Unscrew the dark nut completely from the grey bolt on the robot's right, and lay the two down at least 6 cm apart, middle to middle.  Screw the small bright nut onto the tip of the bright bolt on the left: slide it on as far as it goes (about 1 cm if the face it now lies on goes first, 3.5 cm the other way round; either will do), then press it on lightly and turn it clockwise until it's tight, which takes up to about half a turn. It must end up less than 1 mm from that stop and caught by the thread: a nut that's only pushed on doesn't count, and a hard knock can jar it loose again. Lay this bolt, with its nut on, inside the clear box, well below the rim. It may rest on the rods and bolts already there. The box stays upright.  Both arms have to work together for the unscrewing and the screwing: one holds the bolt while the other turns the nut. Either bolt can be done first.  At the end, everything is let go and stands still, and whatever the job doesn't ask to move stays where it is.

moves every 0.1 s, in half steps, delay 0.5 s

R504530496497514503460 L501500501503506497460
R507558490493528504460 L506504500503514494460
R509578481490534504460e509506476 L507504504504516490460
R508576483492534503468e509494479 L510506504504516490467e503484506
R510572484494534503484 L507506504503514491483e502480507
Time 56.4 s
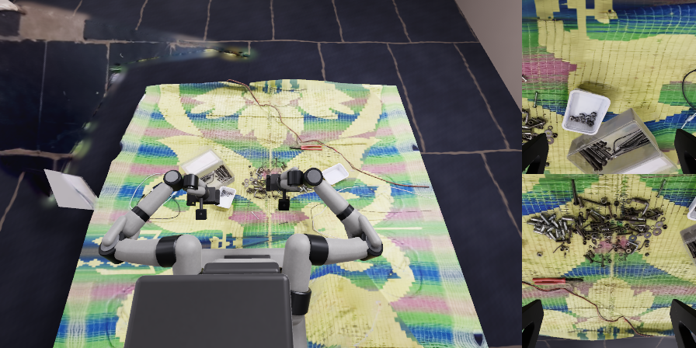C562 R527768377497595532400497500089e593731303 L447787362499600497400499494089e391726300

R508568488494534506500 L506500503504516493495
R505578480490532507500 L504496510507514493500
R504578482492532506500e498510490 L507504504504516490500
R502574483492532506500e497504494 L510506501501516490500
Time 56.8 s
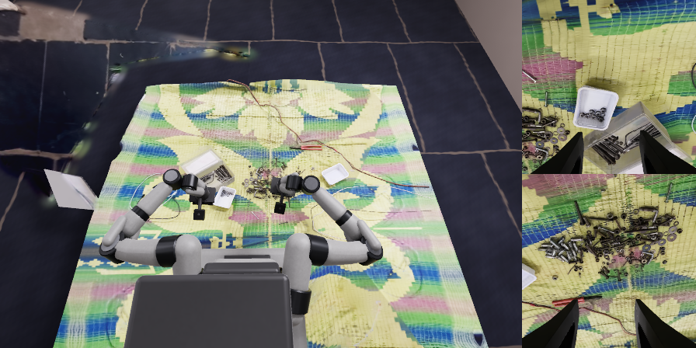C562 R529781374501597526403495523027e594735300 L448787362504600500400504505028e391726300

R508568488494534506500 L508508500503514491500
R516564498497536503500 L511506503504516490500
R504578484492534506500 L510506501504516490500
R499580480490534507500e487528496 L514506500503516489500
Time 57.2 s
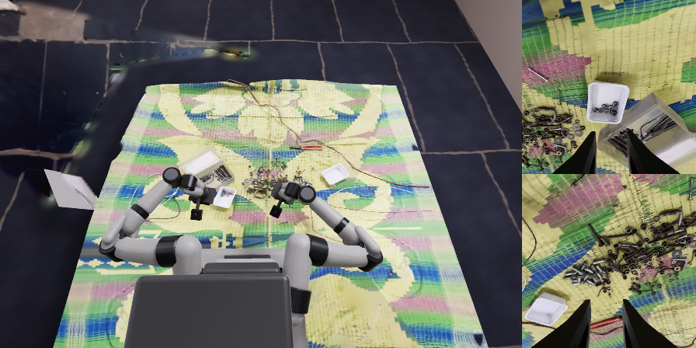C562 R531796372503598520412493547022e594738297 L449786363509600504402508518021e392726301

R504574484493534507500e489522500 L508508500503516491500
R505568491494532506500 L511508500503516491500e506516506
R504566498497534506500 L510506501503516491500e506516506
R500572489494534506500 L509504503503516491500
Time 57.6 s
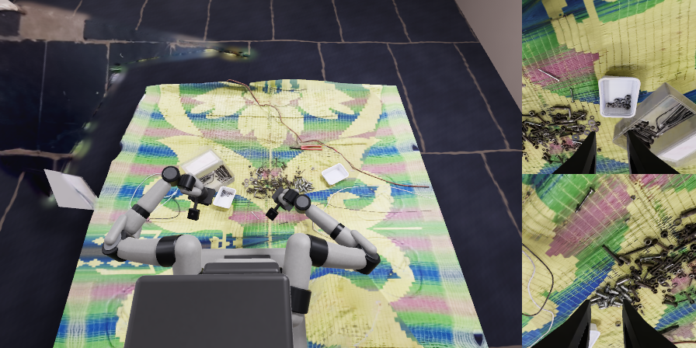C562 R534810370505599515427494569022e593743296 L450787364514599506405512530021e392729302

R501576484492534506500 L510504504503516489500
R500572489494532506500 L511508500501516490500
R500566492497530506500 L511508497501514490500
R497544494499520504500 L510504498501508493500
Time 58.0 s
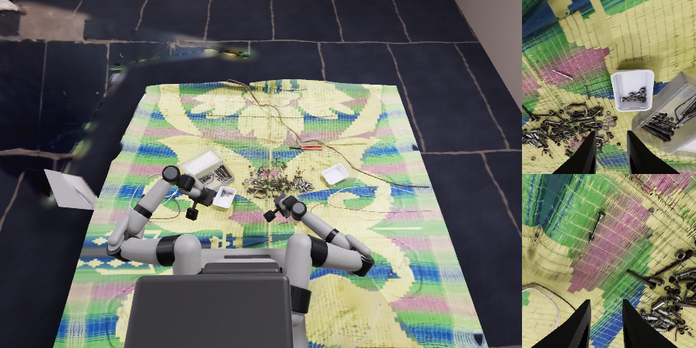C562 R536824368505600508447495585022e589750294 L451787364519598507410515541021e394734303

R499534501500514503500e484516502 L508500497501508496500
R499532504500512503500e486516503 L506502497501508496500
R497530503499510501500 L507502496500508494500
R492524500500508503500 L507502496498506496500
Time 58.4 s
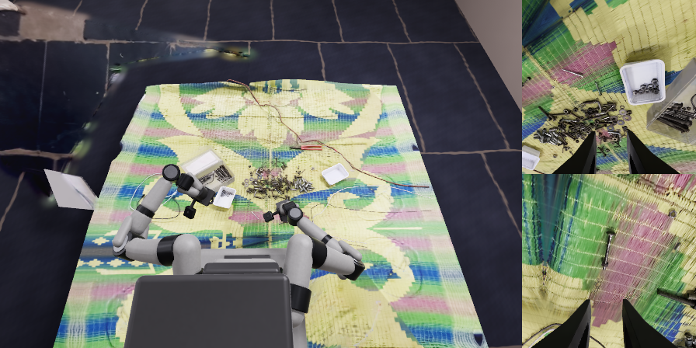C562 R537839364502600501469499595022e585759293 L452788366525596507416518551021e395738304

R494520500500508503500 L503504497500506497500
R496518499500506503500 L504502496
R497514503 L507502493500506497500
R497510506 L506504494500506497500
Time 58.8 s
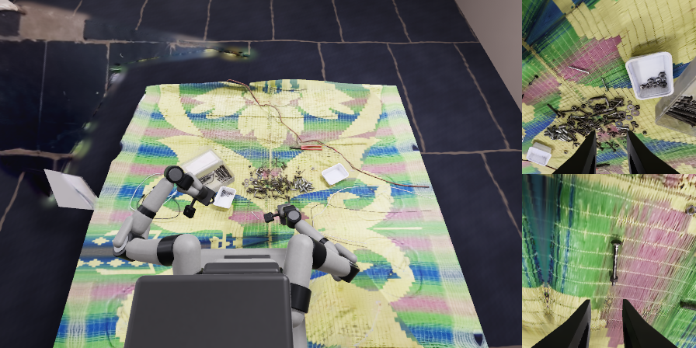C562 R538846364502600500478501598022e582763292 L453788366529595507419520556021e395738304

R497512503 L506504497500508494500
R497512503 L506504497500508494500
R497512503 L507502496501506496500e496492496
R497506503 L510502493e496488499
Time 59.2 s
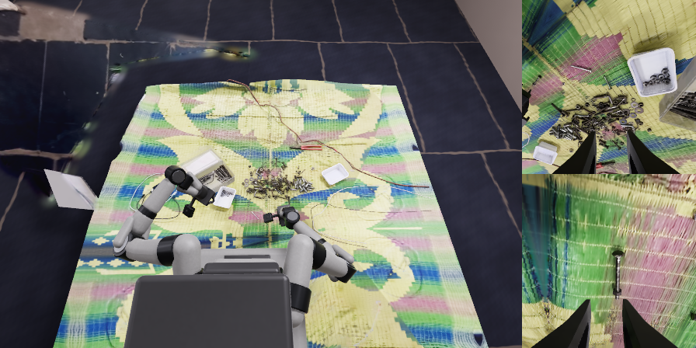C562 R538849364500600499482501598022e580765292 L453787367530595508421520558021e395739303

R496502504 L504504493
R497500506
R496498504
R497498506
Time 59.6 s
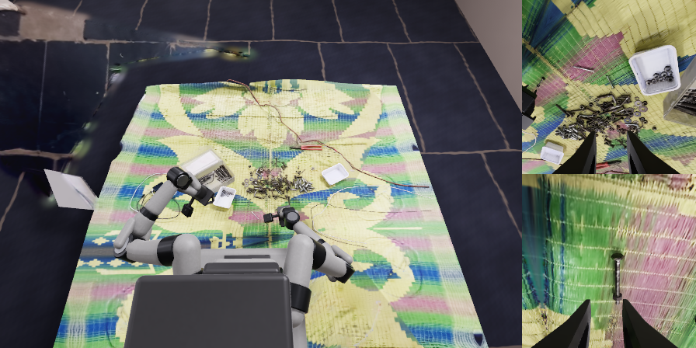C562 R538852364500600499483501599022e579766292 L453788367532594507424521562021e395740303

R497498506
R497498503
hold
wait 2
R499516507
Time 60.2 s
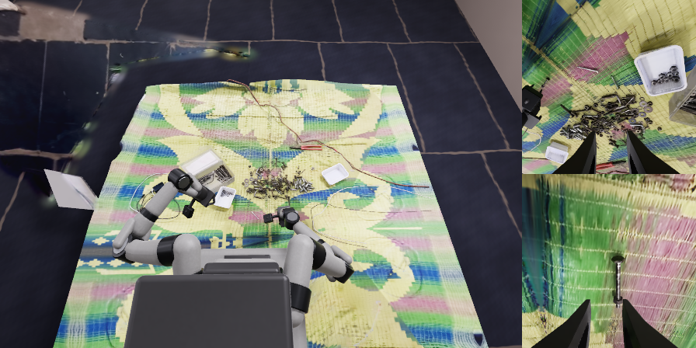C562 R538852364500600499483501599022e579766292 L454789366533594507425522562021e395739302

R499528510501498499500
R499530510
R497514506
R497512503
R500514503
R500518503
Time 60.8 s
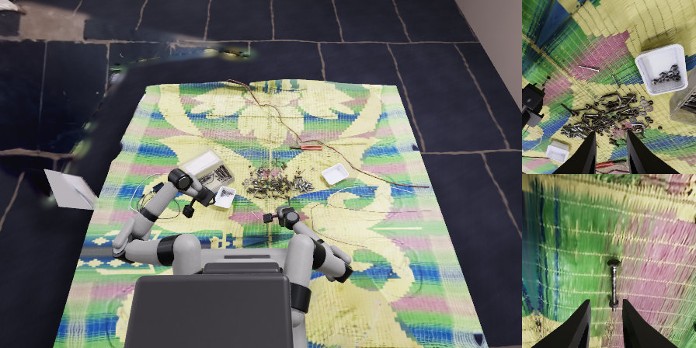C562 R538855365500600500483500598022e578767292 L454788366533594507425522562021e395739302

R500514503
R500512503
R500512503
R503510503500500500492
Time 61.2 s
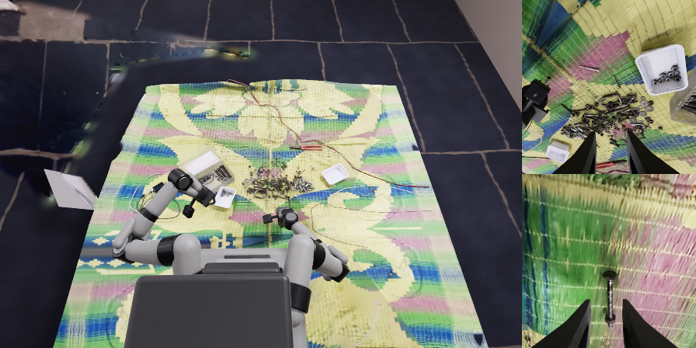C562 R537858365500600500482500598022e575769293 L454789366533594507425522562021e395739302

R501506501501498501492
R501502501500500500490
R501502499500500500495
R503504497499500499491
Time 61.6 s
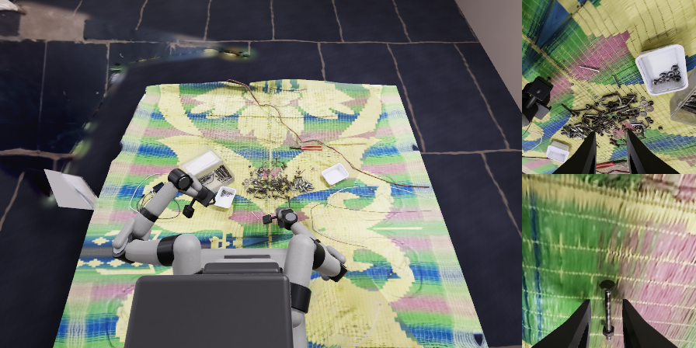C562 R537861365500600500482500598022e574770293 L454789366533594507425522562021e395739302

R503502497499500499494
R503502497
R503502497
hold
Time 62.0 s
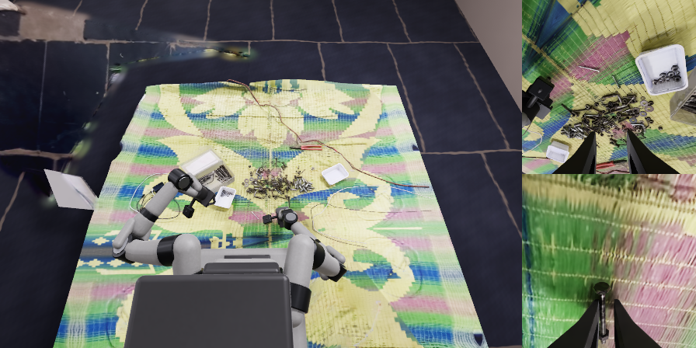C562 R537861366500600501481499598006e574770293 L454789366533594507425522562021e395739302

hold
hold
R497474500501494499499 L511502505499500499500
R493446502501488499499 L521506509498500496500
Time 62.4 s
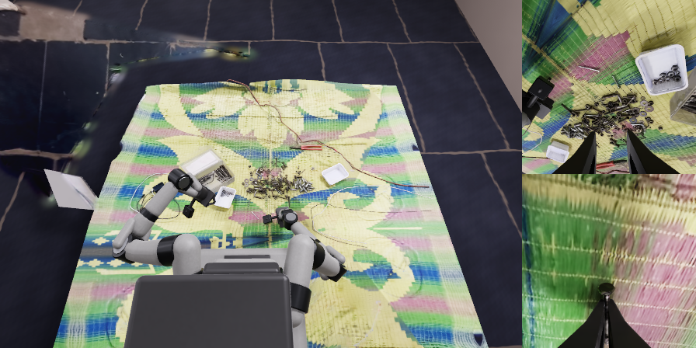C562 R537861366500600501482499598003e575769293 L454789366533594507425522562021e395739303

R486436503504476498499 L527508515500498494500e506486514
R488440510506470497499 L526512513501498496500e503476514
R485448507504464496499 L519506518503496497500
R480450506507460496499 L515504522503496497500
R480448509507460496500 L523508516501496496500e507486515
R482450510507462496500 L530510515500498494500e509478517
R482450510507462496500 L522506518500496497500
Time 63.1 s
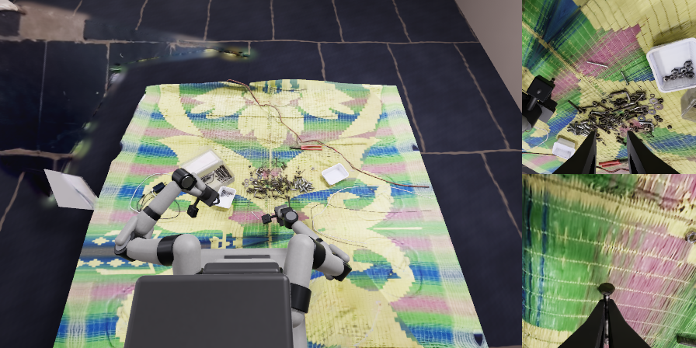C562 R535852367500600503469497595002e578765294 L460790366537593505427526563021e396738305

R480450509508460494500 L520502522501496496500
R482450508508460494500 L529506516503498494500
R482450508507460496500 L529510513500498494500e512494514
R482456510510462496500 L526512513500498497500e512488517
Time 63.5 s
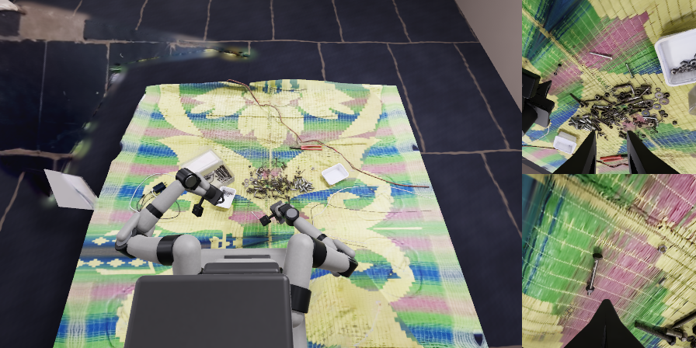C562 R531843369501600508444494583000e582759297 L465792368540592505427528562021e398737307

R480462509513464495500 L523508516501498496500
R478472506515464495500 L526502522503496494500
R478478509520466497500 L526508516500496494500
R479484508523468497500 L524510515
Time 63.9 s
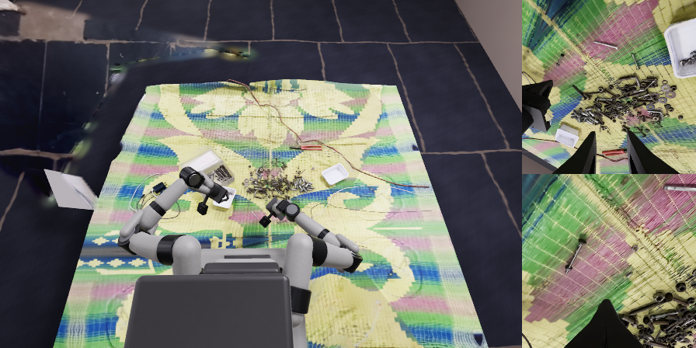C562 R527833370501599513423492564000e584754299 L470793371543590507427530561021e400736310

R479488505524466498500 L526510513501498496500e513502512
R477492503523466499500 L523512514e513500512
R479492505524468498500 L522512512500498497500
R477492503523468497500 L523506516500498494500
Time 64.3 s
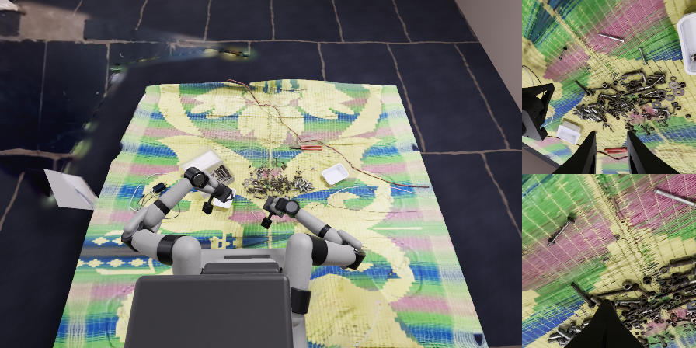C562 R523828373501597524410490542000e586750301 L474794374545589508427532560021e402736312

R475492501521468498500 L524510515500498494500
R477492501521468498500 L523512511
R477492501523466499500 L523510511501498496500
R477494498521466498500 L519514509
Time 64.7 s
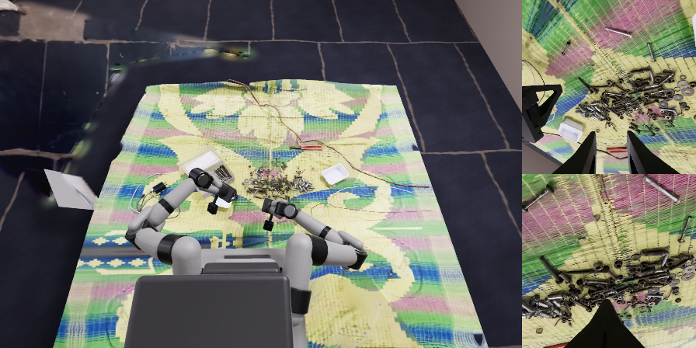C562 R520826376496591541403488519000e586749300 L479797375547588508427534560021e405738314

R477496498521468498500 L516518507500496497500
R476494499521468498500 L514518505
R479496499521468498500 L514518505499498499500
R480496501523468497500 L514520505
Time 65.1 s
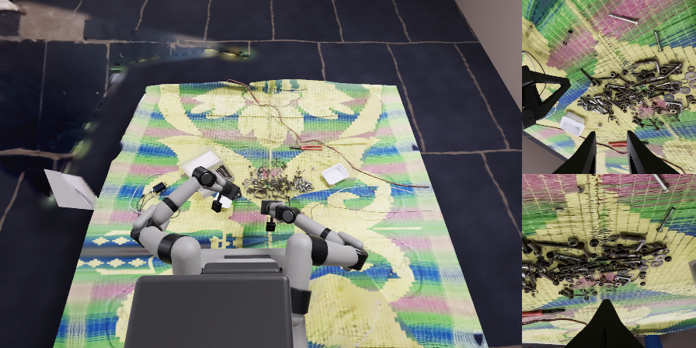C562 R516824378488583554401489494000e587749299 L483797378550586510428535560021e407740316

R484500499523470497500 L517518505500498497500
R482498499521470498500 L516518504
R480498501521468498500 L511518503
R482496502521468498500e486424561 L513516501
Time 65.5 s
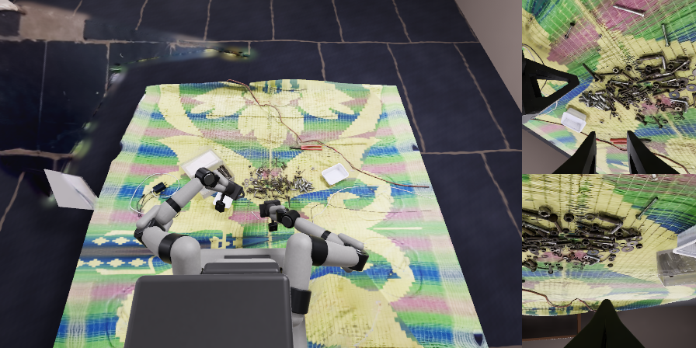C562 R512823379476574563405494470000e587749299 L486800379551585510428536559021e409742317

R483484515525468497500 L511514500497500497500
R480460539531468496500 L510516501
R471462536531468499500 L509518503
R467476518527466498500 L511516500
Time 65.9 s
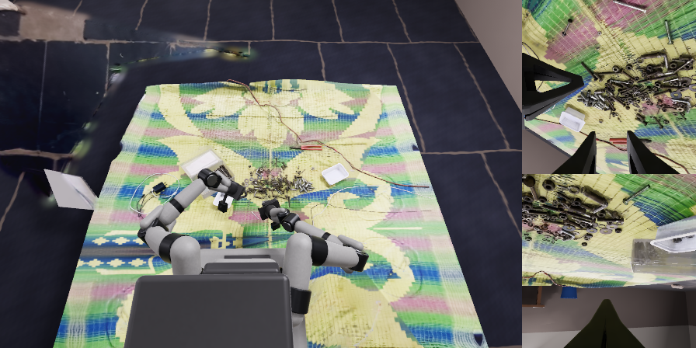C562 R509824378464565567413503450000e586745301 L489802380552585511428536559021e411744318

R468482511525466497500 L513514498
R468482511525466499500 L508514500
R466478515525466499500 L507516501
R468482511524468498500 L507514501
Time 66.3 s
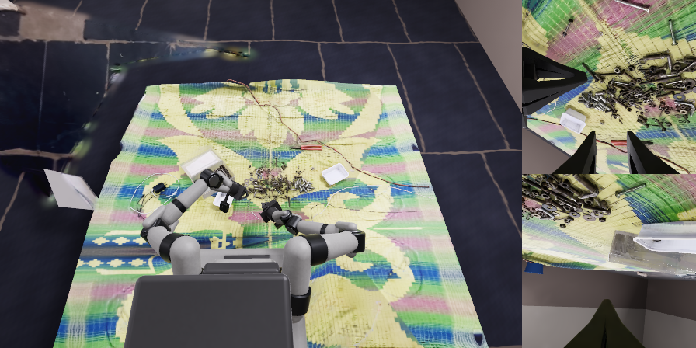C562 R507823380451555568426516435000e581733312 L490805381552585511428537559021e413746318

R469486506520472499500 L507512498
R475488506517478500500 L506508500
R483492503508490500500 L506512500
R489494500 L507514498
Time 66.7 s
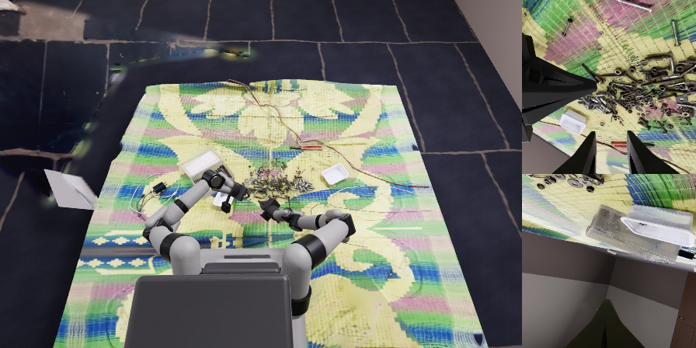C562 R503822382438545564442529424000e571728322 L492807381553584511428537559021e414747319

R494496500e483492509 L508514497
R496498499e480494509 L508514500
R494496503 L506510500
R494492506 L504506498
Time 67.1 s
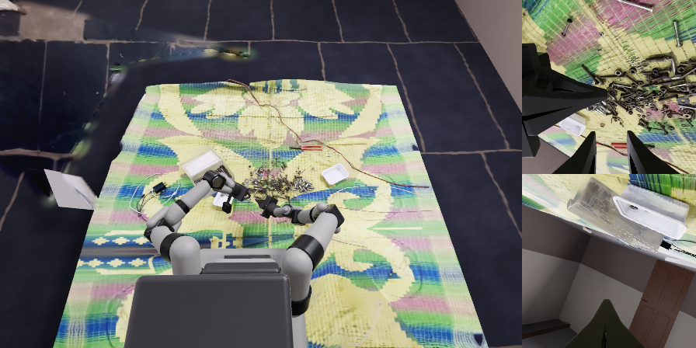C562 R500820382429540558455538419000e563726327 L492808382553584511428537559021e415748319

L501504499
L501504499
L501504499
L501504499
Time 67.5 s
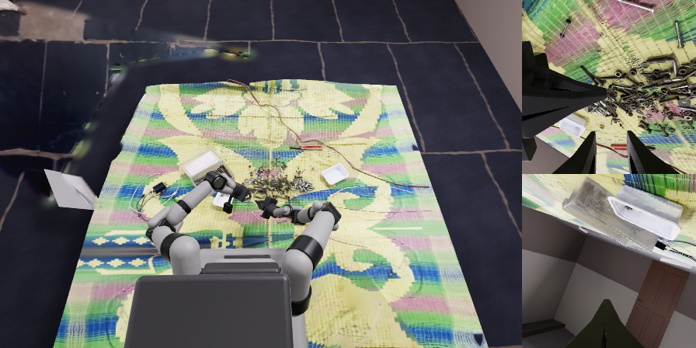C562 R499820382429540558455538419000e561726328 L493809382553584511428537559021e416748319

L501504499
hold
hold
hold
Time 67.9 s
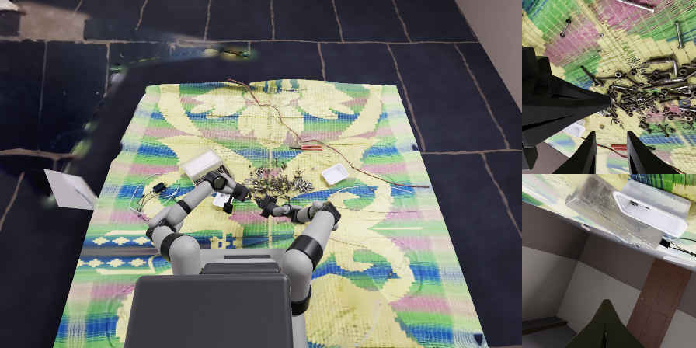C562 R499820383429539559455538419000e561725328 L493810381553584510428537559021e416748319

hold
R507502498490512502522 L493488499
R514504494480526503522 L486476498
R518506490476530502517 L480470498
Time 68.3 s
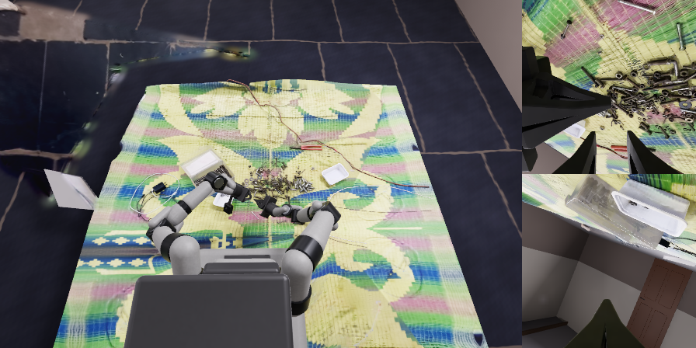C562 R499820382429539558455538419000e561725328 L494810381553584510428538559021e416748319

R527508495475532501500 L472470501
R527504501475532501500 L472468504
R521502501476532502500 L473466502
R520502497476532502500e536494479 L475466501
R522504494476532502500e540498478 L475466501
R530506495476532502500 L480478503
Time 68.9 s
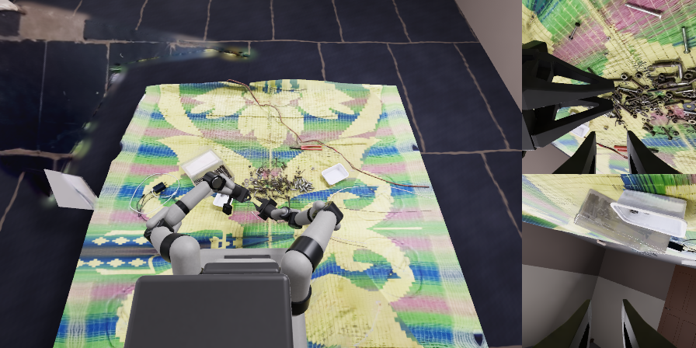C562 R501821380440547564439524425021e563722327 L492807379554584508429540558021e414747318

R532516486473532502500 L487490505
R522508494475532503500 L494496503
R517502497476532502500 L496496502
R521504492476532502500 L496496502
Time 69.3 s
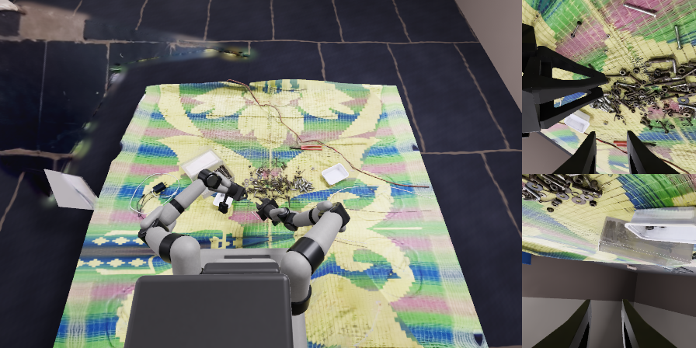C562 R503820382453556568423511438021e567720325 L488801379554584508429540558021e411744317

R521504492476532502500 L497496503
R523502497476532502500 L497496503
R521502495476530502500
R521502495476530502500
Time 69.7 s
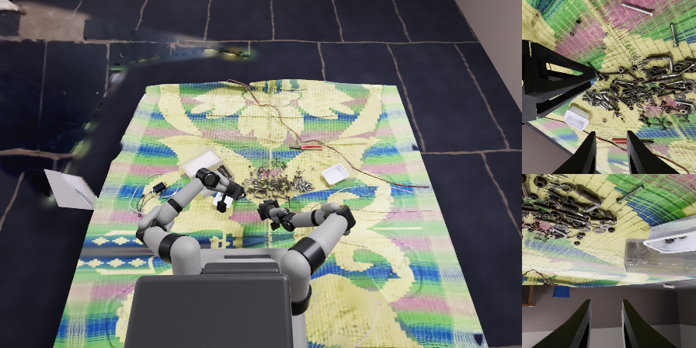C562 R509823379468569565410499456021e571718323 L487800379554584509429540558021e410743317

R520504494475532503500e515504490
R518504492475532503500e517508491
R521506490475532503500
R521510484475530503500
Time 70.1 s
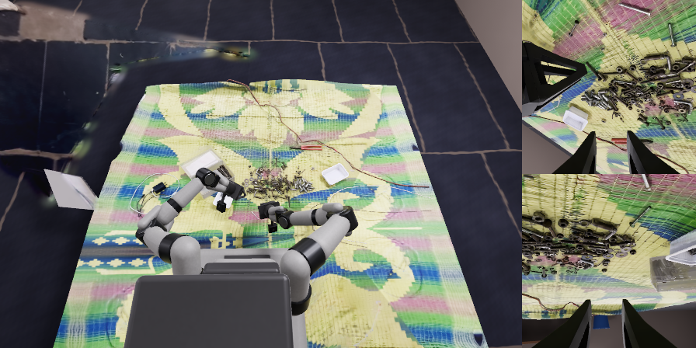C562 R512825377481580557403492478021e572718322 L487800379553584509428539558021e409743317

R518506490475530503500
R518504492475530503500
R521506492476532502500
R525510491476532502500
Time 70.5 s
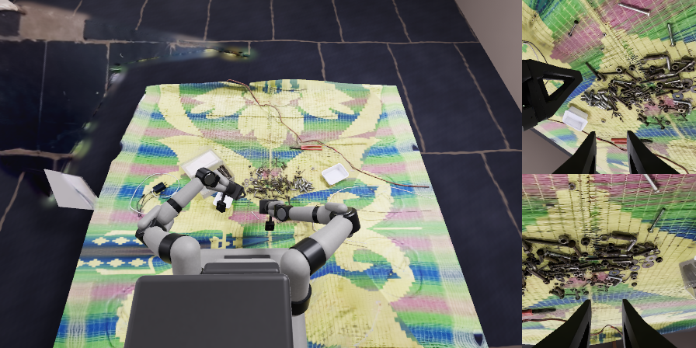C562 R516825376491588546401488503021e574717321 L487800379553584509429539558021e409743317

R525512491477532503500
R527516492480534503500
R528522494483536503500
R530530492487538502500
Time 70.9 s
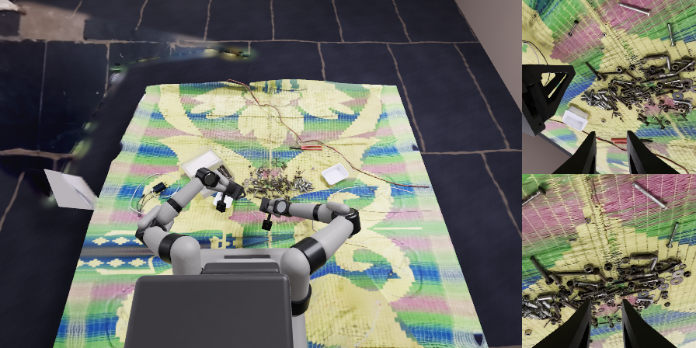C562 R519826374497595531404488527021e575718320 L487799379553584509429539558021e409743317

R532536492490540502500
R532540489492540503500
R532540489492540503500
R531538491492540503500
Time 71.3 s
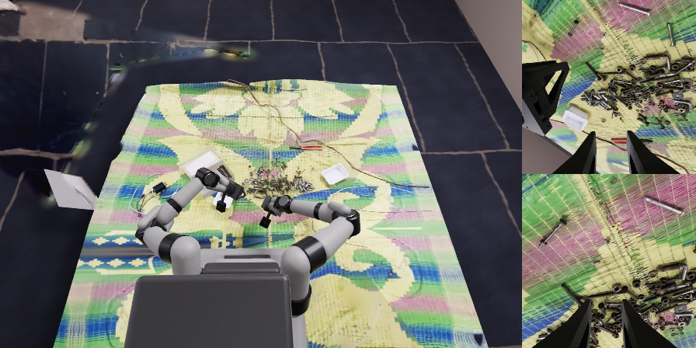C562 R522829372499599516413492549021e576721320 L487799379553584509428539558021e409743317

R530538492492542503500e511540486
R530540492492540503500e510542484
R531546485492538503500
R521532487496524502500
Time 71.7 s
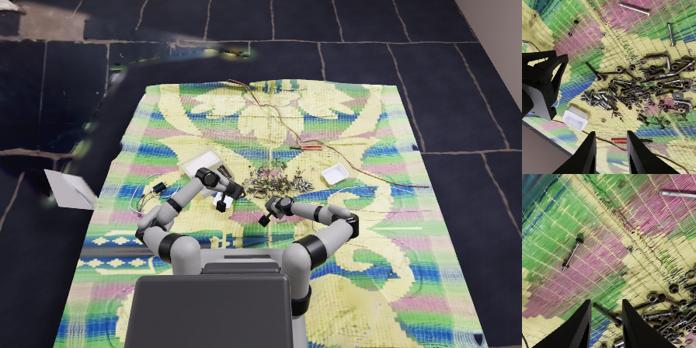C562 R527836370501600509430494571021e576727319 L487799379553584509428539558021e409743317

R514526497499518501500
R507524504500518503500
R510524510500518503500
R501524501499512504500
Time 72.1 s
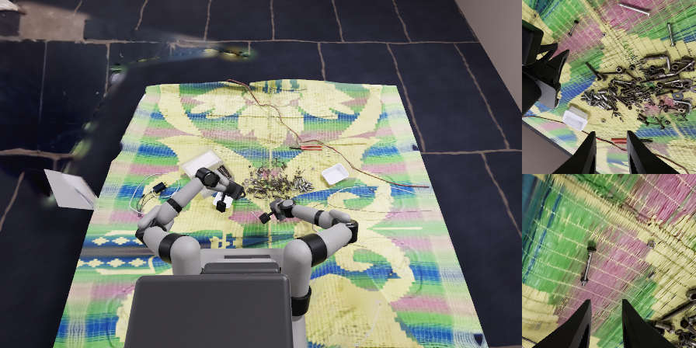C562 R532843368501600503453498588021e577733317 L487799379553584509428539558021e409743317

R500520503500510503500
R500514506501506501500
R499512510
R499512510
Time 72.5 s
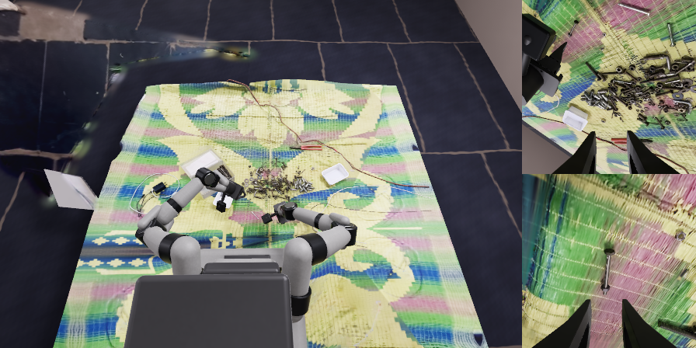C562 R535848367501600500464501593021e577738316 L487799379553584509428539558021e409743317

R500512508
R499512507
R497506509
R497502511
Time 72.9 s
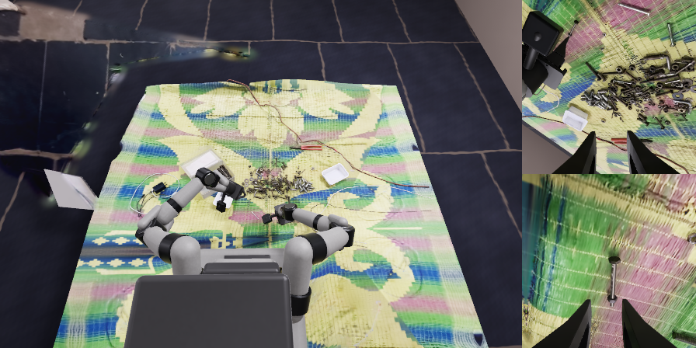C562 R535852366501600498468502595021e576740316 L487799379553584509428539558021e409743317

R499498513
R500498511
R500498511
R499500510
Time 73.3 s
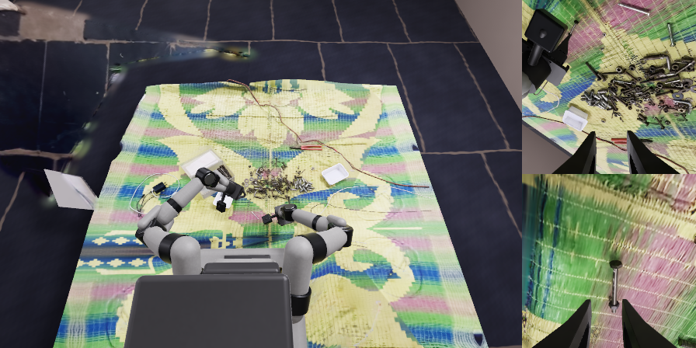C562 R536854366501600497469503595021e575742316 L487799379553584509428539558021e409743317

R502500507
hold
hold
hold
hold
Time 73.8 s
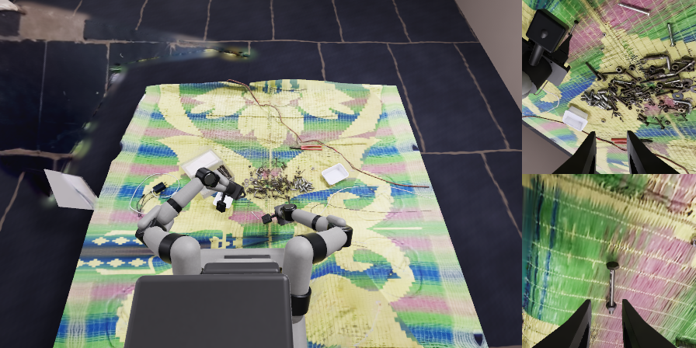C562 R535854367500600499469501595021e575742316 L487799379553584509428539558021e409743317

hold
R500512500503502500500
R500524500
R498522496
R493516496
R493512502
R496514502
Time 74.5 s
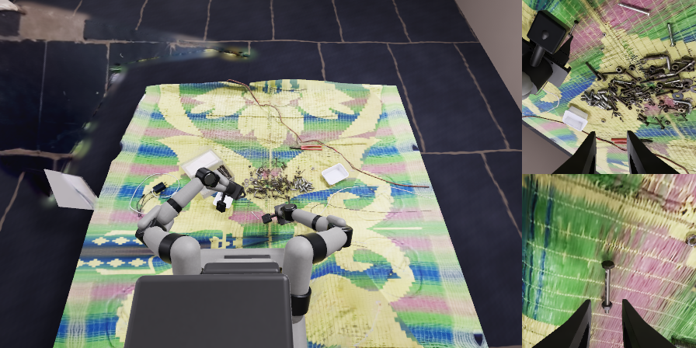C562 R536854368500600500469500595021e575743316 L487799379553584509428539558021e409743317

R494516497
R493514499
R493512502
R494508500499502501492
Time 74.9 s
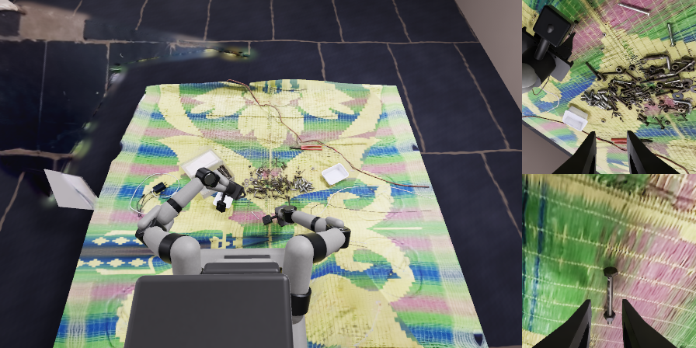C562 R536858367501600501470500595021e574745316 L487799379553584509428539558021e409743317

R494506500499502501492
R496504499500500500490
R494502497500500500495
R494502497500500500491
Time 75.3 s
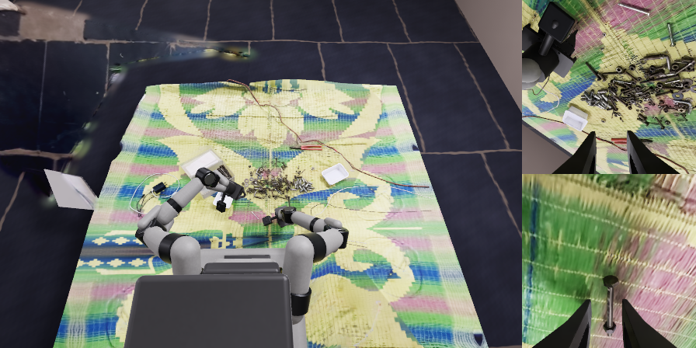C562 R536861367501600500470500595021e573747316 L487799379553584509428539558021e409743317

R496502496499500501495
R496502496
R500500500500500500500
R500500500
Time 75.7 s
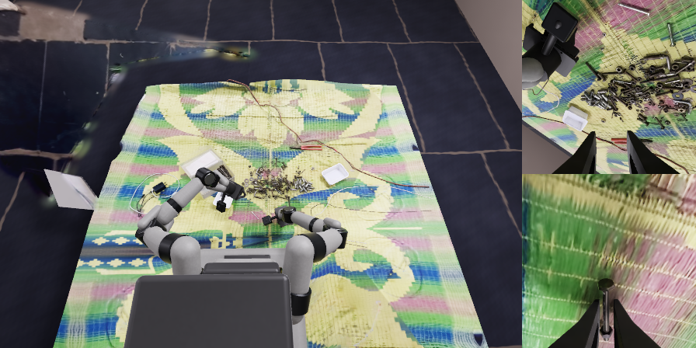C562 R536862367501600501470499595005e572748316 L487799379553584509428539558021e409743317

hold
hold
R496472502500492500499 L500502500
R493444502503486500499 L503506500
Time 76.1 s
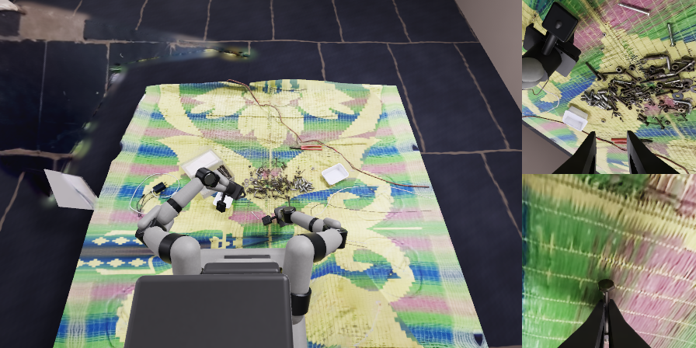C562 R536862367500600501470499595003e573746316 L487799379553584509428539558021e409743317

R489432506506476497499 L504508501
R493436510506470494499 L504510501
R490444507506464494499 L506508500
R483446506504462496499 L506510500
R485446507506462494499 L506512500
R485446507506462494499 L507512501
R483448506506462494499 L508512500
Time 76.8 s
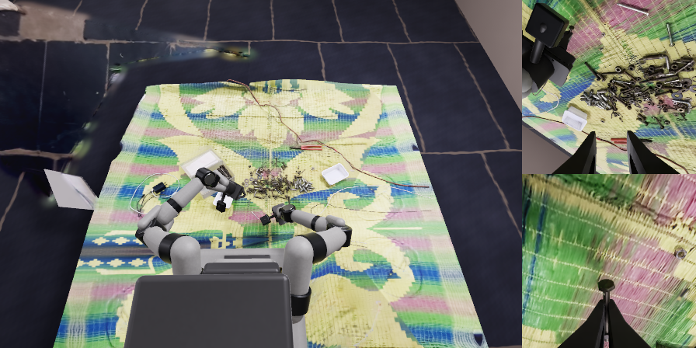C562 R533851369500600505456496590003e575740317 L487800379553584510428538559021e410743317

R485448507506462494499 L507514498
R485450507507462493499 L506514497
R487452507510462493499 L507514498
R487462505511464494499e507476496 L508514497
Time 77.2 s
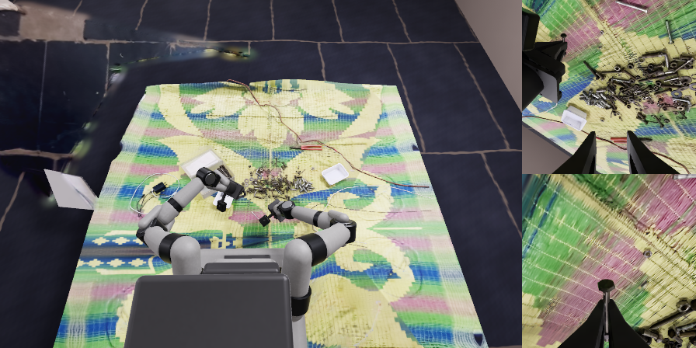C562 R528841371500600510434493574003e576732318 L488800380553584510428537559021e410743317

R487470505515466495499e508484494 L508514497
R487480505518468495499 L508514497
R483488503523468497499 L508514497
R482492505523468497499 L510514496
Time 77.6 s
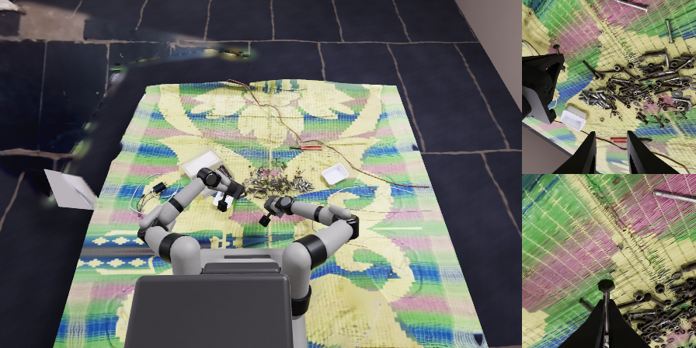C562 R523831373500599516416491553003e577725319 L488801381552585511428537559021e411744318

R482492505523468497499 L507514496
R482490508524468498499 L506512497
R479490505524470498499 L508512497
R479490508524470498499 L510512496
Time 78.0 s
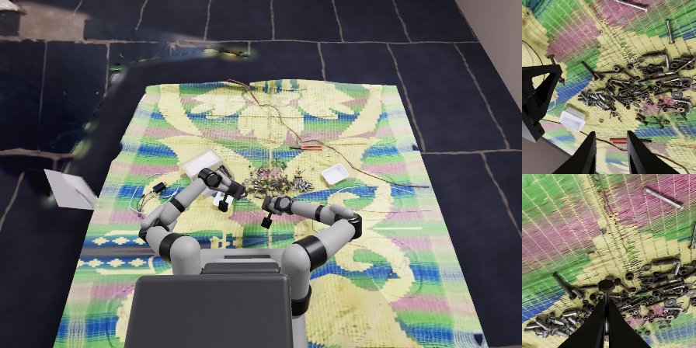C562 R521827374498596529405489530003e577722319 L489802381552585511428537559021e412744318

R475490506525468499499 L510514496
R476490508525468499499 L507514496
R479492508524470498499 L507514496
R479492508525470497499 L508512497
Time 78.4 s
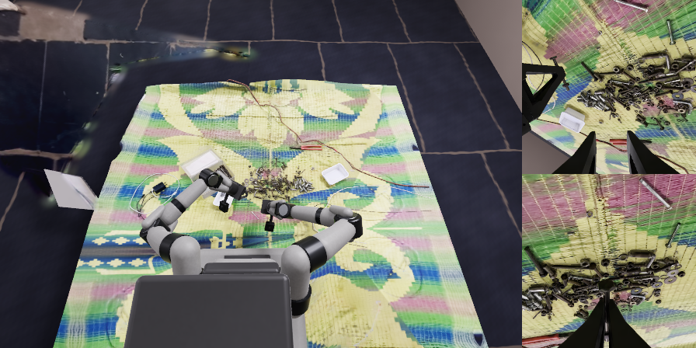C562 R518826376493590543401489506003e577721318 L489803381552585511428537559021e412745318

R480490509525470497499 L508512497
R480492506524468498499 L510512496
R482492510524468498499e501510499 L510514496
R482492508525470497498e500512500 L510514496
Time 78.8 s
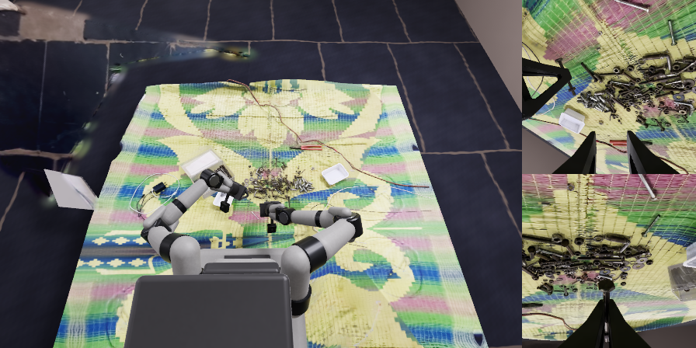C562 R513825377482582555402491482003e577721318 L490804381552585511428537559021e413746318

R482494505524472498499 L508512497
R486498503524470498499 L507510496
R479496502523468499499 L507512496
R476496502524468498499 L508512494
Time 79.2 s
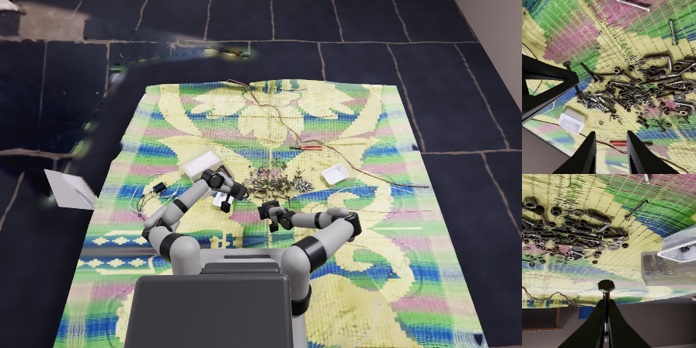C562 R510823379470571564409499458003e576722319 L491806381552585511428537559021e414746318

R479496502524470498499 L508512494
R479496499521470498499 L507512496
R479496499523468497499e468498522 L507512498
R477494503524468498499e461496526 L507512496
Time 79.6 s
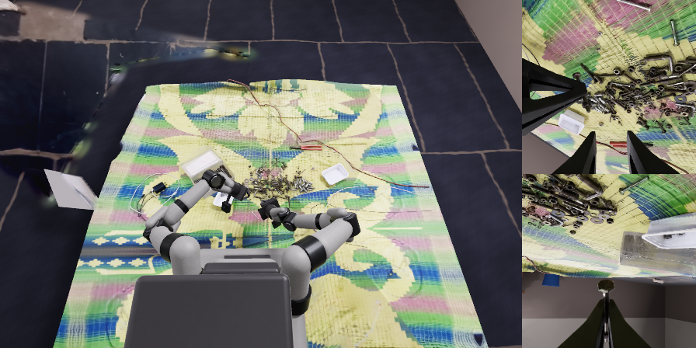C562 R507821381457560568420509441003e575724319 L492807381552585511428537559021e414747319

R473490505524468498499 L508510494
R478482512517480500499 L508508494
R486492503511484500499 L507510496
R486494503514480500499e467498518 L506510497
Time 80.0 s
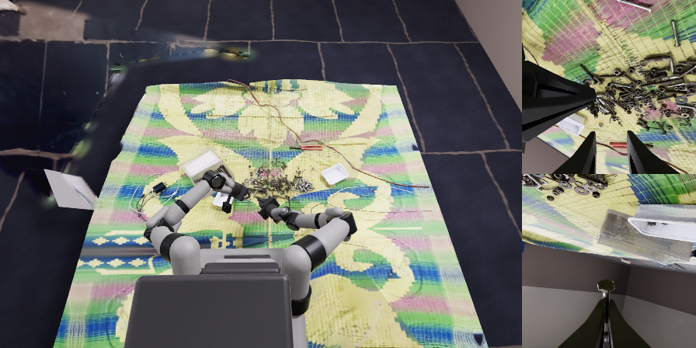C562 R503821381444550566434522428003e572725321 L492808382552585511428537559021e415747319

R484496502516478498499e455496524 L507510496
R485492505511488500499 L508510494
R489486512506500503499 L507512496
R499492507 L507512496
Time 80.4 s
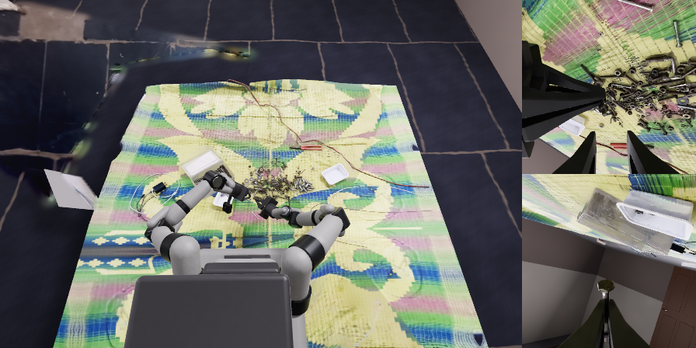C562 R500820382434542562446532422003e566726325 L493808382552585511428537559021e415748319

R502494507e485492507 L507512496
R502494507e485492507 L507510496
R497492509 L506508494
R499494507 L506508494
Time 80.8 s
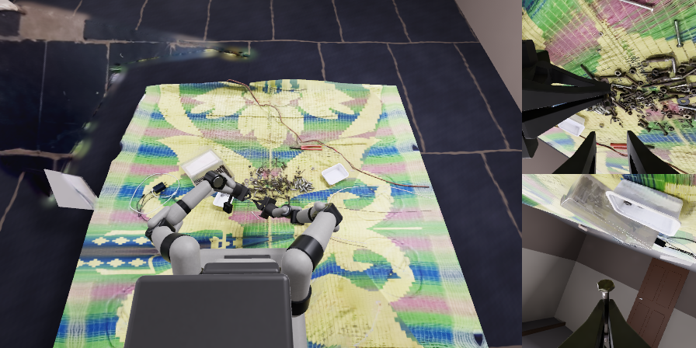C562 R498820381428539557456538419003e562726327 L493809382552585511428537559021e416748319

L506506494
L503506497
hold
hold
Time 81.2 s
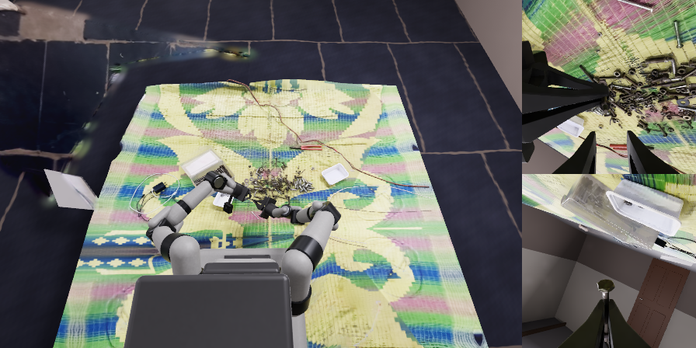C562 R498820382428539558455538419003e560725328 L493809382552585511428537559021e416749319

hold
hold
hold
hold
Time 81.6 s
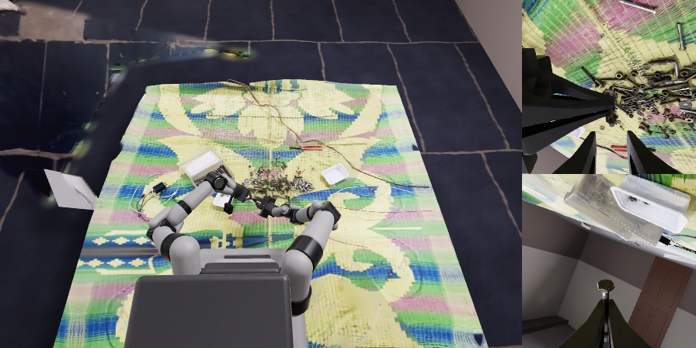C562 R497819382428538558454538419003e560725328 L494810381553584510428538558021e416749319

L503506500
L506514500
L508516497
L508514497499500499500
L508512500
L507510501
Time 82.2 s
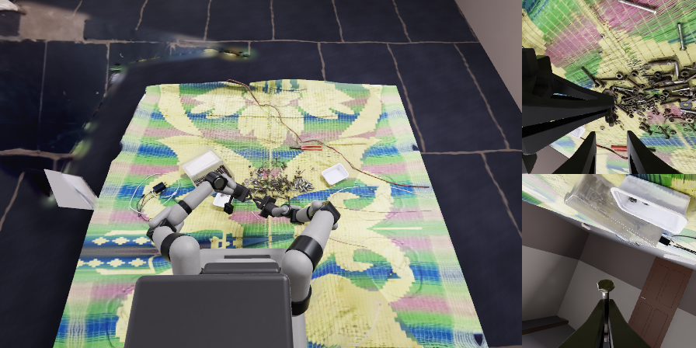C562 R498819382429539558454538419003e560725328 L494811381553584510428538559021e417749319

L506510500
L506508500e506490508
L503506500499502499488e503486508
L500500500497502500488
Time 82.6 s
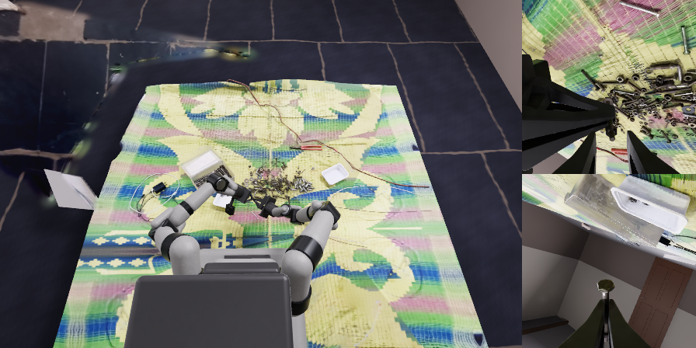C562 R498819382429539558454538419003e560725328 L495814381553584510428538558021e418750319

R499496501 L497494506501500501484
L500494506501500501492
L499494504477462498493
L500494503453426494493
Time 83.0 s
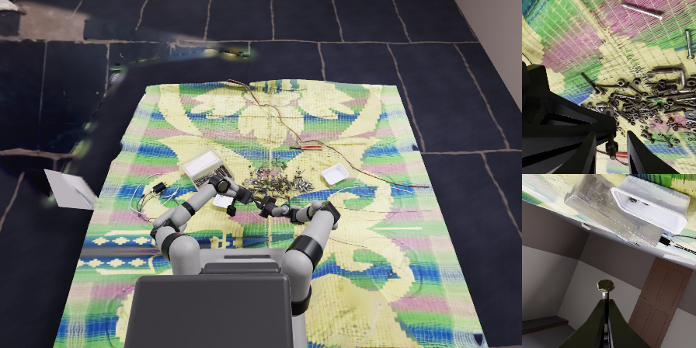C562 R498820382429539558455538419003e560725328 L497817380554584508429540558016e419751320

R500504497 L496498502445412492494
R500506494 L494502497442412492494
R497504494 L491502497442412492494
R497502497 L490502499445412494494
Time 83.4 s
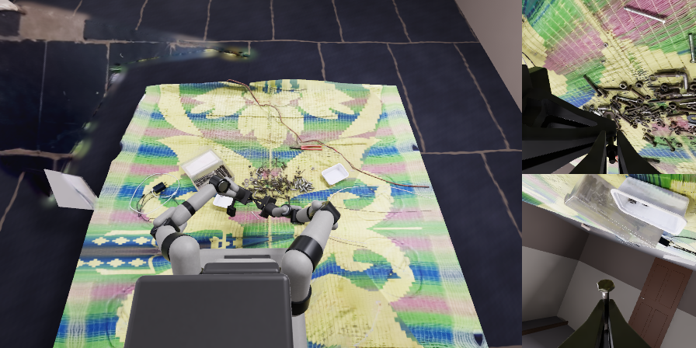C562 R498819382429538559454538420003e560725328 L497816380553584508424543548008e418751319

R497502497 L489504497443412496493
L490504496442412494493
L487500496460440495494
L483496498477468498494
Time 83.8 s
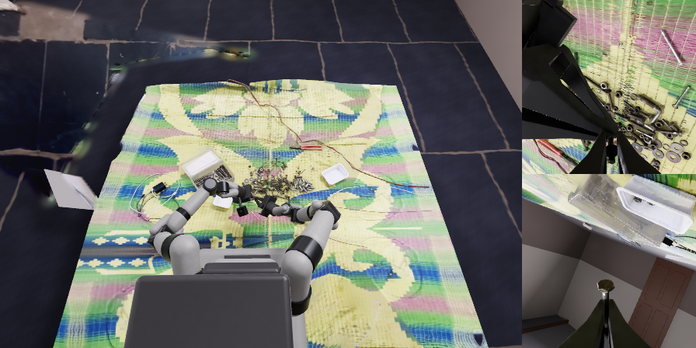C562 R499818383429538559454539420003e560724328 L498815381555583508421555473008e415756313

L482492499484480499494
R503498503 L483488500487480499494
R503498503 L482484499489482500494
L480482498489486500494
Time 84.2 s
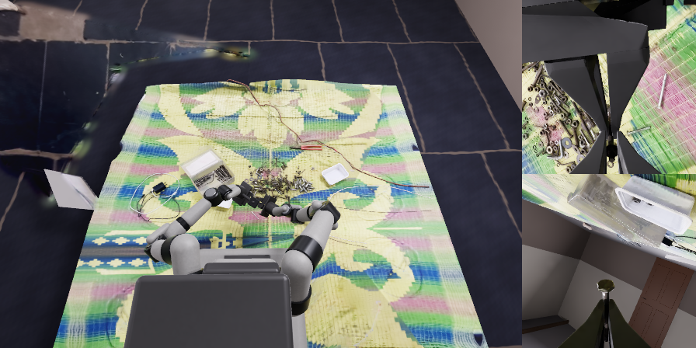C562 R498819383429538559454538420003e560725328 L498815381554583510455539419007e413760307

L477478498492488500494
L479474496493490499494
L486482495494496500494
L491494497
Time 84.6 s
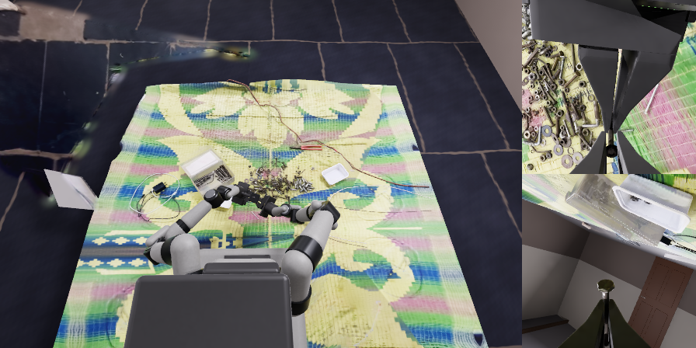C562 R498819383429538559454538420003e560725328 L496813381554583510468531411007e412761305

L496498496
L497498497
L498498496
L498498496
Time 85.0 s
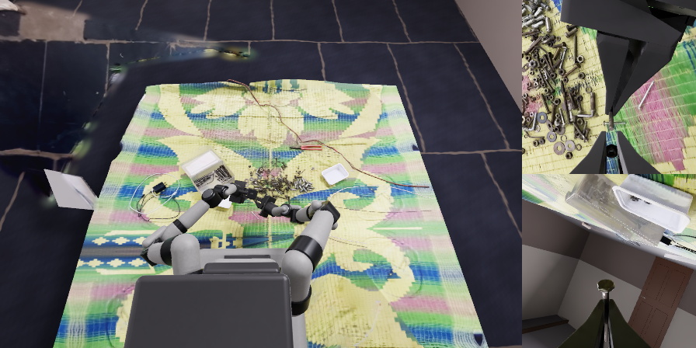C562 R498819383429538559454538420003e560725328 L493809381554584510474528407007e410760304

hold
hold
hold
hold
hold
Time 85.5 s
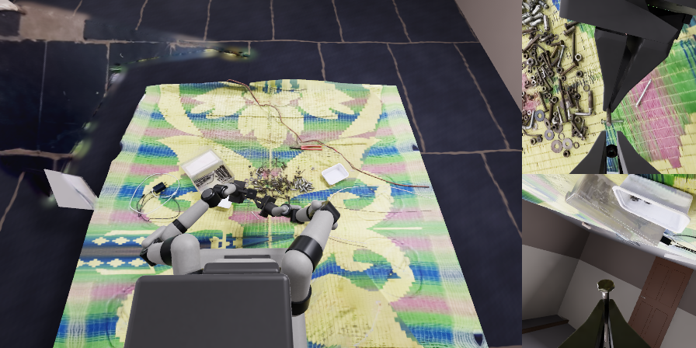C562 R498819383429538559454538420003e560725328 L493809380554584509474527407007e410760304

R517506494490510499499 L494502497502506507494
R534512491479522496499 L490504493502512516494
R544514486472526495499 L488504492503516523494
R544512486474526495499 L491504492502518521494
R544512486474526495499 L493506493503518520494
R542514485473526496499e538484478 L490510496503516520494
R542512485473526496499e543488475 L491518492502516518494
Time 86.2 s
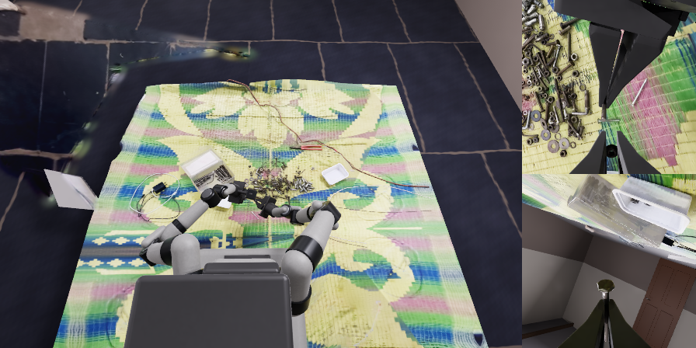C562 R500820381433543561448532421003e561723327 L491809379550586507470525408007e409759305

R545512485473528496499 L491524495502514518494
R545518476470528497499 L497532494502514516494
R541516481470526497499 L500536494502514513494
R536508488473526496499 L498542496502512513494
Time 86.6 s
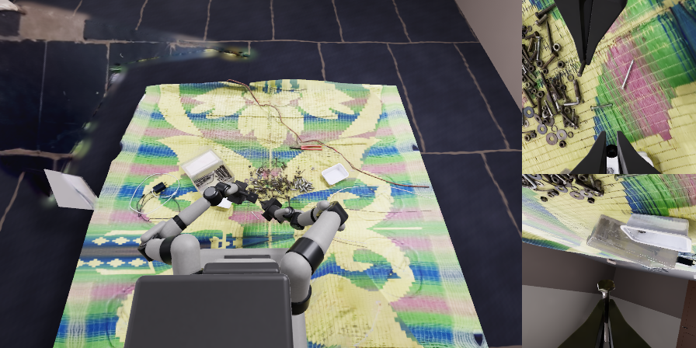C562 R508823379447556563435520427003e566719325 L489810377538592503456521413007e409755308

R537506491474526498499e525492482 L498546496502510513494
R536510485474526498499e525496482 L501552496500510511494
R543514483473528496499 L501556496500510511494
R542526473470528497499 L503556494502510510494
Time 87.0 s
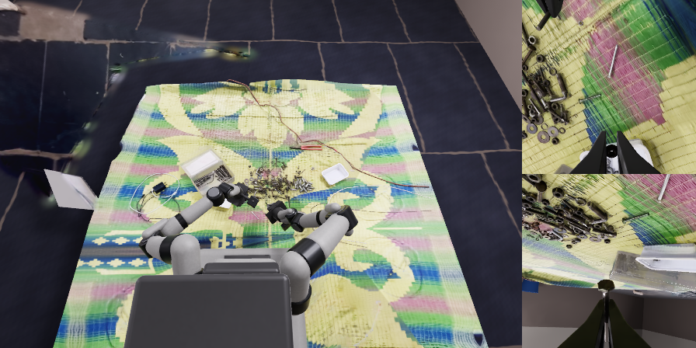C562 R518826376461570560421509439003e572716321 L488815376528596501447516417007e411754310

R534520485473528496498 L506556494503510508494
R529528489474528495498 L506556497503510508494
R532540486474528495499 L506558494500510508494
R532550486472528495499 L507558493502510507494
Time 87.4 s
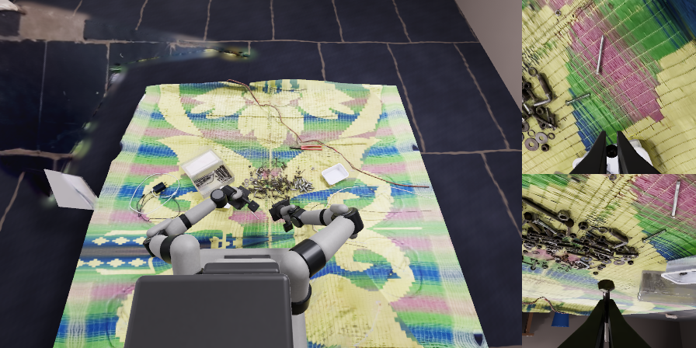C562 R526828374474582552411501454003e575714319 L486825376519598500441511420008e414755311

R522552485472526495499 L507558496503510508494
R517552488473526496498 L507556493502510507494
R518554487473526496498 L508554494502510507494
R522554485473526496499 L507552496502510507494
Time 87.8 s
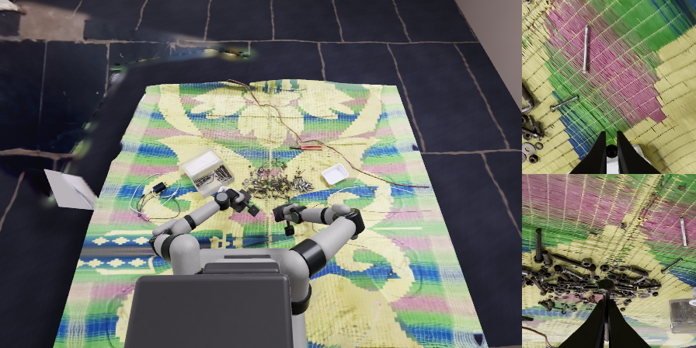C562 R533833371485590540404496473003e575716319 L485836376511599500435507424008e418758313

R518554484473526496499 L508552494502510507494
R514552486474524495499 L510544493502508504493
R510546487479520496498 L511534494
R503532489484512499498 L510522496
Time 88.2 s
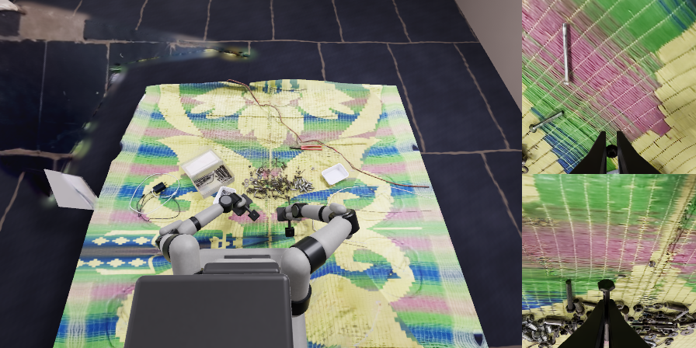C562 R539843370494597524400495494003e573722321 L484846375505600500431503427008e423761314

R501526490490508499499 L507520498501504501493
R500524494493508499499e492526500 L507520498
R497522494493506499499 L507518498
R500518492493504499499 L508514497
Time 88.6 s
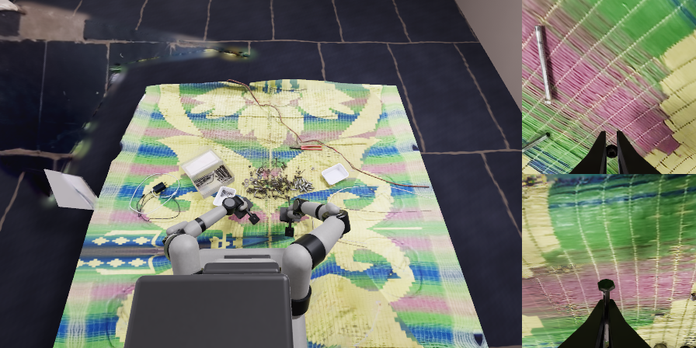C562 R543853368499600508401498512003e569730324 L484855375501600500429500430008e427763315

R498516493 L506512500
R496514499 L506512500
R496516499 L507512501
R496516499 L507512501
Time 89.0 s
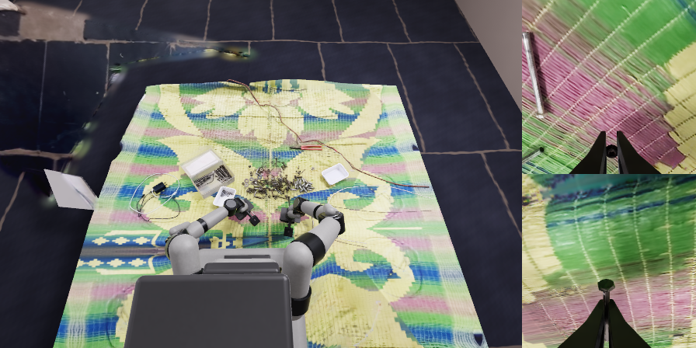C562 R544857367499600502402499518003e567734324 L484858374499600500428500431008e429764315

R494514497 L507510501
R490506499499498501520 L504506501501502499515
R490502499500498503520 L504504501501502499515
R493500502500498503516 L504502501501502499513
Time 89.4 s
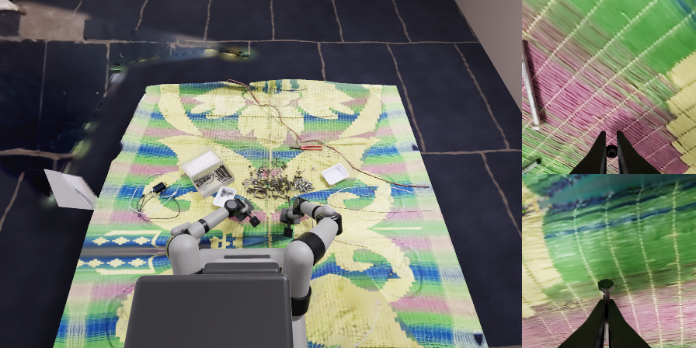C562 R545860367500600501402500520003e566737325 L484860374499600500428499431008e431765315

R494502500 L504502501
R496502502 L504502501
R494502500 L503502503
R494500500
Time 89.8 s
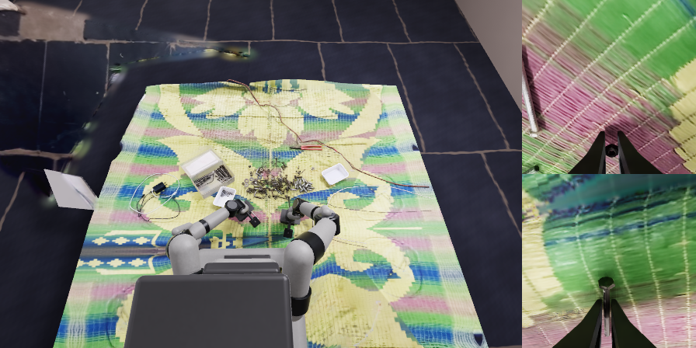C562 R545861366501600500402501519020e565739325 L485861374499600500428499431019e431765315

R496500499
hold
hold
R499470499 L503472500
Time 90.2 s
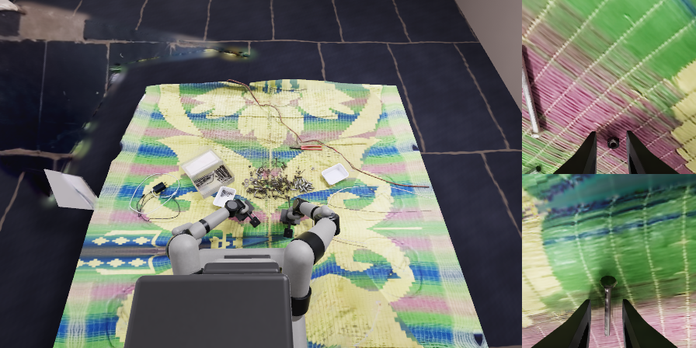C562 R545861366500600500402500519022e565738325 L485861374500600500427500431021e431765315

R499440499 L507444501
R507422504 L524440506494500494500
R526420511503504494500 L534452513491500495500
R523454502500502494500 L540474510490500493500
R516484498 L544486509490500493500
R511500497 L533496506491500495500
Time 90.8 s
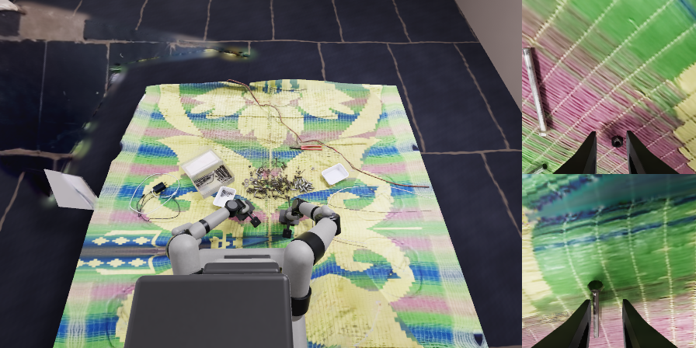C562 R540857364497600499401497517022e567735324 L487856374502600500427501432021e431765315

R508502494 L526498505493500496500
R508502494 L520496505494500497500
R510502493 L516496504
R506502494 L507500501
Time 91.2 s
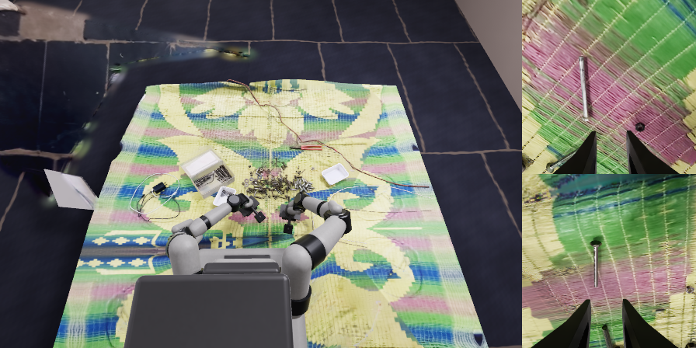C562 R543846367498600501402498517022e571727323 L495851376507600495427501432021e433764317

R506502497 L500506500
R504500498 L497512500
L497512500
L501508501
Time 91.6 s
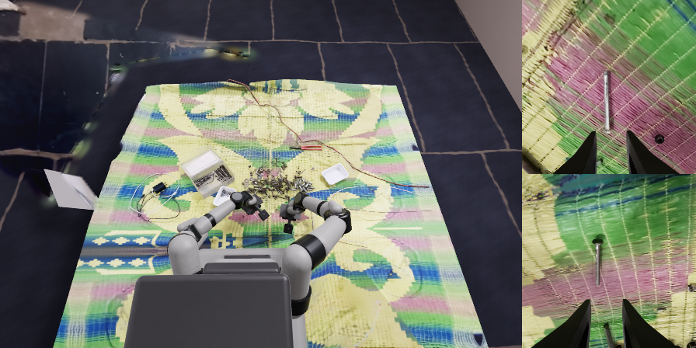C562 R543846367499600501402499517022e571726323 L499851377509599492427501431021e437764319

L503502503
hold
hold
hold
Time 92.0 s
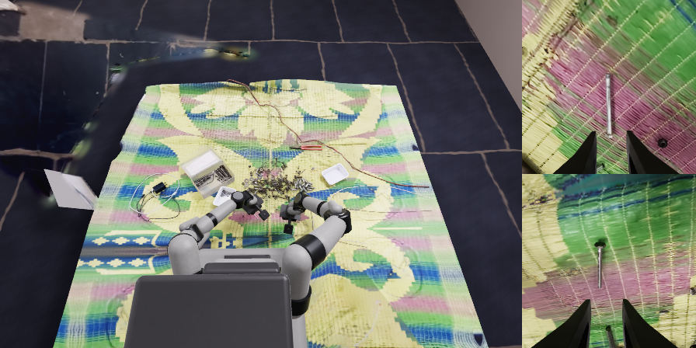C562 R543846367499600500402499518022e571726323 L499853377508599491427500432021e439764319

hold
L499514501499502499500
L497526500
L497522497
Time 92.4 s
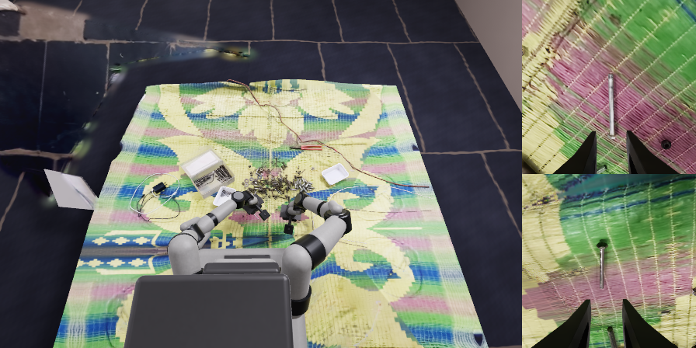C562 R544846366500600500402500518022e571726323 L499853377508599491427500432021e440764320

L504516496
L504514498
L501516499
L503514497
L504510498
L504508498
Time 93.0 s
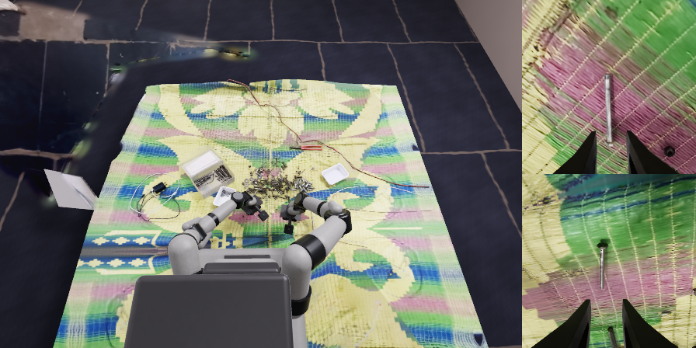C562 R544846366500600500402500518022e571726323 L498857378509599491426500432021e442764320

L503510500
L501510499500500500493
L503506497500500500493
L503502497500500500489
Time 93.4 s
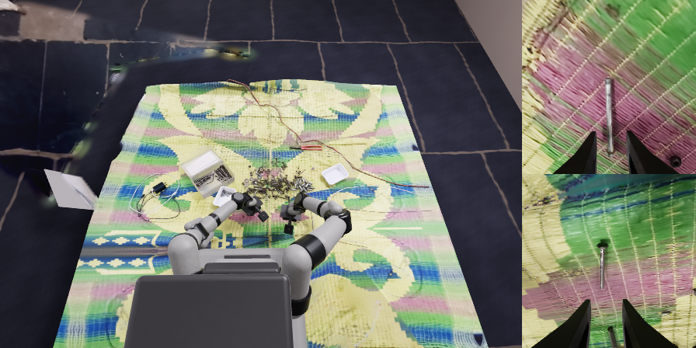C562 R544846366500600500402500518022e571726323 L498860378509599491426500432021e444765321

L501502499500500500494
L501502499500500500491
L501502499499500499495
hold
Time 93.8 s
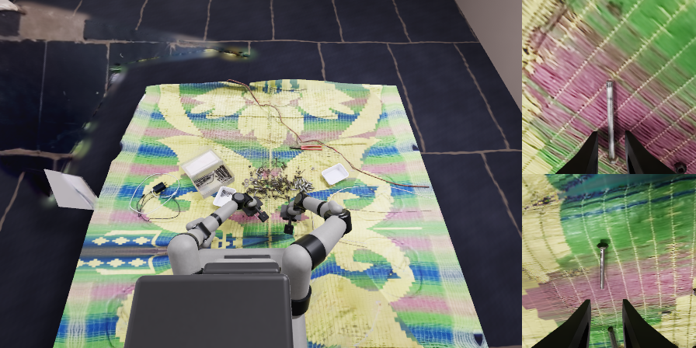C562 R544846366500600500402500518022e571726323 L498861378509599491426500432014e445765321

hold
hold
hold
L494474497500496497498
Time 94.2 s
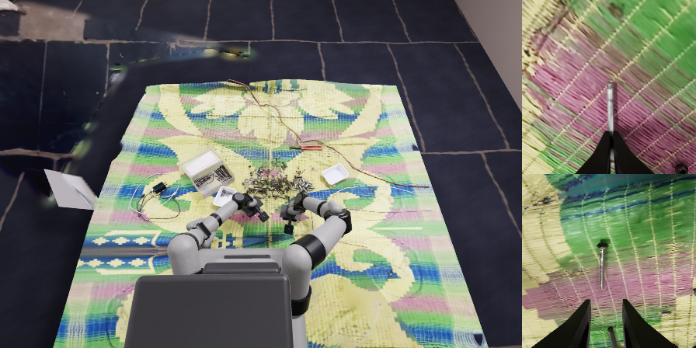C562 R544846366500600500402500518022e571726323 L499861378509599491426500432003e445765321

L489446500501492490498
L473436502501486484498
L458446504500482483498
L452452504499480477498
L456452505501476473498
L455452507502474472498
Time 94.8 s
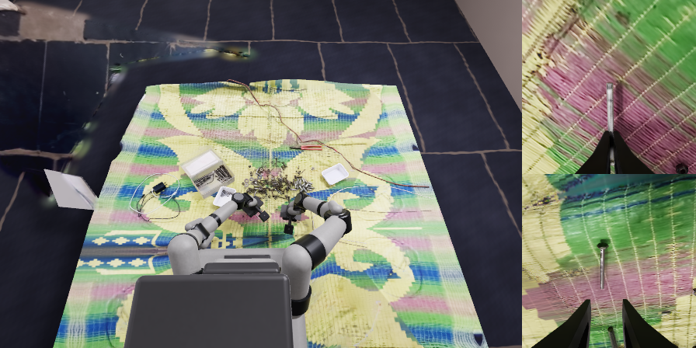C562 R544846366500600500402500518022e571726323 L501856378515599492428505430003e441765319

L459452502502476472498
L462454505502476472498
L465458505501476473498
R476504513 L470464505502478472498
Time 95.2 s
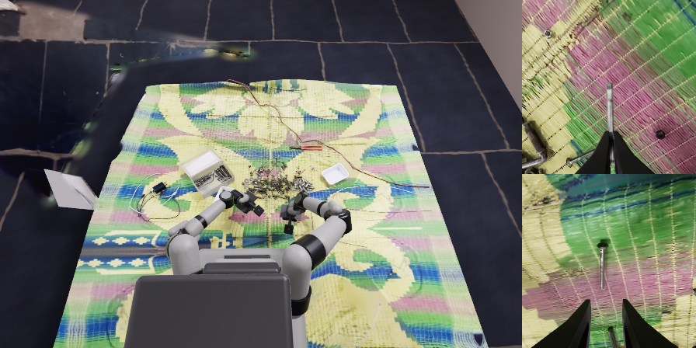C562 R544846366500600500402500518022e571726323 L494844380532594496441517421003e426765313

R455506527500502500500 L475470503502478472498
R433506536 L480478501502478472498
R423506537 L489482500503478470498
R431508531500502503500 L492484500502478469498
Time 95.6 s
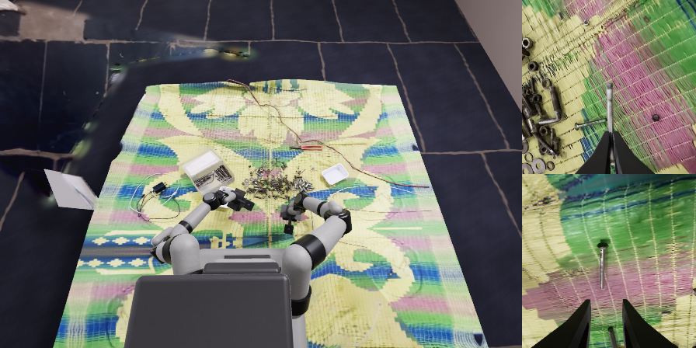C562 R544846366500600500402500518022e570727324 L487834381552585505460529413003e415764305

R436510530 L492484500501478470498
R455506518 L494490500502488483498
R459508517 L497488500502488483498
R465512516 L496482504504484479498
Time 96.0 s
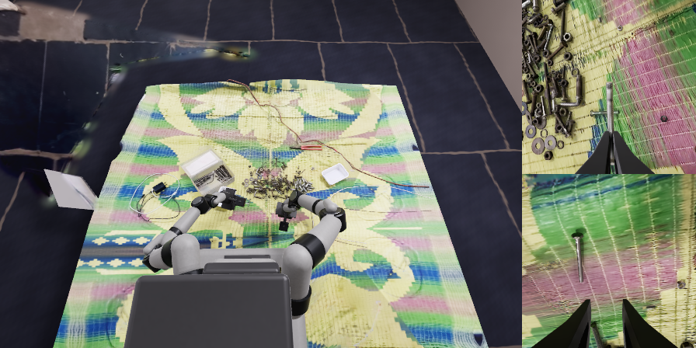C562 R536847372501600500402500519022e566730326 L483829383567572517482537409003e410766298

R468510516 L492488503502488483498
R466510512 L494490500502488480498
R475512512 L492484506502484477498
R480512509 L492490503501486482498
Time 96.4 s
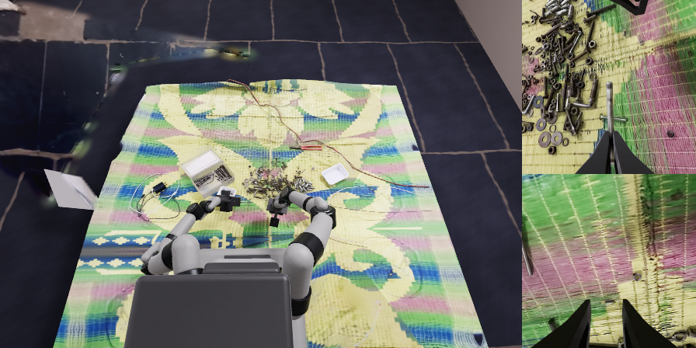C562 R527849376500600500402500521022e559734329 L482827383575561526500540408003e409768293

R485512505 L494492500501486482498
R489512503 L490488504501484479498
R492512503 L490490504501484479498
R490506504 L494490503502486480498
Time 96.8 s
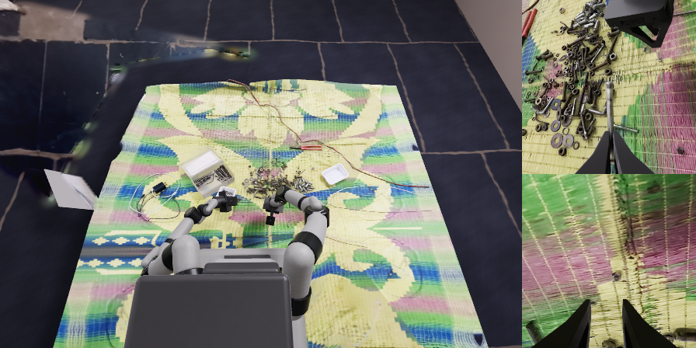C562 R523852379500600500402500521022e555737331 L480824384580548536515541410003e410770289

R487500505e503508497 L496488504501484479498
R487496505e506504497 L492488506502484480498
R492498500 L496492504503492489498
L499496501
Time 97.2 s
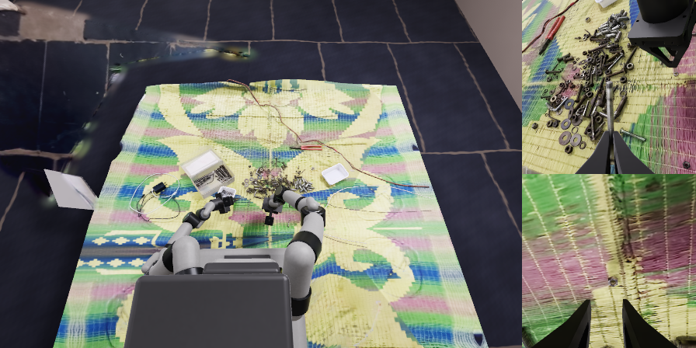C562 R523854379501600499402502521022e553739331 L479823385582537544530538412003e411773285

L500494503
L500492503
L500492503
L500492503
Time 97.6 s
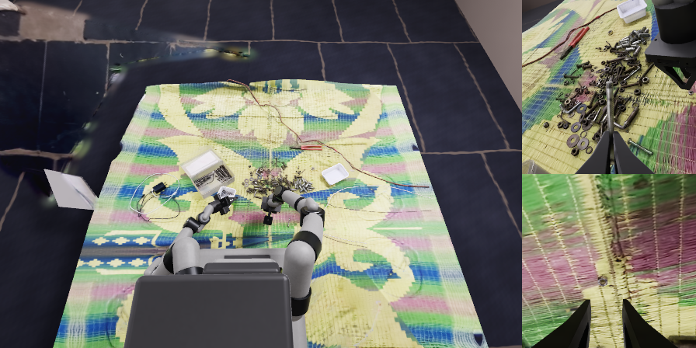C562 R521854380499600500402499521022e552740331 L478822385581527552542535416003e412775282

L500494503
hold
hold
hold
R500510500
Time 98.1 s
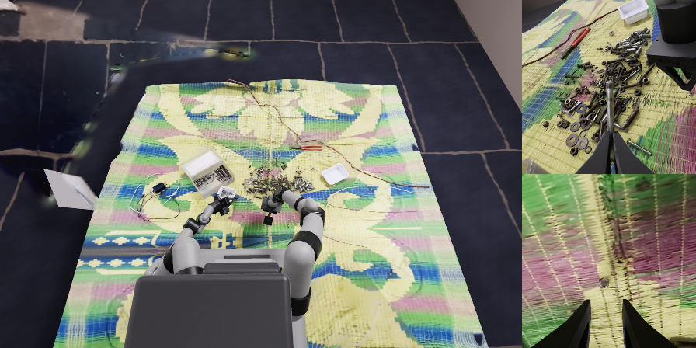C562 R521854379499600500402499521022e552740331 L478822385581527552542535416003e413775282

R503520497500498500500
R501524496
R486520498
R482514502
R487512502
R492512500
R490512502
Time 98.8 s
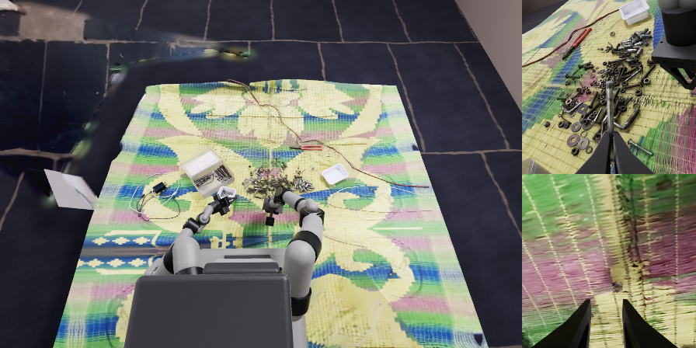C562 R524858379502600500402502520022e551742331 L477822385581527552542535416003e413775282

R487508502500500503496
R487508499
R490508496500500503490
R493506496500500500493
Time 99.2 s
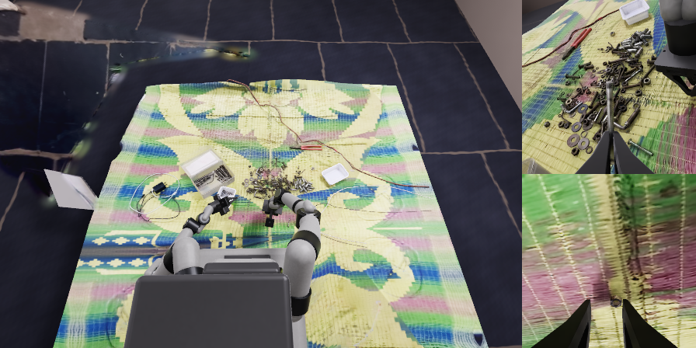C562 R523860379501600500402501520022e549744331 L477821385581527552542535416003e413775282

R494506494500500500486
R497506494499500501490
R497506492
R501506496
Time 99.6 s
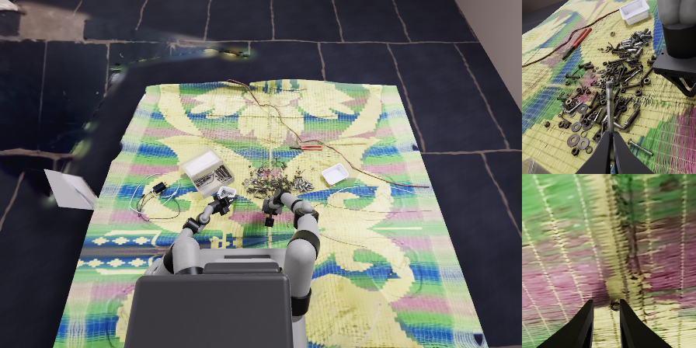C562 R522861380500600500402500520014e547745331 L477821385581527552542535416003e413775282

R500506494
R501506496
R501506496
R504506496
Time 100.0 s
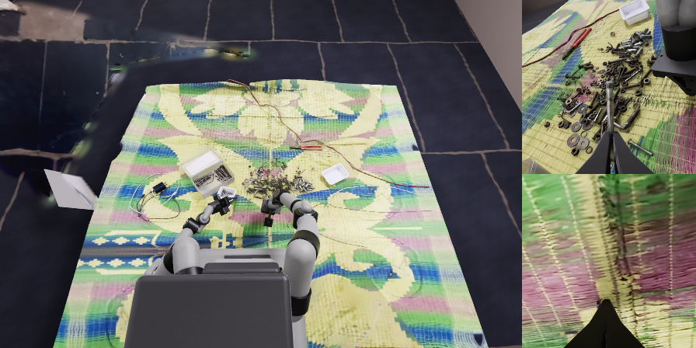C562 R521861380500600500402500519000e547745331 L477822385581527552542535416003e413775282

R503506494
R503506494
R500506494
R498506496
R500506494
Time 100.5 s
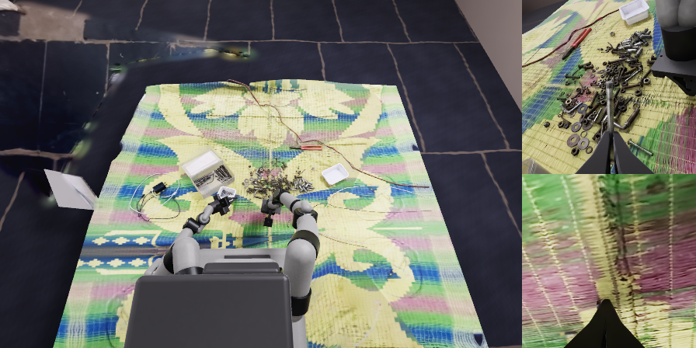C562 R521861380500600500402500519000e546745331 L477822385581527552542535416003e413775282

R503506494
R501506493
R500506494
R498500493
R500496494
R501498493500500500519
R503498497500500500519
R500498500500500500516
R494498500
R494498500
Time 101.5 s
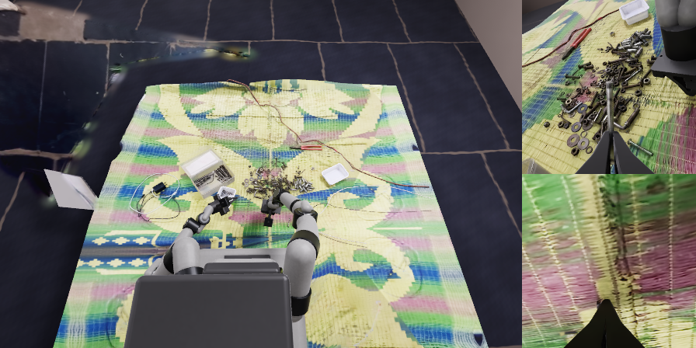C562 R521861379499600500402499519000e547745331 L477822385581527552542535416003e413775282

R494498500
R496498499
R499502501
R500504503
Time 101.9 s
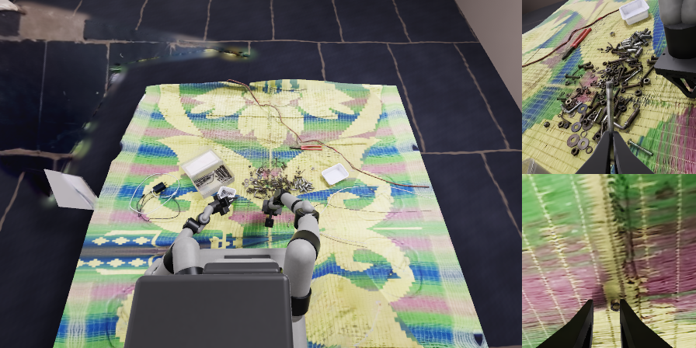C562 R522861379500600500402500519019e548745331 L477822385581527552542535416003e413775282

R503506503
R504508501
R504508498
R503508497
R503508497
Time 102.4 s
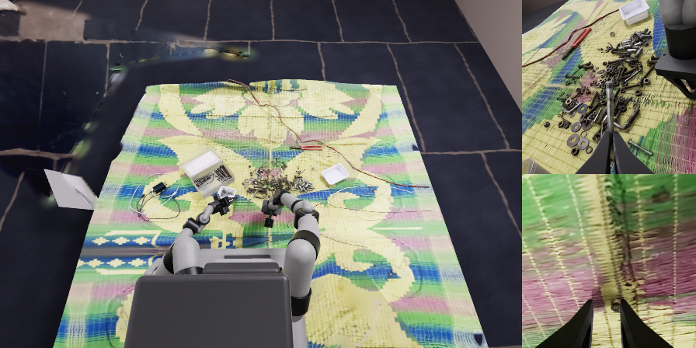C562 R522861379500600499402500519019e548745331 L477822385581527552542535416003e413775282

R504508496
R504508496
R504506496
R503506497
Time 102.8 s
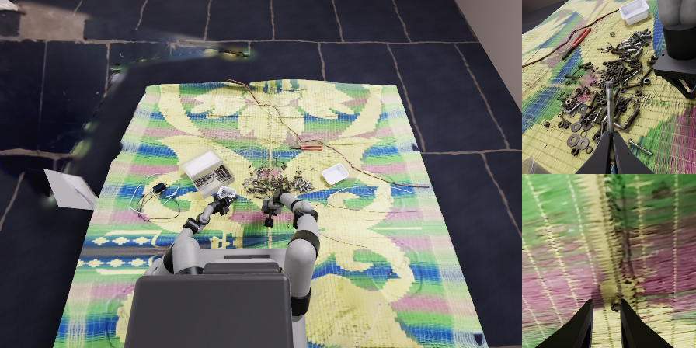C562 R521861379500600499402500519019e547745331 L477822385581527552542535416003e413775282

R501506499
R500506497
R504508496
R504506496
R504506496
R503506497
R501496499
R500486497
R501482499
R506482506
R505484515
R497492511
R496502507
R496508507
R495504509
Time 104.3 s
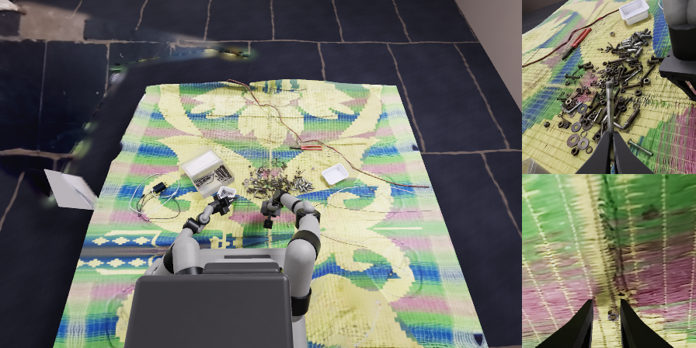C562 R520859377499600498402499519019e549744330 L477822385581527552542535416003e413775282

R497506506
R500510508
R499508507
R496506504
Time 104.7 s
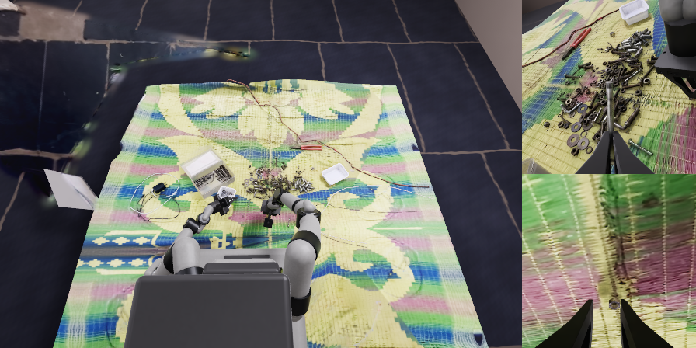C562 R520859378500600499402500519019e549744331 L477822385581527552542535416003e413775282

R497508500
R497508500
R496508496
R497508494
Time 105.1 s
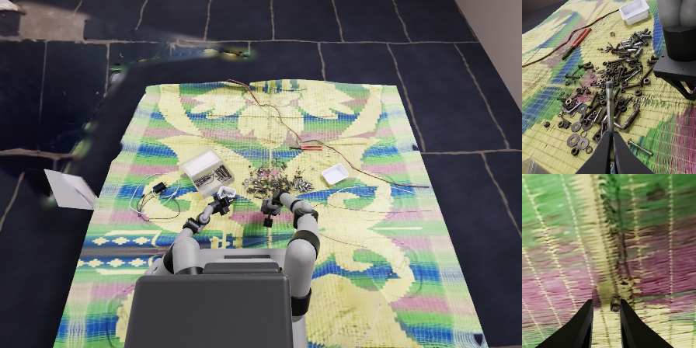C562 R521861379501600500402501519019e547745331 L477822385581527552542535416003e413775282

R497508494
R497508494
R497508494
R497508494
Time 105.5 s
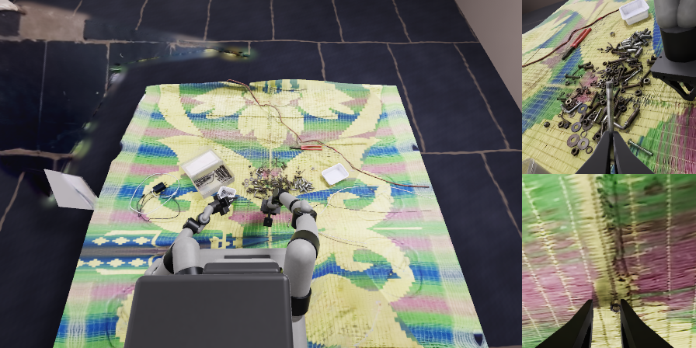C562 R521861380500600500402501519019e546745331 L477822385581527552542535416003e413775282

R497508494
R497508494
R497508494
R497508494
R497508494
R497508494
R497498494
R498488496
R499480499
R510474507
R512478514
R509490511
R506496506
R506498506
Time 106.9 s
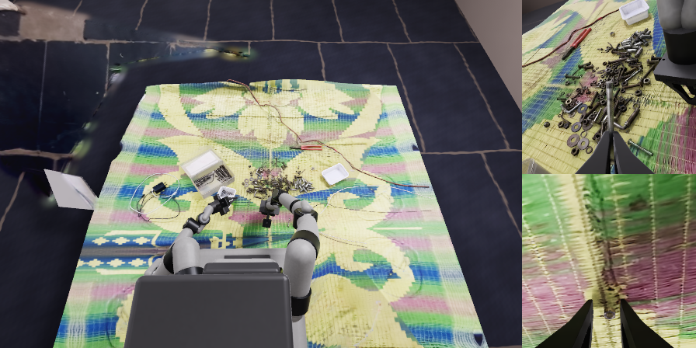C562 R518860377498600498402499518019e547744331 L477821385581527552542535416003e413775282

R506498506
R506498506
R504498504
R504498504
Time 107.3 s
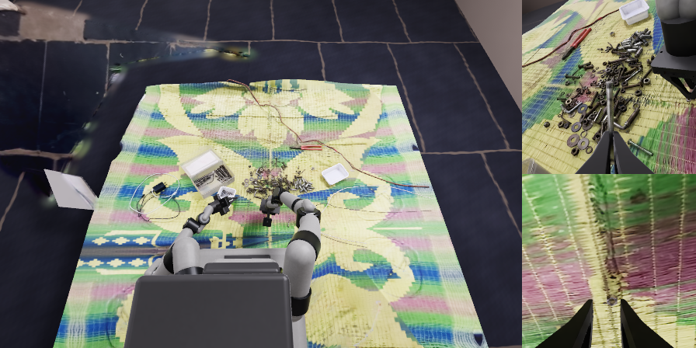C562 R519858378499600499402499519019e549743331 L477821385581527552542535416003e413775282

R503498503
R501500501
R503500503
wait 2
R494502500500504500512
R489506500500508500512
R487510502500506500507
R489512500
R489514497
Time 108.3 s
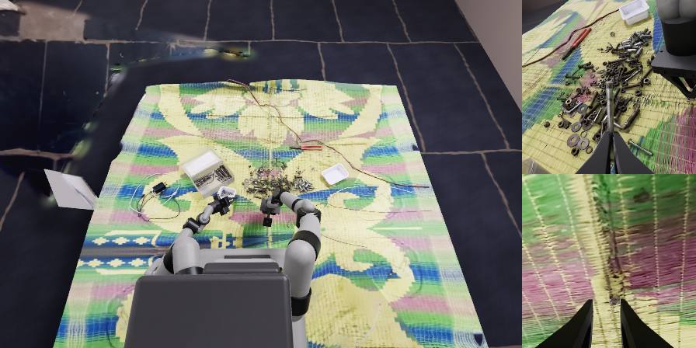C562 R519858378499600499402500519019e549743331 L477821385581527552542535416003e413775282

R492514500
R494512500
R490510499
R487508496
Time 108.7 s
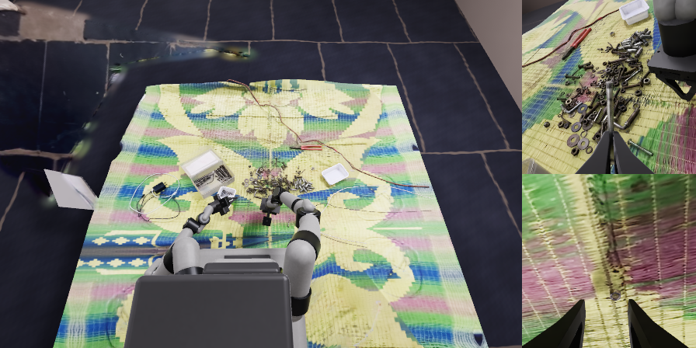C562 R520859380501600500403501523030e548743331 L477821385581527552542535416003e413775282

R489506497
R490504499
R490502499
R491502497
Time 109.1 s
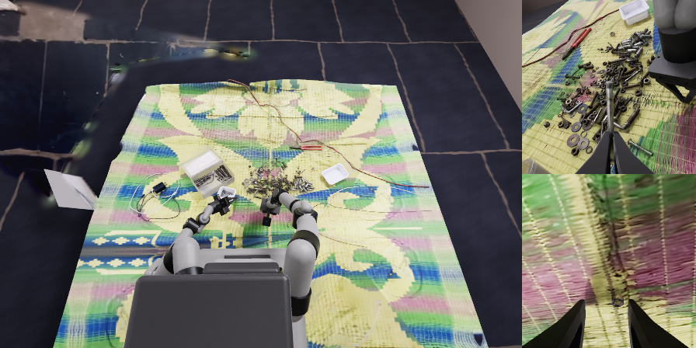C562 R520861380502600500403502523030e546745331 L477821385581527552542535416003e413775282

R491502497
R491502497
R491502497
R491502497
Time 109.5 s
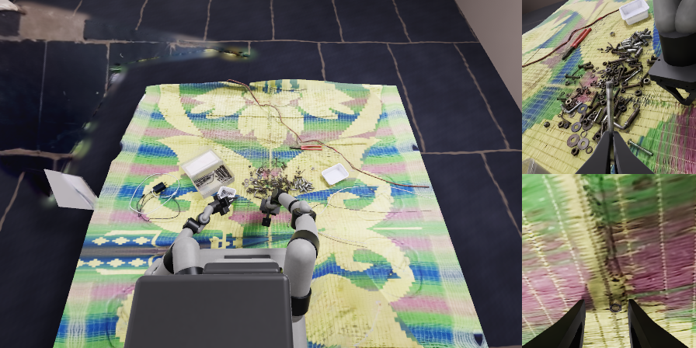C562 R520862380502600500403502523030e545746331 L477821385581527552542535416003e413775282

R491502497
R491502497
R491502497
R491502497
R491502497
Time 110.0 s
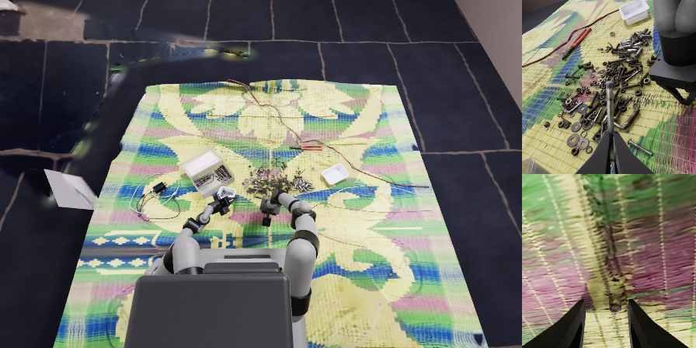C562 R520862380501600500403501523030e545746331 L477821385581527552542535416003e413775282

R491502497
R491502497500500503482
R491502497500500503482
R497502497500500500490
R506502497
R506502497
hold
R500500497499500501490
R499500499500500500490
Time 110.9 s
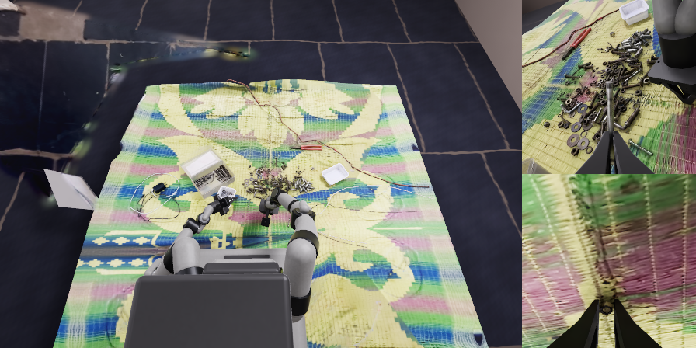C562 R518862380500600500403500523010e545746331 L477821385581527552542535416003e413775282

R503500500500500500494
R501500499500500500494
R503500500500500500494
hold
hold
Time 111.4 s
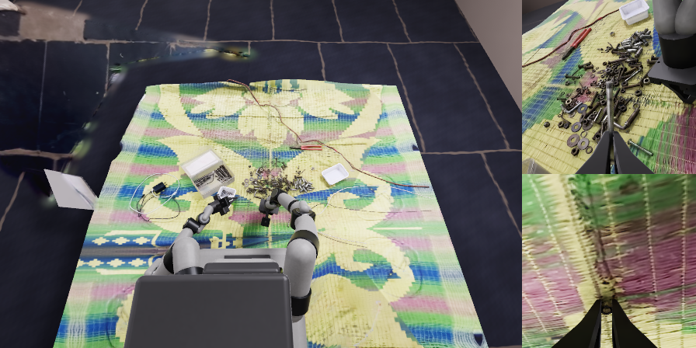C562 R518862380500600500403500523007e546745331 L477821385581527552542535416003e413775282

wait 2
R499470501501494501494
R492438503506486506494
R488420513509480508494
R489416529513478510494
R479424519513472512494
R471430513513468515494
R469430512513466515494
R471428513514466514494
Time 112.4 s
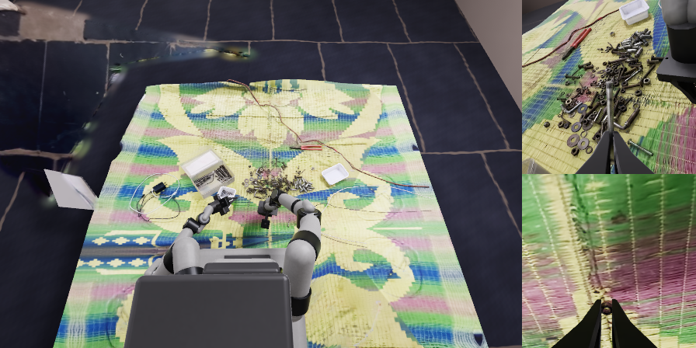C562 R515854378496600501401496513007e551740331 L477821385581527552542535416003e413775282

R469426515514466514494
R468428514513466515494e518468495
R469430512513466515494e517470497
R468428514513466515494
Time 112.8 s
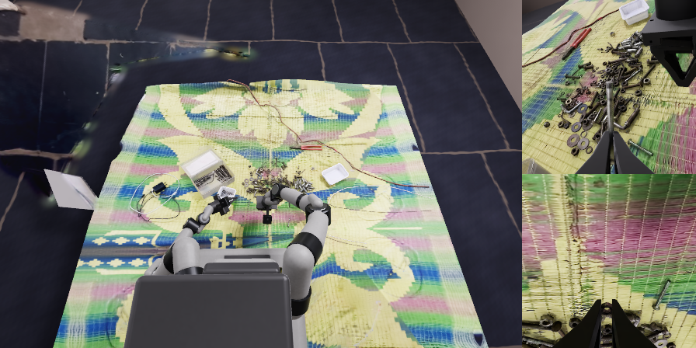C562 R510840380484598508402485492007e557731331 L477821385581527552542535416003e413775282

R468428511513466515494
R466428509513466515494
R465436508514466514494
R461440509513466512494
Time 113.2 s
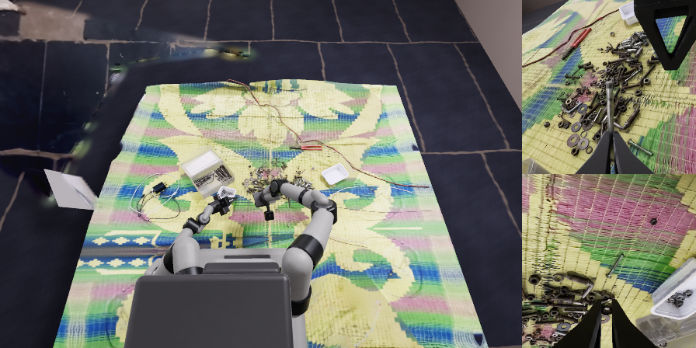C562 R503827382471595511409476467007e560723331 L477821385581527552542535416003e413775282

R459458505510472512494
R461474507510478510494e496510504
R460482504507482510494e496516504
R467486499503488508494
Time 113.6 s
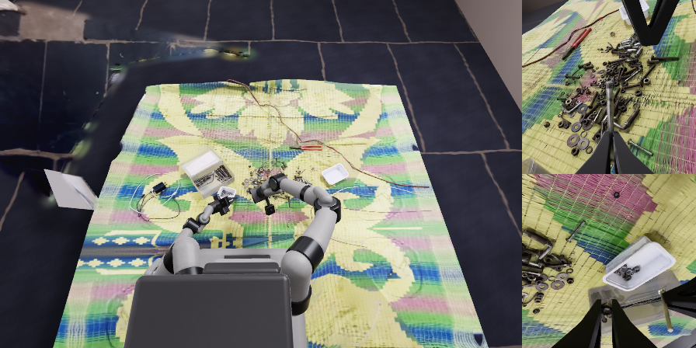C562 R496814383459590511422471444007e561718331 L477821385581527552542535416003e413775282

R479496499502490504494
R477500503503492503494
R477500503503492503494
R479500505504492504494
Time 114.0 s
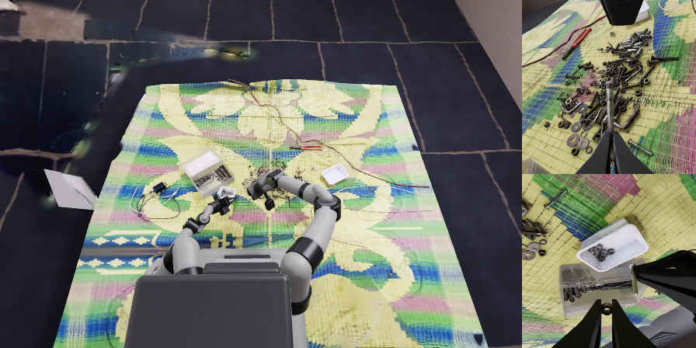C562 R490808385451586510434471431007e560717331 L477821385581527552542535416003e413775282

R479500505504492504494e497522503
R482500505502494504494e499522501
R487498499
R491496497
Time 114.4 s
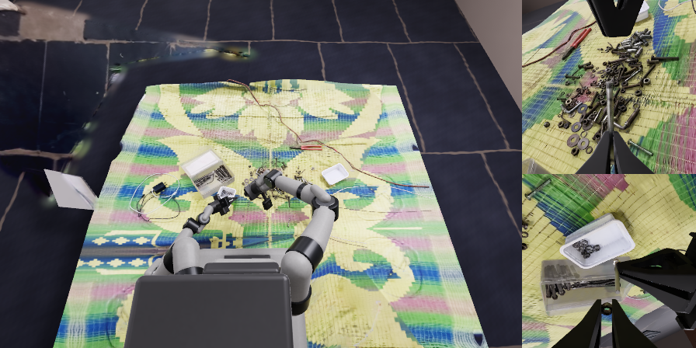C562 R488809383449586507438470427007e559719332 L477821385581527552542535416003e413775282

R492492503
R493492504
R492492503
R494494503
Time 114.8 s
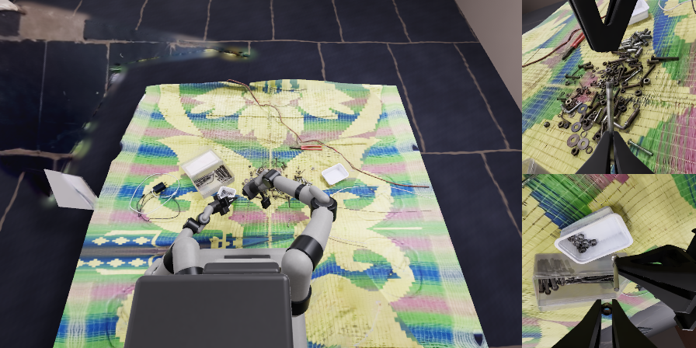C562 R485810384447584508441470425007e559722332 L477821385581527552542535416003e413775282

R499496501
hold
hold
L504494501499498499498
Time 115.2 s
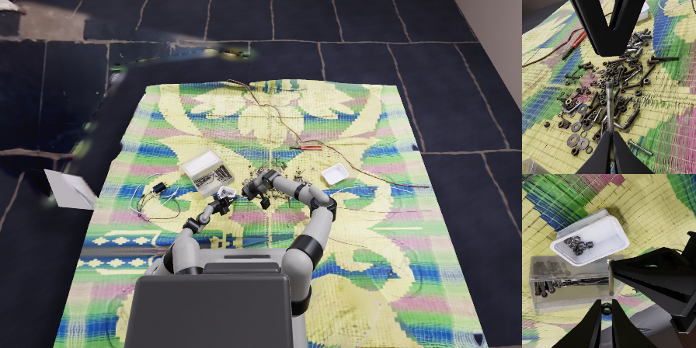C562 R485809384447584507442469425007e558722332 L477821385581527552542535416003e413775282

L507488501
L507490501
hold
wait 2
L497502500
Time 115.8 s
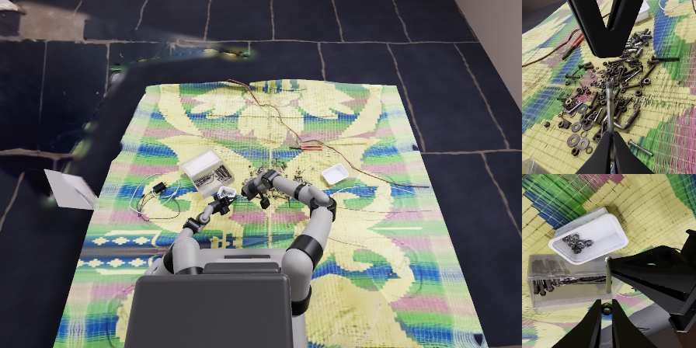C562 R484809384446584507442469425007e558722332 L478820386581526552543534416003e413775282

hold
hold
hold
hold
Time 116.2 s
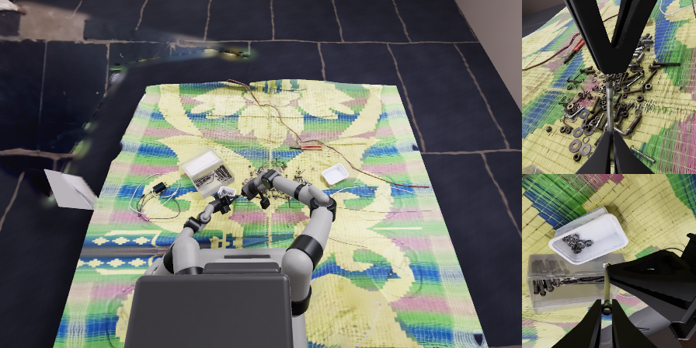C562 R484809384446584507442469425007e558722332 L479819386581526552543535416003e413775282

hold
L504498498
L507496496
L506496497
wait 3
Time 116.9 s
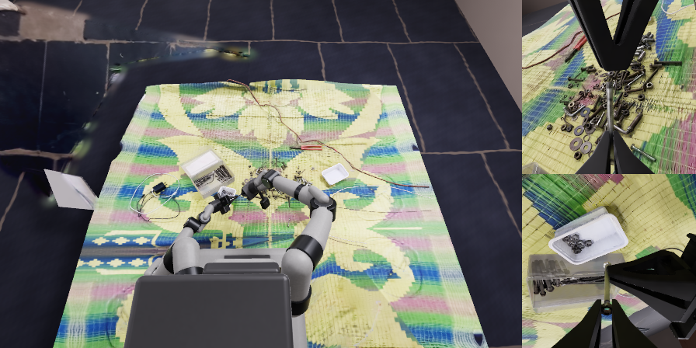C562 R484809384446584507442469425007e558722332 L478819386581526553543534417003e412775282

L500502497
L500500497
L501498499
L504494501
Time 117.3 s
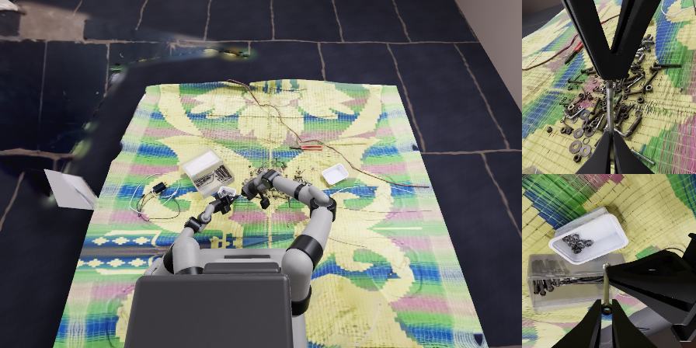C562 R484809384446584507442469425007e558722332 L479819385581526553543534417003e412775282

L506490500
L507486498
L507486498
L507488498
L506488500
L507488498
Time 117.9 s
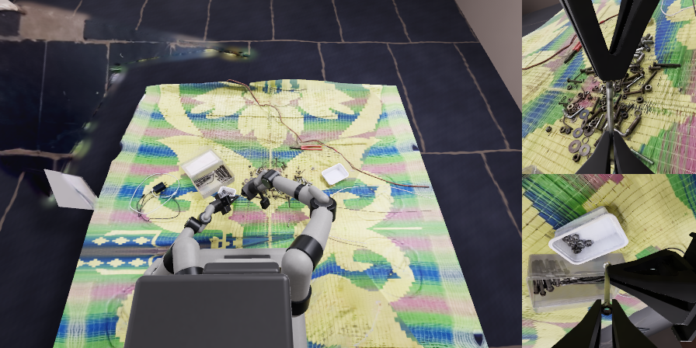C562 R484809384446584507442469425007e558722332 L480818385581526553543534417003e412775281

L508488500
L507490501
L507490501
L507492498
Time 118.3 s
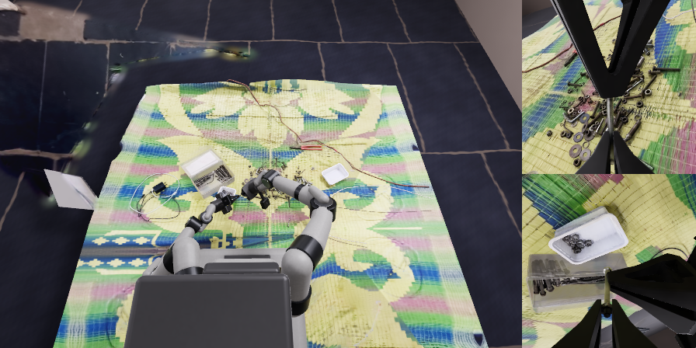C562 R484809384446584507442469425007e558722332 L481816385581527553543534417003e411774281

L507492498
L506490500
L506492500
L506492500
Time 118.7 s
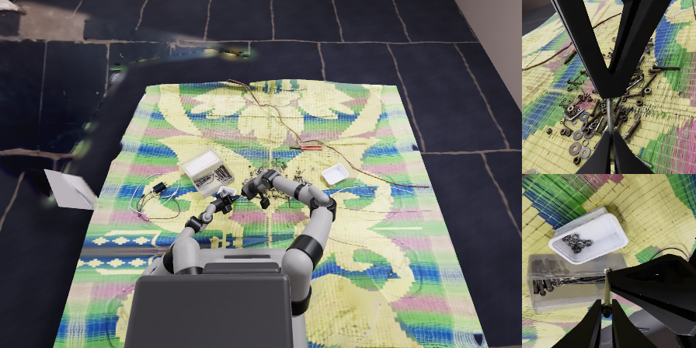C562 R484809384446584507442469424007e558722332 L481816385580528553543534417003e411774281

L504494498
L504494498
L504496498
L504496498
L504496498
L504496498
L503498500
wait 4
R500502500477540503494 L501498499
R500502500453578505494 L503498500
R499504501444592507494
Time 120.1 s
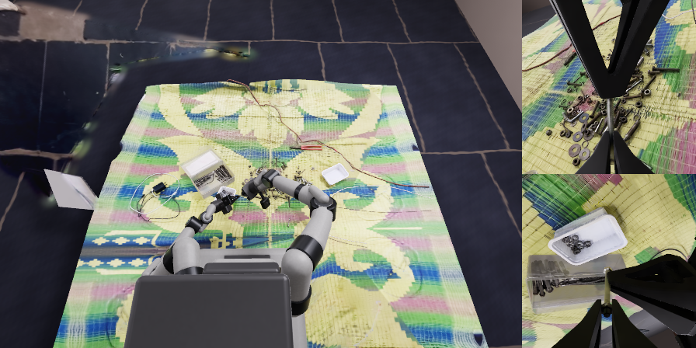C562 R485809384447584506442469424007e559722332 L481816385580527553543534417003e411774281

R501506501444592507494
R501506501444592507494
R501504501442594509494e539526474
R501504501442594509494e539528474
R503506500442594509494
R503504500441592507494
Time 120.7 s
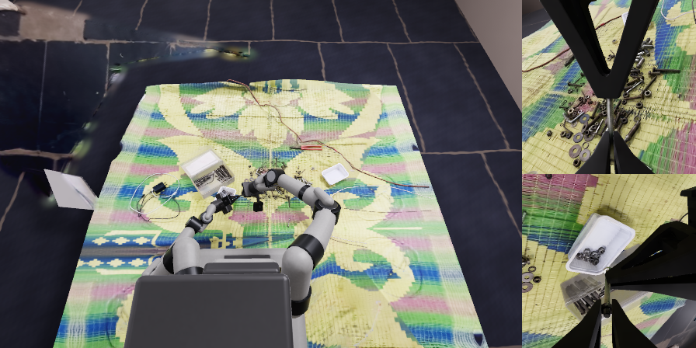C562 R485808384447585507416448486007e563726330 L481816385580527553544534417003e411774281

R503504500441592507494
R503502500442592509494 L503500497
R500502497442592509494
R499502499442592509494
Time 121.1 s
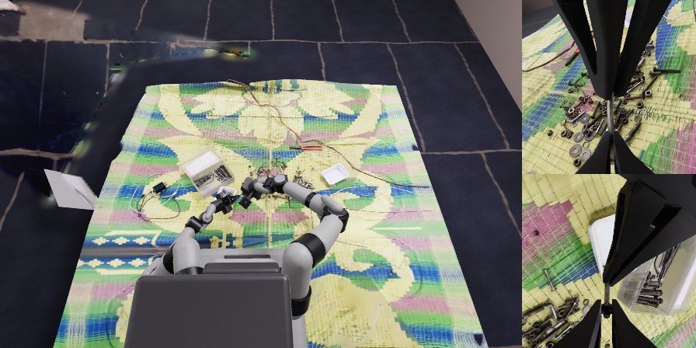C562 R485809384446584507436454561007e569729326 L481816385580527553544534417003e411774281

R496504499444592507494e479572496 L497504500
R494504500445592508494e467596491 L497504500
R491508497445590508494 L496506499
R496504496468552505494 L496504499
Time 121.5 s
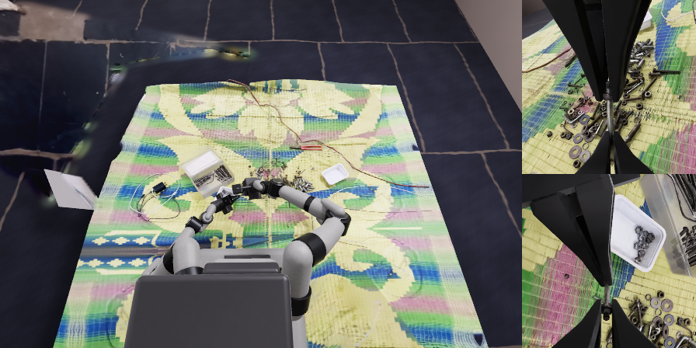C562 R485808384447584506494489599007e570735324 L482815385581526553544534417003e411774281

R497502494490514502494 L496504502
R498496496 L497502503
R504492498
R504488498
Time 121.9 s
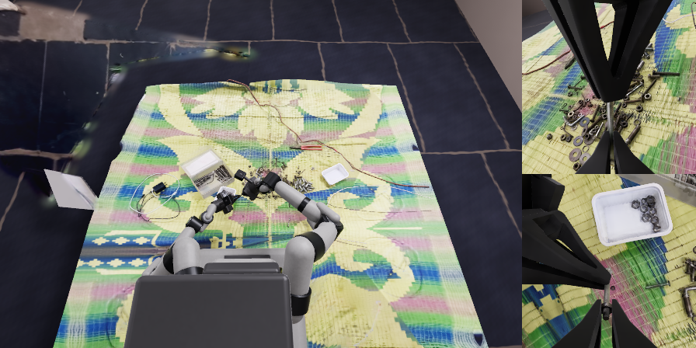C562 R486808384447584507557530577007e566746323 L482814385581526553543534417003e411774281

R501488499 L496504502
R500490500e509486503 L494506500
R499492499e507486504 L494506500
R500496497 L494506503
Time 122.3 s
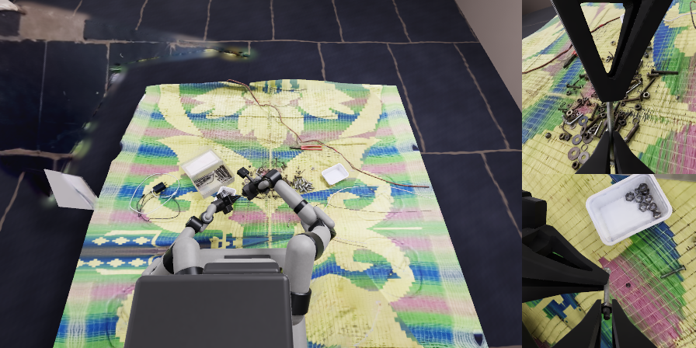C562 R486808384447584507562533572007e563753322 L482815384581527552543534416003e411774281

R497498497 L493506504
R496498496 L492506503
R497500497 L493508502
L496506502
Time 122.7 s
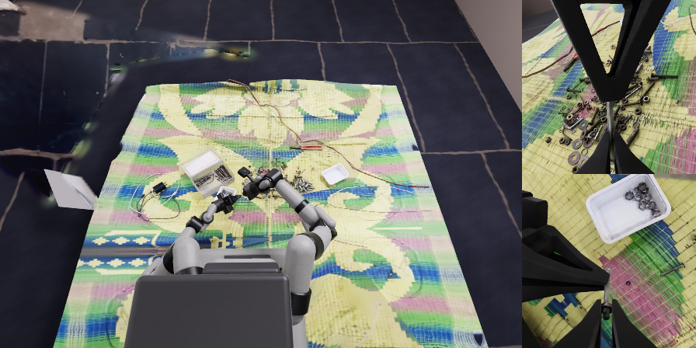C562 R487807384447585507562533572007e564752322 L483813384582525552543535416003e411774281

L497506500
L497504500
L497504500
L497504500
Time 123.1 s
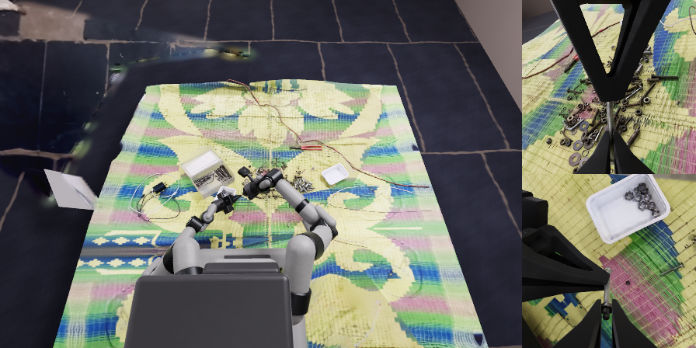C562 R487807384447585507562533571007e564752323 L483813384581525552543535416003e411774281

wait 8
R499500499500500500520
R499500499500498500520
R500500500501500501516
R504500504 L507484501
R506502506 L506486500
R506502506 L506490500
R504502504 L503492500
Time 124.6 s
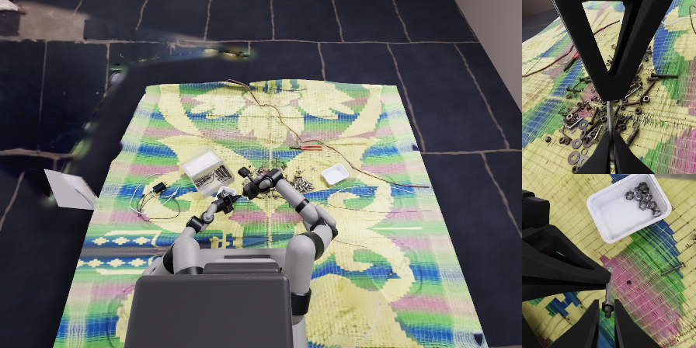C562 R486807383447584506561534571024e564751323 L482816385580528553543533416003e411774281

R517484502 L501496501
R528468499
R544458497 L476500513495496511498
R554460496 L451504525488494527498
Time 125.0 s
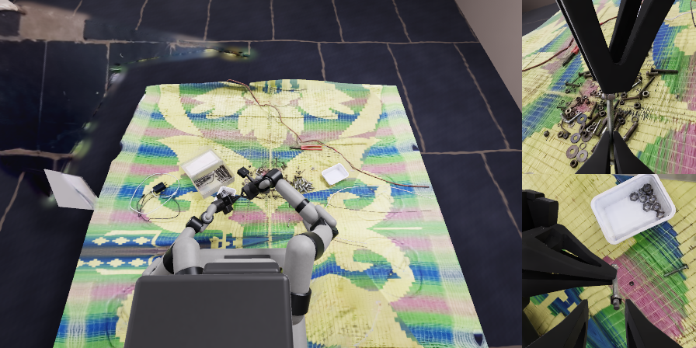C562 R486806383446584506561534572025e565751322 L482815384581527552543533416003e411774281

R565462496e549448489 L437506537488494533498
R565464493e551442485 L442498541491496530498
R552474494 L463502528491498521498
R521488495 L461504529489496526498
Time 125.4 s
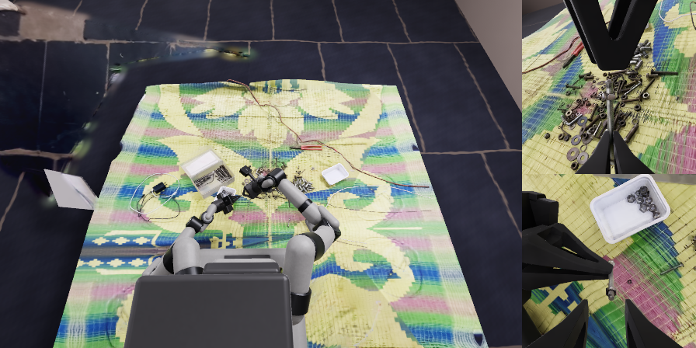C562 R490802383445583507561534572025e569748321 L482816384580529552543533416003e410773282

R500494494 L451506537487496531498
R493494496 L445500544487496534498
R490494496 L443500545487496534498
R491496497 L439512541484494534498
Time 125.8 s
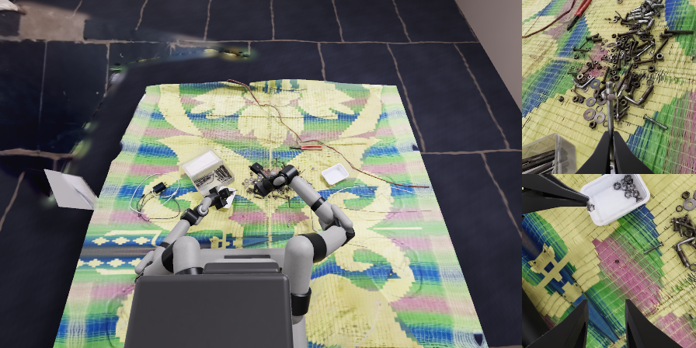C562 R504796383448585508562532571026e577741319 L470816392570548553540535415003e405767286

R493496496e500488503 L440516540484494534498
R494498497e502486504 L444520541485494533498
L447526541484494532498
R507504501 L468520525489496520498
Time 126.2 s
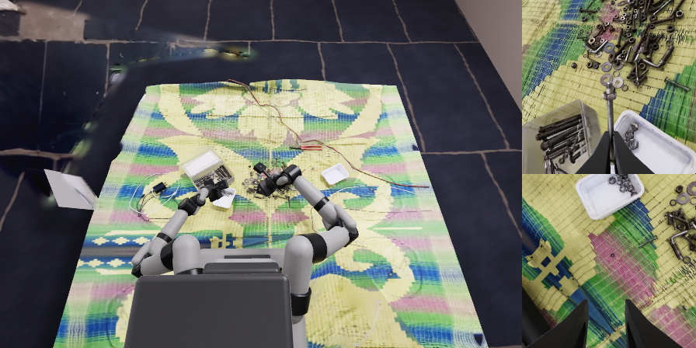C562 R504795383448585508562532571026e578739318 L460816400554567551535537414003e404762293

R506504500 L471524522491496519498
R503504500 L461538524488496524498
L464536518488494519498
L476526519492496514498
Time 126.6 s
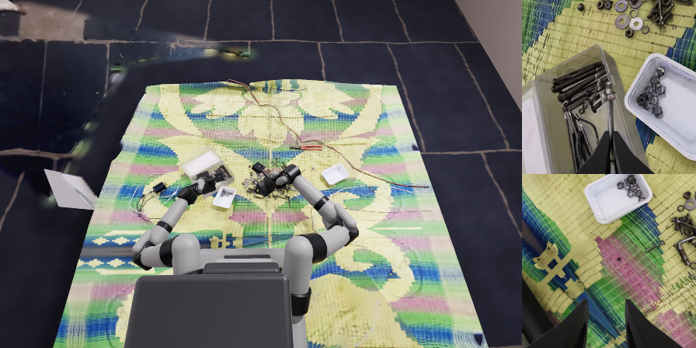C562 R502794382446584507561533572026e578738318 L447821408534583545531536412003e405757302

L479530516490498516498
L482534513490498516498
L492524509493498510498
L499520507493500507498
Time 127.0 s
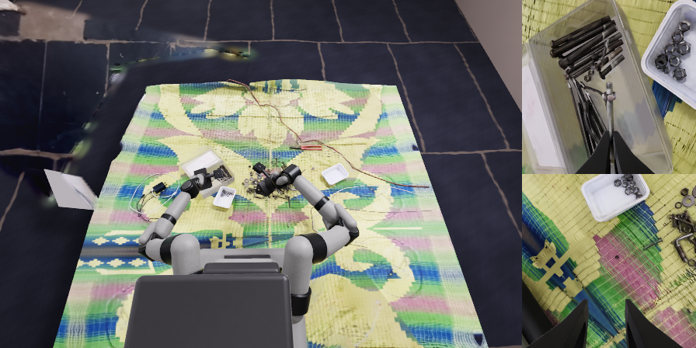C562 R503795382446584507561533572026e578738318 L439827412520589541529534411003e410756309

L500520506493500507498
L503520503494500506498
L506516503496500504498
L503516500
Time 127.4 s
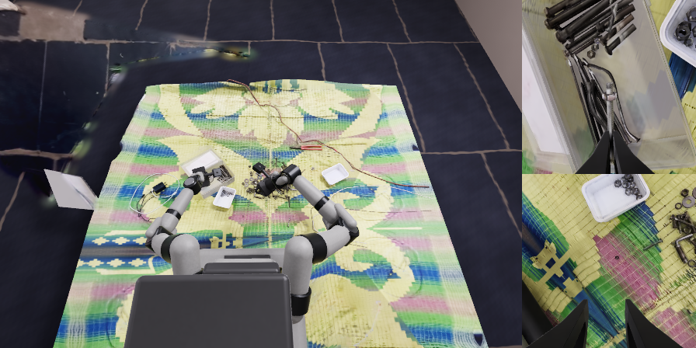C562 R503795382446584507561533572026e578738318 L434832416510592538527534410003e415755314

L501516501496500504498
L499514501496498504498
L500510503496498504498
L500506503
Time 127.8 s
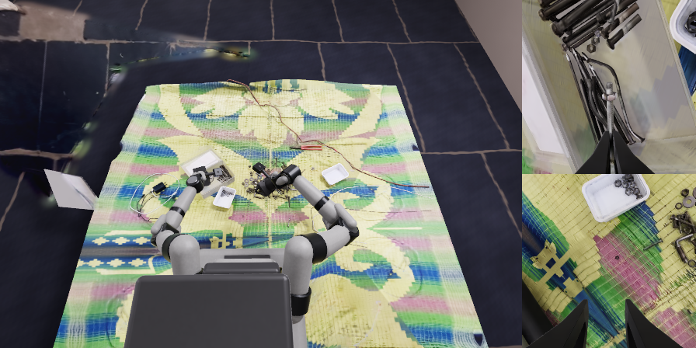C562 R503795382446584507561533572026e578738318 L434835417506593535526533409003e419756317

hold
L500504497
L500504497
L500502497
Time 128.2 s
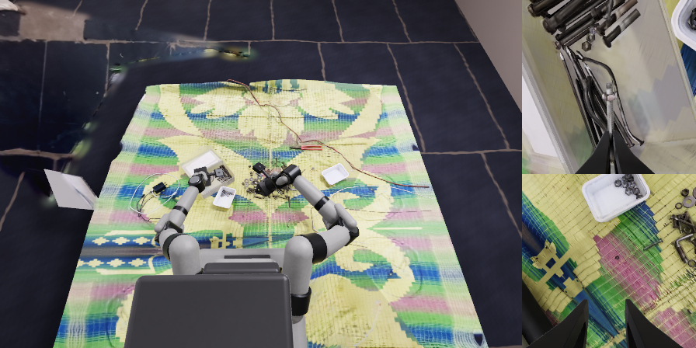C562 R503795382446584507561533572026e578738318 L433838418503594534526532409003e421756319

hold
hold
hold
hold
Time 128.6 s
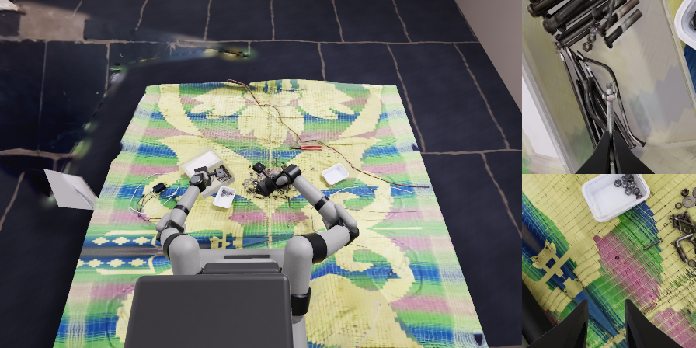C562 R503795382446584507561533572026e578738318 L433838418502594534526532409003e422756320

hold
L500520503
L500540503
L503530503
L506522506
L502524507
L501526501
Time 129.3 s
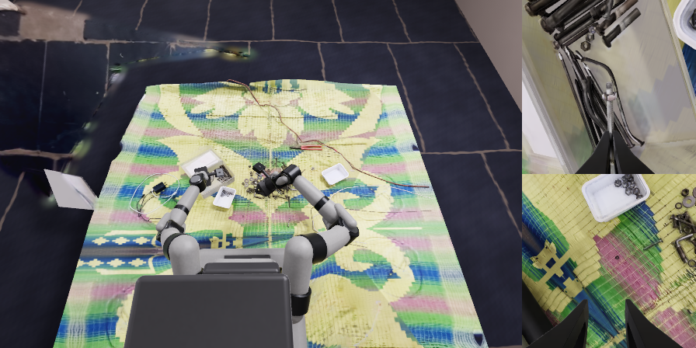C562 R503795382446584507561533572026e578738318 L433839418502595532525531408003e423756320

L503520503
L504516504
L501516501
L502512504
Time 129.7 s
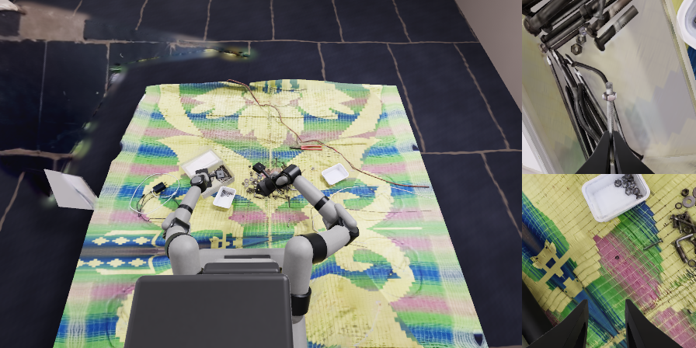C562 R503795382446584507561533572026e578738318 L433846418502595532526530408003e428757322

L503506506
L503504506
L502506507
L497508506
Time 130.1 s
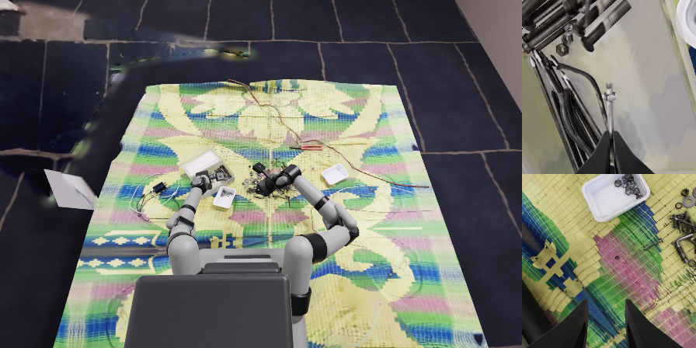C562 R503795382446584507561533572026e578738318 L433850417502595531526530408003e432757324

L502506504503500500514
L506498506504502498511
L503496506504500498509
hold
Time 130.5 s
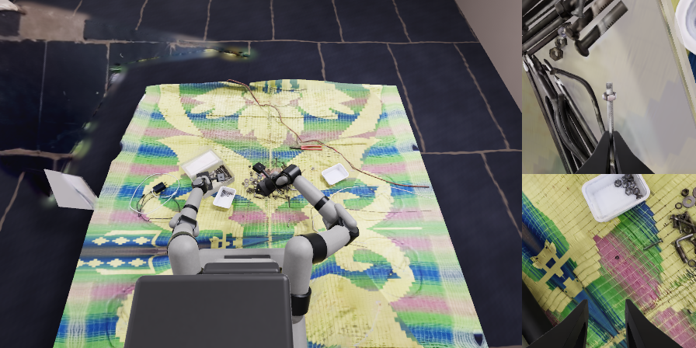C562 R503795382446584507561533572026e578738318 L433852418502595532526530408003e435757326

L494498506
L497498503
hold
L503502497
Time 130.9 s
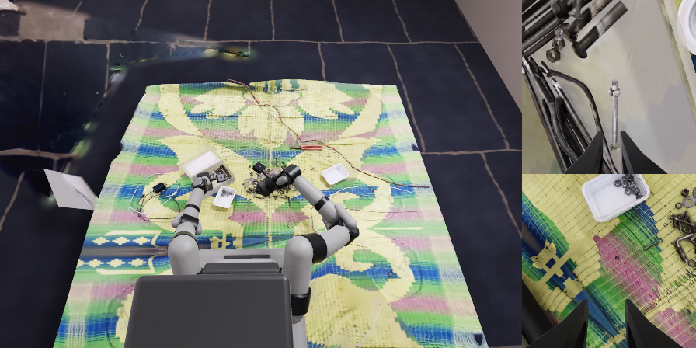C562 R503795382446584507561533572026e578738318 L434853417503595531526530408012e436757326

hold
hold
hold
hold
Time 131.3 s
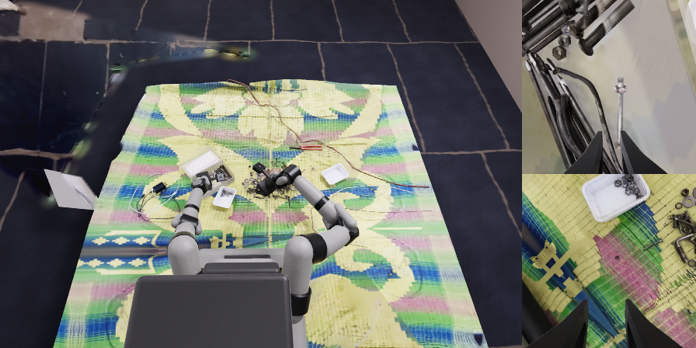C562 R503795382446584507561533572026e578738318 L434853418503594533526531408012e436757326

L500490500
L500480500
L496464502
L487452502
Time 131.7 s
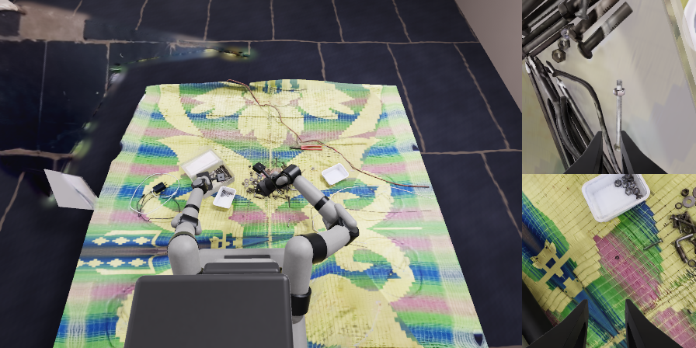C562 R503795382446584507561533572026e578738318 L434852418503594533526531409012e435757326

L490434493
L490422488
L488414475
L485412466
L485450475
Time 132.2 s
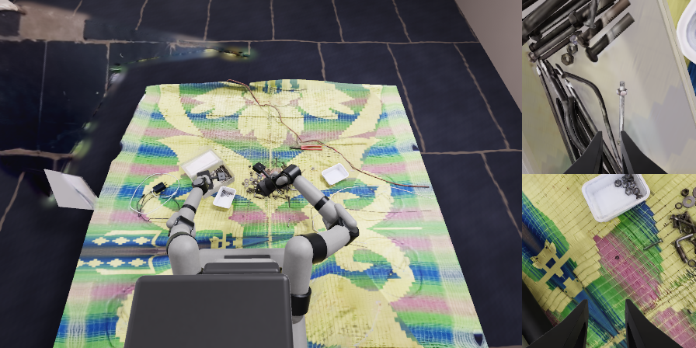C562 R503795382446584507561533572026e578738318 L435846419503594534526532409012e428756323

L487488488
L496506493
L501508493
L501506493
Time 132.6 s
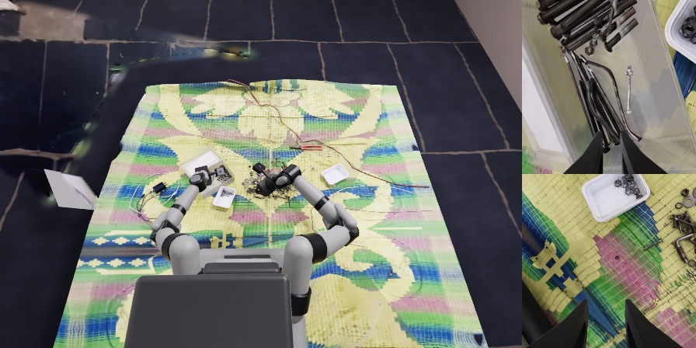C562 R503795382446584507561533572026e578738318 L435828415503594535526533409012e417752318

L501506493
L501506496
L503504497
hold
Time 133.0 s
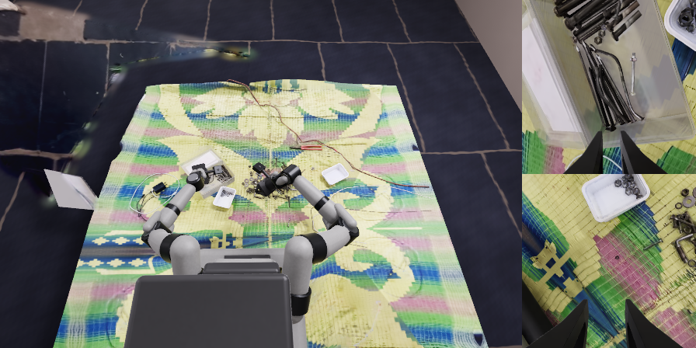C562 R503795382446584507561533572026e578738318 L433825415502593536526534410012e412749316

hold
hold
hold
hold
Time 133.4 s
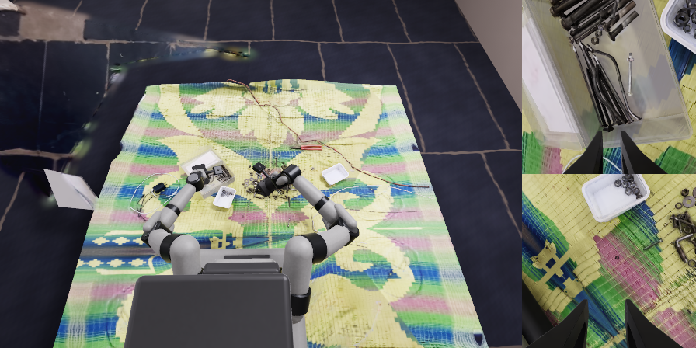C562 R503795382446584507561533572026e578738318 L433825415502594535526533409012e412749316

hold
hold
hold
hold
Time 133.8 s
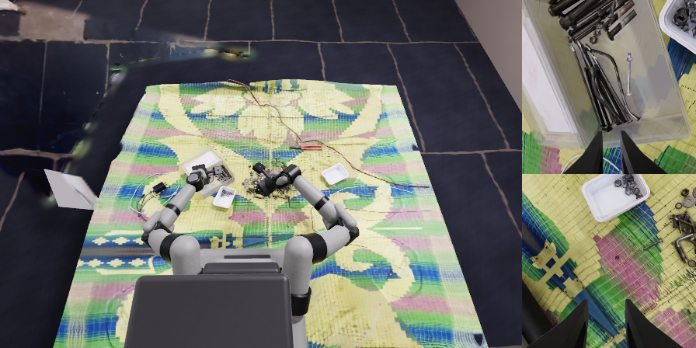C562 R503795382446584507561533572026e578738318 L433825414502594534526533409012e412749316

hold
hold
hold
hold
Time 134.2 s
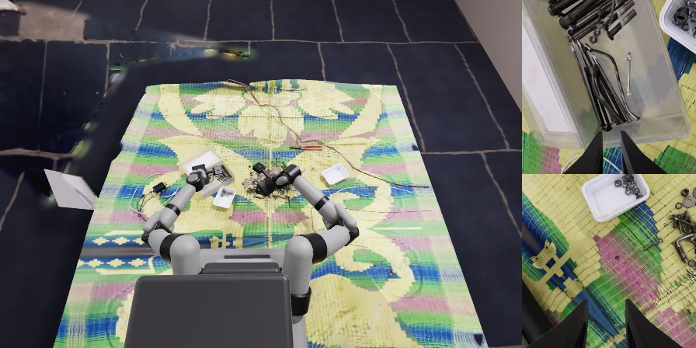C562 R503795382446584507561533572026e578738318 L433826414502594534526533409012e412749316

hold
hold
hold
hold
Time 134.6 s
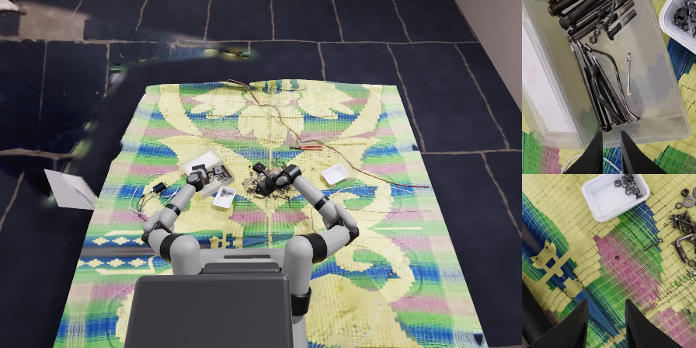C562 R503795382446584507561533572026e578738318 L433826414502594534526533409012e412749316

done
